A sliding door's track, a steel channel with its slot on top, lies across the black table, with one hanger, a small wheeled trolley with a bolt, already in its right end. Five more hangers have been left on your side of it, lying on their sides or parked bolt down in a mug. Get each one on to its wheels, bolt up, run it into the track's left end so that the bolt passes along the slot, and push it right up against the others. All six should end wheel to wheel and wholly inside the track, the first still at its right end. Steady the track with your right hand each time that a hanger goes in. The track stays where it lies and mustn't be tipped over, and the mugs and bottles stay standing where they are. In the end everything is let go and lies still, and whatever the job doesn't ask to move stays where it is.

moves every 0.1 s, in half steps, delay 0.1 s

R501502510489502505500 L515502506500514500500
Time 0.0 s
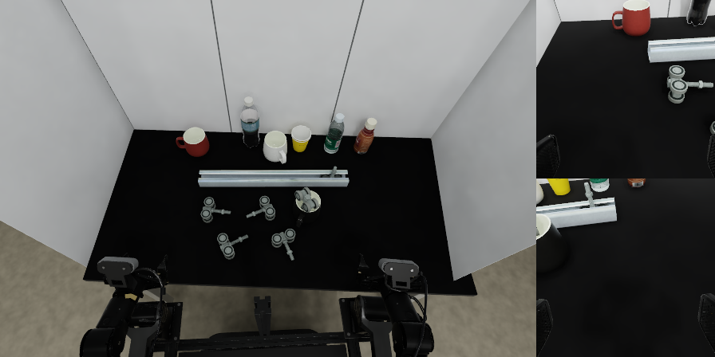C559 R571705310504553585600504493100 L418703312504547588600500495100

R499506520479506509500 L529504512502528500500
R498512542457512518500 L565510529500552502500
R498514558444518527500 L593514545498568502500
R499520579437528534495 L621518561493572507500
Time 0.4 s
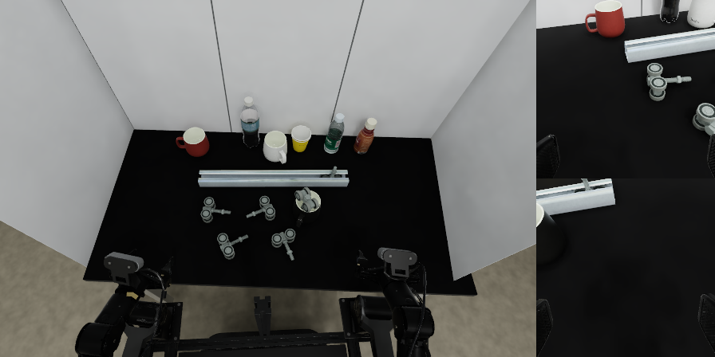C559 R571707314503566575599508489100 L424704314521548585597501475100

R498526591435536535495 L640518568490570511500
R497530611437548536495 L646518572494556513500
R499530625441556534500 L652518571497548510500
R501530637453564532500 L654514571503536505500
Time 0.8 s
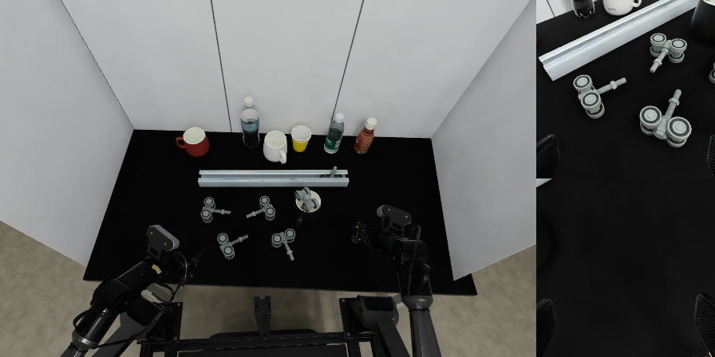C559 R570711329499590544591519463094 L446710324548557567579505439100

R498530645461568531500 L653508573508530501500
R498528649472572528495 L655504574509526491500
R498528649478574525495 L656504572510526487500
R500524647487574524495 L656506572511524481500
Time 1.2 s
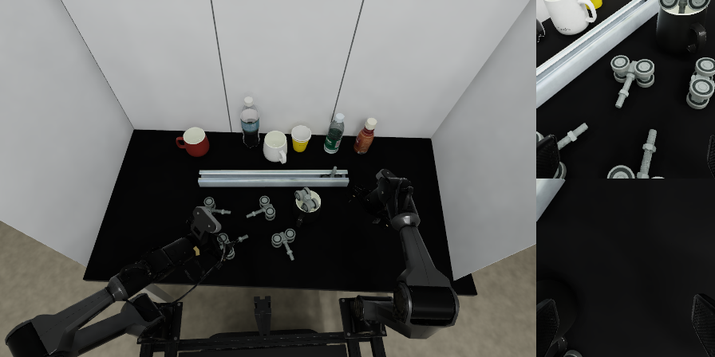C559 R569717354496597523567520429090 L470714336556559558567508427100

R498526647491574525500 L656508570511524479500
R499526639495572524495 L652504567512524473500
R500528631497568522500 L649502565510524469500
R501528609497558520500 L632500554508522469500
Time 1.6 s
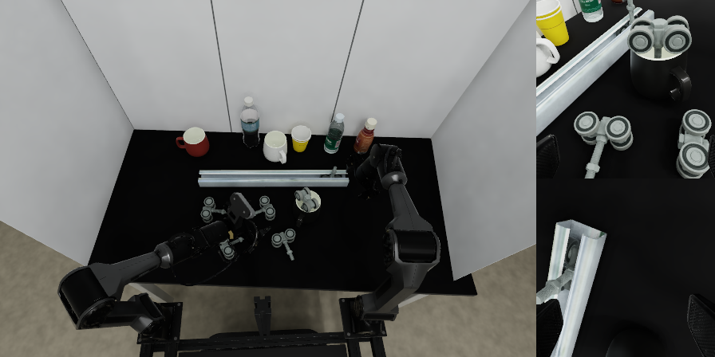C559 R568721380492597522531523408084 L494718349568551553558507419100

R502528589498550516500 L613498548508520471500
R503532555492538513500 L582496535505514475500
R504536529490530511500 L561496528505512478500
R505526511491518507500 L534494519502506486500
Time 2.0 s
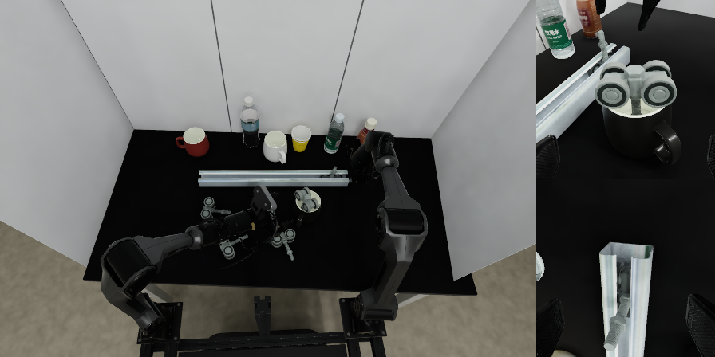C559 R568726394490597523504523403084 L512721355579540546549503413100

R506512503494510503500 L519490511501502490500
R504504499 L507490505499500494500
R504500499 L505490505
R505502497 L505492505
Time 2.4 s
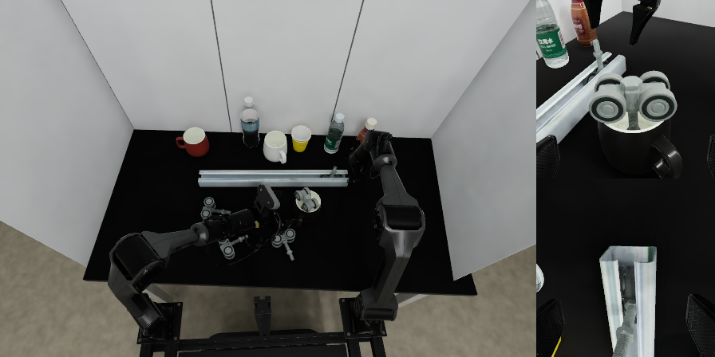C559 R568729395490597521498521402084 L515721357581537545547502412100

R505502497 L505492505
R504502499 L504494503
R504502499 L502496502
hold
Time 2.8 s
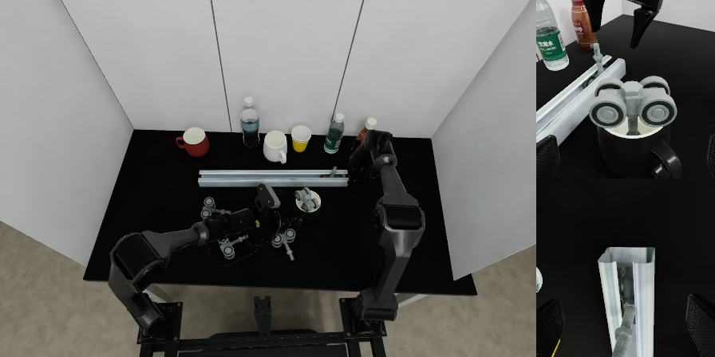C559 R568729395490597520498520402084 L515720357582536545547501412100

hold
hold
hold
R497520504498500500500 L513510510499498504500
R497538508494498499500 L526518520497496506500
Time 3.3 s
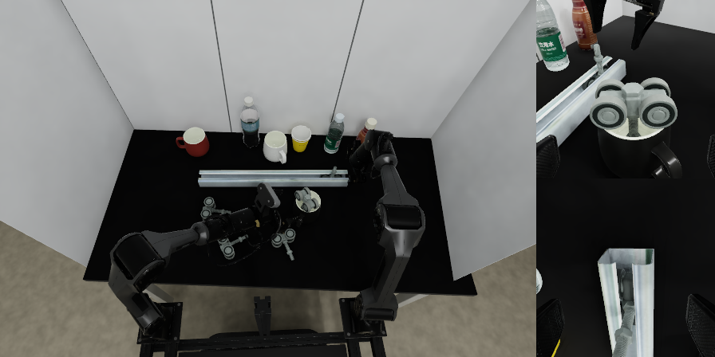C559 R569729395490597520498520402084 L516720357582535545548500412100

R490560515490496501492 L541524528495496509500
R485572520488496500492 L549528525492496513500
R485564518490496501492 L546526518494498511500
R488552513492496499495 L537524513495498507500
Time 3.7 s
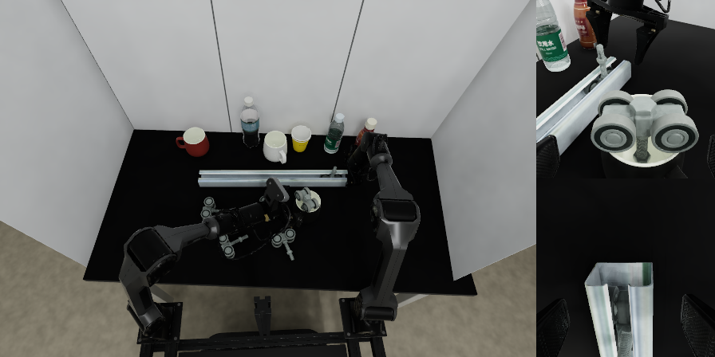C559 R568739396489599513498512401075 L522722363580538546550501413100

R489536509496496499494 L529522508
R491528507498498500500 L525520507
R493516507 L516516502499500504493
R495506509 L506510497499500504493
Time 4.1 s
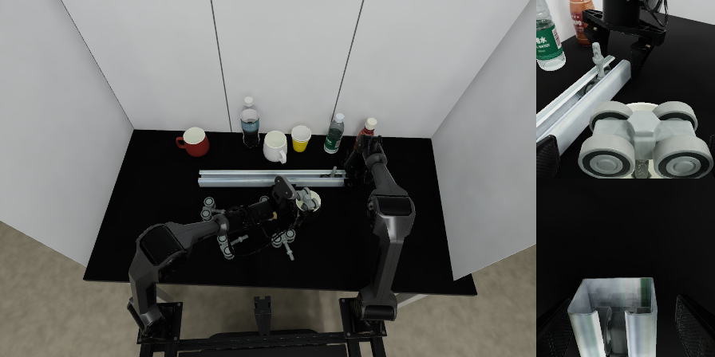C559 R568746396489599507498507400069 L527725365579540546550500414098

R495500509 L503508494
R495498509 L501506496
R495498507 L501506496
R493498507 L501506496
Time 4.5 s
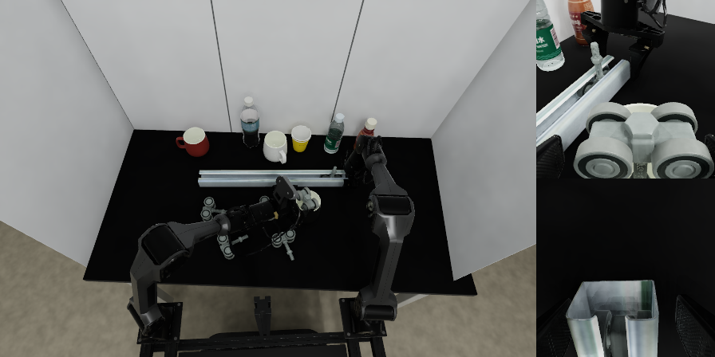C559 R568747397489599507498507400069 L528725365579540546550500413093

R495500505502498500481 L501506496499500504460
R495500503502498500481 L501504496500500502460
R498500502500500500491 L495504503500500502460
L495504503500498502460
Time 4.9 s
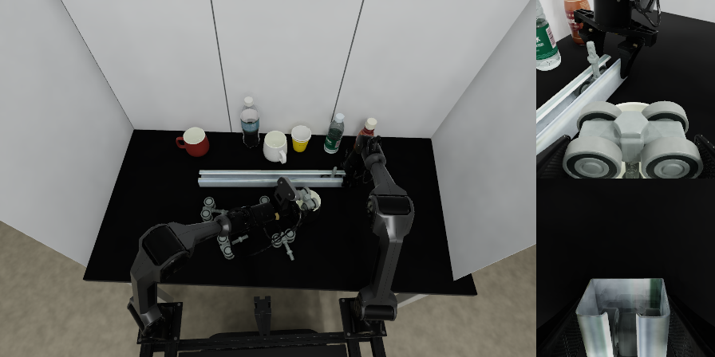C559 R567747398489599509498509400054 L528725364579541545549500413080

L495502503500500502460
L498502502
R498500500500500500506 L498504502
hold
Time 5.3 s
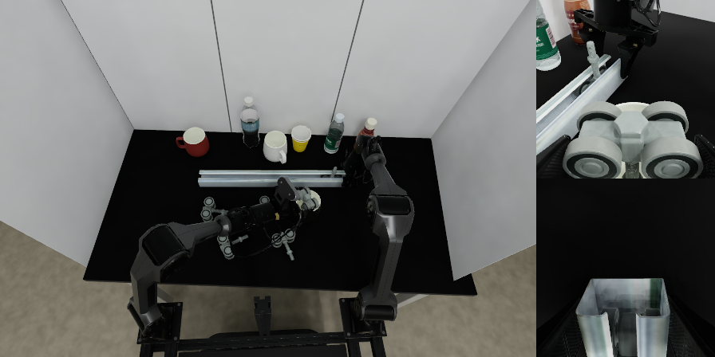C559 R567747398489599509498509400054 L528725364579541545549500413080

hold
hold
L498478500503500496490
L498456500505498493490
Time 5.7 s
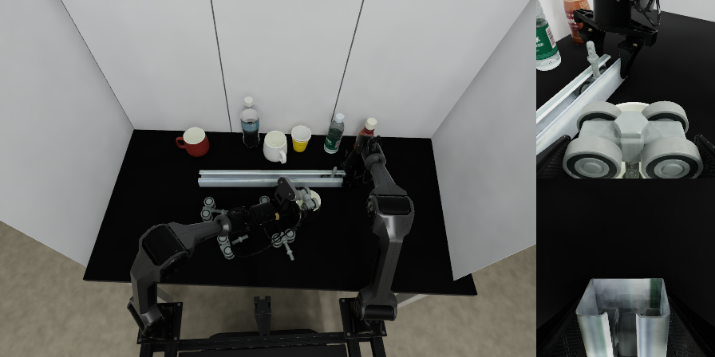C559 R567747398489599509498509400054 L528725364579541545549501413080

L498424500510498487490
L500392498515500482490
L502364498518500474490
L508338497523502467490
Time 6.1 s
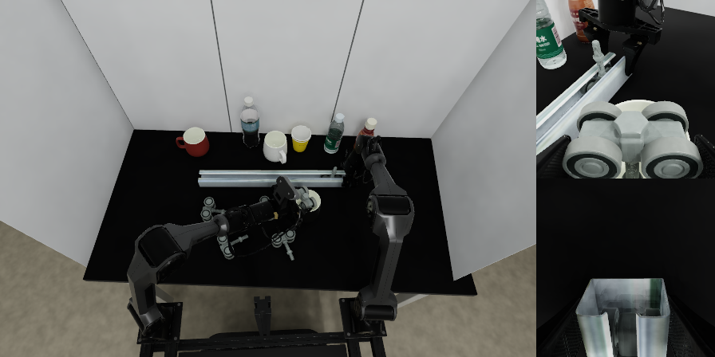C559 R567747398489599509498509400054 L526723364578542547550503414080

L507330495523502465490
L505330495523502465490
L483356490522500473490
L464384485519498482490
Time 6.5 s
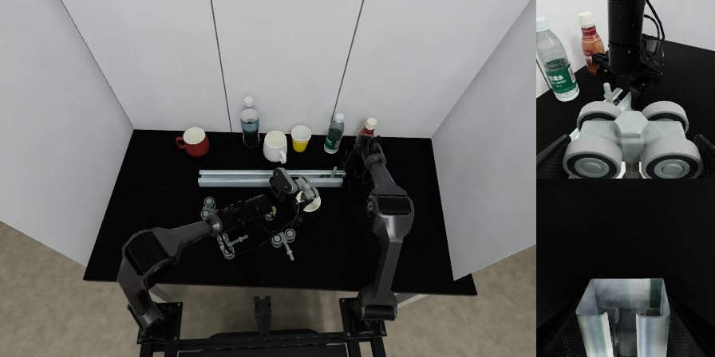C559 R567747398489599509498509400054 L526707365581532550551505414080

L435420477516496498490
L411448474516492512490
L387476466518490531490
L372492462522492547490
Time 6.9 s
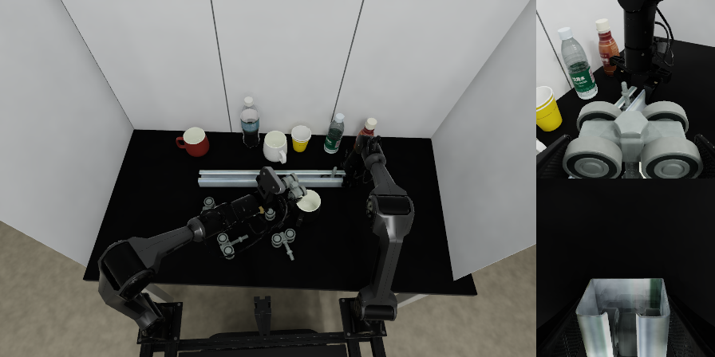C559 R567747398489599509498509400054 L514702362576536555554514417080

L364504461520496559490
L364512463519498565490
L364518463514506573490
L364522463506508574490
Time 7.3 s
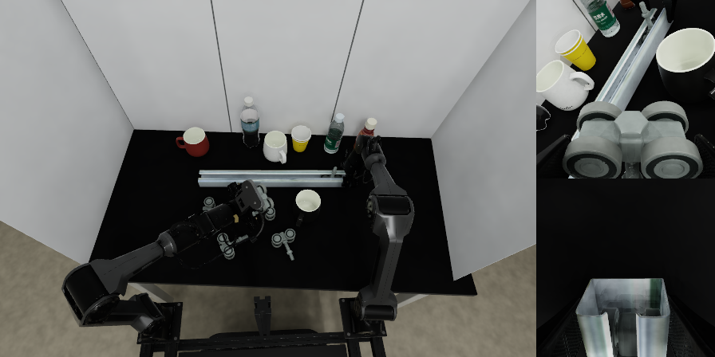C559 R567747398489599509498509400054 L489709356554559560545540420080

L364526461498510574490
L366528462490512571490
L366534462479512568490
L366538464471510565490
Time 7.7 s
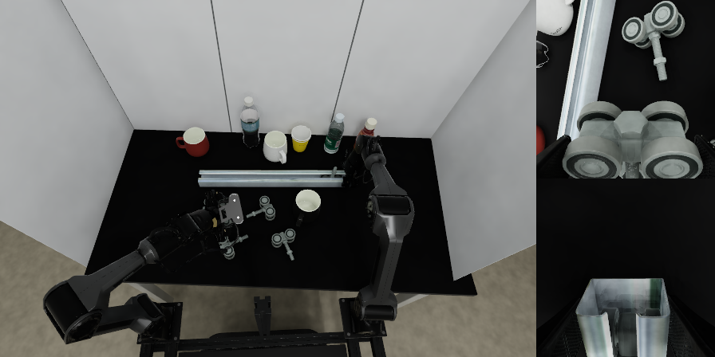C559 R567747398489599509498509400054 L463718349523581553518550415080

L372544464462506557490
L377548469455502550490
L400562476456494538490
L420572479458488529490
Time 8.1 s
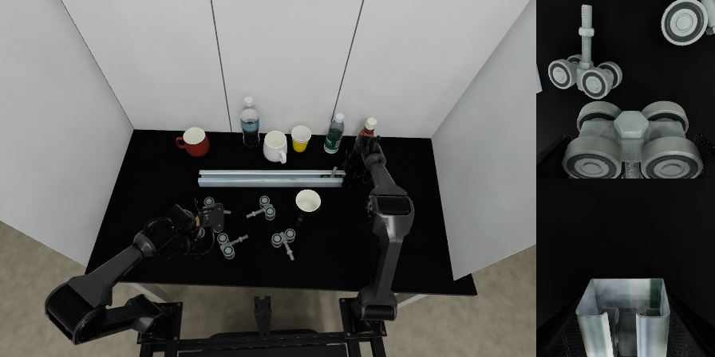C559 R567747398489599509498509400054 L439727342492595530502530405080

L455574490465490519490
L481576493468494516490
L496562497476500511490
L504548501483500508490
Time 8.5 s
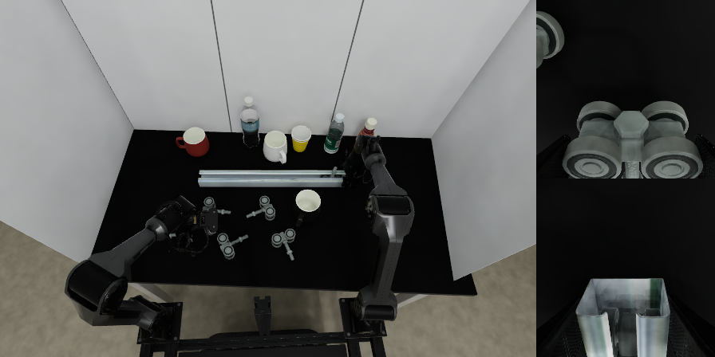C559 R567747398489599509498509400054 L430740339477597507505508400080

L507532505490502503490
L509524507492502501490
L511512510
L511504510
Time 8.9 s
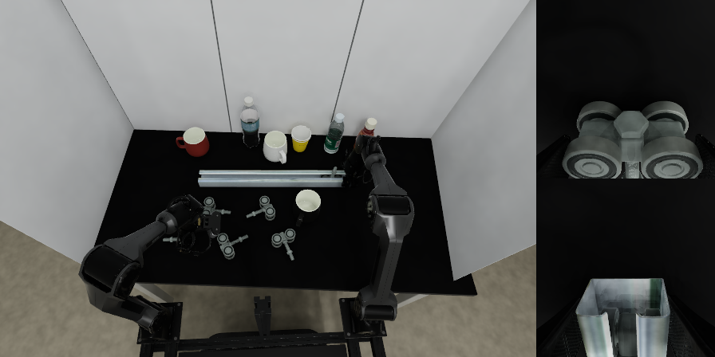C559 R567747398489599509498509400054 L430746339473596499505500400080

L509504507
L509506505
L509506505501502496520
L507504505501502496520
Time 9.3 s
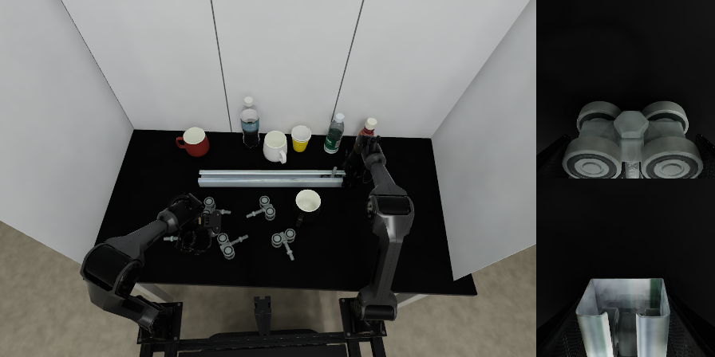C559 R567747398490599509498509400054 L430746339473596499505500400082

L508504503500502498516
L506502503
L506500503
hold
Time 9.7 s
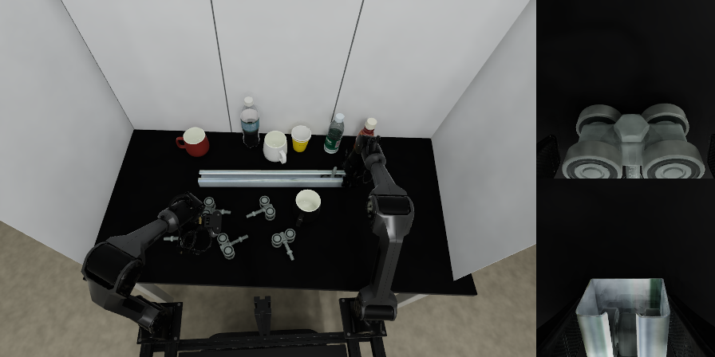C559 R567747398490599509498509400054 L430746339473596498504499400099

hold
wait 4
L504478501511502495500
L510454501519504491500
L516430502528502484500
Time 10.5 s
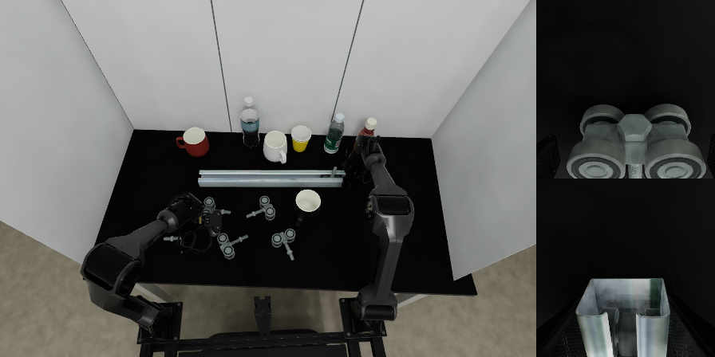C559 R567747398490599509498509400054 L431745340474597501504502400099

L516420498533500480500
L513438496525478477500
L509460493516458474500
L505470495511434467500
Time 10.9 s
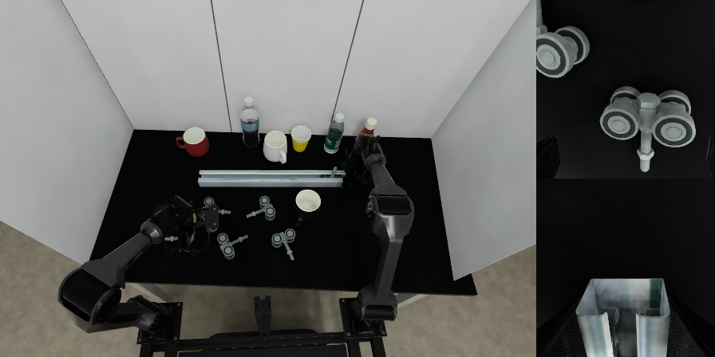C559 R567747398490599509498509400054 L434733341485597516509518402099

L501468496509420461500
L490472497505410460487
L482480498501408462487
L476492497497406463484
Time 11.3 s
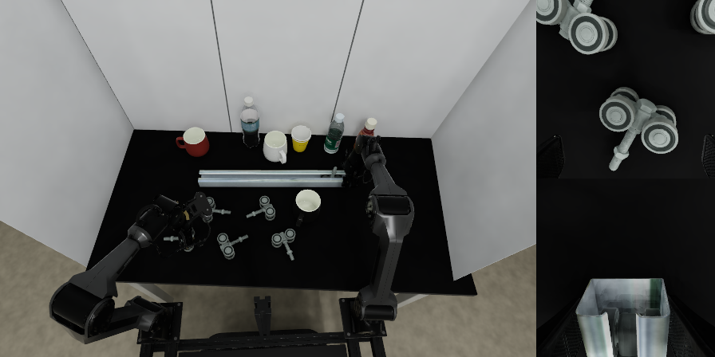C559 R567747398490599509498509400054 L434729340497599517553516417090

L473502494490406466490
L473510492486406468486
L473514492484406468490
L473516490482404469486
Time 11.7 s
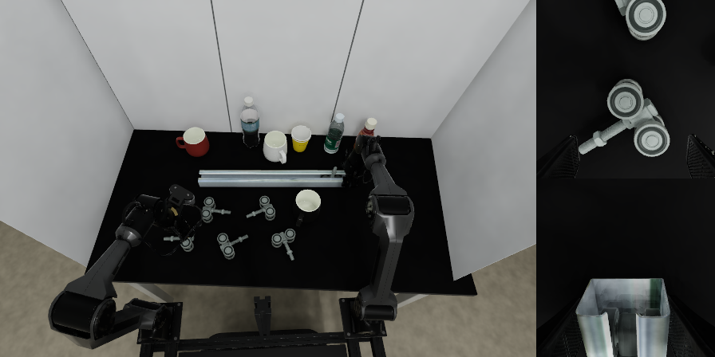C559 R567747398490599509498509400054 L429729341508599514590500456070

L473518490482406469490
L475518491480406469486
L475520491478406469491
L475520493478406469487
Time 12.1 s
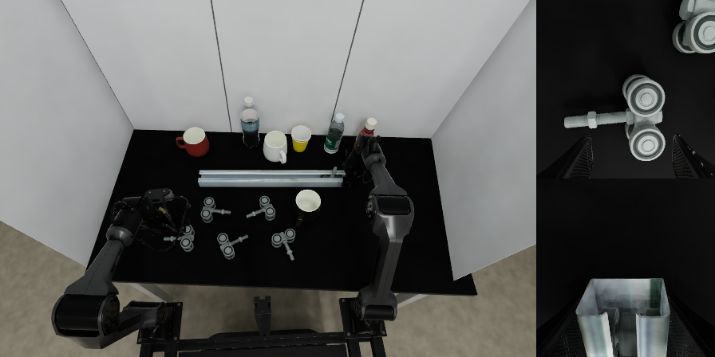C559 R567747398490599509498509400054 L425731340517598513598482508052

L475520491476406468490
L475520491476408468488
L475518493476408468492
L475516493476408468500
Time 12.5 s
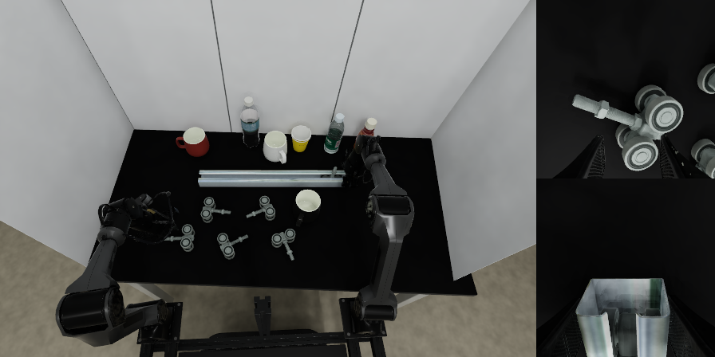C559 R567747398490599509498509400054 L421733340527595514575470558036

L475514493476408466500
L475512491476410466500
L477510491476412466500
L481508491480422469500
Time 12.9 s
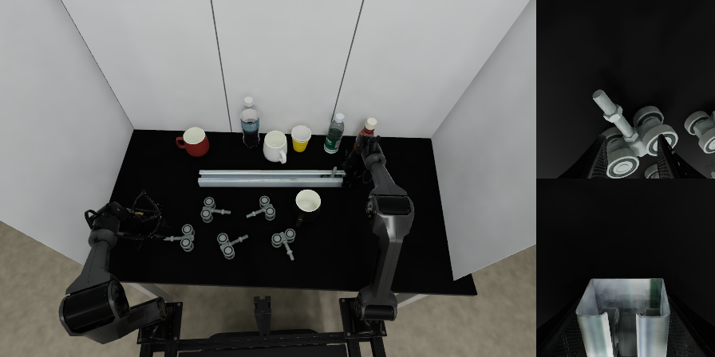C559 R567747398490599509498509400054 L416735340534592520530469590034

L485508492481432473500
L489508492487450478500
L493506493488462482500
L497506492493480489500
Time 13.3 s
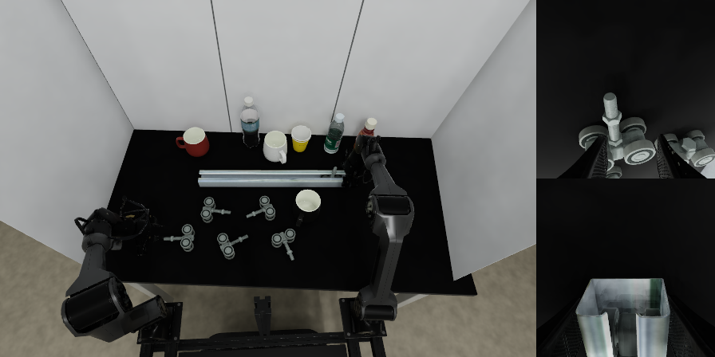C559 R567747398490599509498509400054 L413735341538589526492475596034

L501506492495490493500
L503506492496496497500
L503504492
L503506492
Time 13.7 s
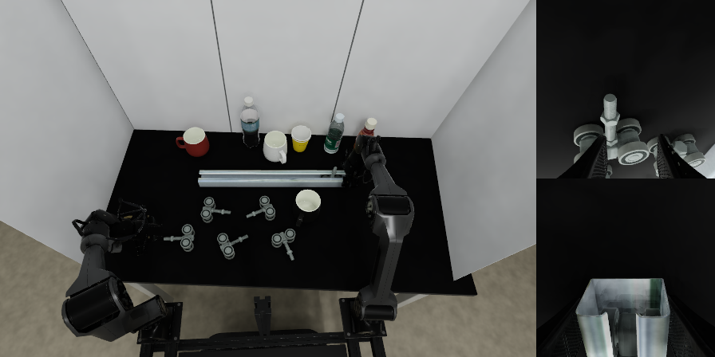C559 R567747398490599509498509400054 L412735341539588528485476596034

L503506492
L503504492
L503502496
hold
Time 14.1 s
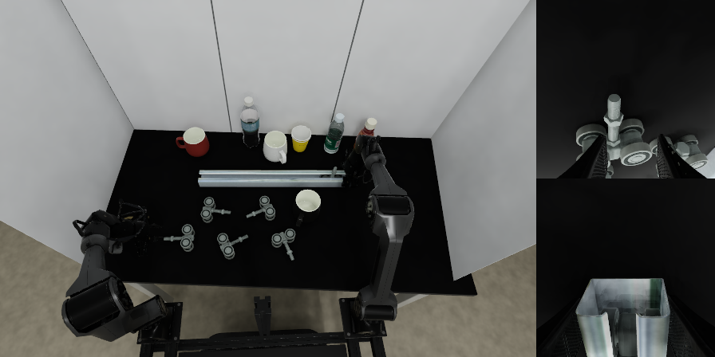C559 R567747398490599509498509400054 L412736340539588527485477596034

hold
hold
L515520496498506502500
L527540494497512504500
L533552494494516503500
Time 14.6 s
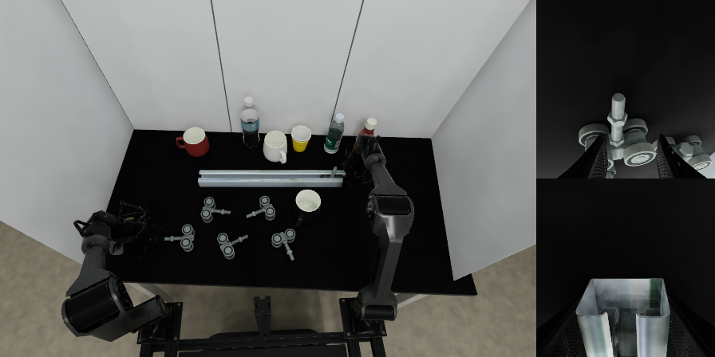C559 R567747398490599509498509400054 L414737339540588525486479597034

L530556500492516501500
L524548505490514499500
L519540509488512496500
L513524508492508497493
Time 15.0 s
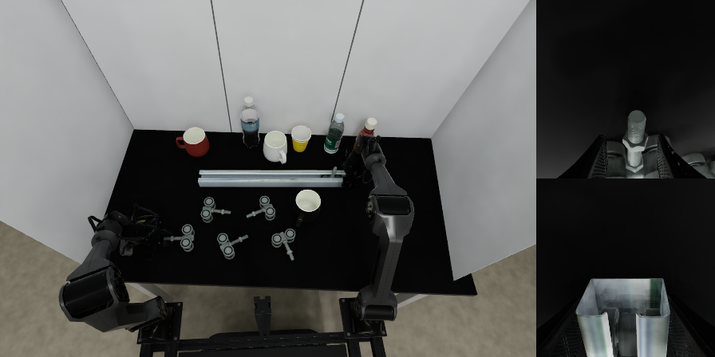C559 R567747398490599509498509400054 L418746338541590516493486599034

L507508509498506500493
L503498510
L501498510
L501498510
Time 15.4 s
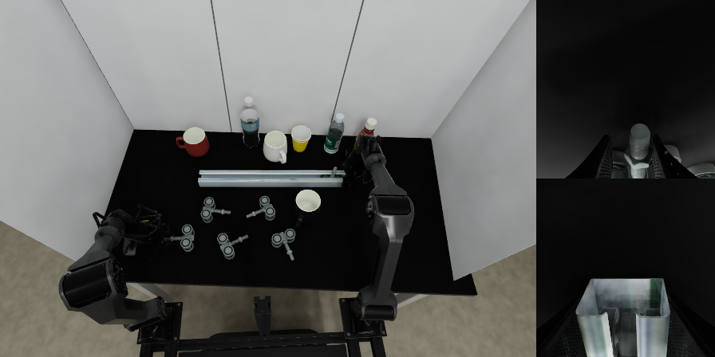C559 R567747398490599509498509400054 L419748338543590513494489599027

L499498510
L499498508504502501472
L499498504502502500473
L500500502502500500484
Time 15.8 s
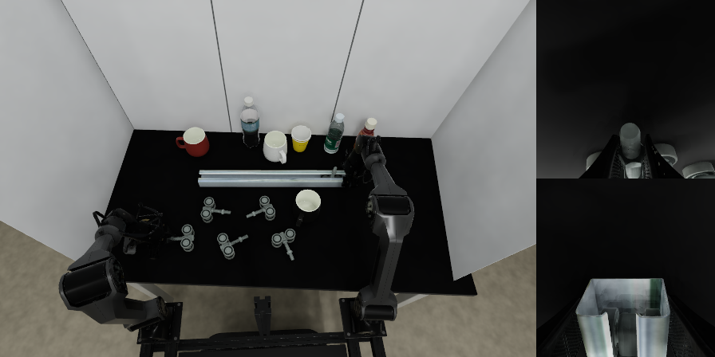C559 R567747398490599509498509400054 L420748339542590513495488599016

L500500500500500500484
L500500500502500500484
hold
L500478500512500504490
L500454502521500507490
L497432522531502510490
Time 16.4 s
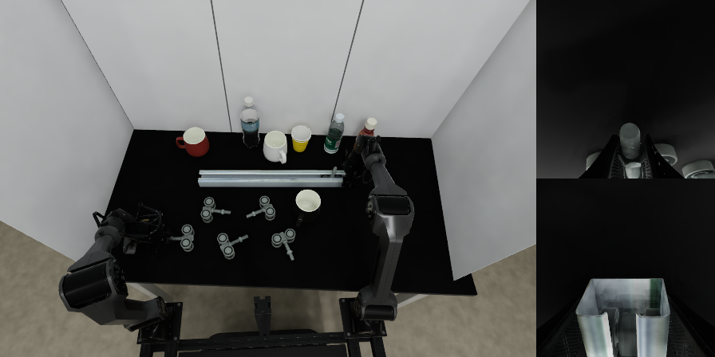C559 R567747398490599509498509400054 L419747339541590516496484599016

L496420542533504511490
L493420580533508511490
L489420613533512511490
L485432621541530524490
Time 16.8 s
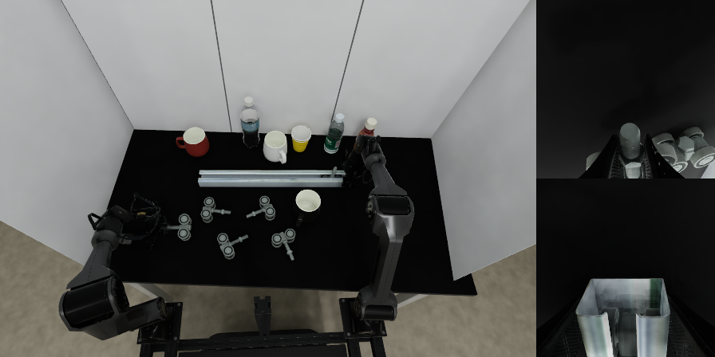C559 R567747398490599509498509400054 L418736348536588530501467595016

L486446615550546535490
L486458603554556546490
L487462595555560552490
L488464591553560556490
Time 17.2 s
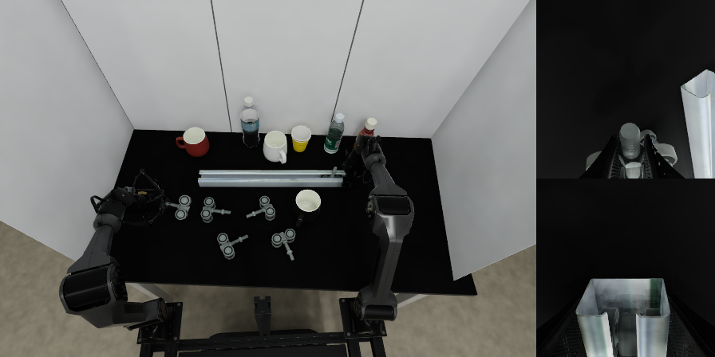C559 R567747398490599509498509400054 L416730365531585543532449579016

L488464591552560560490
L490464591550558561490
L492464592550558563490
L495466594548556565490
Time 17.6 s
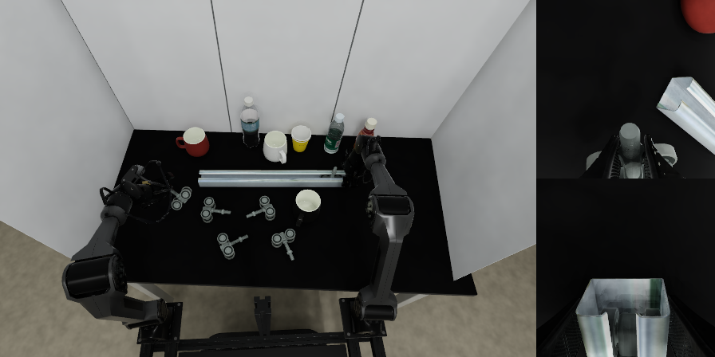C559 R567747398490599509498509400054 L416729378523581554573449546016

L499466597547556569490
L505472600545554567490
L510478602541552566490
L513488599533540553490
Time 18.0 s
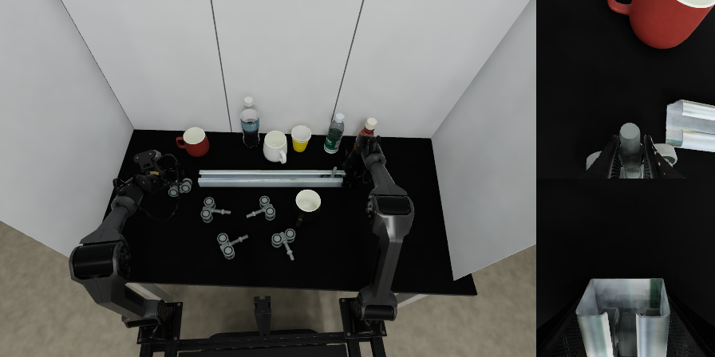C559 R567747398490599509498509400054 L417730392516576563596474506016

L513494595527528540490
L507500570517516523490
L500502546511506512490
L496498528507500505490
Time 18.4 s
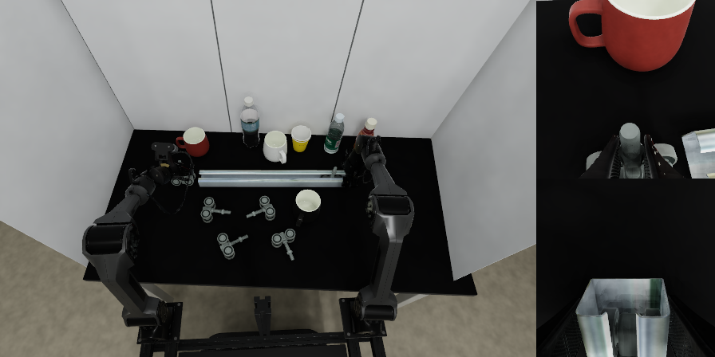C559 R567747398490599509498509400054 L420736403514574566599494486016

L493500519504496501490
L494500511
L495498507
L495498505502496498524
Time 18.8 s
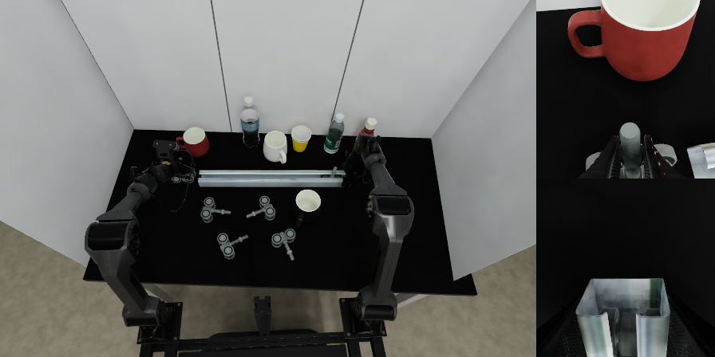C559 R567747398490599509498509400054 L420736406513573567599496485016

L495498505502496498524
L495498505502498498518
L495494503
L495494503
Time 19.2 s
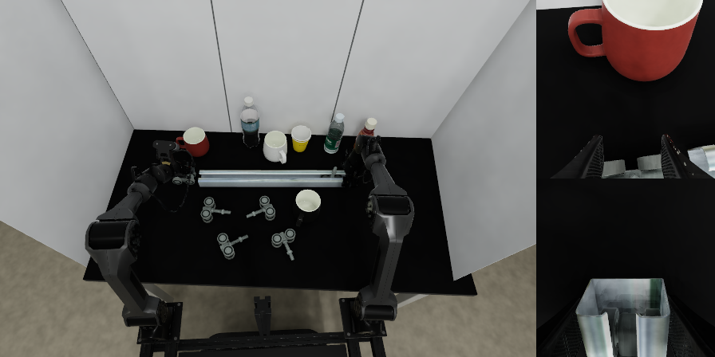C559 R567747398490599509498509400054 L420736406513573568599495486039

L494496503
L496496501
L497498492493512505500
L500502482484528512500
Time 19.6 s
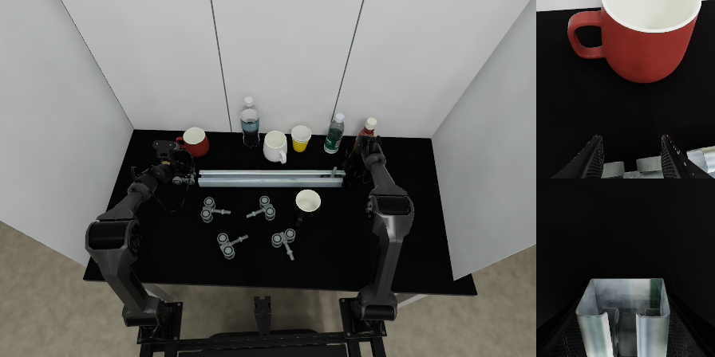C559 R567747398490599509498509400054 L420736406514572568599495486039

L502508468475546517500
L506514456469560520500
L508518457472554516500
L507516461476546513500
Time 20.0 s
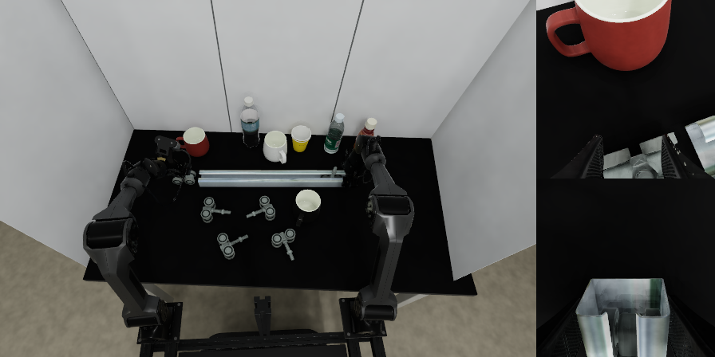C559 R567747398490599509498509400054 L419735404521580557593501464039

L504514472483528506500
L503512480490516503500
L502510486492506501500
L502508488494504499500
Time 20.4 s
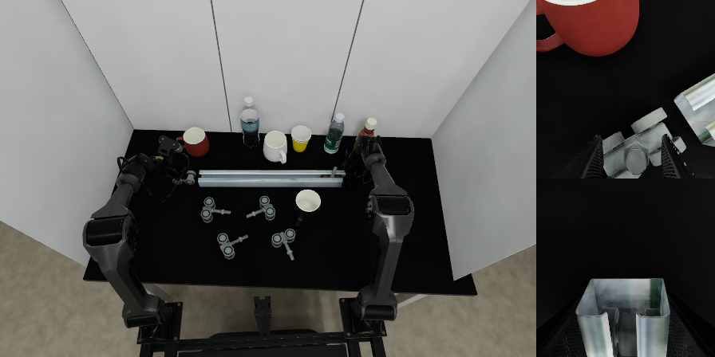C559 R567747398490599509498509400054 L420736401526584548587501451039

L503508490494502499500
L503508490494502499500
L503506492
L501504494
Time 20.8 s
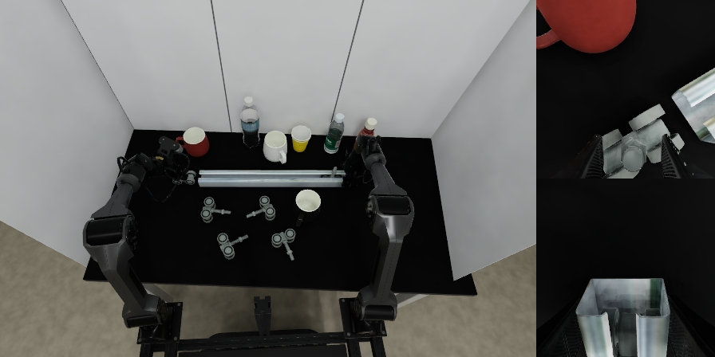C559 R567747398490599509498509400054 L420737400526585546586501450039

hold
hold
hold
hold
L500500500500500500460
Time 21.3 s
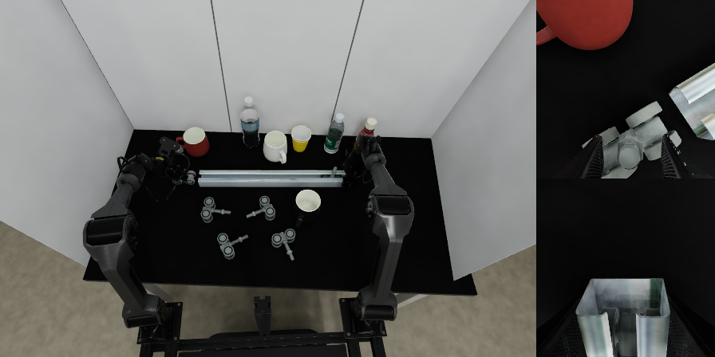C559 R567747398490599509498509400054 L420737399527585545586500449039

L498500502500502500460
L498500500500502500476
L500500500500502500486
L502496498500500498486
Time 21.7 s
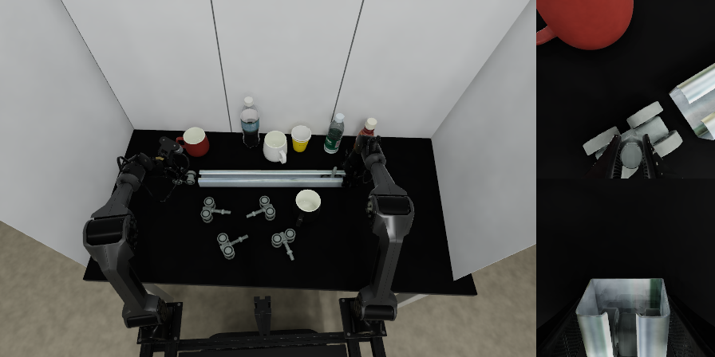C559 R567747398490599509498509400054 L420737399527585545586500449014

L505490497501498494486
L505492497
L505492497
L516492498
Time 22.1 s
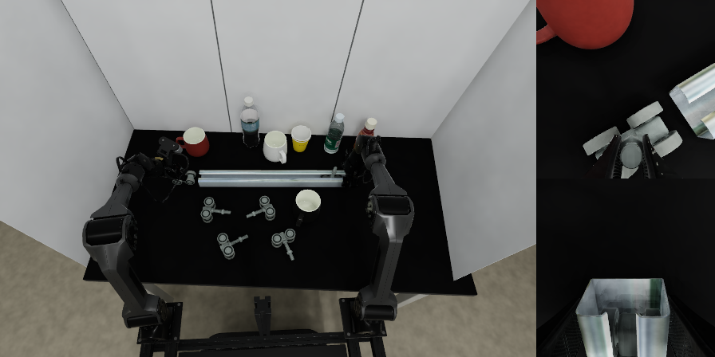C559 R567747398490599509498509400054 L420737399528585545586499450014

L527492498
L531492498
L539494497
L545494498
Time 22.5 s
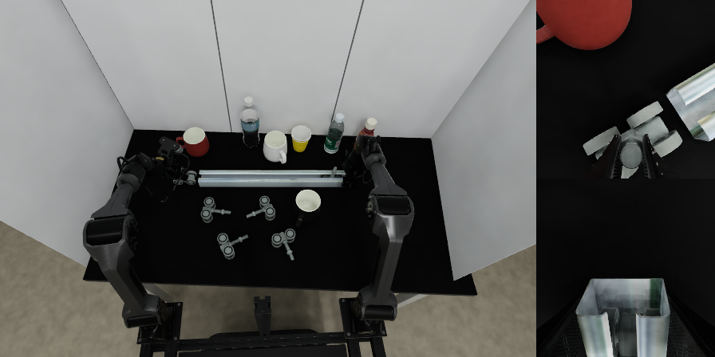C559 R567747398490599509498509400054 L421737399528585545587498450014

L546494500
L550494503
L552494503
L556496504
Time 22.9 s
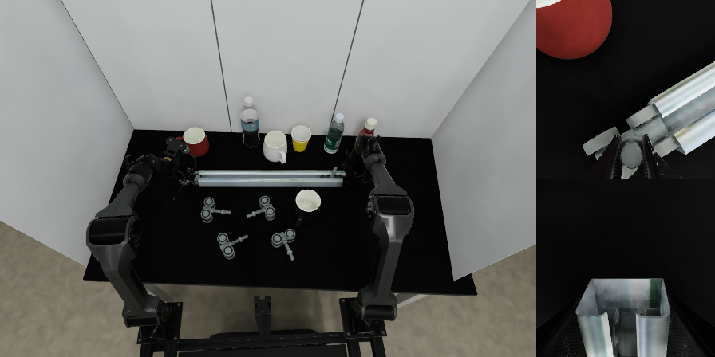C559 R567747398490599509498509400054 L427737399528585545587498450014

L564498503
L582498503
L595498501
L597500499
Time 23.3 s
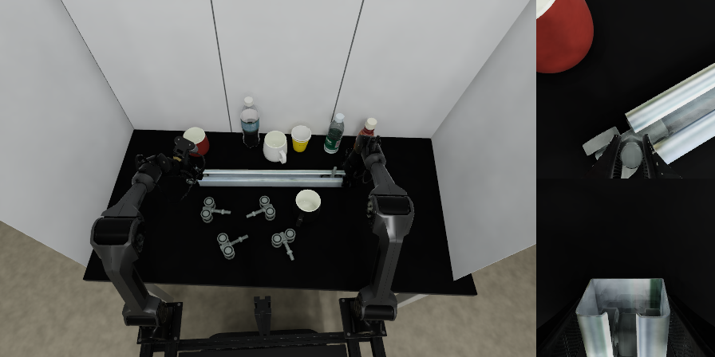C559 R567747398490599509498509400054 L435736399527585545587498451014

L593500501
L603500500502500502490
L613500499
L623500499
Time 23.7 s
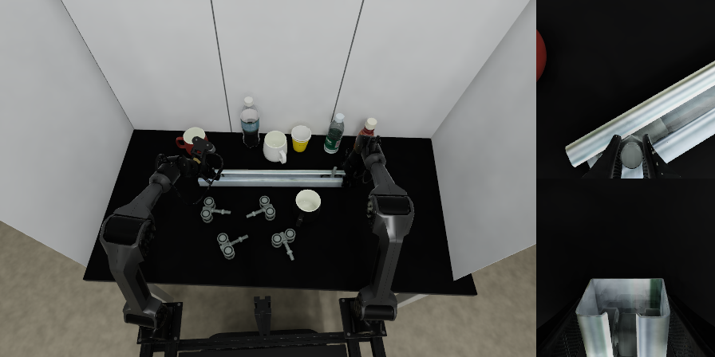C559 R567747398490599509498509400054 L449736399527585545587499451014

L626500497
L628500497
L630500495
L630498495
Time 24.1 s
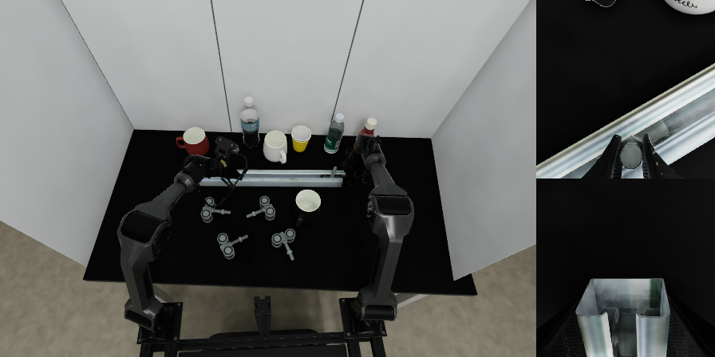C559 R567747398490599509498509400054 L468736399526585546587500451014

L630500495
L628500493
L628500493
L626496493
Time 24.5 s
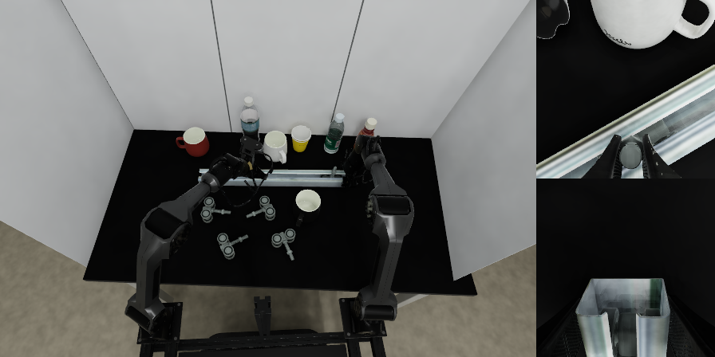C559 R567747398490599509498509400054 L488737400525585545587500451014

L622498492
L614500491500502498490
L604500490
L592498492505502497490
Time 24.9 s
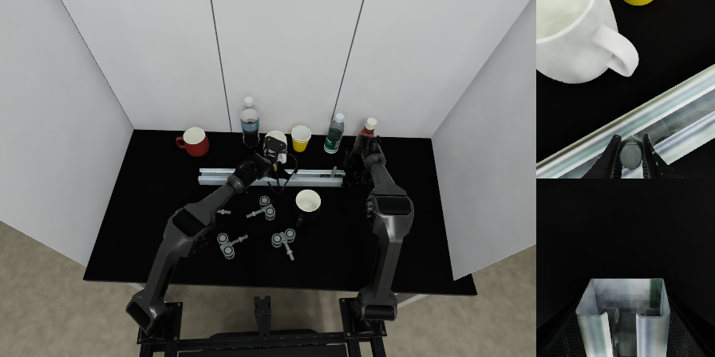C559 R567747398490599509497509400054 L507737400525585545587500451014

L584498491507502495490
L582498493513502492490
L582498493518502488490
L584496493522500485490
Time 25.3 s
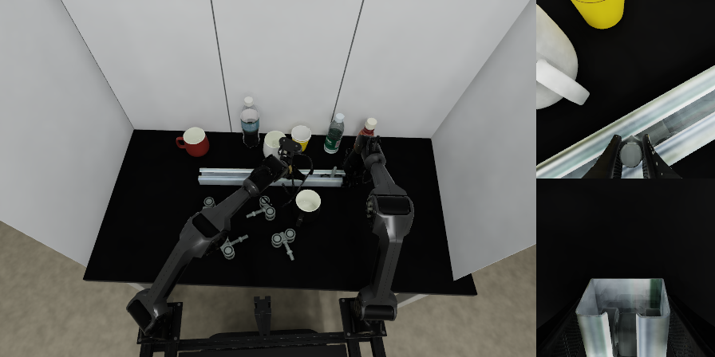C559 R567747398490599509497509400054 L518737400526583549587501451014

L590496494527502481490
L581498497525502483490
L571498498521504483490
L557498498516504486490
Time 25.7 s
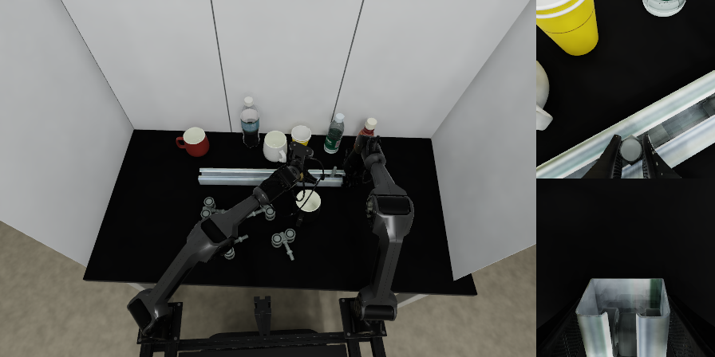C559 R567747398490599509497509400054 L528736399530576558587502451014

L549498499514502488490
L539500497510502489490
L531500496507504491490
L525500497505504493490
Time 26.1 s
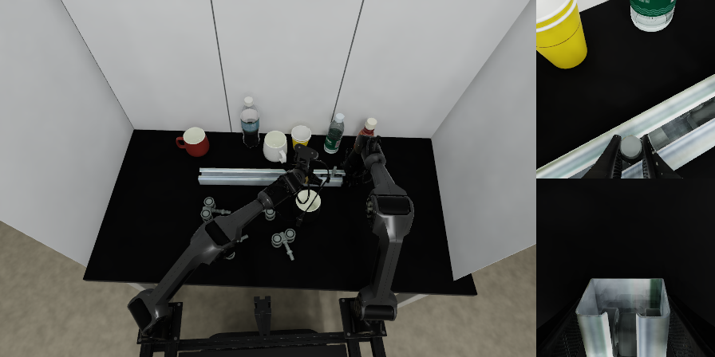C559 R567747398490599510498509400054 L532736399532572562588502452014

L523500497503504492490
L521500497503504492490
L521500497503504492490
L519502496503502494490
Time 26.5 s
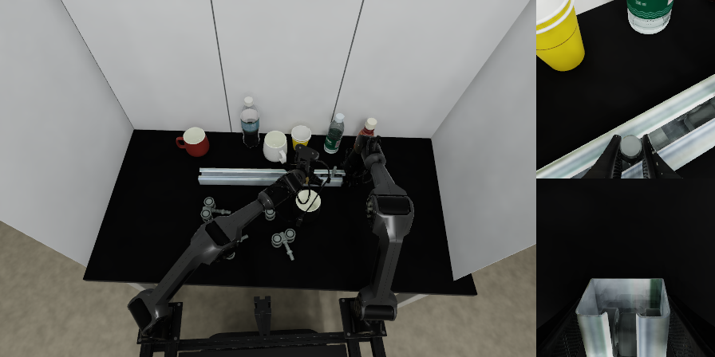C559 R567747398490599510498509400054 L533736399534570562587502451014

L512502498
L506502497
L503502496
L503502496
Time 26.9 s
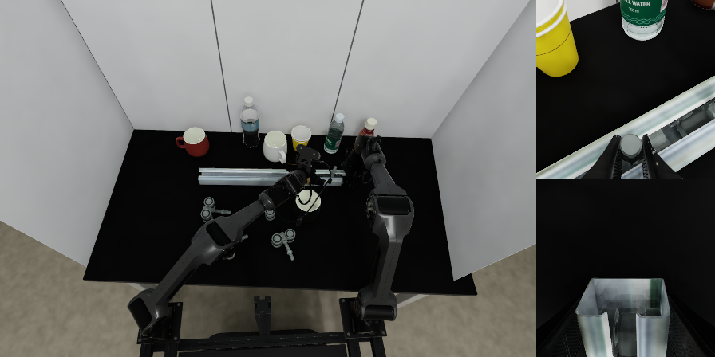C559 R567747398489599510498509400054 L535736400536569563587500451014

hold
L501502496500500500526
L501504496500502500526
L495484489499504504519
L486454486501506506500
L475416474503510508500
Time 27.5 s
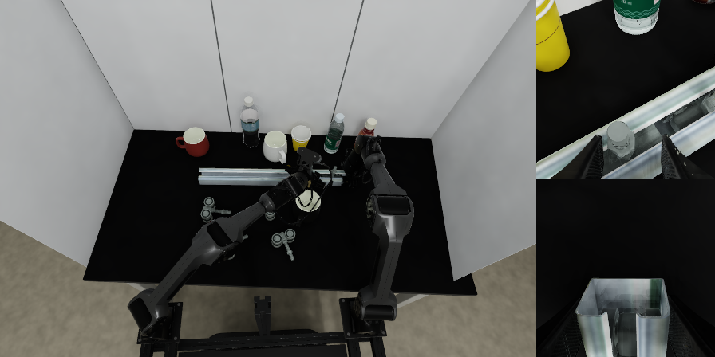C559 R567747398489599510498509400054 L536738398536569562586499450039

L467388463503514508500
L450390449500516514500
L436406437498516518500
L412442419490518527500
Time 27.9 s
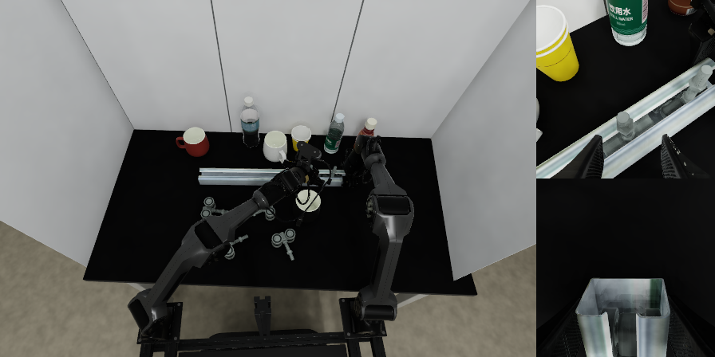C559 R567747398489599510498509400054 L532723392538570560582503443039

L396470407484518532500
L383496397479520537500
L377510394476522539500
L373522394477524537500
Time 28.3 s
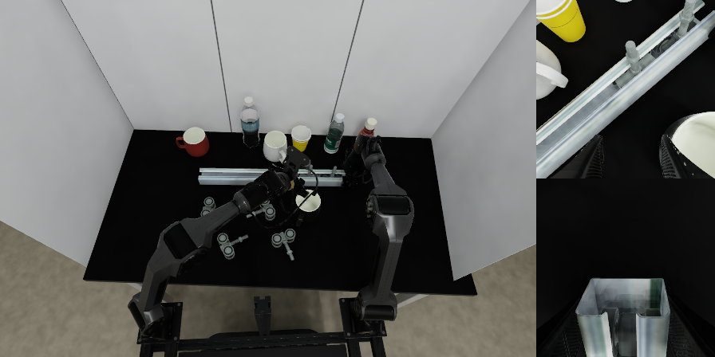C559 R567747398489599510498509400054 L517719377532581549574511434039

L369528393475524537500
L369532395473522535495
L367532397471522532495
L372532402472522528500
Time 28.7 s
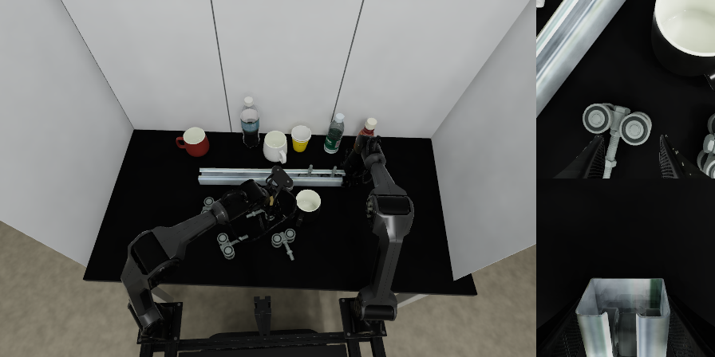C559 R567747398489599510498509400054 L498724358521592533561514422036

L379534407472520526500
L398532419475518523500
L412530432477514519500
L437530455480510515500
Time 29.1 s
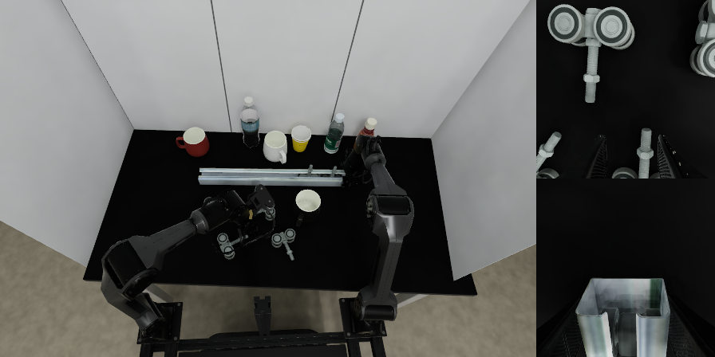C559 R567747398489599510498509400054 L481730344511598518551510414035

L457530472482508514500
L474518484488504511500
L479510489491502507500
L481506491493500505500
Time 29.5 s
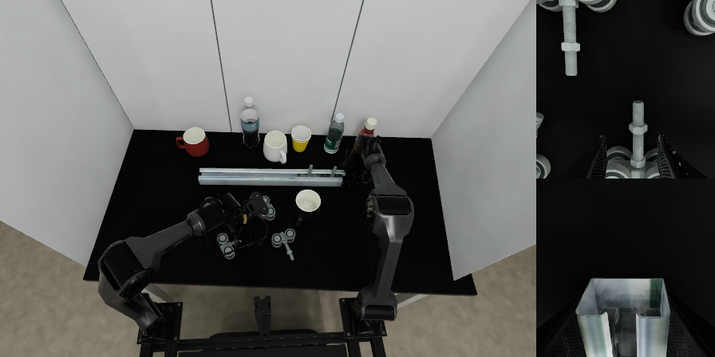C559 R567747398489599510498509400054 L477733340507599511547507412035

L483504492493502505500
L483504492493500505500
L481502491495500505500
L485502494
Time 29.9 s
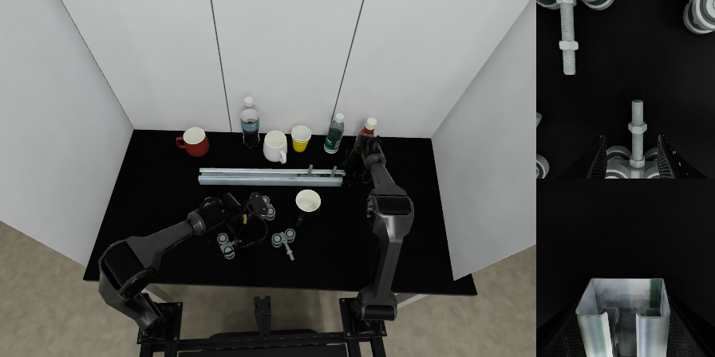C559 R567747398489599510498509400054 L477734340506599510547506412035

L490500497
L496498499
hold
hold
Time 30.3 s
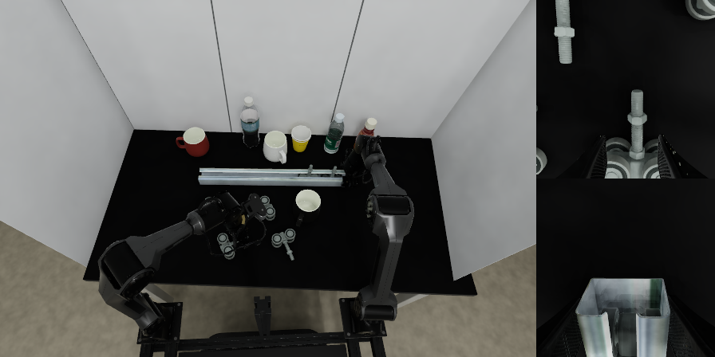C559 R567747398489599510498509400054 L475734339504600508547505412035

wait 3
L498516498495500503500
L496534497491500509500
L497554495486502514500
L497568494484502516500
L499560496486500514500
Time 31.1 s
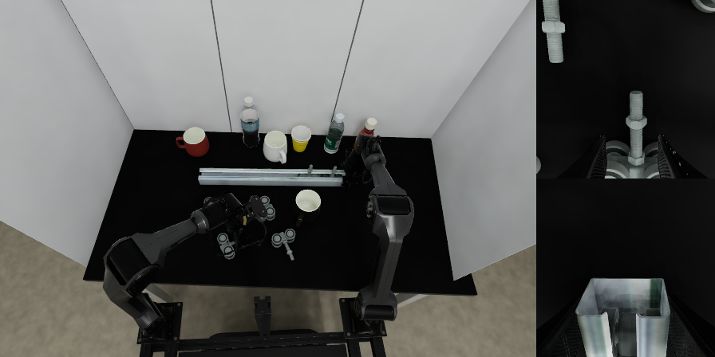C559 R567747398489599510498509400054 L474739339500600504546504411035

L498550498488500511500
L500538500491500509500
L500532500493500507500
L502522502495500503492
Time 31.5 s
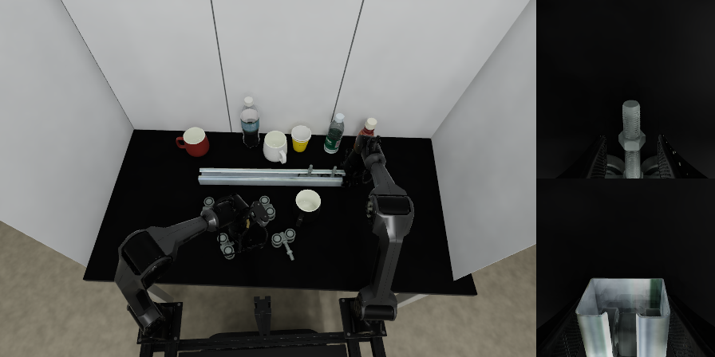C559 R567747398489599510498509400054 L473747338493600498546501411035

L504512503498500502492
L504506503
L504504503
L506504503
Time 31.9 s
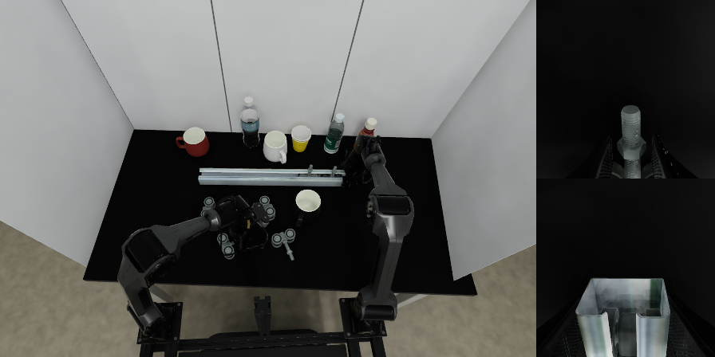C559 R567747398489599510498509400054 L473748338492600497546501411027

L506504503
L504504503500500500473
L502502502500500500473
L502502500500498500484
L502502500500500500484
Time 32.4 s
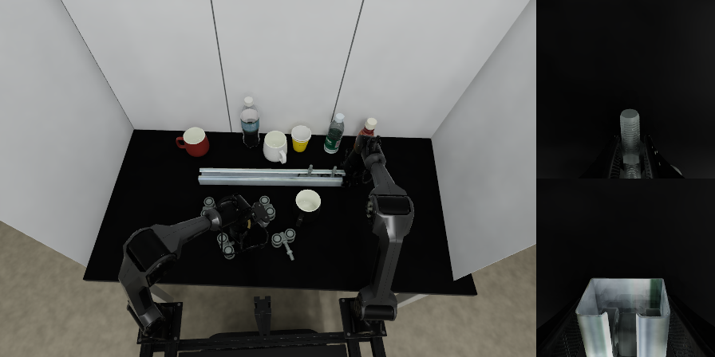C559 R567747398489599510498509400054 L473749338492600496546501411017

L502502500500500500484
hold
L500478502505500495490
L500456502510500489490
L500420502519498480490
L499386506526498473490
L485382520528492472490
L471392532526486475490
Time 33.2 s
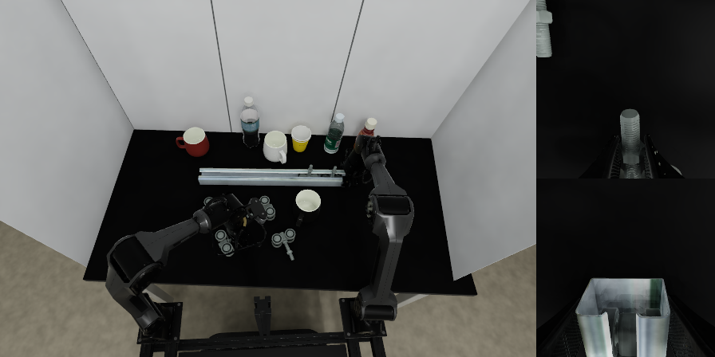C559 R567747398489599510498509400054 L473738338501600505547504412017

L440414556523472481490
L417426575520462485490
L398440595518456488490
L389448606515452490490
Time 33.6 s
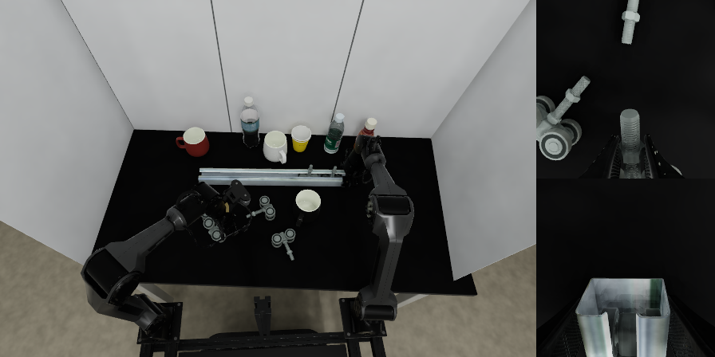C559 R567747398489599510498509400054 L463726348508598516561507421017

L386456612517452492490
L386464612517452492490
L390472610535452481490
L394474615557450469490
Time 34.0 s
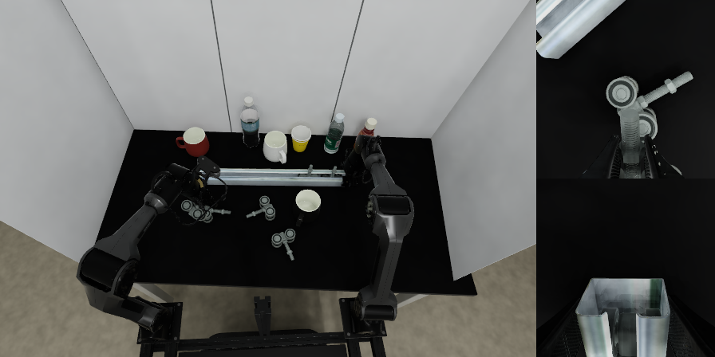C559 R567747398489599510498510400054 L444722365506597524582509443017

L406470612571452465490
L417462608579454466490
L425454607581456471490
L431450606582458473490
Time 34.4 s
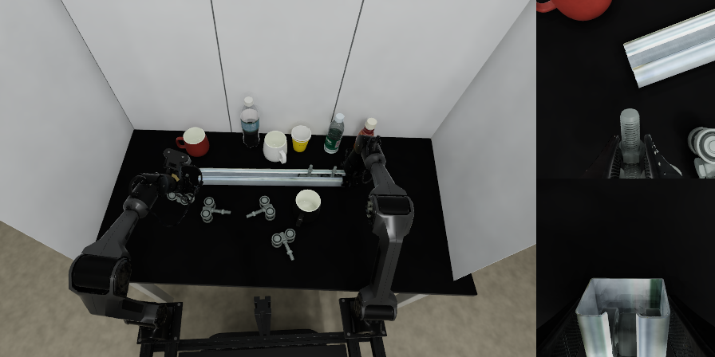C559 R567747398489599510498510400054 L427725381510583554595508470017

L443450609580464477490
L453454611575468480490
L474472599562476486490
L488486585552482489490
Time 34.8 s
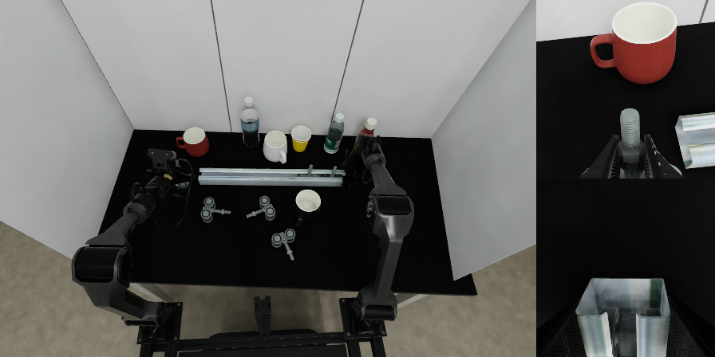C559 R567747398489599510498510400054 L419725397505559581600503492017

L496506560539488495490
L505518541529492498490
L507516525518496498490
L506506517514496498490
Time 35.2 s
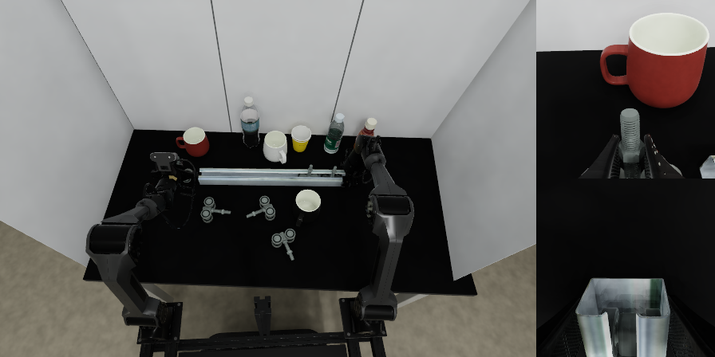C559 R567747398489599510498510400054 L418735406500549587600501499017

L504490515512498498490
L505498509506498499490
L505498505
L505498505
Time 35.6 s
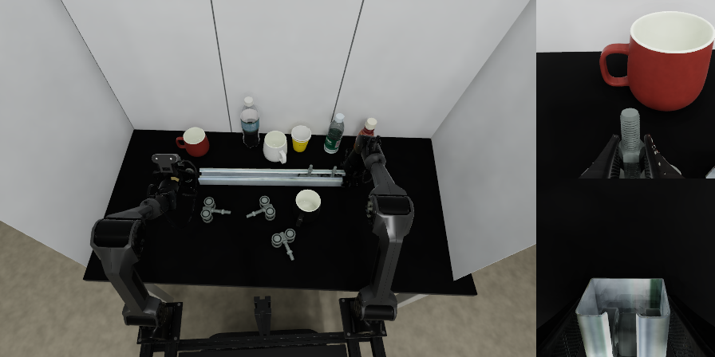C559 R567747398489599510498510400054 L418736407499546589600501500017

L506498503502500498524
L506498503502502498524
L506496503502502498518
L506492503
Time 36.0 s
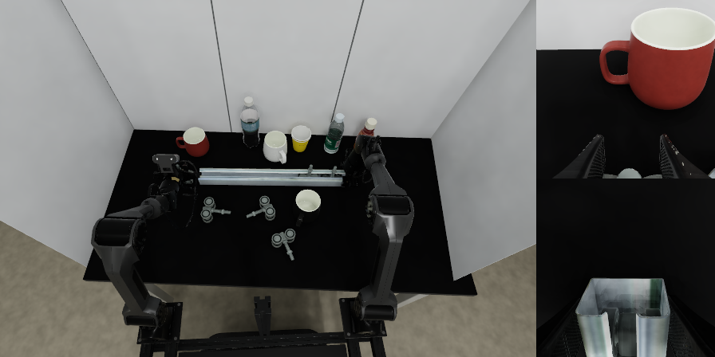C559 R567747398489599510498510400054 L418737407499546589600501501038

L504490503
L504490503
L504490503
L502492498493504505500
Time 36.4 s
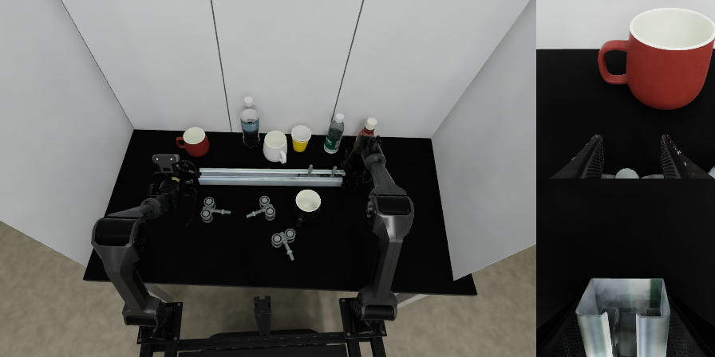C559 R567747398489599510498510400054 L418737407499546589600500500039

L503496494484508512500
L502502484463520519500
L501508476448528523500
L496512469441534520500
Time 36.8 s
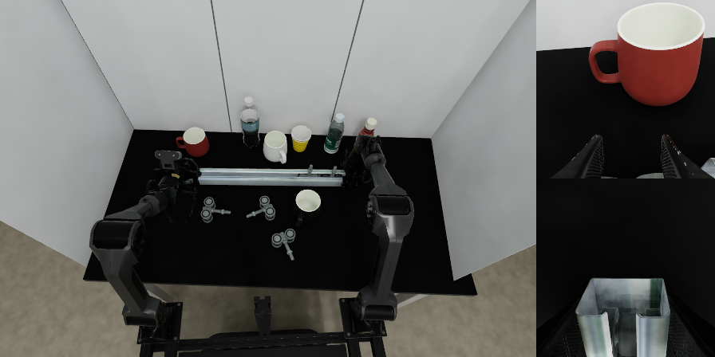C559 R567747398489599510498510400054 L419736407503555584600506493039

L496512471456530514500
L502512468454540510500
L508508469458544500500
L508508469456546498500
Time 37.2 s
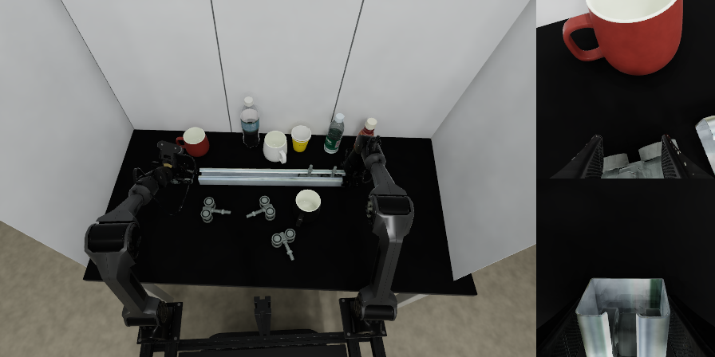C559 R567747398489599510498510400054 L419736404511574566595511472039

L506516469464540495500
L508518471471532494500
L507514477481520493500
L506510485489510494500
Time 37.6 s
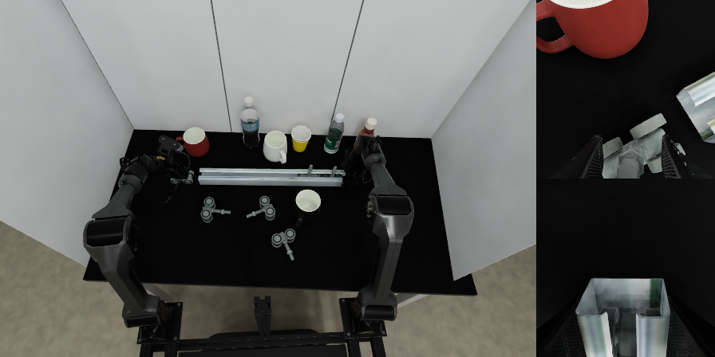C559 R567747398489599510498510400054 L419736401523584550588504452039

L506508489493504495500
L503508490494502497500
L503506490494502497500
L503506490494502497500
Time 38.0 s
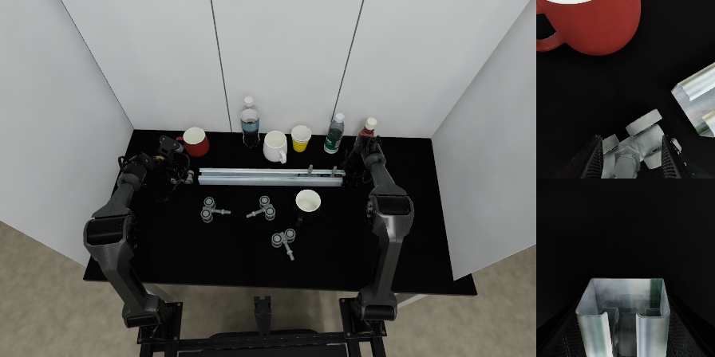C559 R567747398489599510498510400054 L419736401525584548587503450039

L503506492494502497500
L501504496
hold
hold
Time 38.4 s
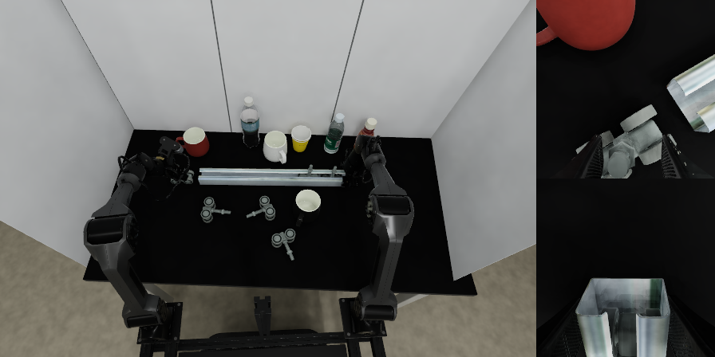C559 R567747398489599510498510400054 L420737400526585545586500450039

hold
hold
L495500503500498500486
L489500507500498500486
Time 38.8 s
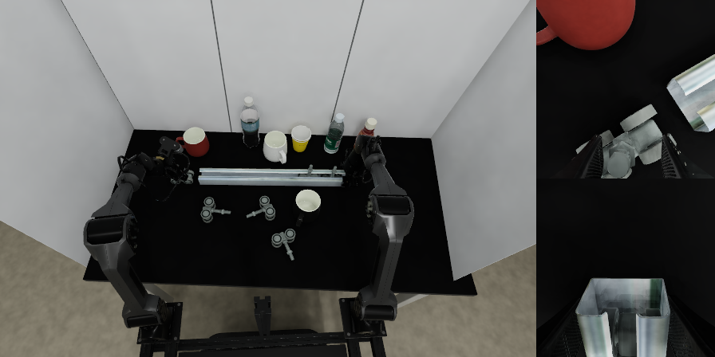C559 R567747398489599510498510400054 L420737400526585545586500450036

L491500505500498500467
L494500503500500500473
L498500500500500500486
L500500500500500500486
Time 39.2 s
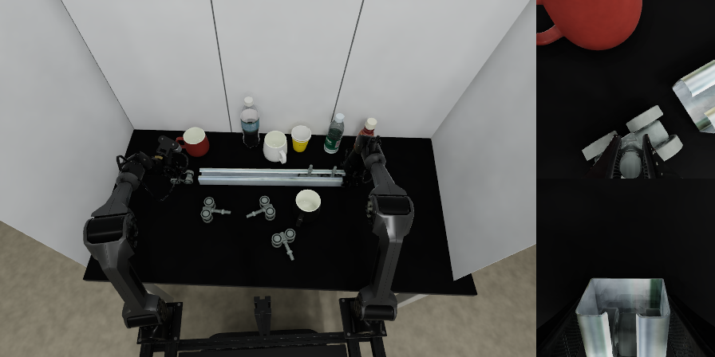C559 R567747398489599510498510400054 L418737401526585545587500450014

L503496506500502498486
L507492511501504494490
L507492511
L505494507
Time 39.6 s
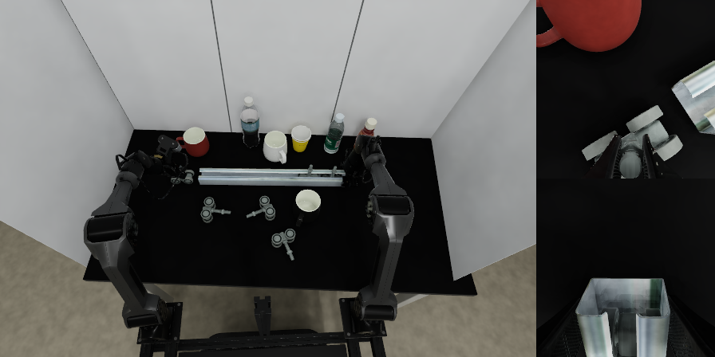C559 R567747398489599510498510400054 L418737401528585544586498449014

L512494504
L522494505
L530494504
L538494503
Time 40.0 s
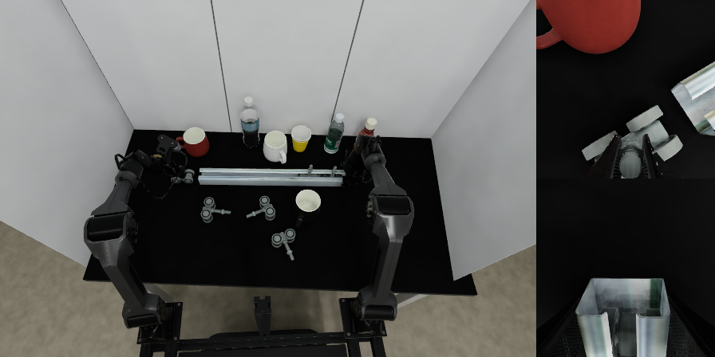C559 R567747398489599510498510400054 L419737401529585544586497449014

L540494503
L540496503
L538496503
L540496503
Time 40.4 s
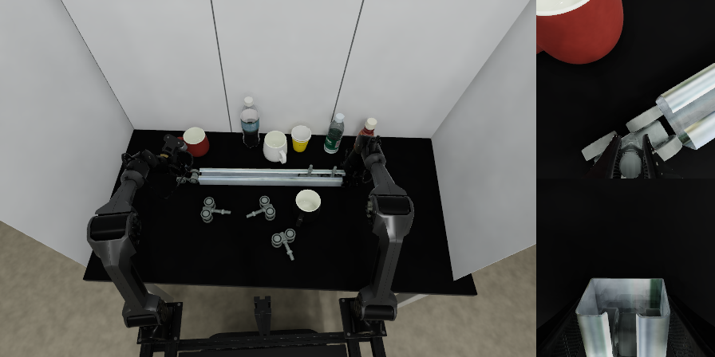C559 R567747398489599510498510400054 L424737402529585544586497449014

L544496504
L550498505
L556498504
L568500501
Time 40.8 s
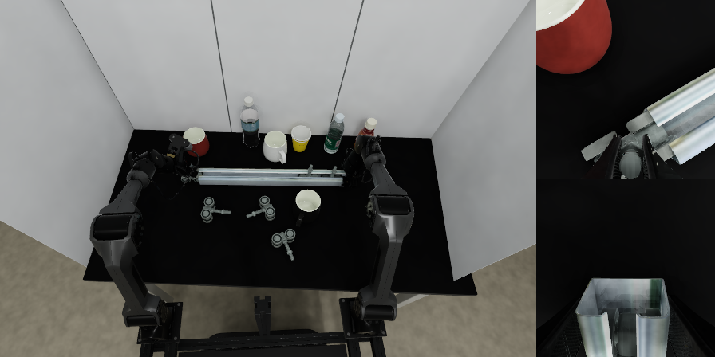C559 R567747398489599510498509400054 L428737402528585545586498450014

L585500499
L591502498
L589502498
L591502498
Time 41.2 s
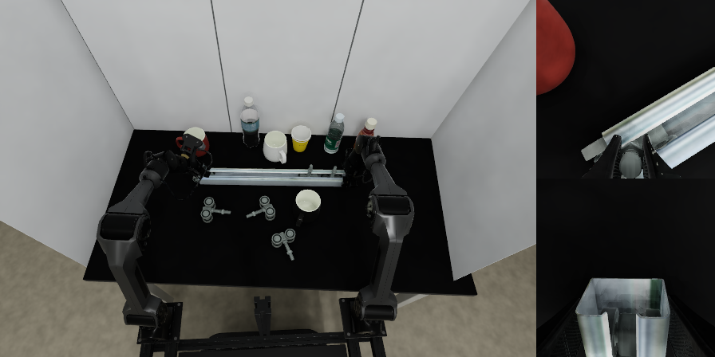C559 R567747398489599509498509400054 L440737402529585544586498449014

L603502496502500502490
L614502495501500504490
L618502496
L622502494
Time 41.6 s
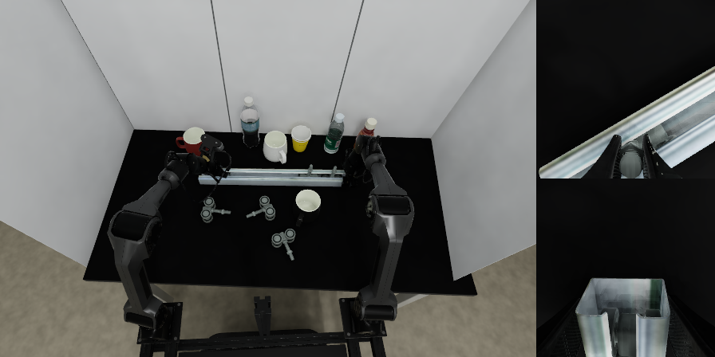C559 R567747398489599509499509400054 L455737402527585545586499449014

L622500494
L622502492500502500490
L622502492
L622502492
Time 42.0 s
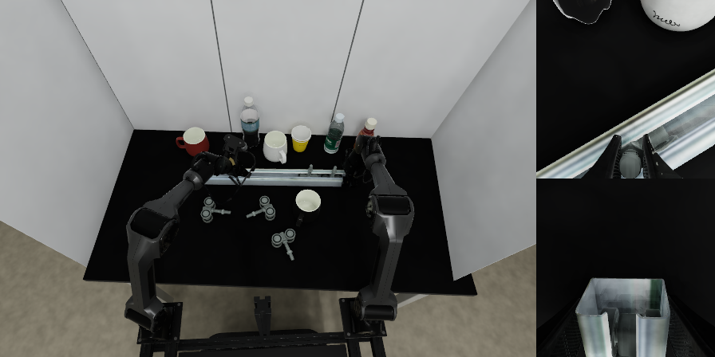C559 R567747398489599509499509400054 L474737402526585545586500449014

L622502492
L622500492
L622500492
L620498492
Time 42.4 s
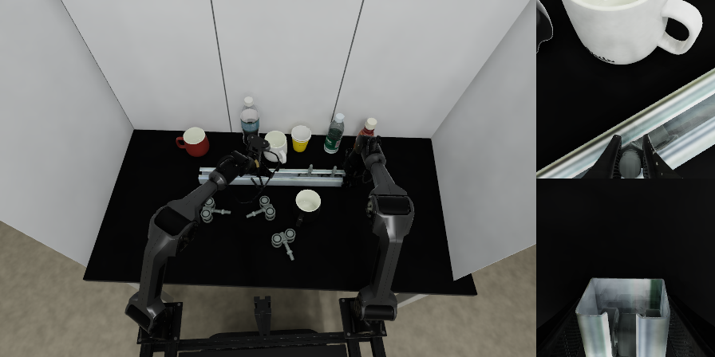C559 R567747398489599509498509400054 L493737402526586545586500449014

L602500492500500498490
L586500492
L562502492
L547502492502500500490
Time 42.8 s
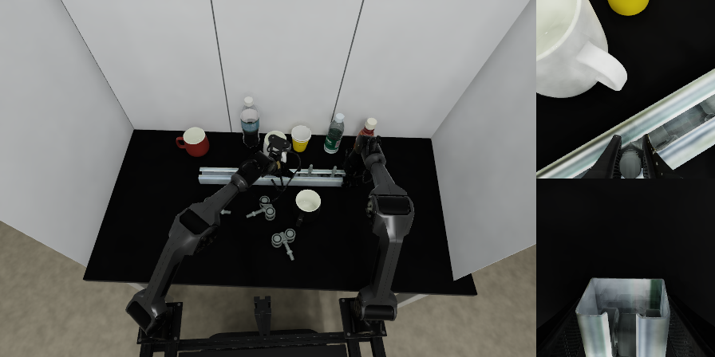C559 R567747398489599510498509400054 L509737401527585545586500449014

L539502493504502499490
L535502493
L527500494
L521500493
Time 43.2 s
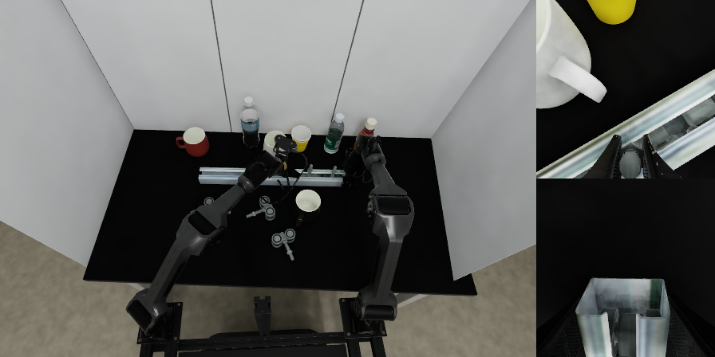C559 R567747398489599510498509400054 L514737401527585545586500449014

L515502494
L515502494
L515502494
L515502494
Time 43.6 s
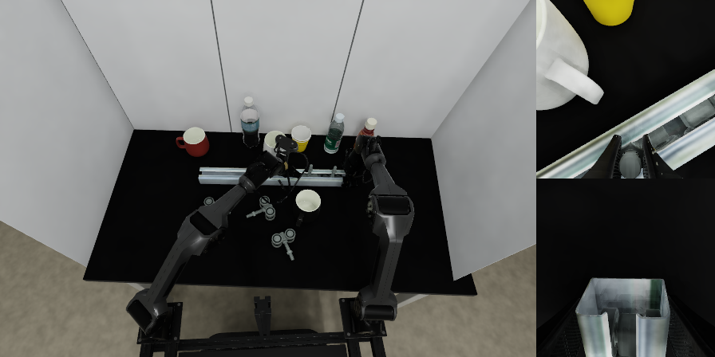C559 R567747398489599510498509400054 L514737401527585545586500449014

L513502494
L513502496
L508502497
L504500499
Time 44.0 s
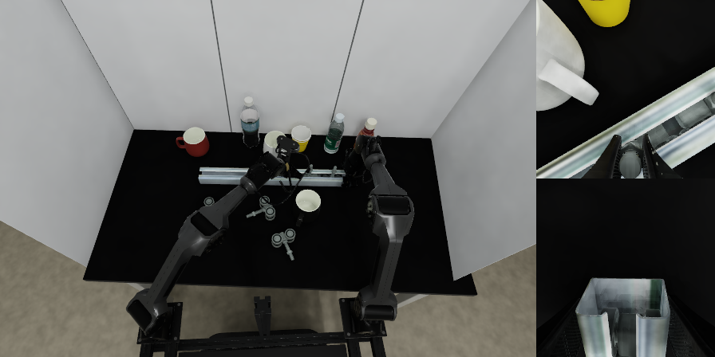C559 R567747398489599510498509400054 L515737401527585546586500449014

hold
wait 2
L500500500502500500526
L500500500502500500526
L493484489503508505519
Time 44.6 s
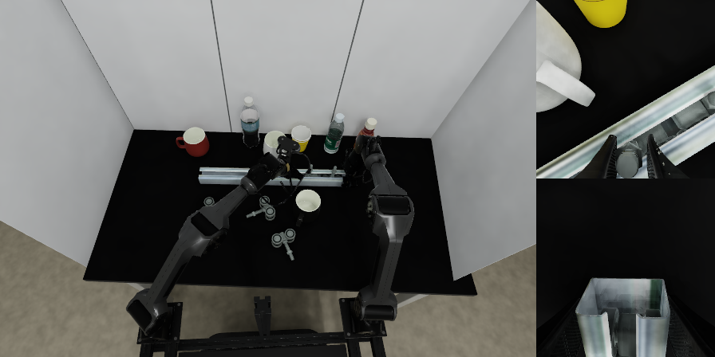C559 R567747398489599510498509400054 L516738400527584546586500448028

L482460483507516511500
L461440473509530519500
L449422463511540526500
L418442448505548535500
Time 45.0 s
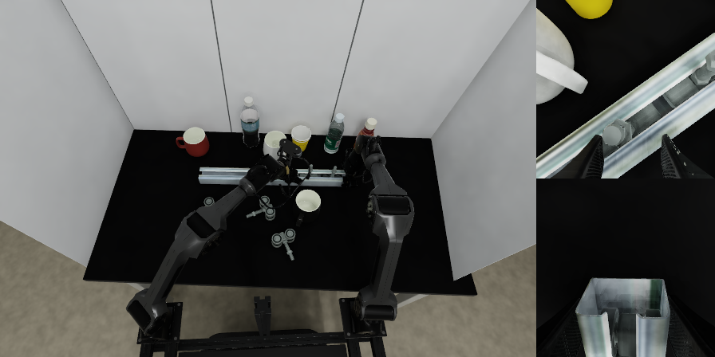C559 R567747398489599510498509400054 L514735396526586544579507439039

L391470441500552544500
L366506435491554551500
L351526435487556553500
L347530435483558550500
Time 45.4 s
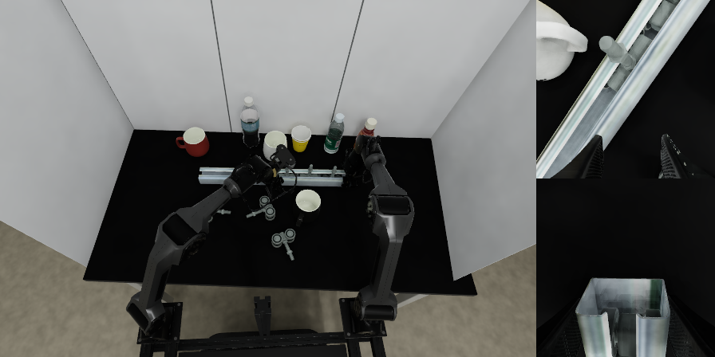C559 R567747398490599510498509400054 L500731385519591536552522418039

L348526431484560546500
L356514430482558540494
L362506429483556536494
L382496435484548526500
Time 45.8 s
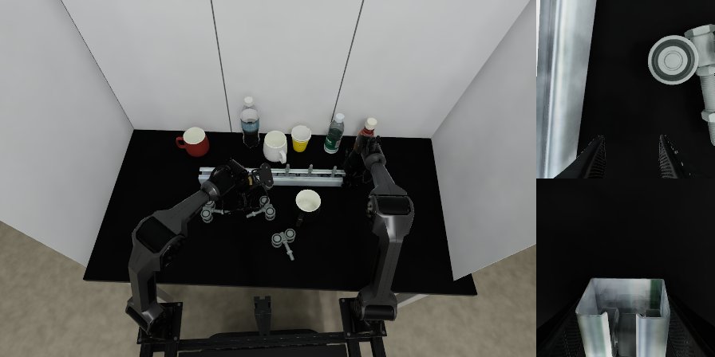C559 R567747398490599510498509400054 L477735374506597523515522404035

L395492441487542520500
L419490455490530515500
L436492465492522511500
L459492478493510507500
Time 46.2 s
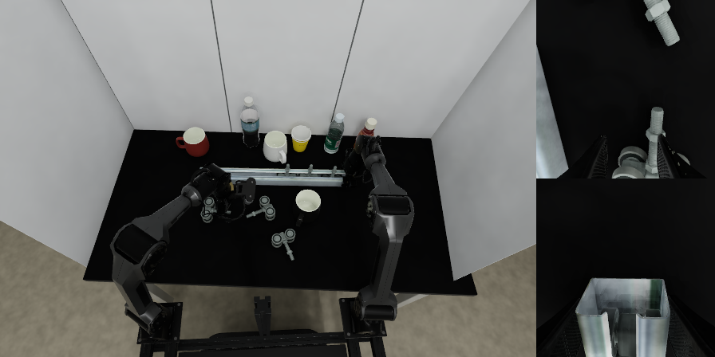C559 R567747398490599510498509400054 L463735366500598517490517402034

L472494486495504503500
L479494489
L483494492
L483494492
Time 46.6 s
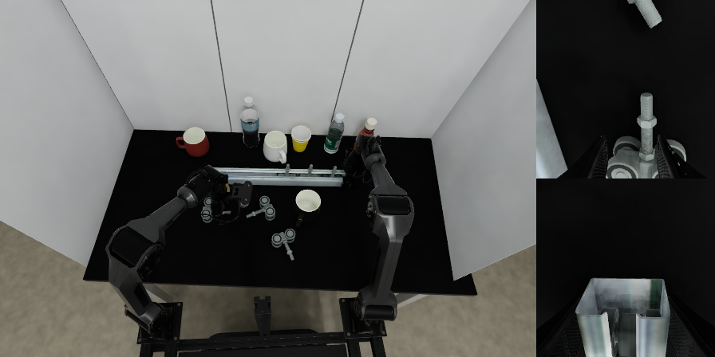C559 R567747398490599510498509400054 L460735364500599517486516402034

L485494494
L487494494
L491498495
L495500495
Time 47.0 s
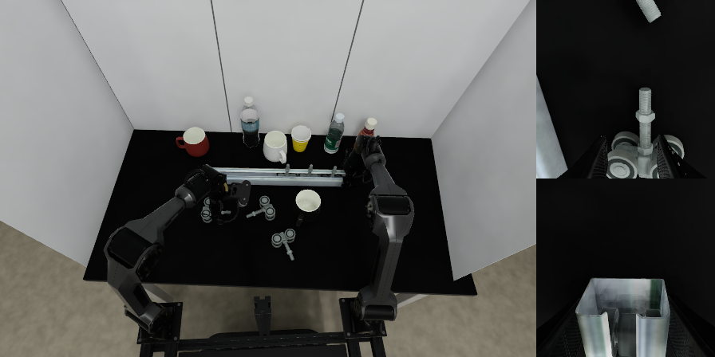C559 R567747398490599510498509400054 L459734364500599516487516402034

hold
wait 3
L498518500494498503500
L496536499489498507500
L494554501485498510500
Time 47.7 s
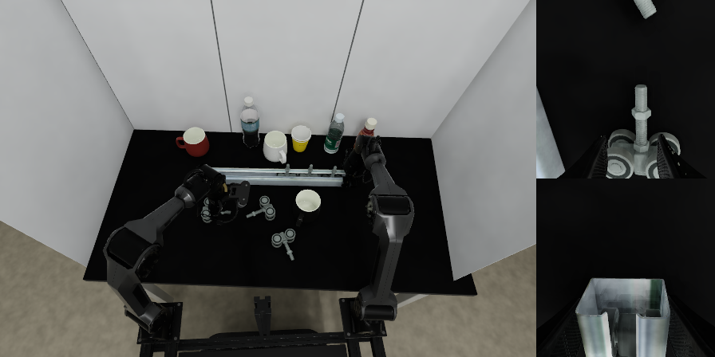C559 R567747398490599510498509400054 L458735363499599514487514402034

L496566501483498510500
L495558503487500508500
L497548506489500507500
L499538506493500505500
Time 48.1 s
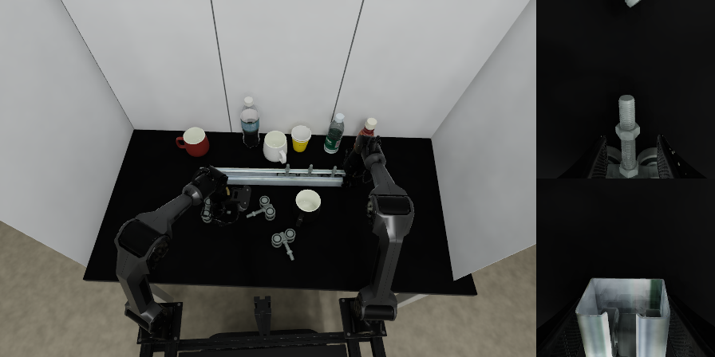C559 R567747398490599510498509400054 L457744362493600505487504401034

L501532506494500503500
L501520506496500501493
L503512508500500502493
L503506508
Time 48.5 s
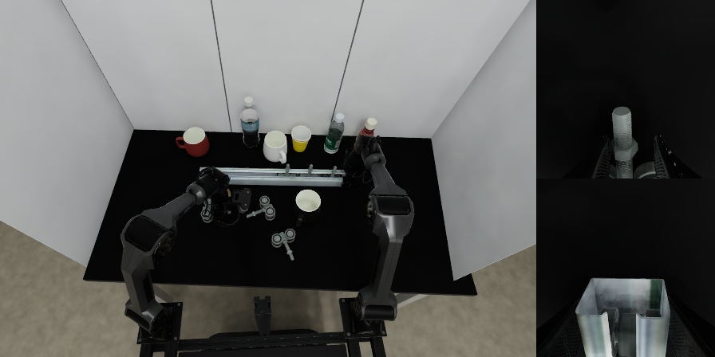C559 R567747398490599510498509400054 L456748362491600501488500401029

L503504506
L503504508
L503504508
L501504506500500500473
L499502504500500500473
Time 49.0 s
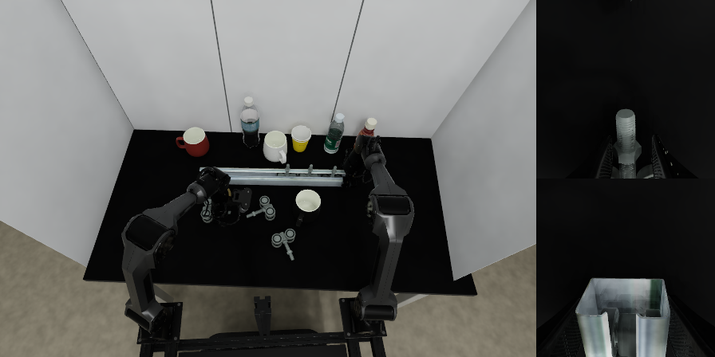C559 R567747398490599510498509400054 L457749363491600501488500401022

L500502502500500500484
L502502502500500500484
L502500502500500500484
L500500500
hold
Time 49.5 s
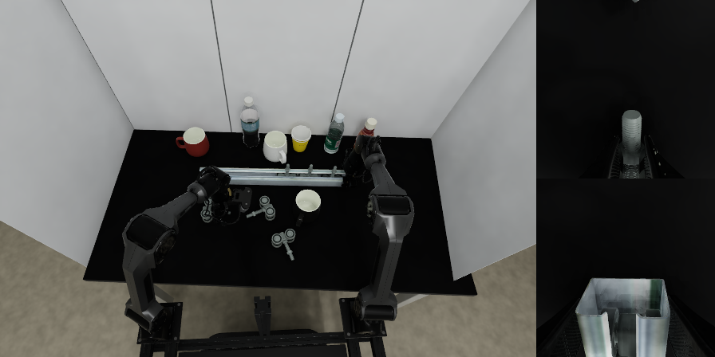C559 R567747398490599510498509400054 L457749363491600501488500401017

hold
L500478500506500497490
L500454500513500494490
L480432515517492490490
L461414533524484487490
L427412563526472487490
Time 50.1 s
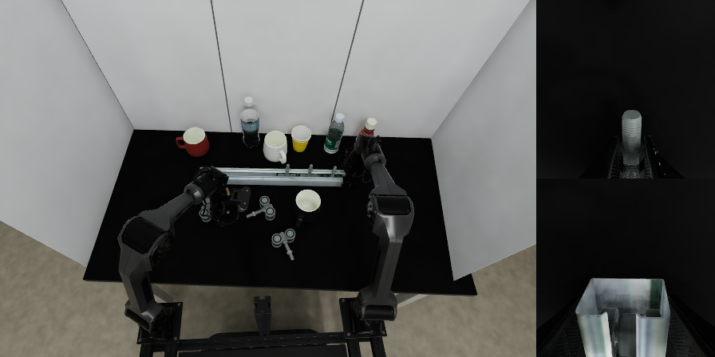C559 R567747398490599510498509400054 L455745363493600504489504401017

L400418581526464489490
L389428592528460490490
L387434592527458492490
L408444580539450481490
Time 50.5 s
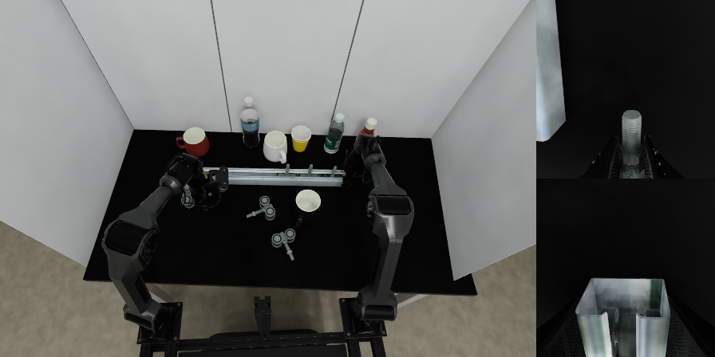C559 R567747398490599510498509400054 L439736375495599514510514402017

L432450571550442471490
L451456564560434460490
L461456561563432454490
L463452562566430448490
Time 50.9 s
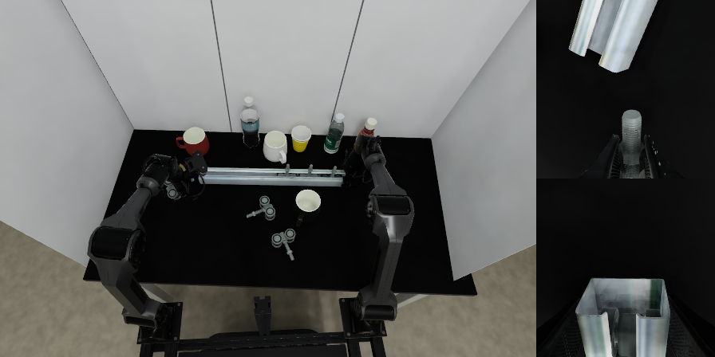C559 R567747398490599510498509400054 L426733385500594534544531416017

L465448564568430447490
L466446568568432443490
L466444570571434441490
L473446577571438439490
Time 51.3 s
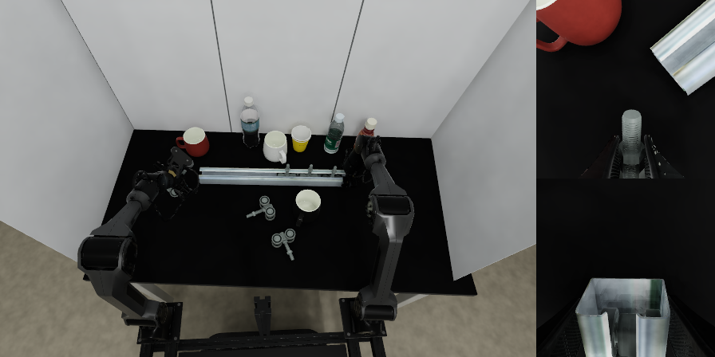C559 R567747398490599510498509400054 L420733392505579561580533450017

L483446582571442437490
L491460582564452442490
L498474574556460447490
L505484553542474461490
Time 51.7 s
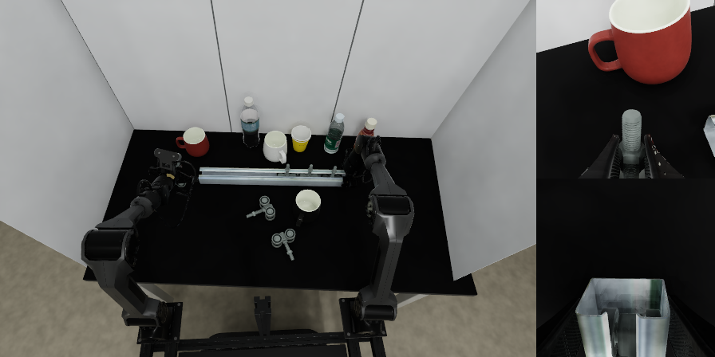C559 R567747398490599510498509400054 L417734403502557582598515487017

L507490537530482472490
L507492521518490484490
L507500511509496493490
L507500505506498497490
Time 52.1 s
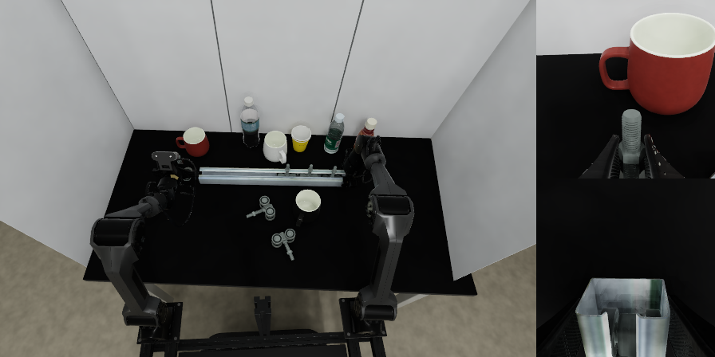C559 R567747398490599510498509400054 L417736409500546589600502499017

L508498503
L508498503502500498524
L508498501502500498523
L508498501502500498518
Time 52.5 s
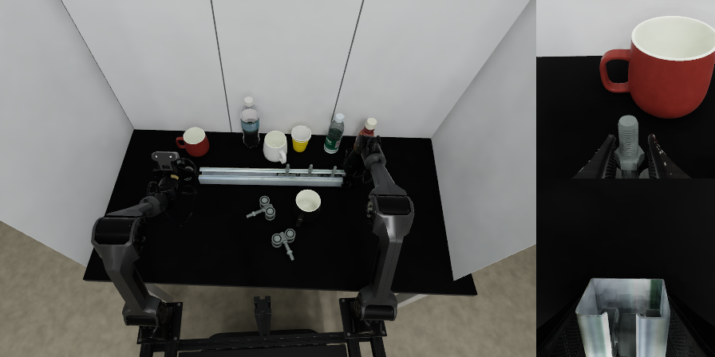C559 R567747398490599510498509400054 L417736410500545589600501499029

L506494501
L502492500
L500494500
L500494500
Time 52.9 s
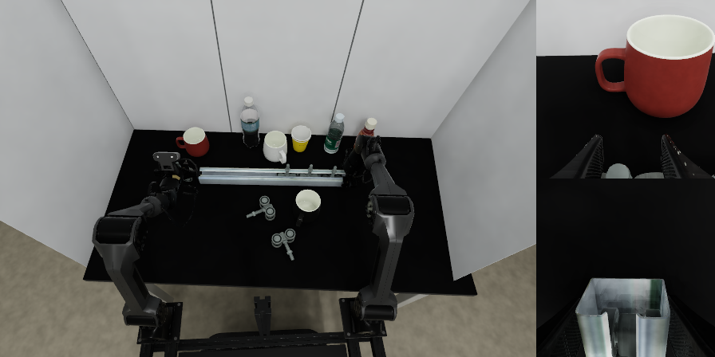C559 R567747398490599510498509400054 L418736410501545589600501499039

L499498496491504507500
L499500492480508513500
L500504484461518521500
L499502480448528525500
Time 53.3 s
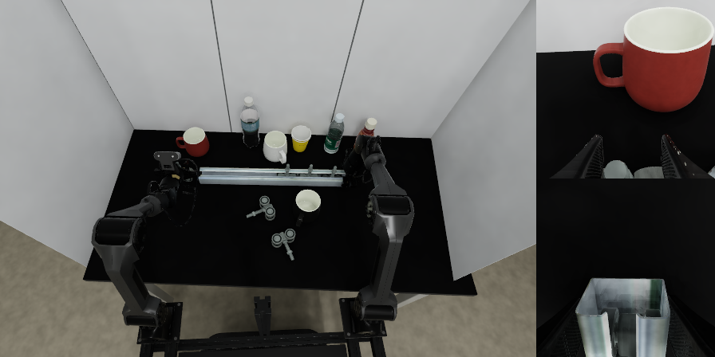C559 R567747398490599510498509400054 L419737409501550586600504496039

L495504475443534520500
L493502477458528512500
L500504474456538510500
L502502474459542503500
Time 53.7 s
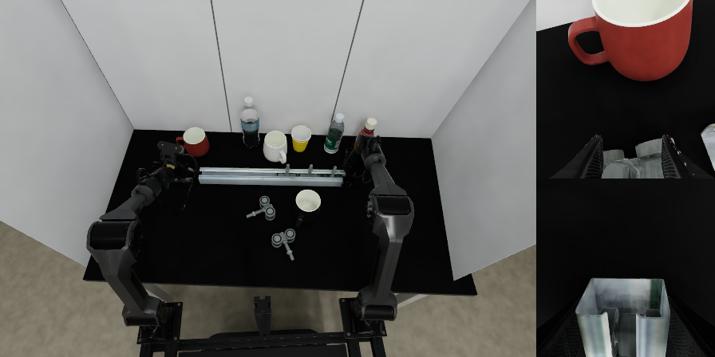C559 R567747398490599510498509400054 L419737406508571569597511477039

L502502472458546498500
L500508474466540495500
L501510476473534494500
L502508482482520496500
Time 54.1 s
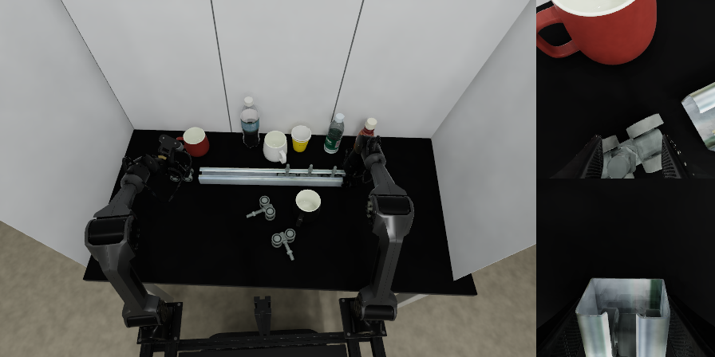C559 R567747398490599510498509400054 L419736403522583552589505455039

L502506488490512497500
L499504492494504497500
L497502494
L497502494
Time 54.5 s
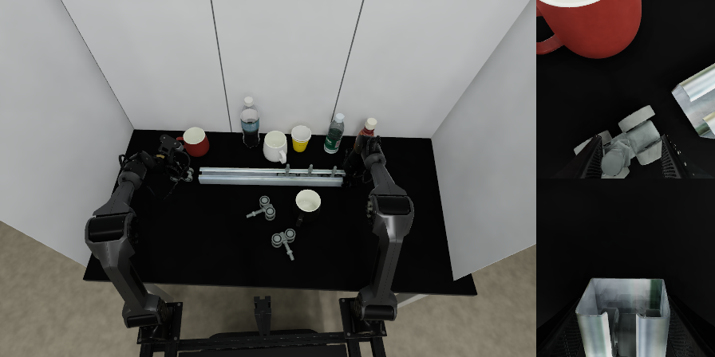C559 R567747398490599510498509400054 L419737402526585547586502450039

L497502494
L499500496
hold
hold
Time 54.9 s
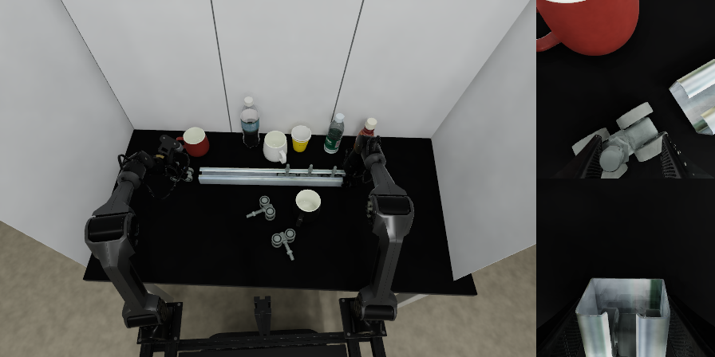C559 R567747398490599510498509400054 L419737402527585545586500449039

hold
hold
L491500505
L483500510
L485500508500500500486
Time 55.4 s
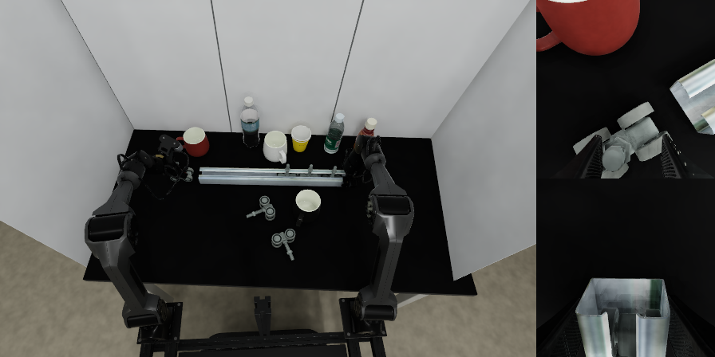C559 R567747398490599510498509400054 L419737402527585545586500449039

L493500505500500500486
L500500502500500500493
hold
hold
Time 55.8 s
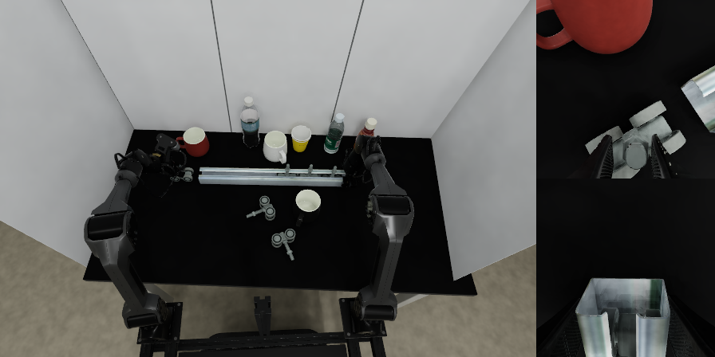C559 R567747398490599510498509400054 L417737403526585545586500450026

hold
L502500498500500500474
L502500500500500500474
L500500500500500500486
L500500500500500500486
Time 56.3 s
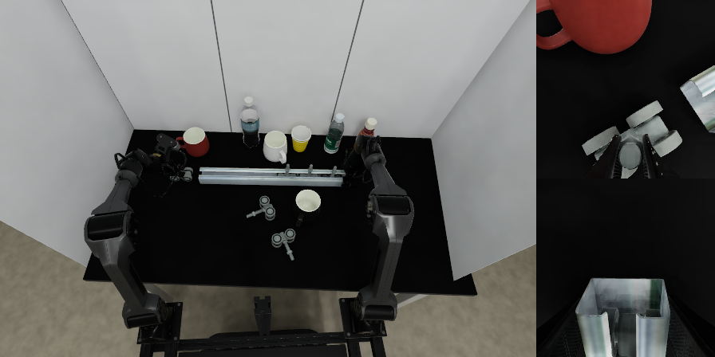C559 R567747398490599510498509400054 L417737403527585545586500449014

L504494499500502498486
L506490497501502494490
L516490498
L525492497
L533492498
L538492499
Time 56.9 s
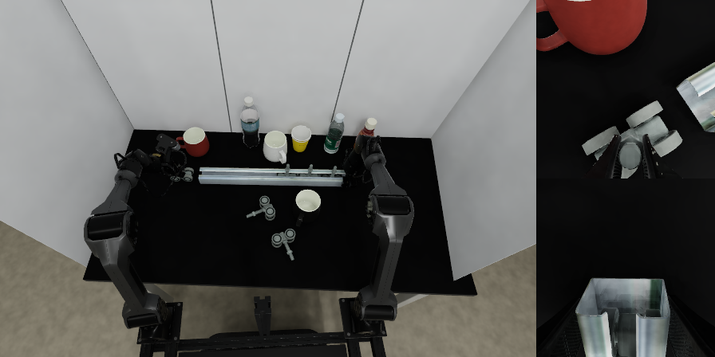C559 R567747398490599510498509400054 L418737403528585545586499448014

L542492500
L538492499
L536492501
L536492501
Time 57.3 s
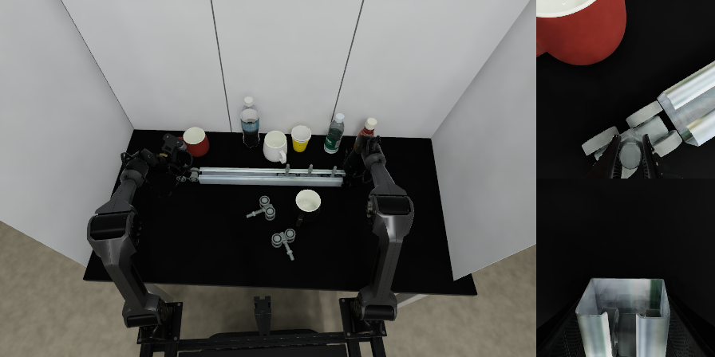C559 R567747398490599510498509400054 L423737402529585544585497448014

L540492501
L546494502
L552494503
L561496500
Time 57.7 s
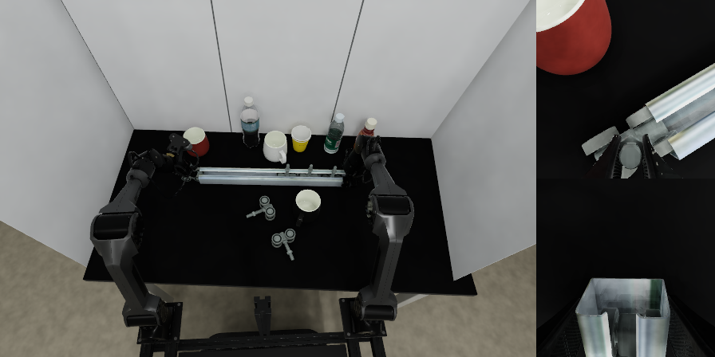C559 R567747398490599510498509400054 L428737403529585544586498449014

L571498500
L568498501
L575498500
L583498499
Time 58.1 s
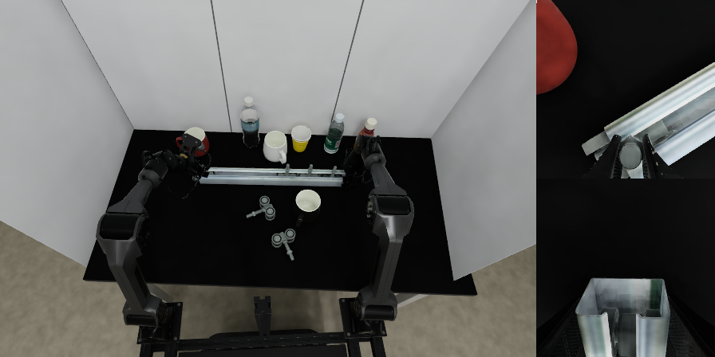C559 R567747398490599509498509400054 L439737402529585544585498448014

L597500499502498502490
L607500496
L613498497
L617498498
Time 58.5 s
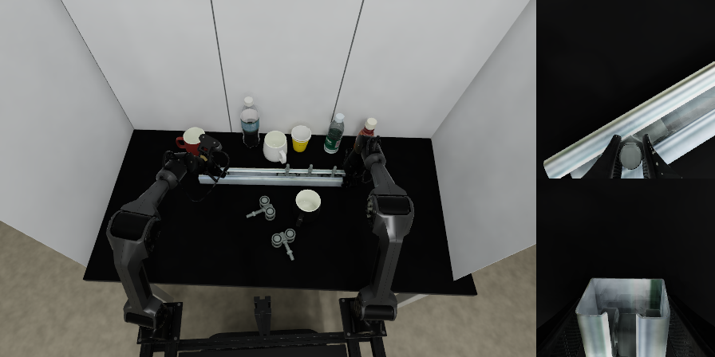C559 R567747398490599509498509400054 L454737402528585544586499448014

L619498498
L621498498
L620500494
L620498496500500500490
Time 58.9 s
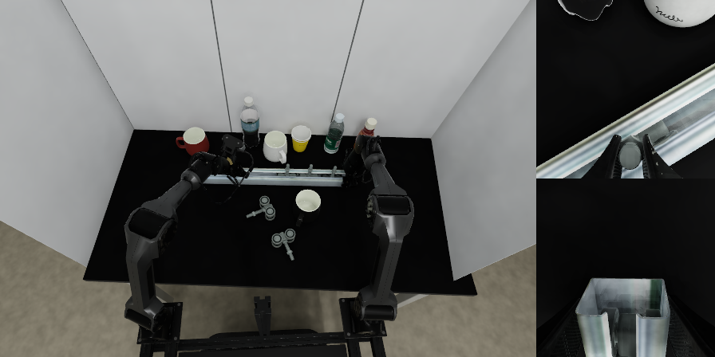C559 R567747398490599509498509400054 L473737402527585545586500449014

L603500496
L587498496
L563500495
L549500497
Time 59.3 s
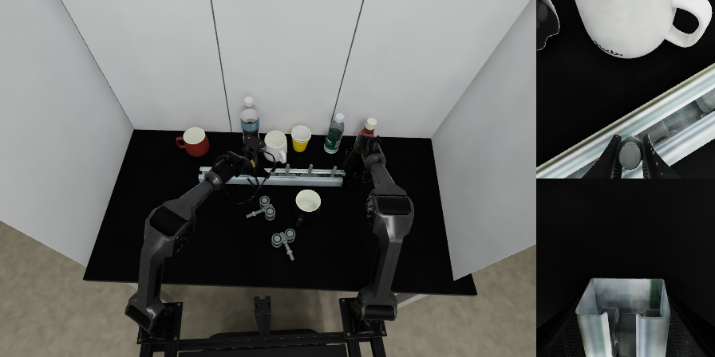C559 R567747398490599510498509400054 L489737401527585545586500448014

L537500497
L531500496
L521500497
L514500498
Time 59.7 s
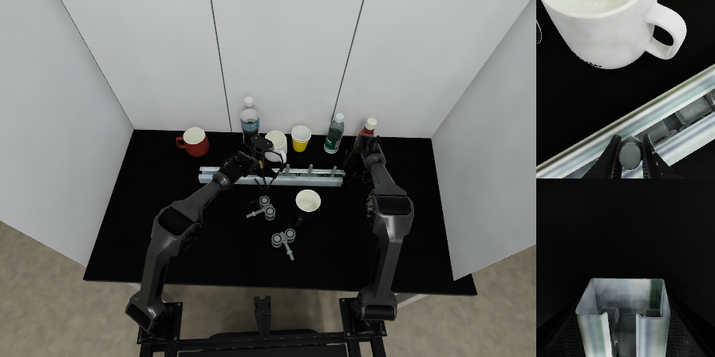C559 R567747398490599510498509400054 L495737401526586545586500449014

L510500497
L508500497
L508500497
L508500497
L508500497
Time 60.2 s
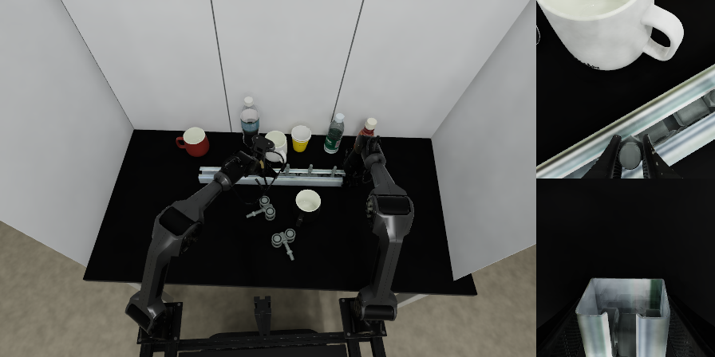C559 R567747398490599510498509400054 L495737401526586545586500449014

L508500499
L506500499
L506500499
L504500499
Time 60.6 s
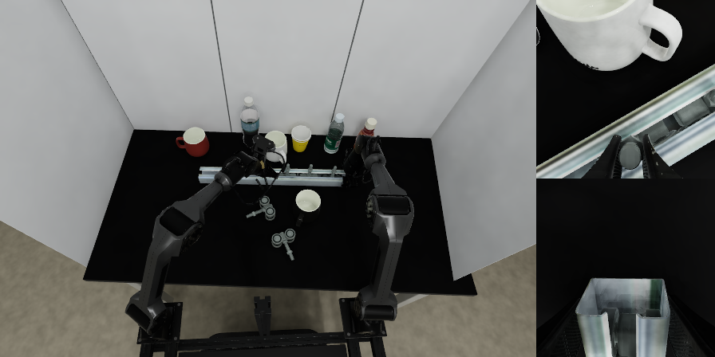C559 R567747398490599510498509400054 L495737401526586545586501449014

L504500499
L504500499
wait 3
L502500500500502498526
L502500500500502498526
L495482489502502498519
L478462483
L464446467500496498500
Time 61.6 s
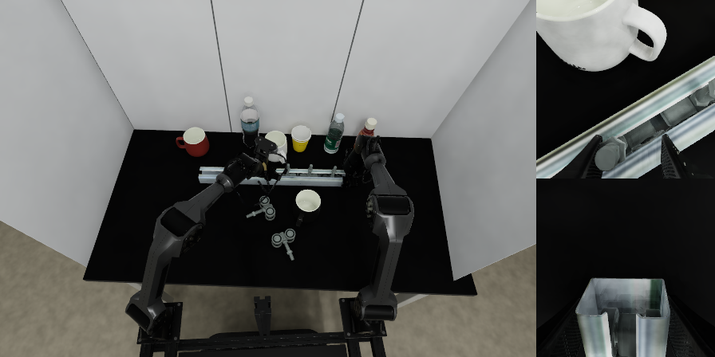C559 R567747398490599510498509400054 L497737399527585544585500448039

L458432456501494496500
L460450456490478483500
L465472463478462469500
L470492470467444457500
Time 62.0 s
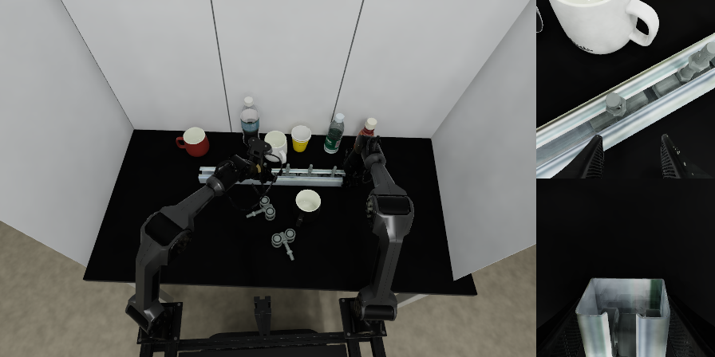C559 R567747398490599510498509400054 L494729392530585544588494452039

L467500473462434450500
L466500479459426448500
L468500484459424448500
L470500486456424450500
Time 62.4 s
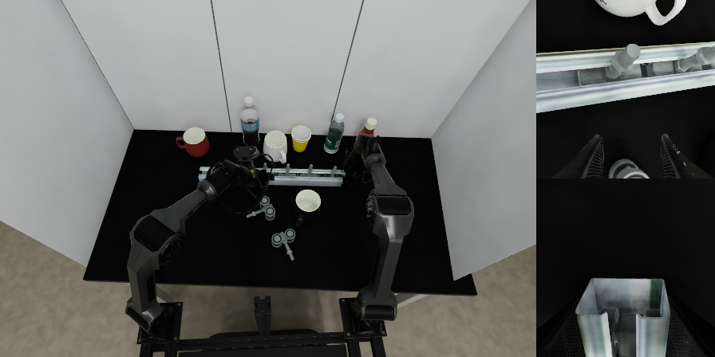C559 R567747398490599510498509400054 L492731385537585537593464489039

L471500488456424452500
L471502488456424452500
L471502488456424454500
L474502486454424455500
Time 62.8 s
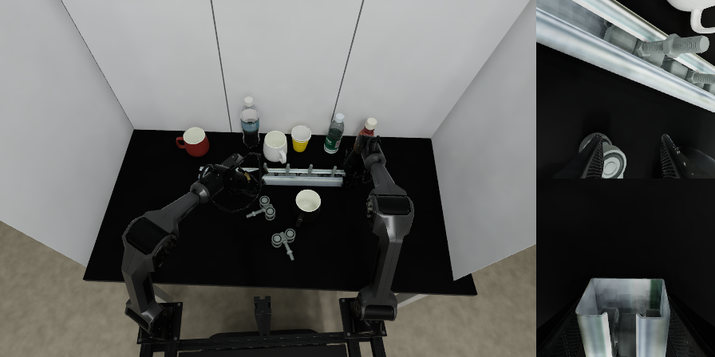C559 R567747398490599510498509400054 L490733381545583533574445538039

L474500486454424455500
L472500486454424455500
L472500486451424457500
L472500486451424459500
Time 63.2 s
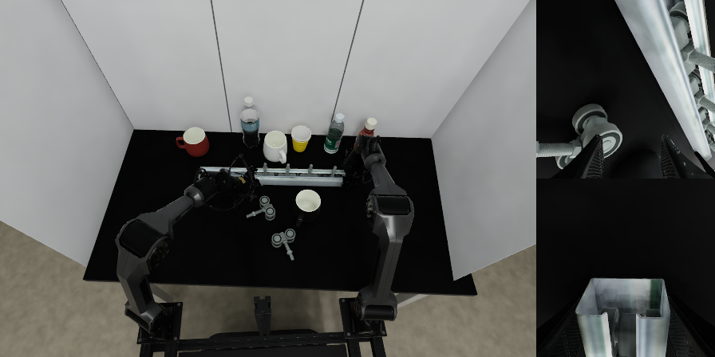C559 R567747398490599510498509400054 L489734377551580531536448577039

L472502484451424459500
L470502480451426461500
L471502478451428461500
L469500478456436466495
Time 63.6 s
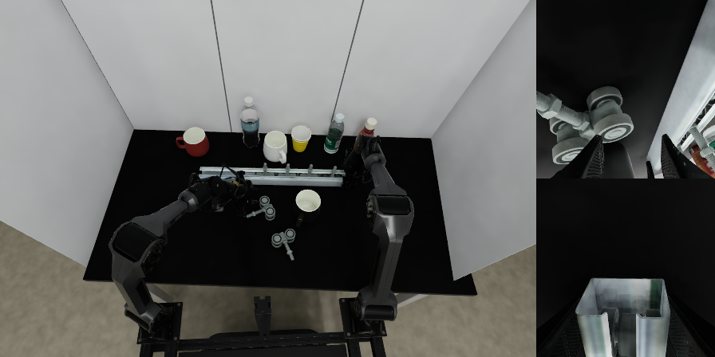C559 R567747398490599510498509400054 L487736373554578531490469595039

L471498478462442471495
L465498463472460482500
L457498448481476491500
L457496448488490498500
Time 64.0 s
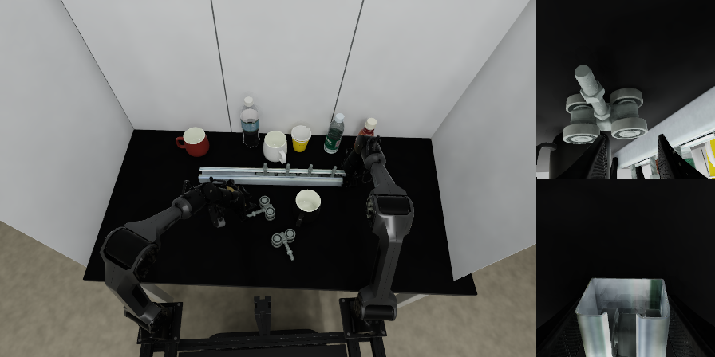C559 R567747398490599510498509400054 L484737367556577531461492592034

L462496456494496499500
L473494476
L479496489
L484496500
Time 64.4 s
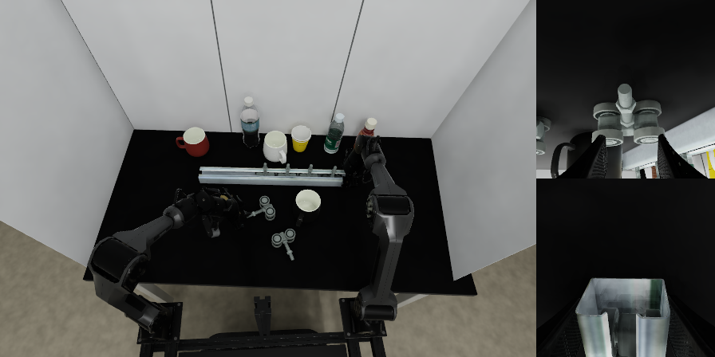C559 R567747398490599510498509400054 L480736360556578530458495591034

L486496502
L486496500
L486496500
L490498499
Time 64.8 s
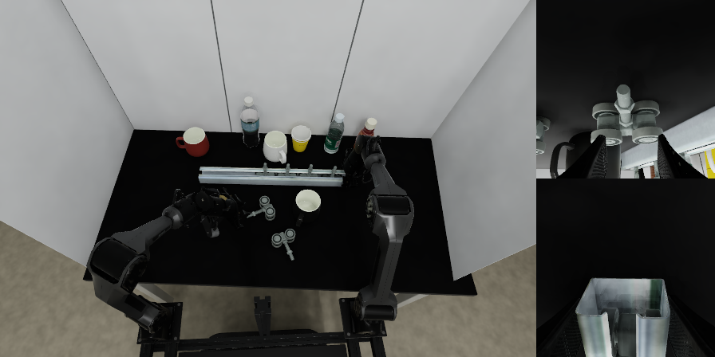C559 R567747398490599510498509400054 L479736360555577531457495590034

L494498497
hold
hold
hold
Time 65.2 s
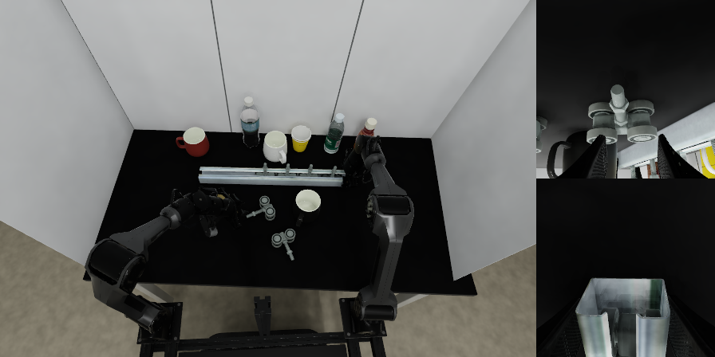C559 R567747398490599510498509400054 L478735361555577531457494590034

hold
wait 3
L510514501498500502500
L518526500494500503500
L516526498494500503500
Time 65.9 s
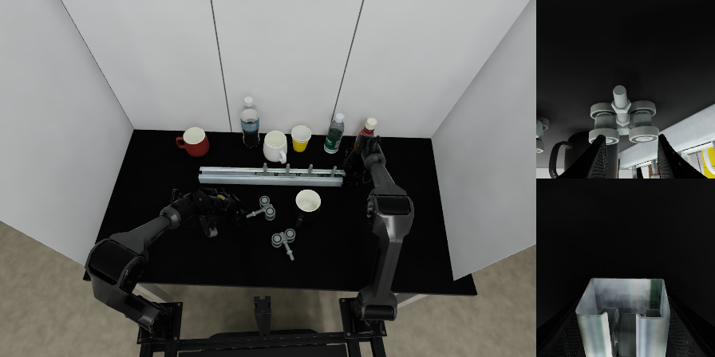C559 R567747398490599510498509400054 L478736360555578530457495590034

L517520494
L524526503495500503500
L531538510494500503500
L532544516493500505500
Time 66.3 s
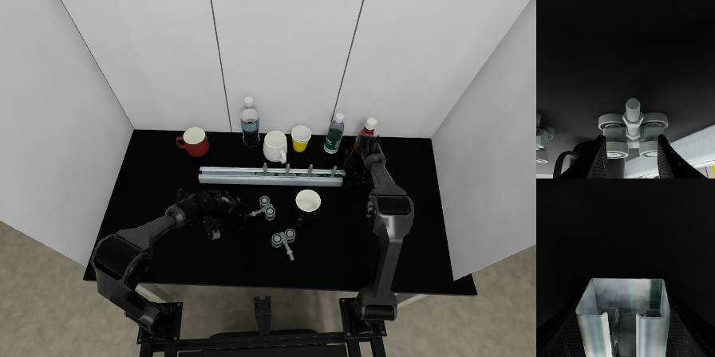C559 R567747398490599510498509400054 L481740359555580526458499591034

L530540518
L526532518499500504500
L524528517499500504500
L518516515500500502492
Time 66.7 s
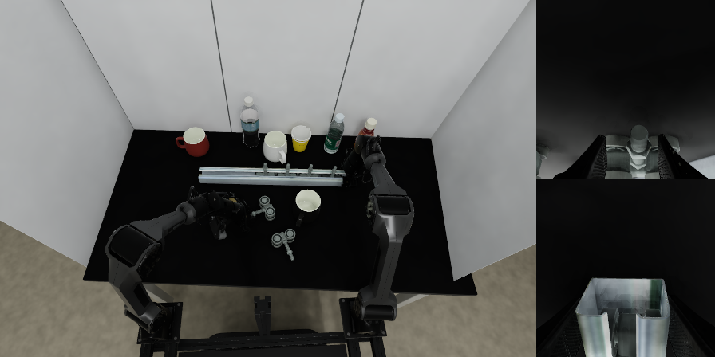C559 R567747398490599510498509400054 L484747360553582522459502591034

L513508512502500500492
L507504509
L507504509
L507502509
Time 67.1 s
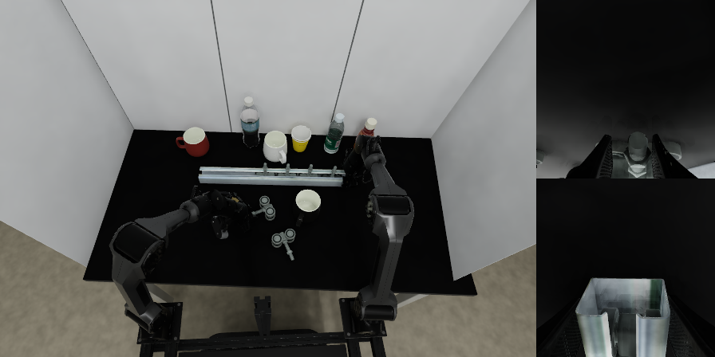C559 R567747398490599510498509400054 L485748361553582521459502591027

L507502509
L505502507502498500473
L503500505502498500473
L504500503500500500484
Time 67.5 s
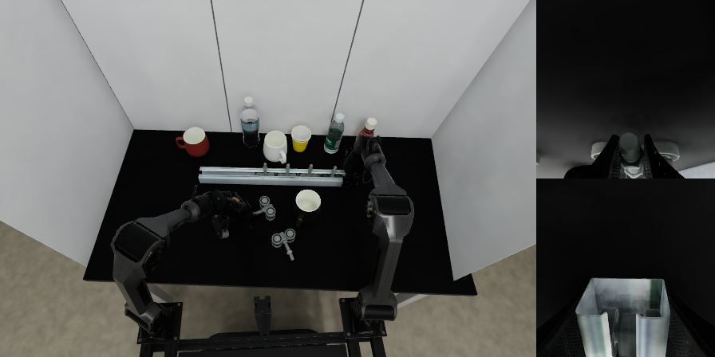C559 R567747398490599510498509400054 L486748361552582522459501591017

L502500502500500500484
L502500502502500500484
hold
hold
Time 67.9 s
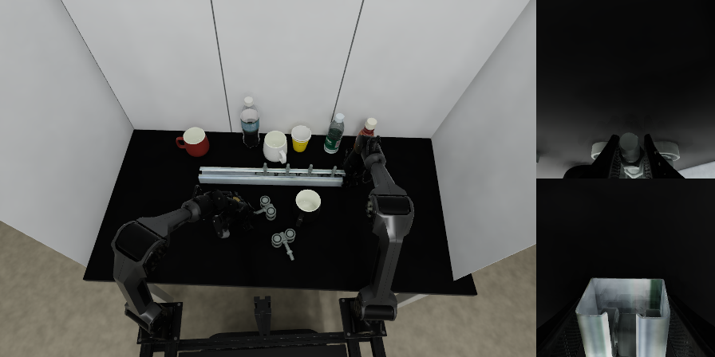C559 R567747398490599510498509400054 L486748362553582522459501591017

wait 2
L498476500505500497490
L498452500511500495490
L492424503521502493490
L485396508531504492490
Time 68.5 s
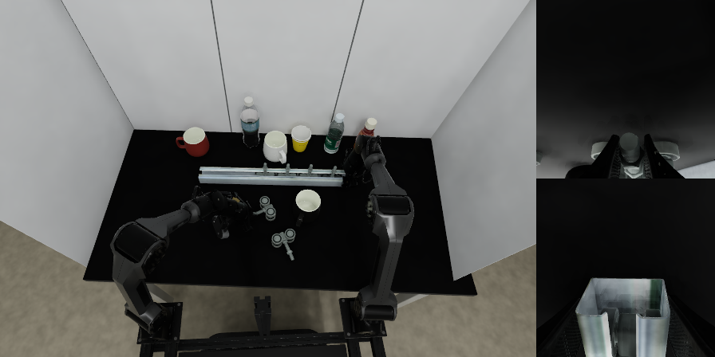C559 R567747398490599510498509400054 L486747361553582523460500592017

L461394521546512500490
L437406530557518510490
L410428536567526527490
L391440542575532539490
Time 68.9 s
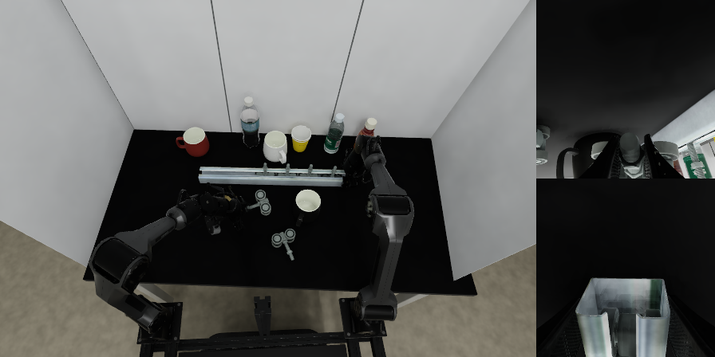C559 R567747398490599510498509400054 L480735362554577536468479593017

L389450543578536551490
L391456542577538557490
L396458540572538562490
L398460539570540566490
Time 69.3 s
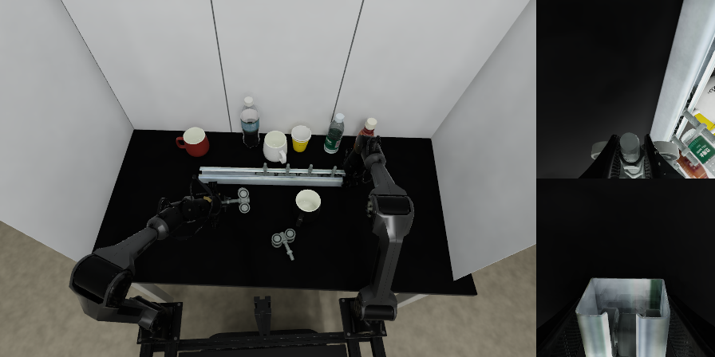C559 R567747398490599509498509400054 L463731366543573553500441581017

L400460539565538569490
L400462539562538575490
L400460541558534579490
L400460541554534580490
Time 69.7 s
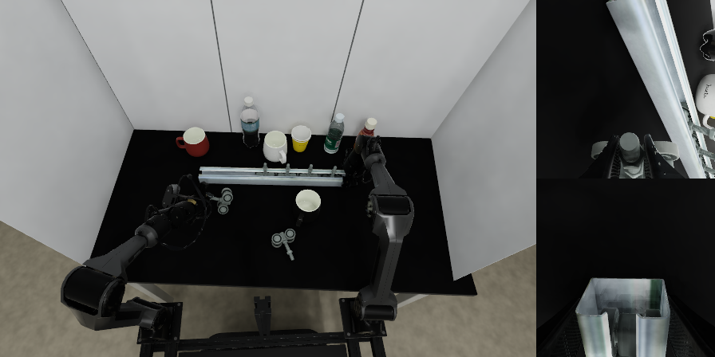C559 R567747398490599509498509400054 L447730370531569565544429555017

L397460543549532583490
L397458546547532587490
L396458552543530587490
L395458558538526588490
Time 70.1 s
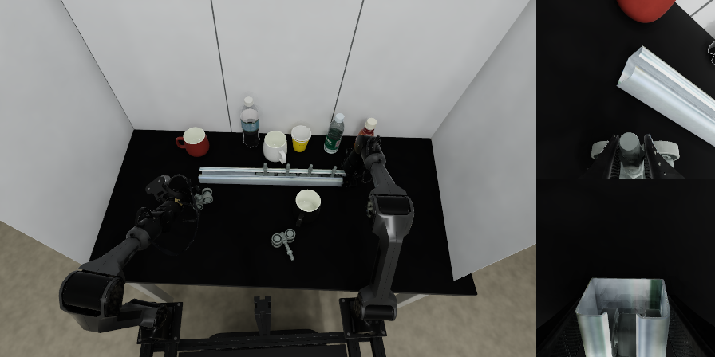C559 R567747398490599509498509400054 L431730376516565575583450526017

L408466568530520579490
L419470576525516570490
L449472590521514551490
L474472599521516541490
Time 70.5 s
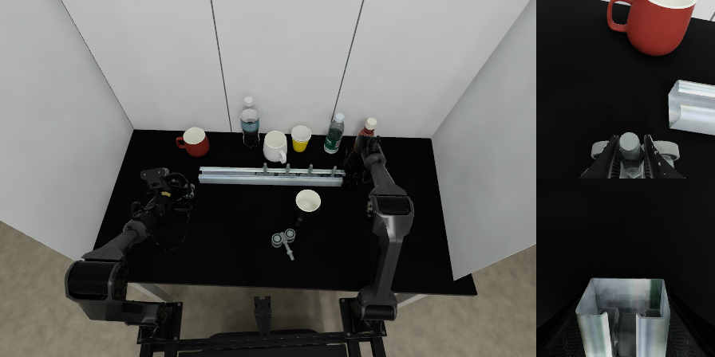C559 R567747398490599509498509400054 L418730385503561580599487507017

L496482602517512525490
L507490600514508514490
L506498574509504505490
L505502549506502503490
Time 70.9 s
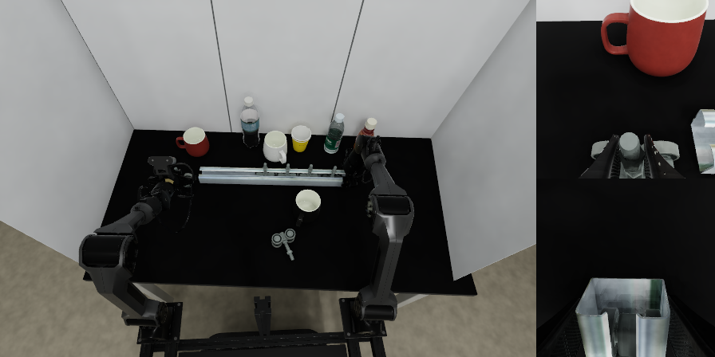C559 R567747398490599509498509400054 L418735399501559581600500499017

L500502526
L498508514502498500490
L497508508
L497506504
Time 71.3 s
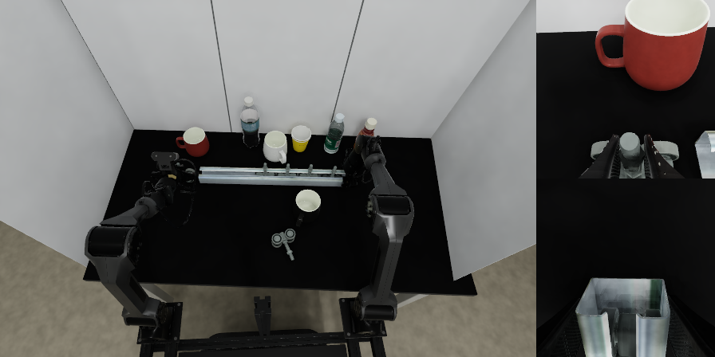C559 R567747398490599509498509400054 L418735403501557582600502498017

L498506502498498498524
L498506500498498498524
L498506500498498498518
hold
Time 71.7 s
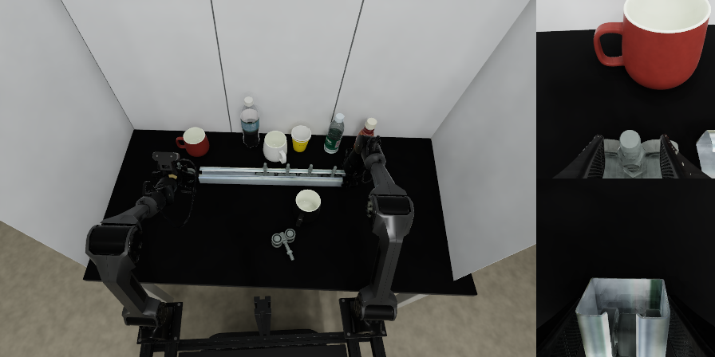C559 R567747398490599509498509400054 L418736404501558582600502498038

hold
hold
hold
L498500500489508505500
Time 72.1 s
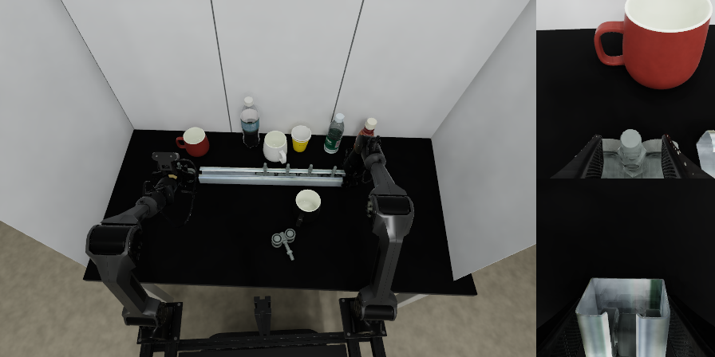C559 R567747398490599509498509400054 L418736404501558582600501498039

L500502500478516511500
L501506496461536517500
L501508492449552521500
L506510487449562515500
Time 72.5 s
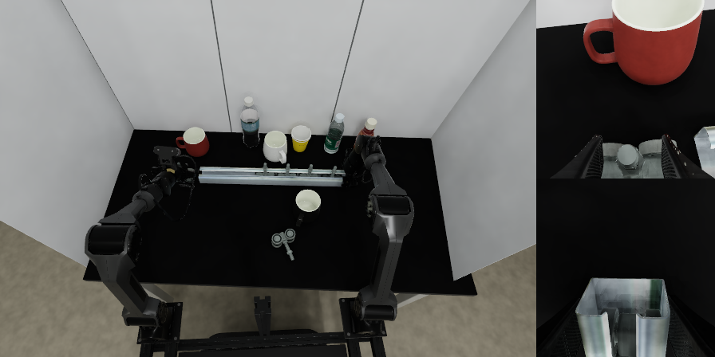C559 R567747398490599509498509400054 L419735405506567574599505487039

L506514483452562510500
L505516480463554505500
L505514480472544500500
L504510484484526500500
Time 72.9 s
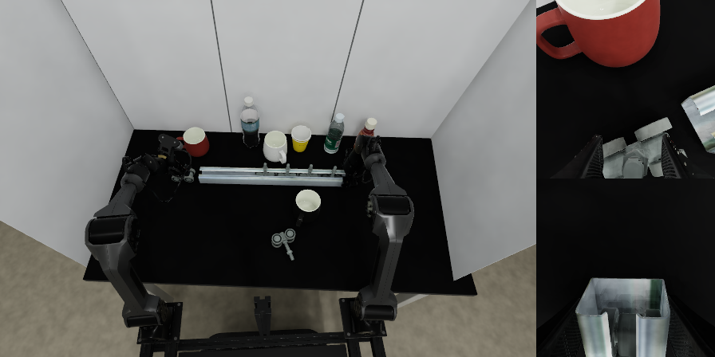C559 R567747398490599509498509400054 L419736404522583552590504456039

L502506488490514499500
L499504490494506499500
L499502492
L499502492
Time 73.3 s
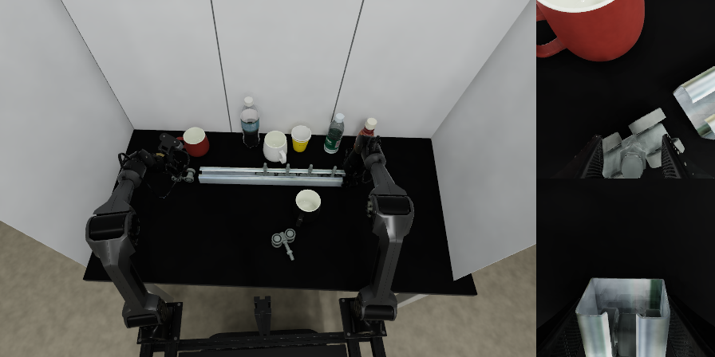C559 R567747398490599509498509400054 L419737403526585546586501449039

L499502494
L501502494
hold
hold
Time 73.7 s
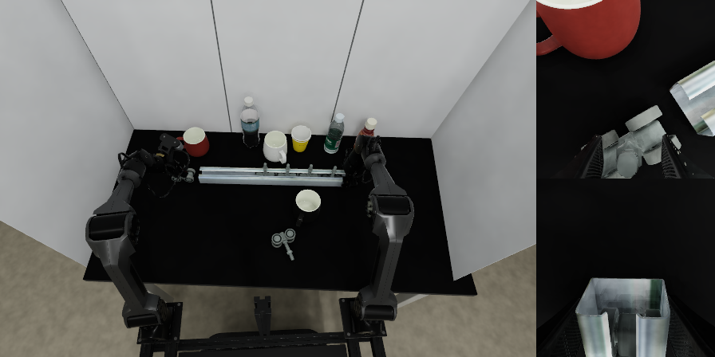C559 R567747398490599509498509400054 L419737403527585545586500448039

hold
hold
L498500500500502500486
L496500501500504500486
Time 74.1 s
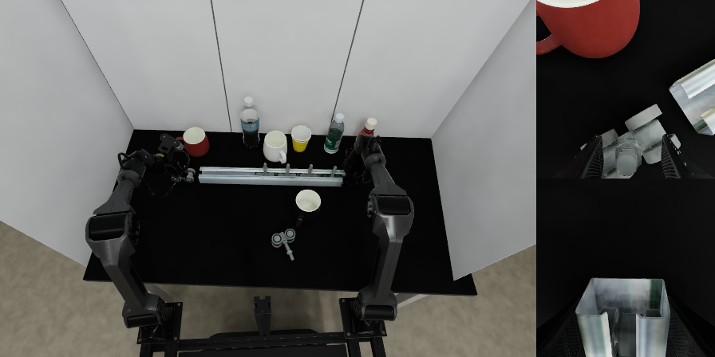C559 R567747398490599509498509400054 L419737402527585544586500448036

L498500502500504500467
L500500502500502500473
L500500500500500500486
L500500500500500500486
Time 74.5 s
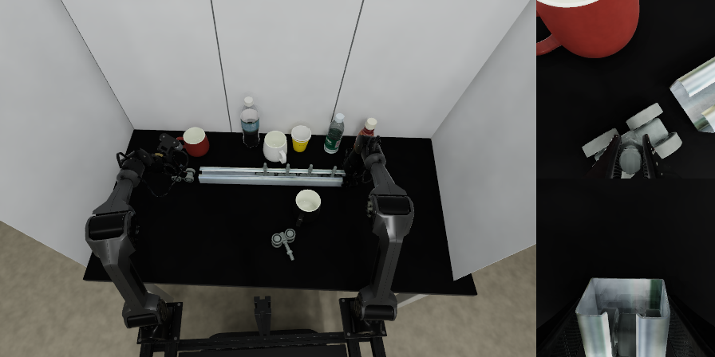C559 R567747398490599509498509400054 L419737402528585544585500447014

L503496505500500498486
L507490507501498494490
L517490506
L525492505
L532492504
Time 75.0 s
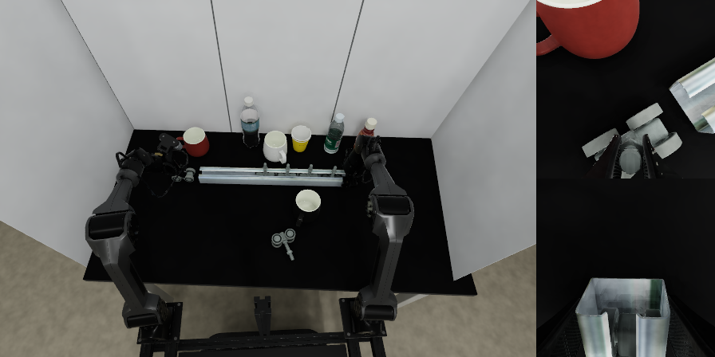C559 R567747398490599509498509400054 L419737403529585544585498447014

L540492505
L542492504
L540492503
L540494505
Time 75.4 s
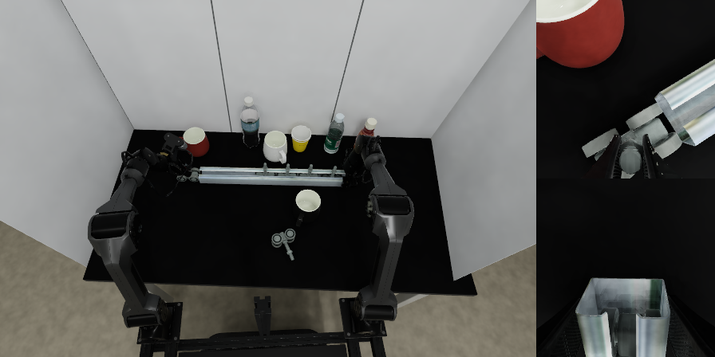C559 R567747398490599509498509400054 L424737403530585543585497447014

L544494506
L550496505
L554498505
L566498501
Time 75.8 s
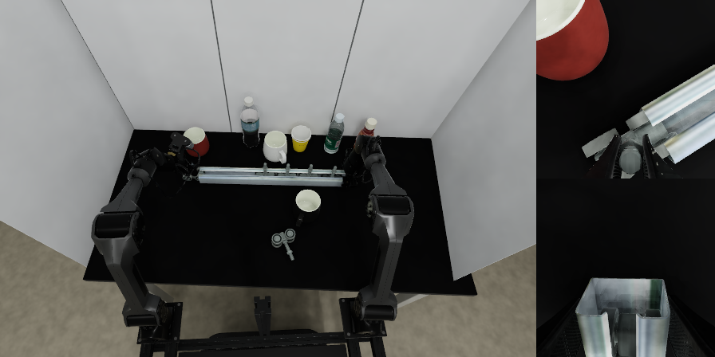C559 R567747398490599509498509400054 L430737403529585544585497448014

L569500499
L577500500
L587500500
L599500497502498502490
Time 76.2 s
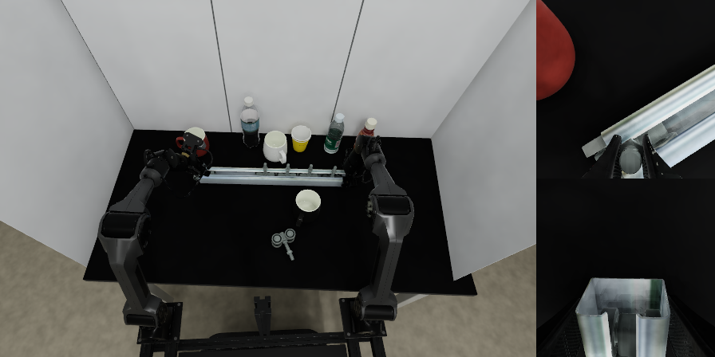C559 R567747398490599509498509400054 L440737403529585544585498447014

L609500497
L618500496
L622502494
L609500497
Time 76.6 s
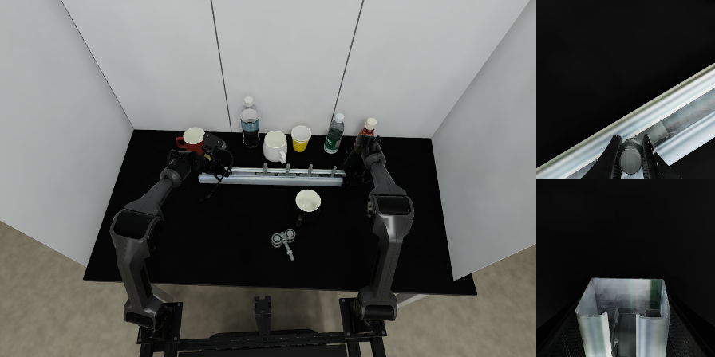C559 R567747398490599509498509400054 L457736402528586544585499448014

L597502497
L573500498
L557502498
L541502495
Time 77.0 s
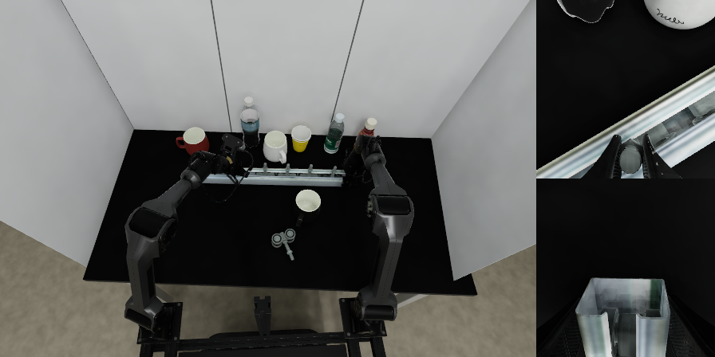C559 R567747398490599509498509400054 L471737402527585545586500448014

L535502497
L525502497
L519502496
L512502498
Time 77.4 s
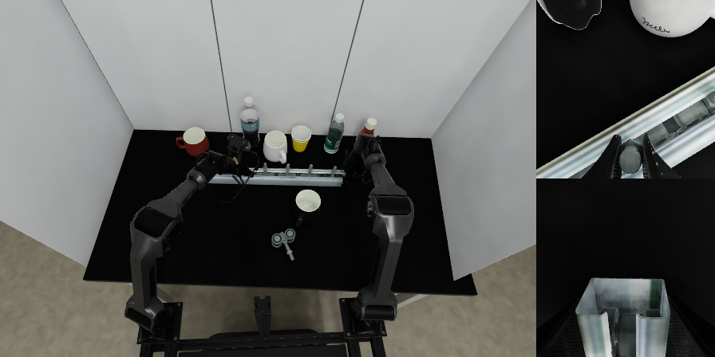C559 R567747398490599509498509400054 L475737402527585545586500449014

L510502497
L510502497
L510502497
L510502497
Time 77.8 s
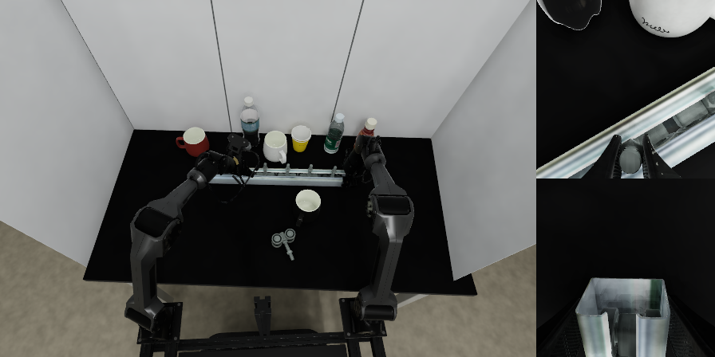C559 R567747398490599509498509400054 L475737402527585545586500449014

L510500497
L508500497
L508500499
L508502499
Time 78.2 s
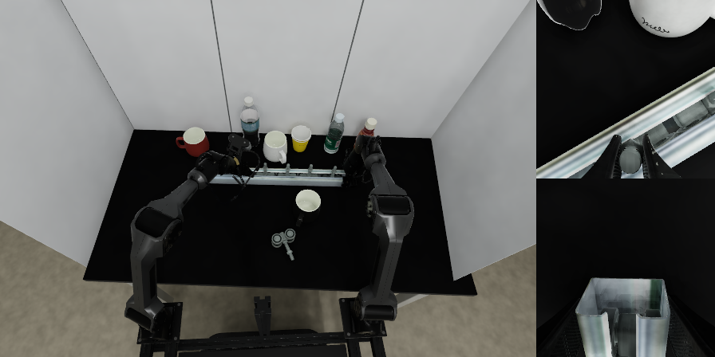C559 R567747398490599509498509400054 L476737402526585545586501449014

L508500499
L506500499
L506500499
L506500499
L504500499
L504500499
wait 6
L500500500500500500526
L500502500500500500526
L495480493503508505519
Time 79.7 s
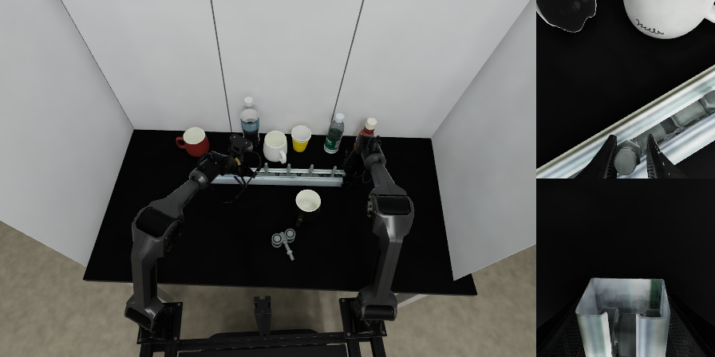C559 R567747398490599509498509400054 L478737402527585545585500448028

L475456493509514511500
L471430478516524516500
L468404467521532521500
L483408445521542525500
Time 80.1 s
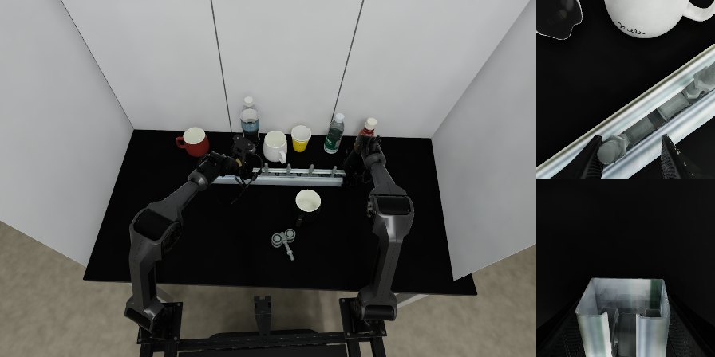C559 R567747398490599509498509400054 L478732399528584545580505440039

L496426427518548529500
L518456399514560534500
L530478383512570542500
L539496376512578544500
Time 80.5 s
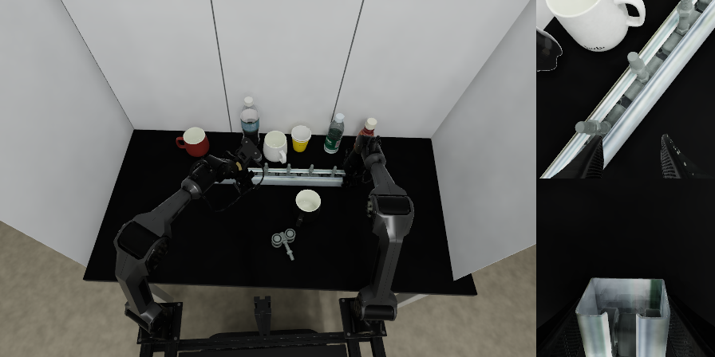C559 R567747398490599509498509400054 L483721386532583545556521420039

L541504376512582546500
L540508382514584544500
L540510384514584542500
L539512388515584540500
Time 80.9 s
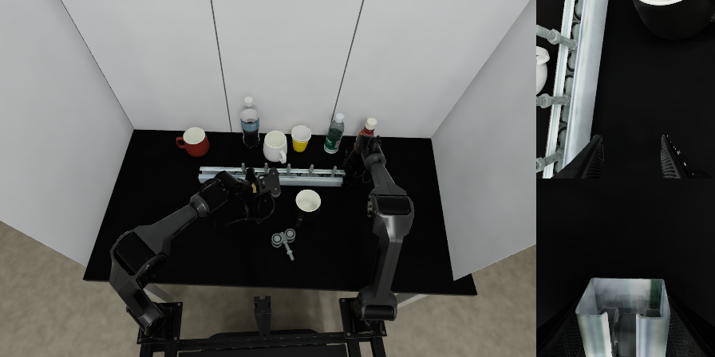C559 R567747398490599509498509400054 L494722364533588534506534406039

L541512391517584539500
L539514394517584537495
L538516396517584537495
L535520404517580535500
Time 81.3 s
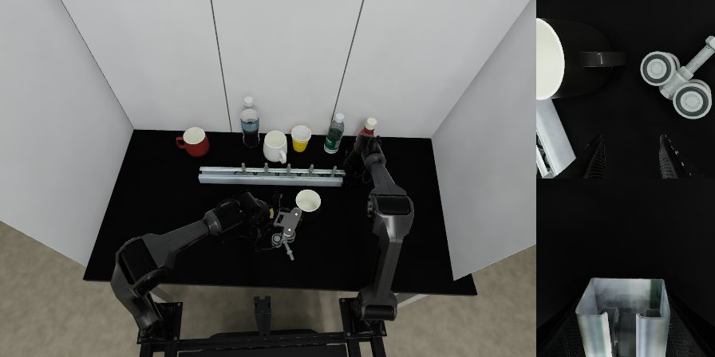C559 R567747398490599509498509400054 L506724344532591525454539420036

L532524414518576533500
L525526435514564528500
L516528454513554526500
L500534482509536525500
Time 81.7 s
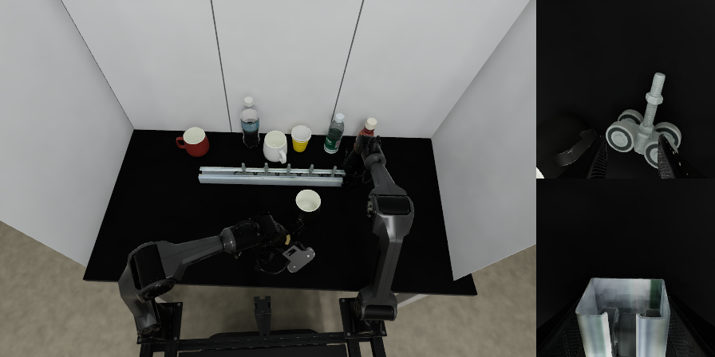C559 R567747398490599509498509400054 L514729327529594519420534451035

L490538503507526523500
L484524516504512517500
L481508520505504511500
L481498520503500506500
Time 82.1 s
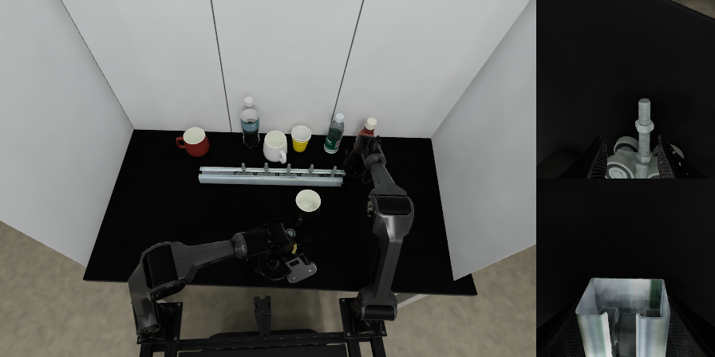C559 R567747398490599509498509400054 L516735323523596516410528465035

L481494520503498506500
L483494520503498506500
L481494520503498506500
L483496518503498505500
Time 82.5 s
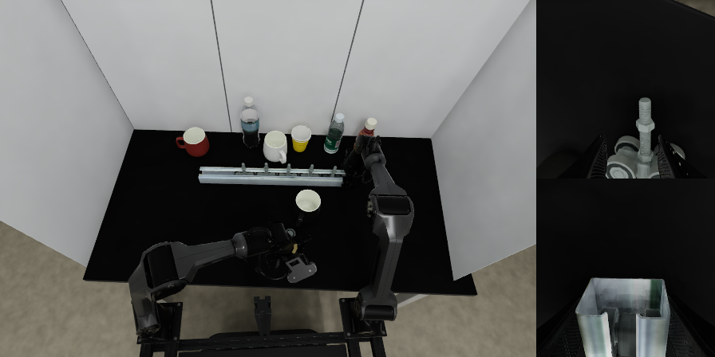C559 R567747398490599509498509400054 L516734323523596516410527466035

L488498513
L493498509
L497498504
hold
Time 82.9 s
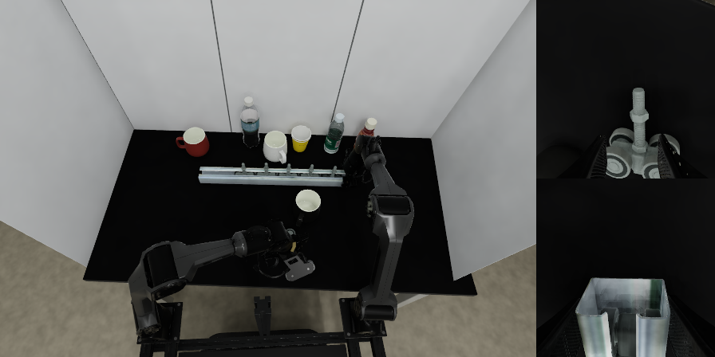C559 R567747398490599509498509400054 L514735325521596517409526466035

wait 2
L501514504497498504500
L501532508497498508500
L502552512494498511500
L502568514494498513500
L502562512494498513500
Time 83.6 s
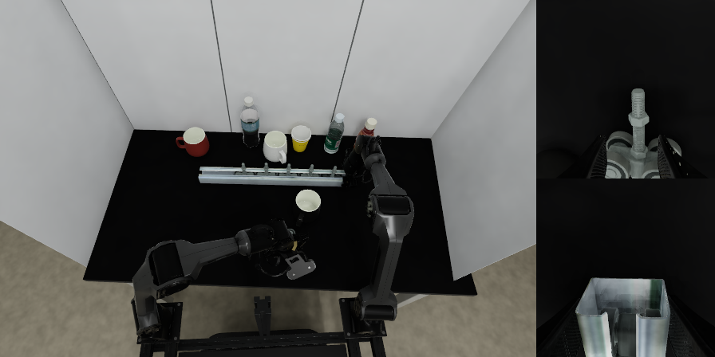C559 R567747398490599509498509400054 L514739327517597516409522465035

L503552508495498509500
L505540507497500508500
L505534505497500506500
L506524503497500504492
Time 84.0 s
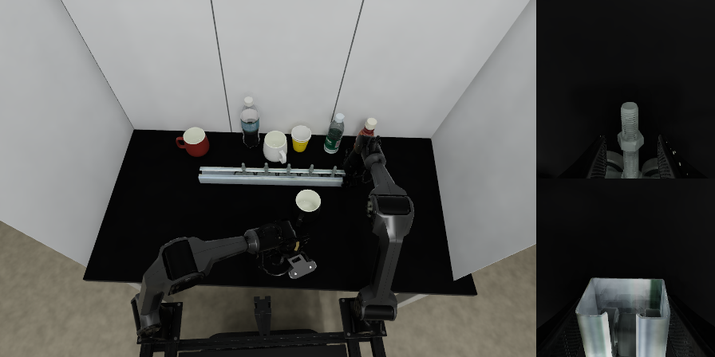C559 R567747398490599509498509400054 L514747328512598514408516463035

L504514501498500502492
L502508500
L502506500
L502508500
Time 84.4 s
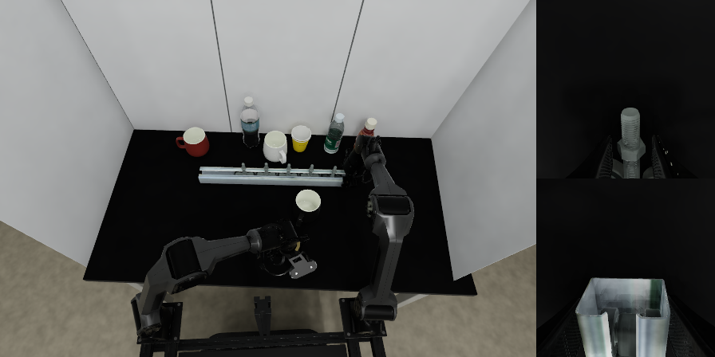C559 R567747398490599509498509400054 L514748328511598514408515463027

L502506498
L502506498500500500473
L502504498500500500473
L502502498500500500484
L500504500500500502484
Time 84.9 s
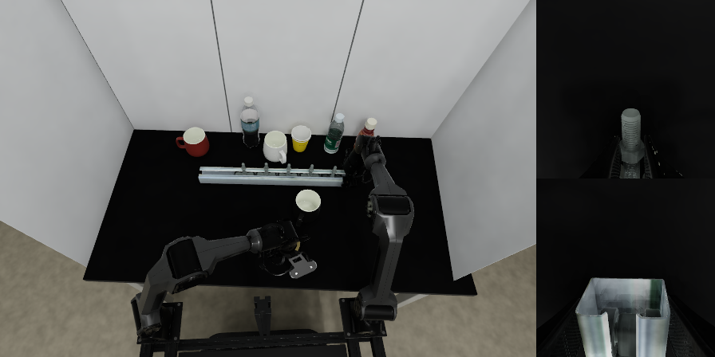C559 R567747398490599509498509400054 L514749328510599514408515463016

L500502500500500502484
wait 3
L500480500503500494490
L500458500503500490490
L485442510506496489490
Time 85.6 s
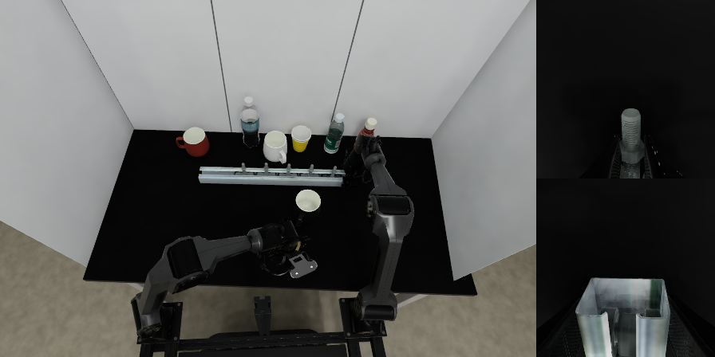C559 R567747398490599509498509400054 L514749328510599514408514463016

L471428522506492487490
L446424543506484487490
L423430560506478489490
L397440575505468493490
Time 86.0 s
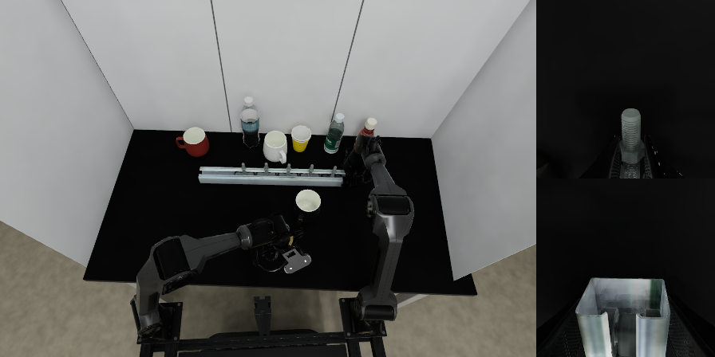C559 R567747398490599509498509400054 L508742332512598515411518458016

L382448583505464495490
L373454590505458495490
L368458593507458495490
L368460593507456493490
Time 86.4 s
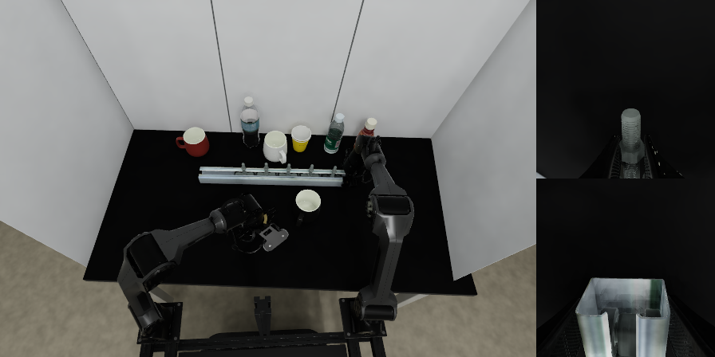C559 R567747398490599509498509400054 L488737346509598518422518440016

L368460591509454493490
L375460590512450489490
L379460586514446484490
L398462579518436470490
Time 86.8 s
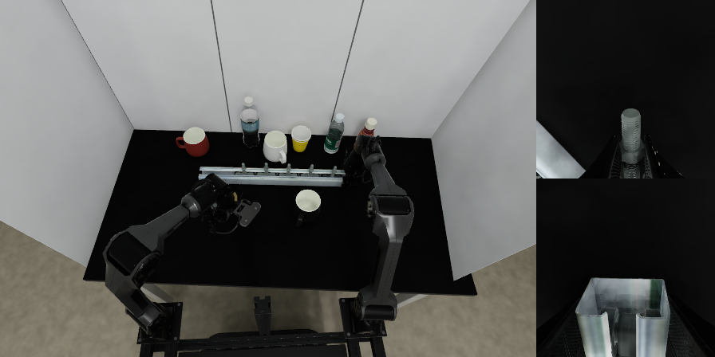C559 R567747398490599509498509400054 L465734360505598521443520421016

L418462572524428457490
L432462567529422447490
L441460565534420444490
L443458563536420442490
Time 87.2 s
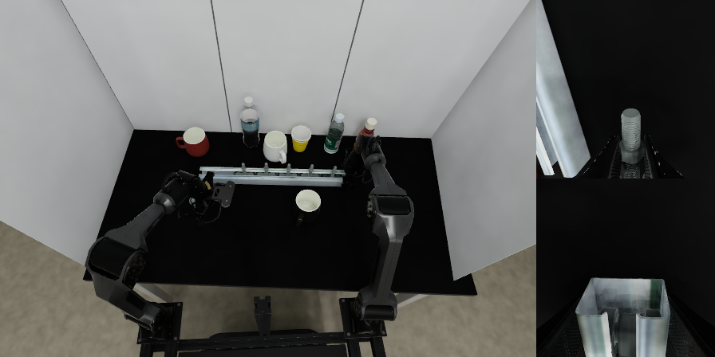C559 R567747398490599509498509400054 L449734370512594532484533407016

L443454563536418442490
L443452565538418441490
L443450565540418441490
L438448568542420441490
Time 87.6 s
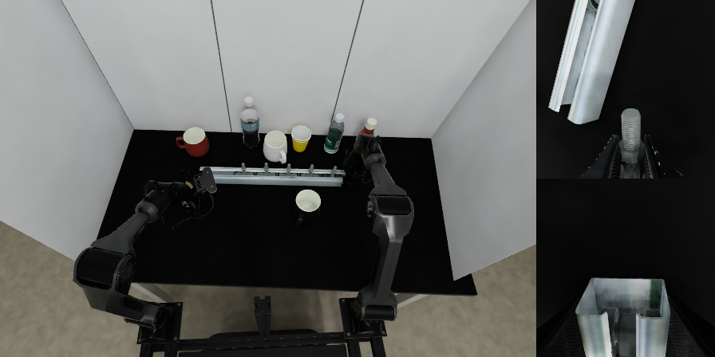C559 R567747398490599509498509400054 L440733377518584551537542417016

L436446568542420443490
L431444573546420444490
L427444575548418444490
L423448578548420446490
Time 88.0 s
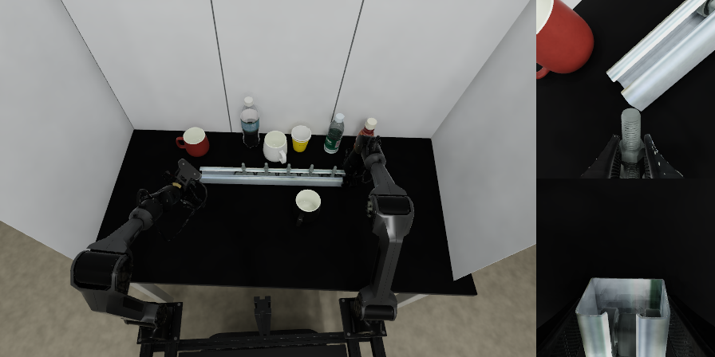C559 R567747398490599509498509400054 L430732386514570570579535450016

L420452580547424448490
L434456584546434456490
L448456588546444462490
L470466587540456471490
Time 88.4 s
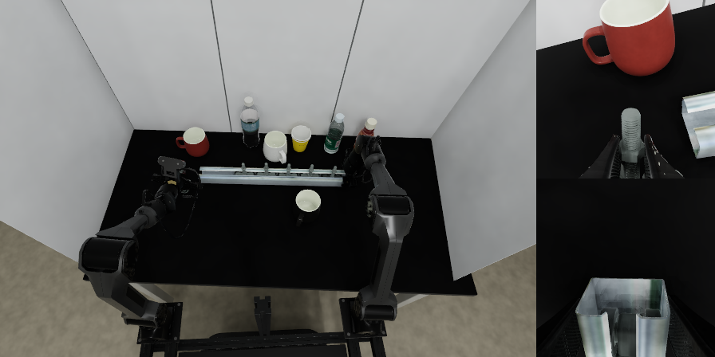C559 R567747398490599509498509400054 L420733397498556583598517491016

L490472585537468479490
L500480563526482487490
L501486540517490494490
L501488522510494499490
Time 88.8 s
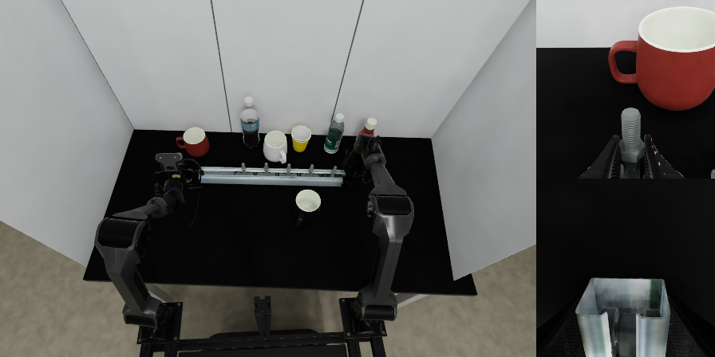C559 R567747398490599509498509400054 L417736408489547587599506509016

L502496512508498501490
L503494506506498501490
L503494505
L504494503504500501524
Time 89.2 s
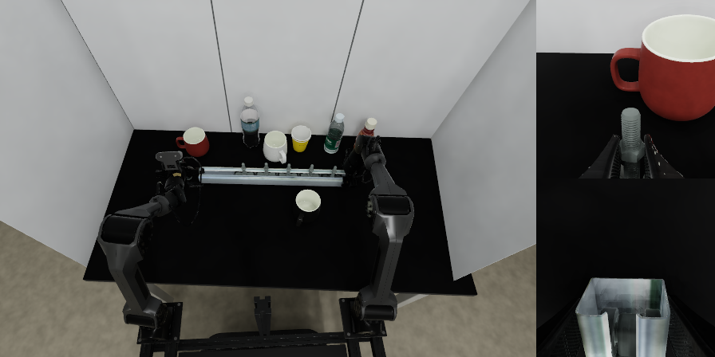C559 R567747398490599509498509400054 L417736410487545588599506511016

L504494503504500501524
L504494503504500501518
L504488503
L504488503
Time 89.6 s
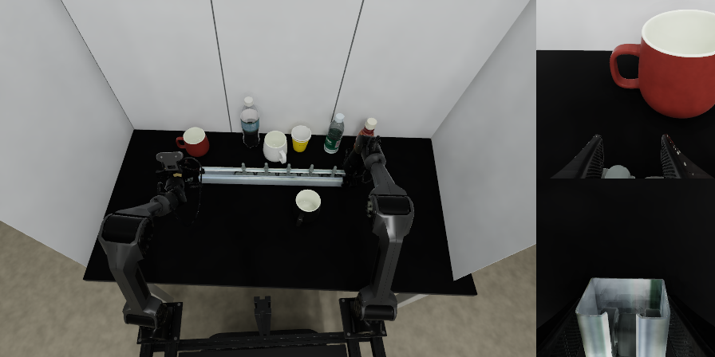C559 R567747398490599509498509400054 L417737410487546588599506511039

L504490503
L502492502
L500496498492508501500
L501498494482514502500
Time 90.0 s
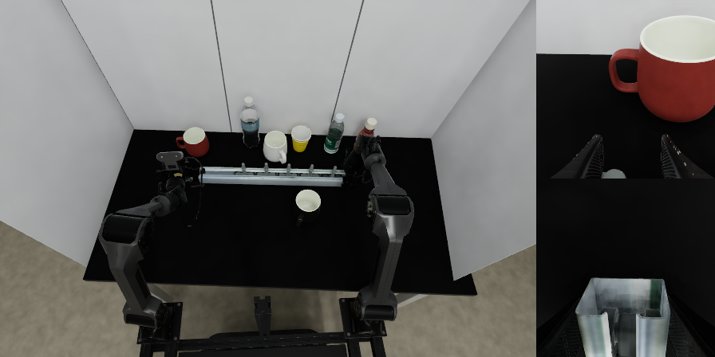C559 R567747398490599509498509400054 L418736410487545589599506511039

L502502486463530503500
L501504480449544507500
L502506474442556508500
L506510469438566510500
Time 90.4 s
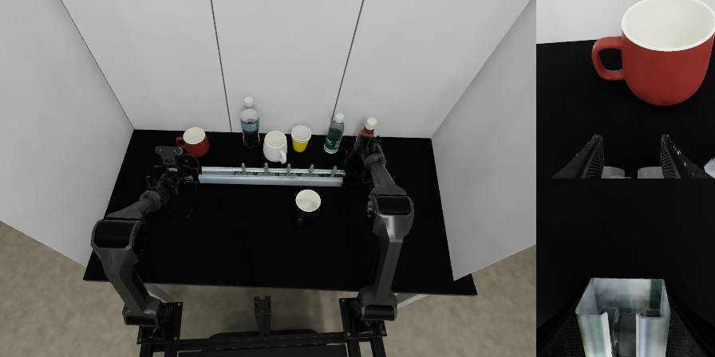C559 R567747398490599509498509400054 L418736409501561580600507494039

L509510467447566507500
L509512467451558503500
L506518469461548505500
L504518470469538504500
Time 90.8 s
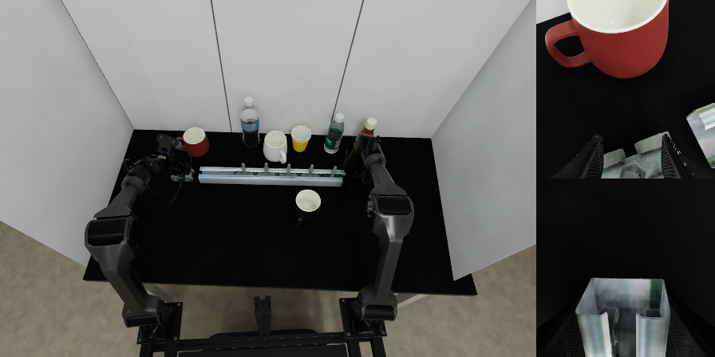C559 R567747398490599509498509400054 L419735406521579557591505460039

L501514478480522501500
L500510484488512500500
L498508488494506499500
L497506490496504499500
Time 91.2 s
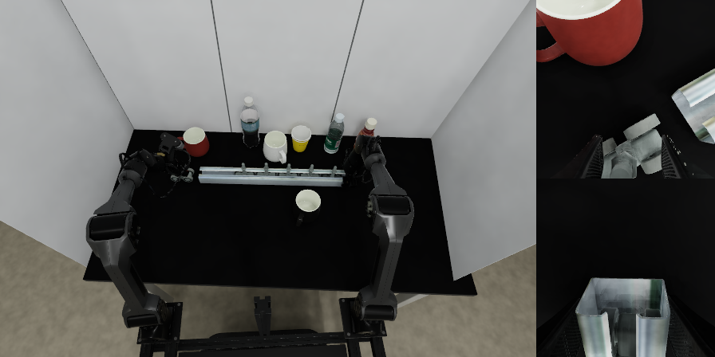C559 R567747398490599509498509400054 L420736404526584547586502449039

L497506492
L497506492
L497506492
L499504494
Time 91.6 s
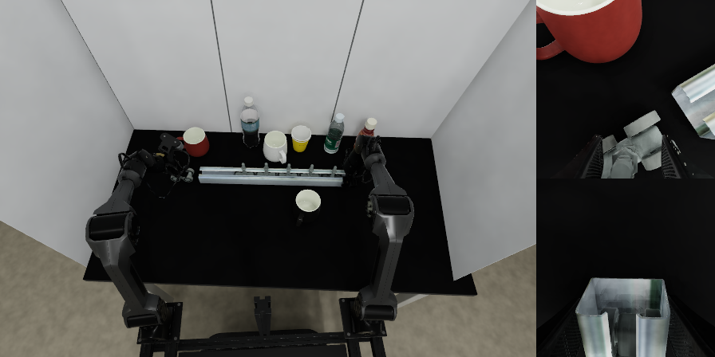C559 R567747398490599509498509400054 L419737403526585546586501448039

L501502496
hold
hold
hold
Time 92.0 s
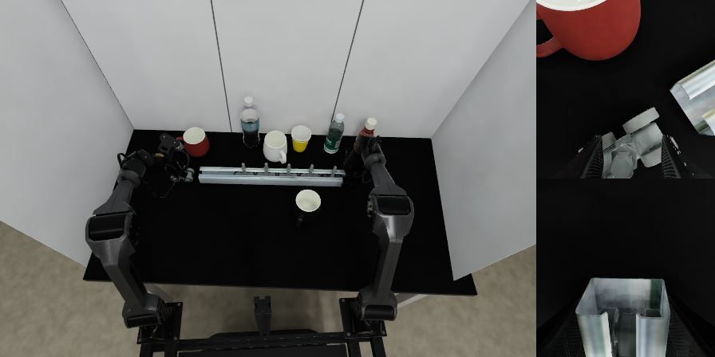C559 R567747398490599509498509400054 L419737403527585545585501448039

hold
L498502502498502500486
L494500503500504500486
L494498503500502500467
L495494505502502500473
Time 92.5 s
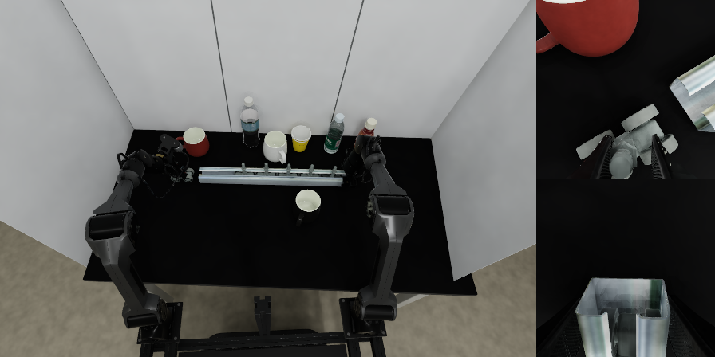C559 R567747398490599509498509400054 L419738402528585544585500447020

L499494506502500500486
L499494506502500500486
L505488509502498498486
L506482513503498494490
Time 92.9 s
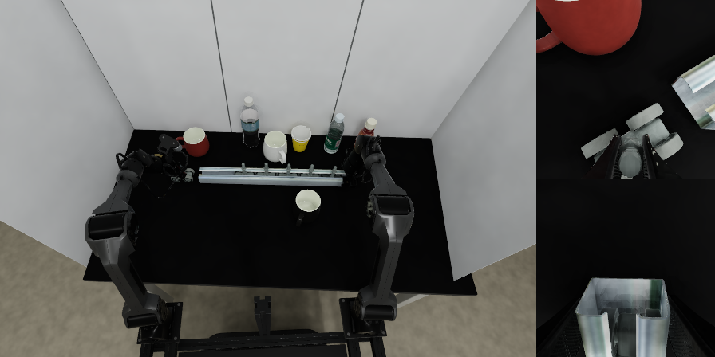C559 R567747398490599509498509400054 L418738402528585544585500447014

L515484512503498494490
L523486511
L529486508
L537486507
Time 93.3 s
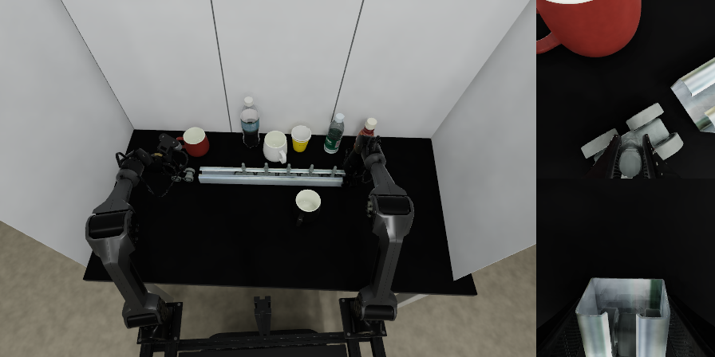C559 R567747398490599509498509400054 L419738403529585543585498447014

L539486507
L537486507
L535486507
L535486509
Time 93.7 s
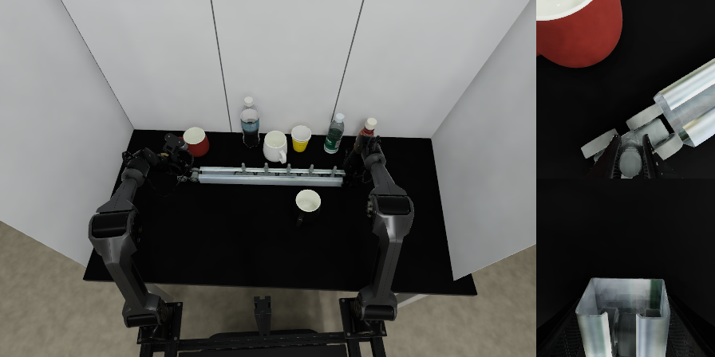C559 R567747398490599509498509400054 L424738403530585543585497447014

L541488510506496501490
L545488510
L551490509
L558492506
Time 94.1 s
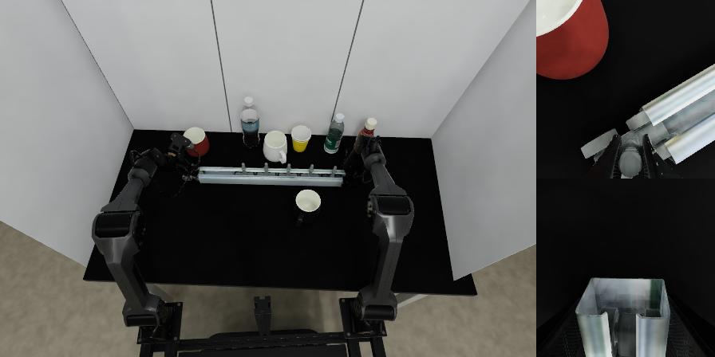C559 R567747398490599509498509400054 L430737403529585543585497448014

L564490505
L566492505
L576492502
L585492501
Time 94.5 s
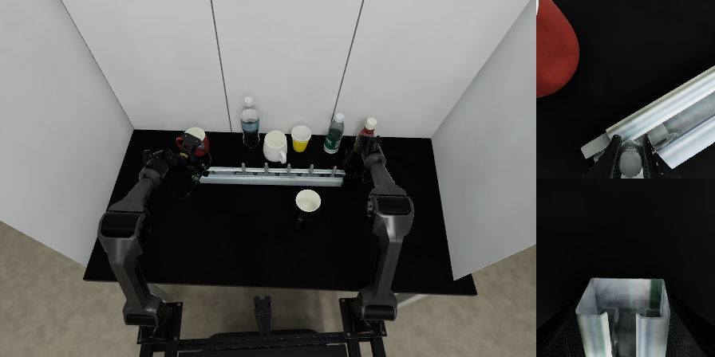C559 R567747398490599509498509400054 L439737403529585544585498448014

L585494501504500501490
L583494501
L566494503504500503490
L552494503
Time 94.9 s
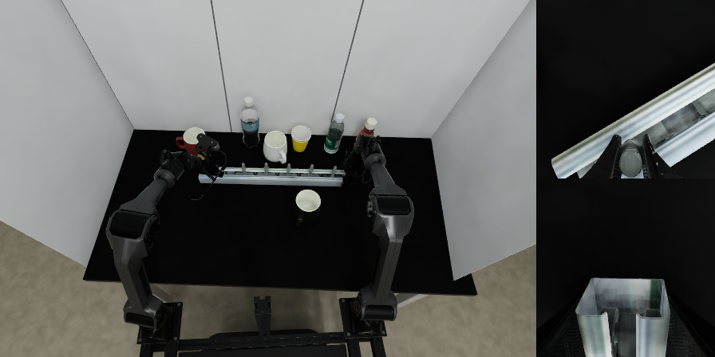C559 R567747398490599509498509400054 L451737403528585544585498448014

L540494505
L534494505
L525494505
L518494504
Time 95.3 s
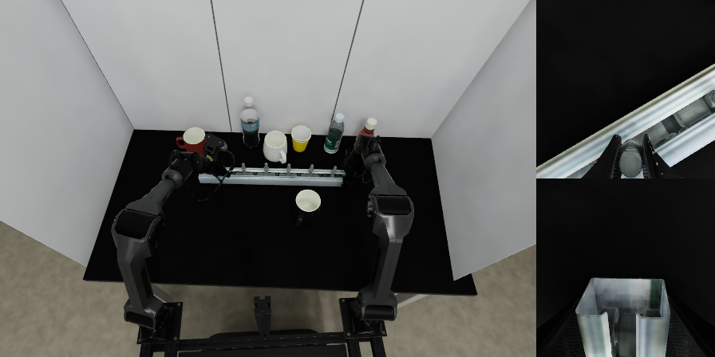C559 R567747398490599509498509400054 L456737403527586544586499449014

L513494506
L513494506
L513494506
L513494506
L514494504
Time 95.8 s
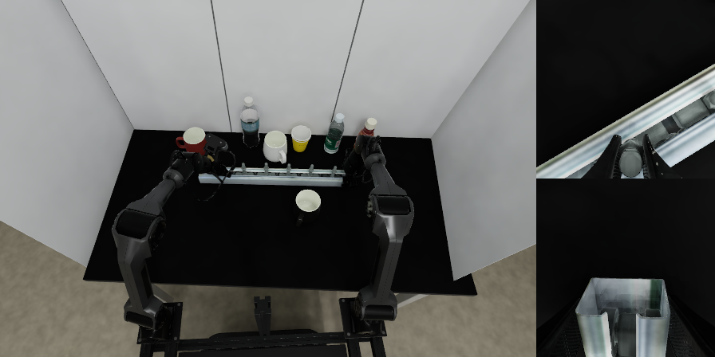C559 R567747398490599509498509400054 L456737403527586544586500448014

L512496504
L512496504
L510496503
L510496503
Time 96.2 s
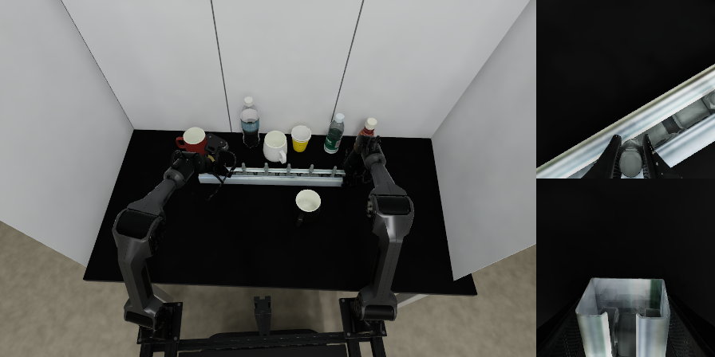C559 R567747398490599509498509400054 L456737403526586544586501448014

L510496503
L508496503
L506496501
L506496501
L506496501
L506496501
L506498501
L504498501
L504498501
L504498501
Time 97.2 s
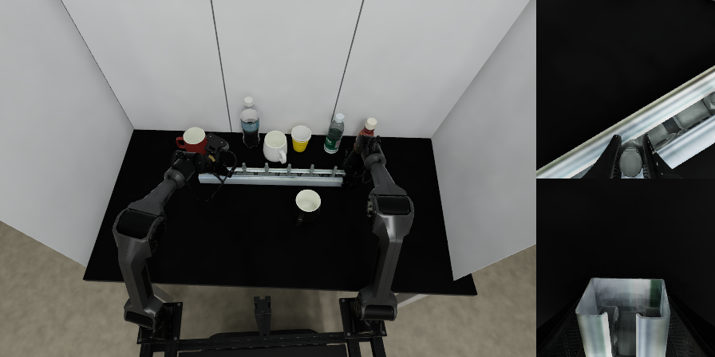C559 R567747398490599509498509400054 L457737403526586545585501448014

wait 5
L499498496
L499498492
L500498488
L500500484
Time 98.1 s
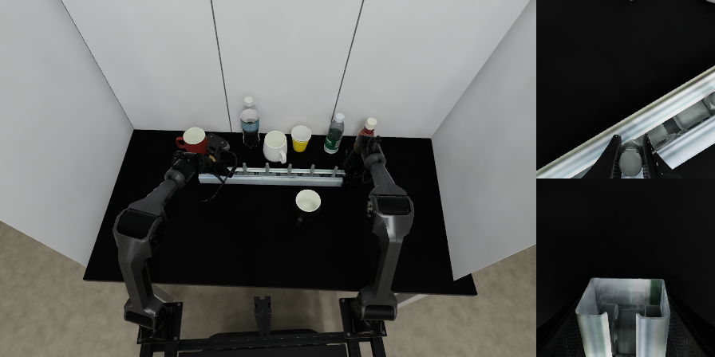C559 R567747398490599509498509400054 L457737403526585545585501448014

L499500480
L499500478
L497500479
L497500479494500501490
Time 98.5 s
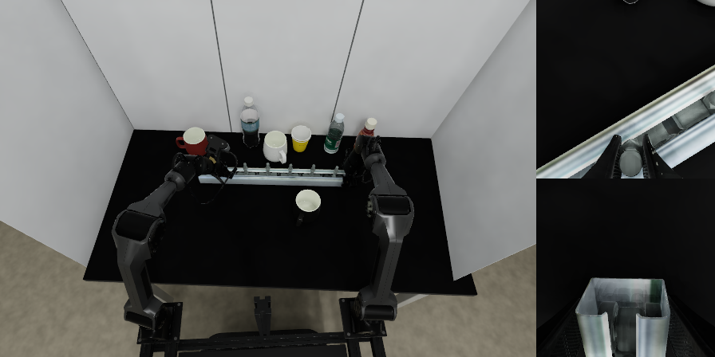C559 R567747398490599509498509400054 L458737402527584547585502448014

L495502481494500501490
L495502481494500501490
L495500481494500501490
L495500481494500501490
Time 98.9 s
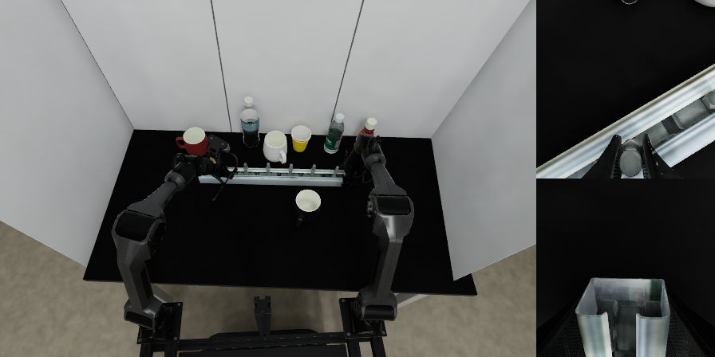C559 R567747398490599509498509400054 L458737402527584547586502448014

L494502485494502501490
L494500487
L493500491
L493500491
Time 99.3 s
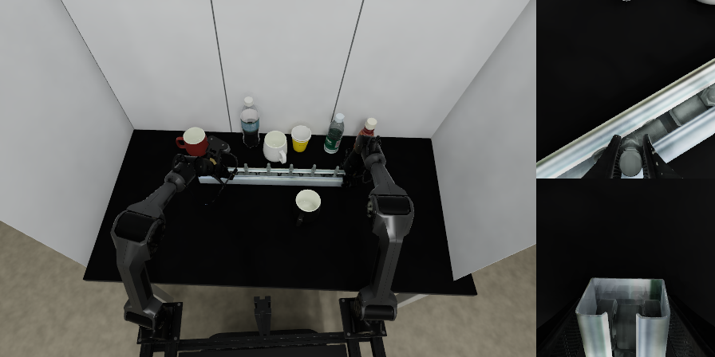C559 R567747398490599509498509400054 L458737401527584547586501448014

L495500493
L494502497
L494502499
L494500499
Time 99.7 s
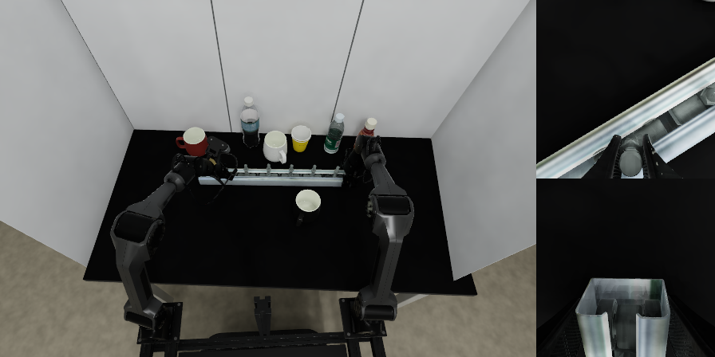C559 R567747398490599509499509400054 L458737400528585545585500448014

L496500501
L496500501
L496500501
L496500501
L496500501
L496500501
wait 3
R500502498498500500521 L498500502500498502526
R500504498498500500521 L498500502500498502526
R504504499498500500512 L497500504502498500519
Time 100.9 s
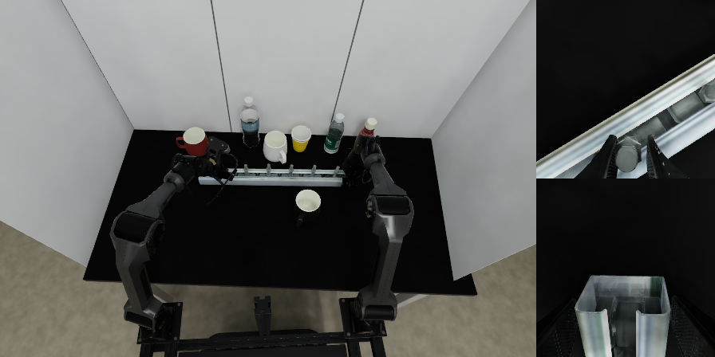C559 R566747398489599509500509400068 L458737399528585544585500447028

R510504499 L497504510
R512482500504502501500 L490484499506496499500
R512462500508502499500 L484462486508496499500
R518432488512504500500 L485438462510498497500
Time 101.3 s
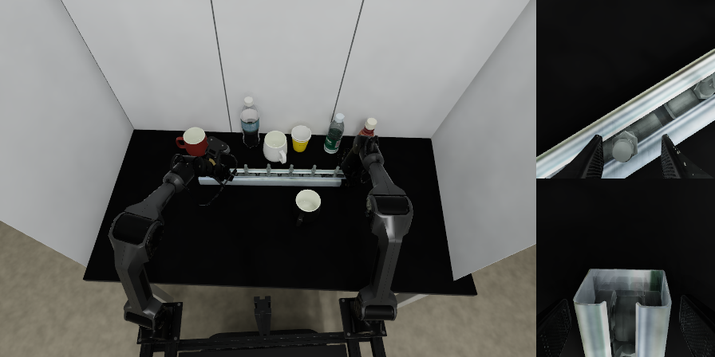C559 R565746398489599510500510400074 L458735398528585545585500447039

R521410479516504498500 L489422448515500496500
R533414454512508498500 L498422437515504496500
R539424433508510499500 L511428433515506496500
R544432431508512499500 L511444447513506496500
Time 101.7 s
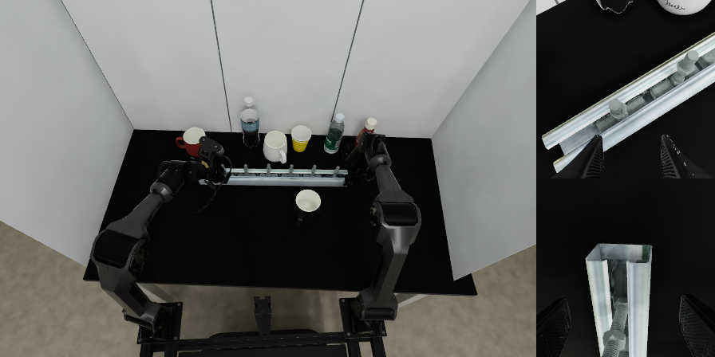C559 R566733394489598517499518402074 L457721389530581551585503447039

R543434439510512499500 L505458460510504497500
R534442456510508497500 L501478480506502499500
R528452470508506497500 L501494492
R523474481504506499500
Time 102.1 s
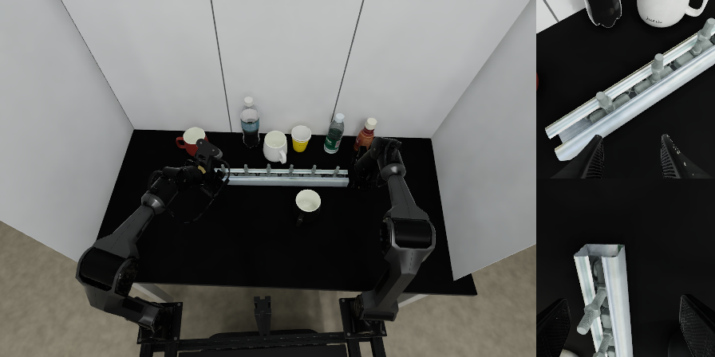C559 R570722385490597523496523403074 L458713383533577555583504445039

R522488489 L500506500
R519498493 L500506502
R519500495 L500506502
R517498494 L500504502
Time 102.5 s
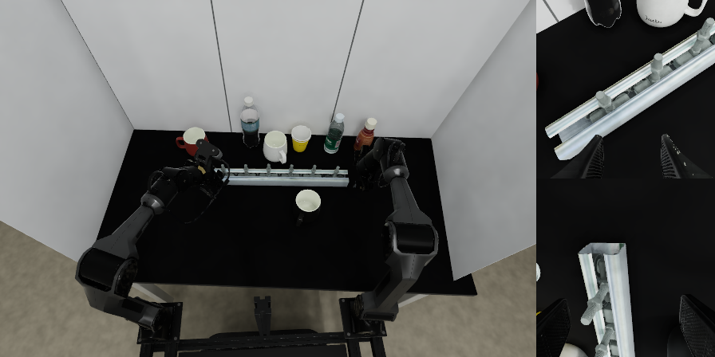C559 R570720384490596525495525403074 L458714383532577554583504445039

R517498494
R515498494
R508498497
R504500499
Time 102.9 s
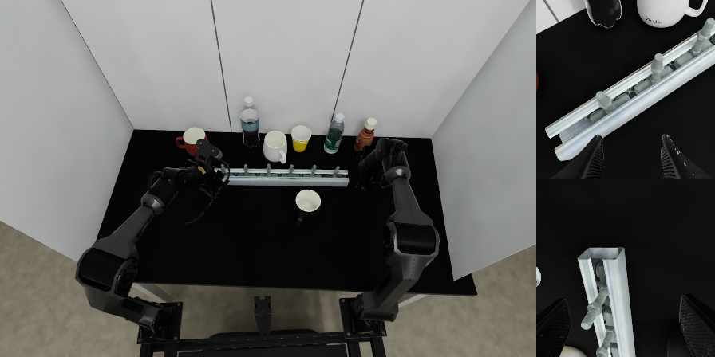C559 R572720383491596525493524403074 L458714383533577555583504445039

hold
hold
hold
hold
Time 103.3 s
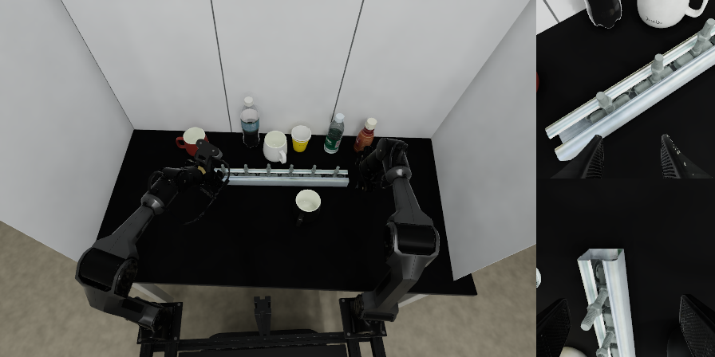C559 R572720383491596525493524403074 L458714383533577555583504445039

hold
hold
hold
hold
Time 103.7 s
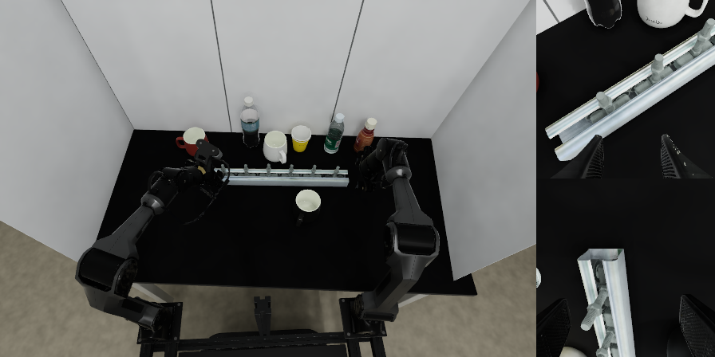C559 R572720383491596525493524403074 L458714383533577555583504445039

hold
hold
hold
hold
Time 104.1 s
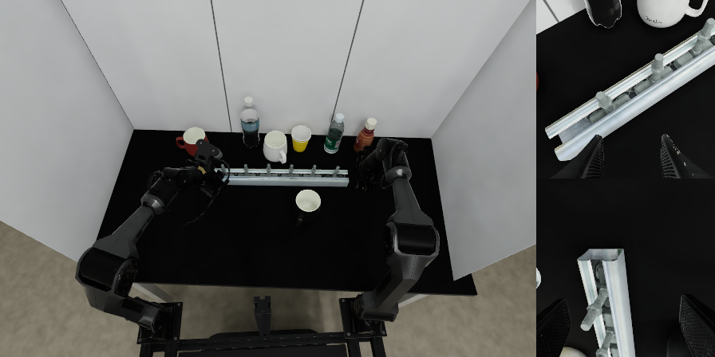C559 R572720383491596525493524403074 L458714383532577555583504445039

done
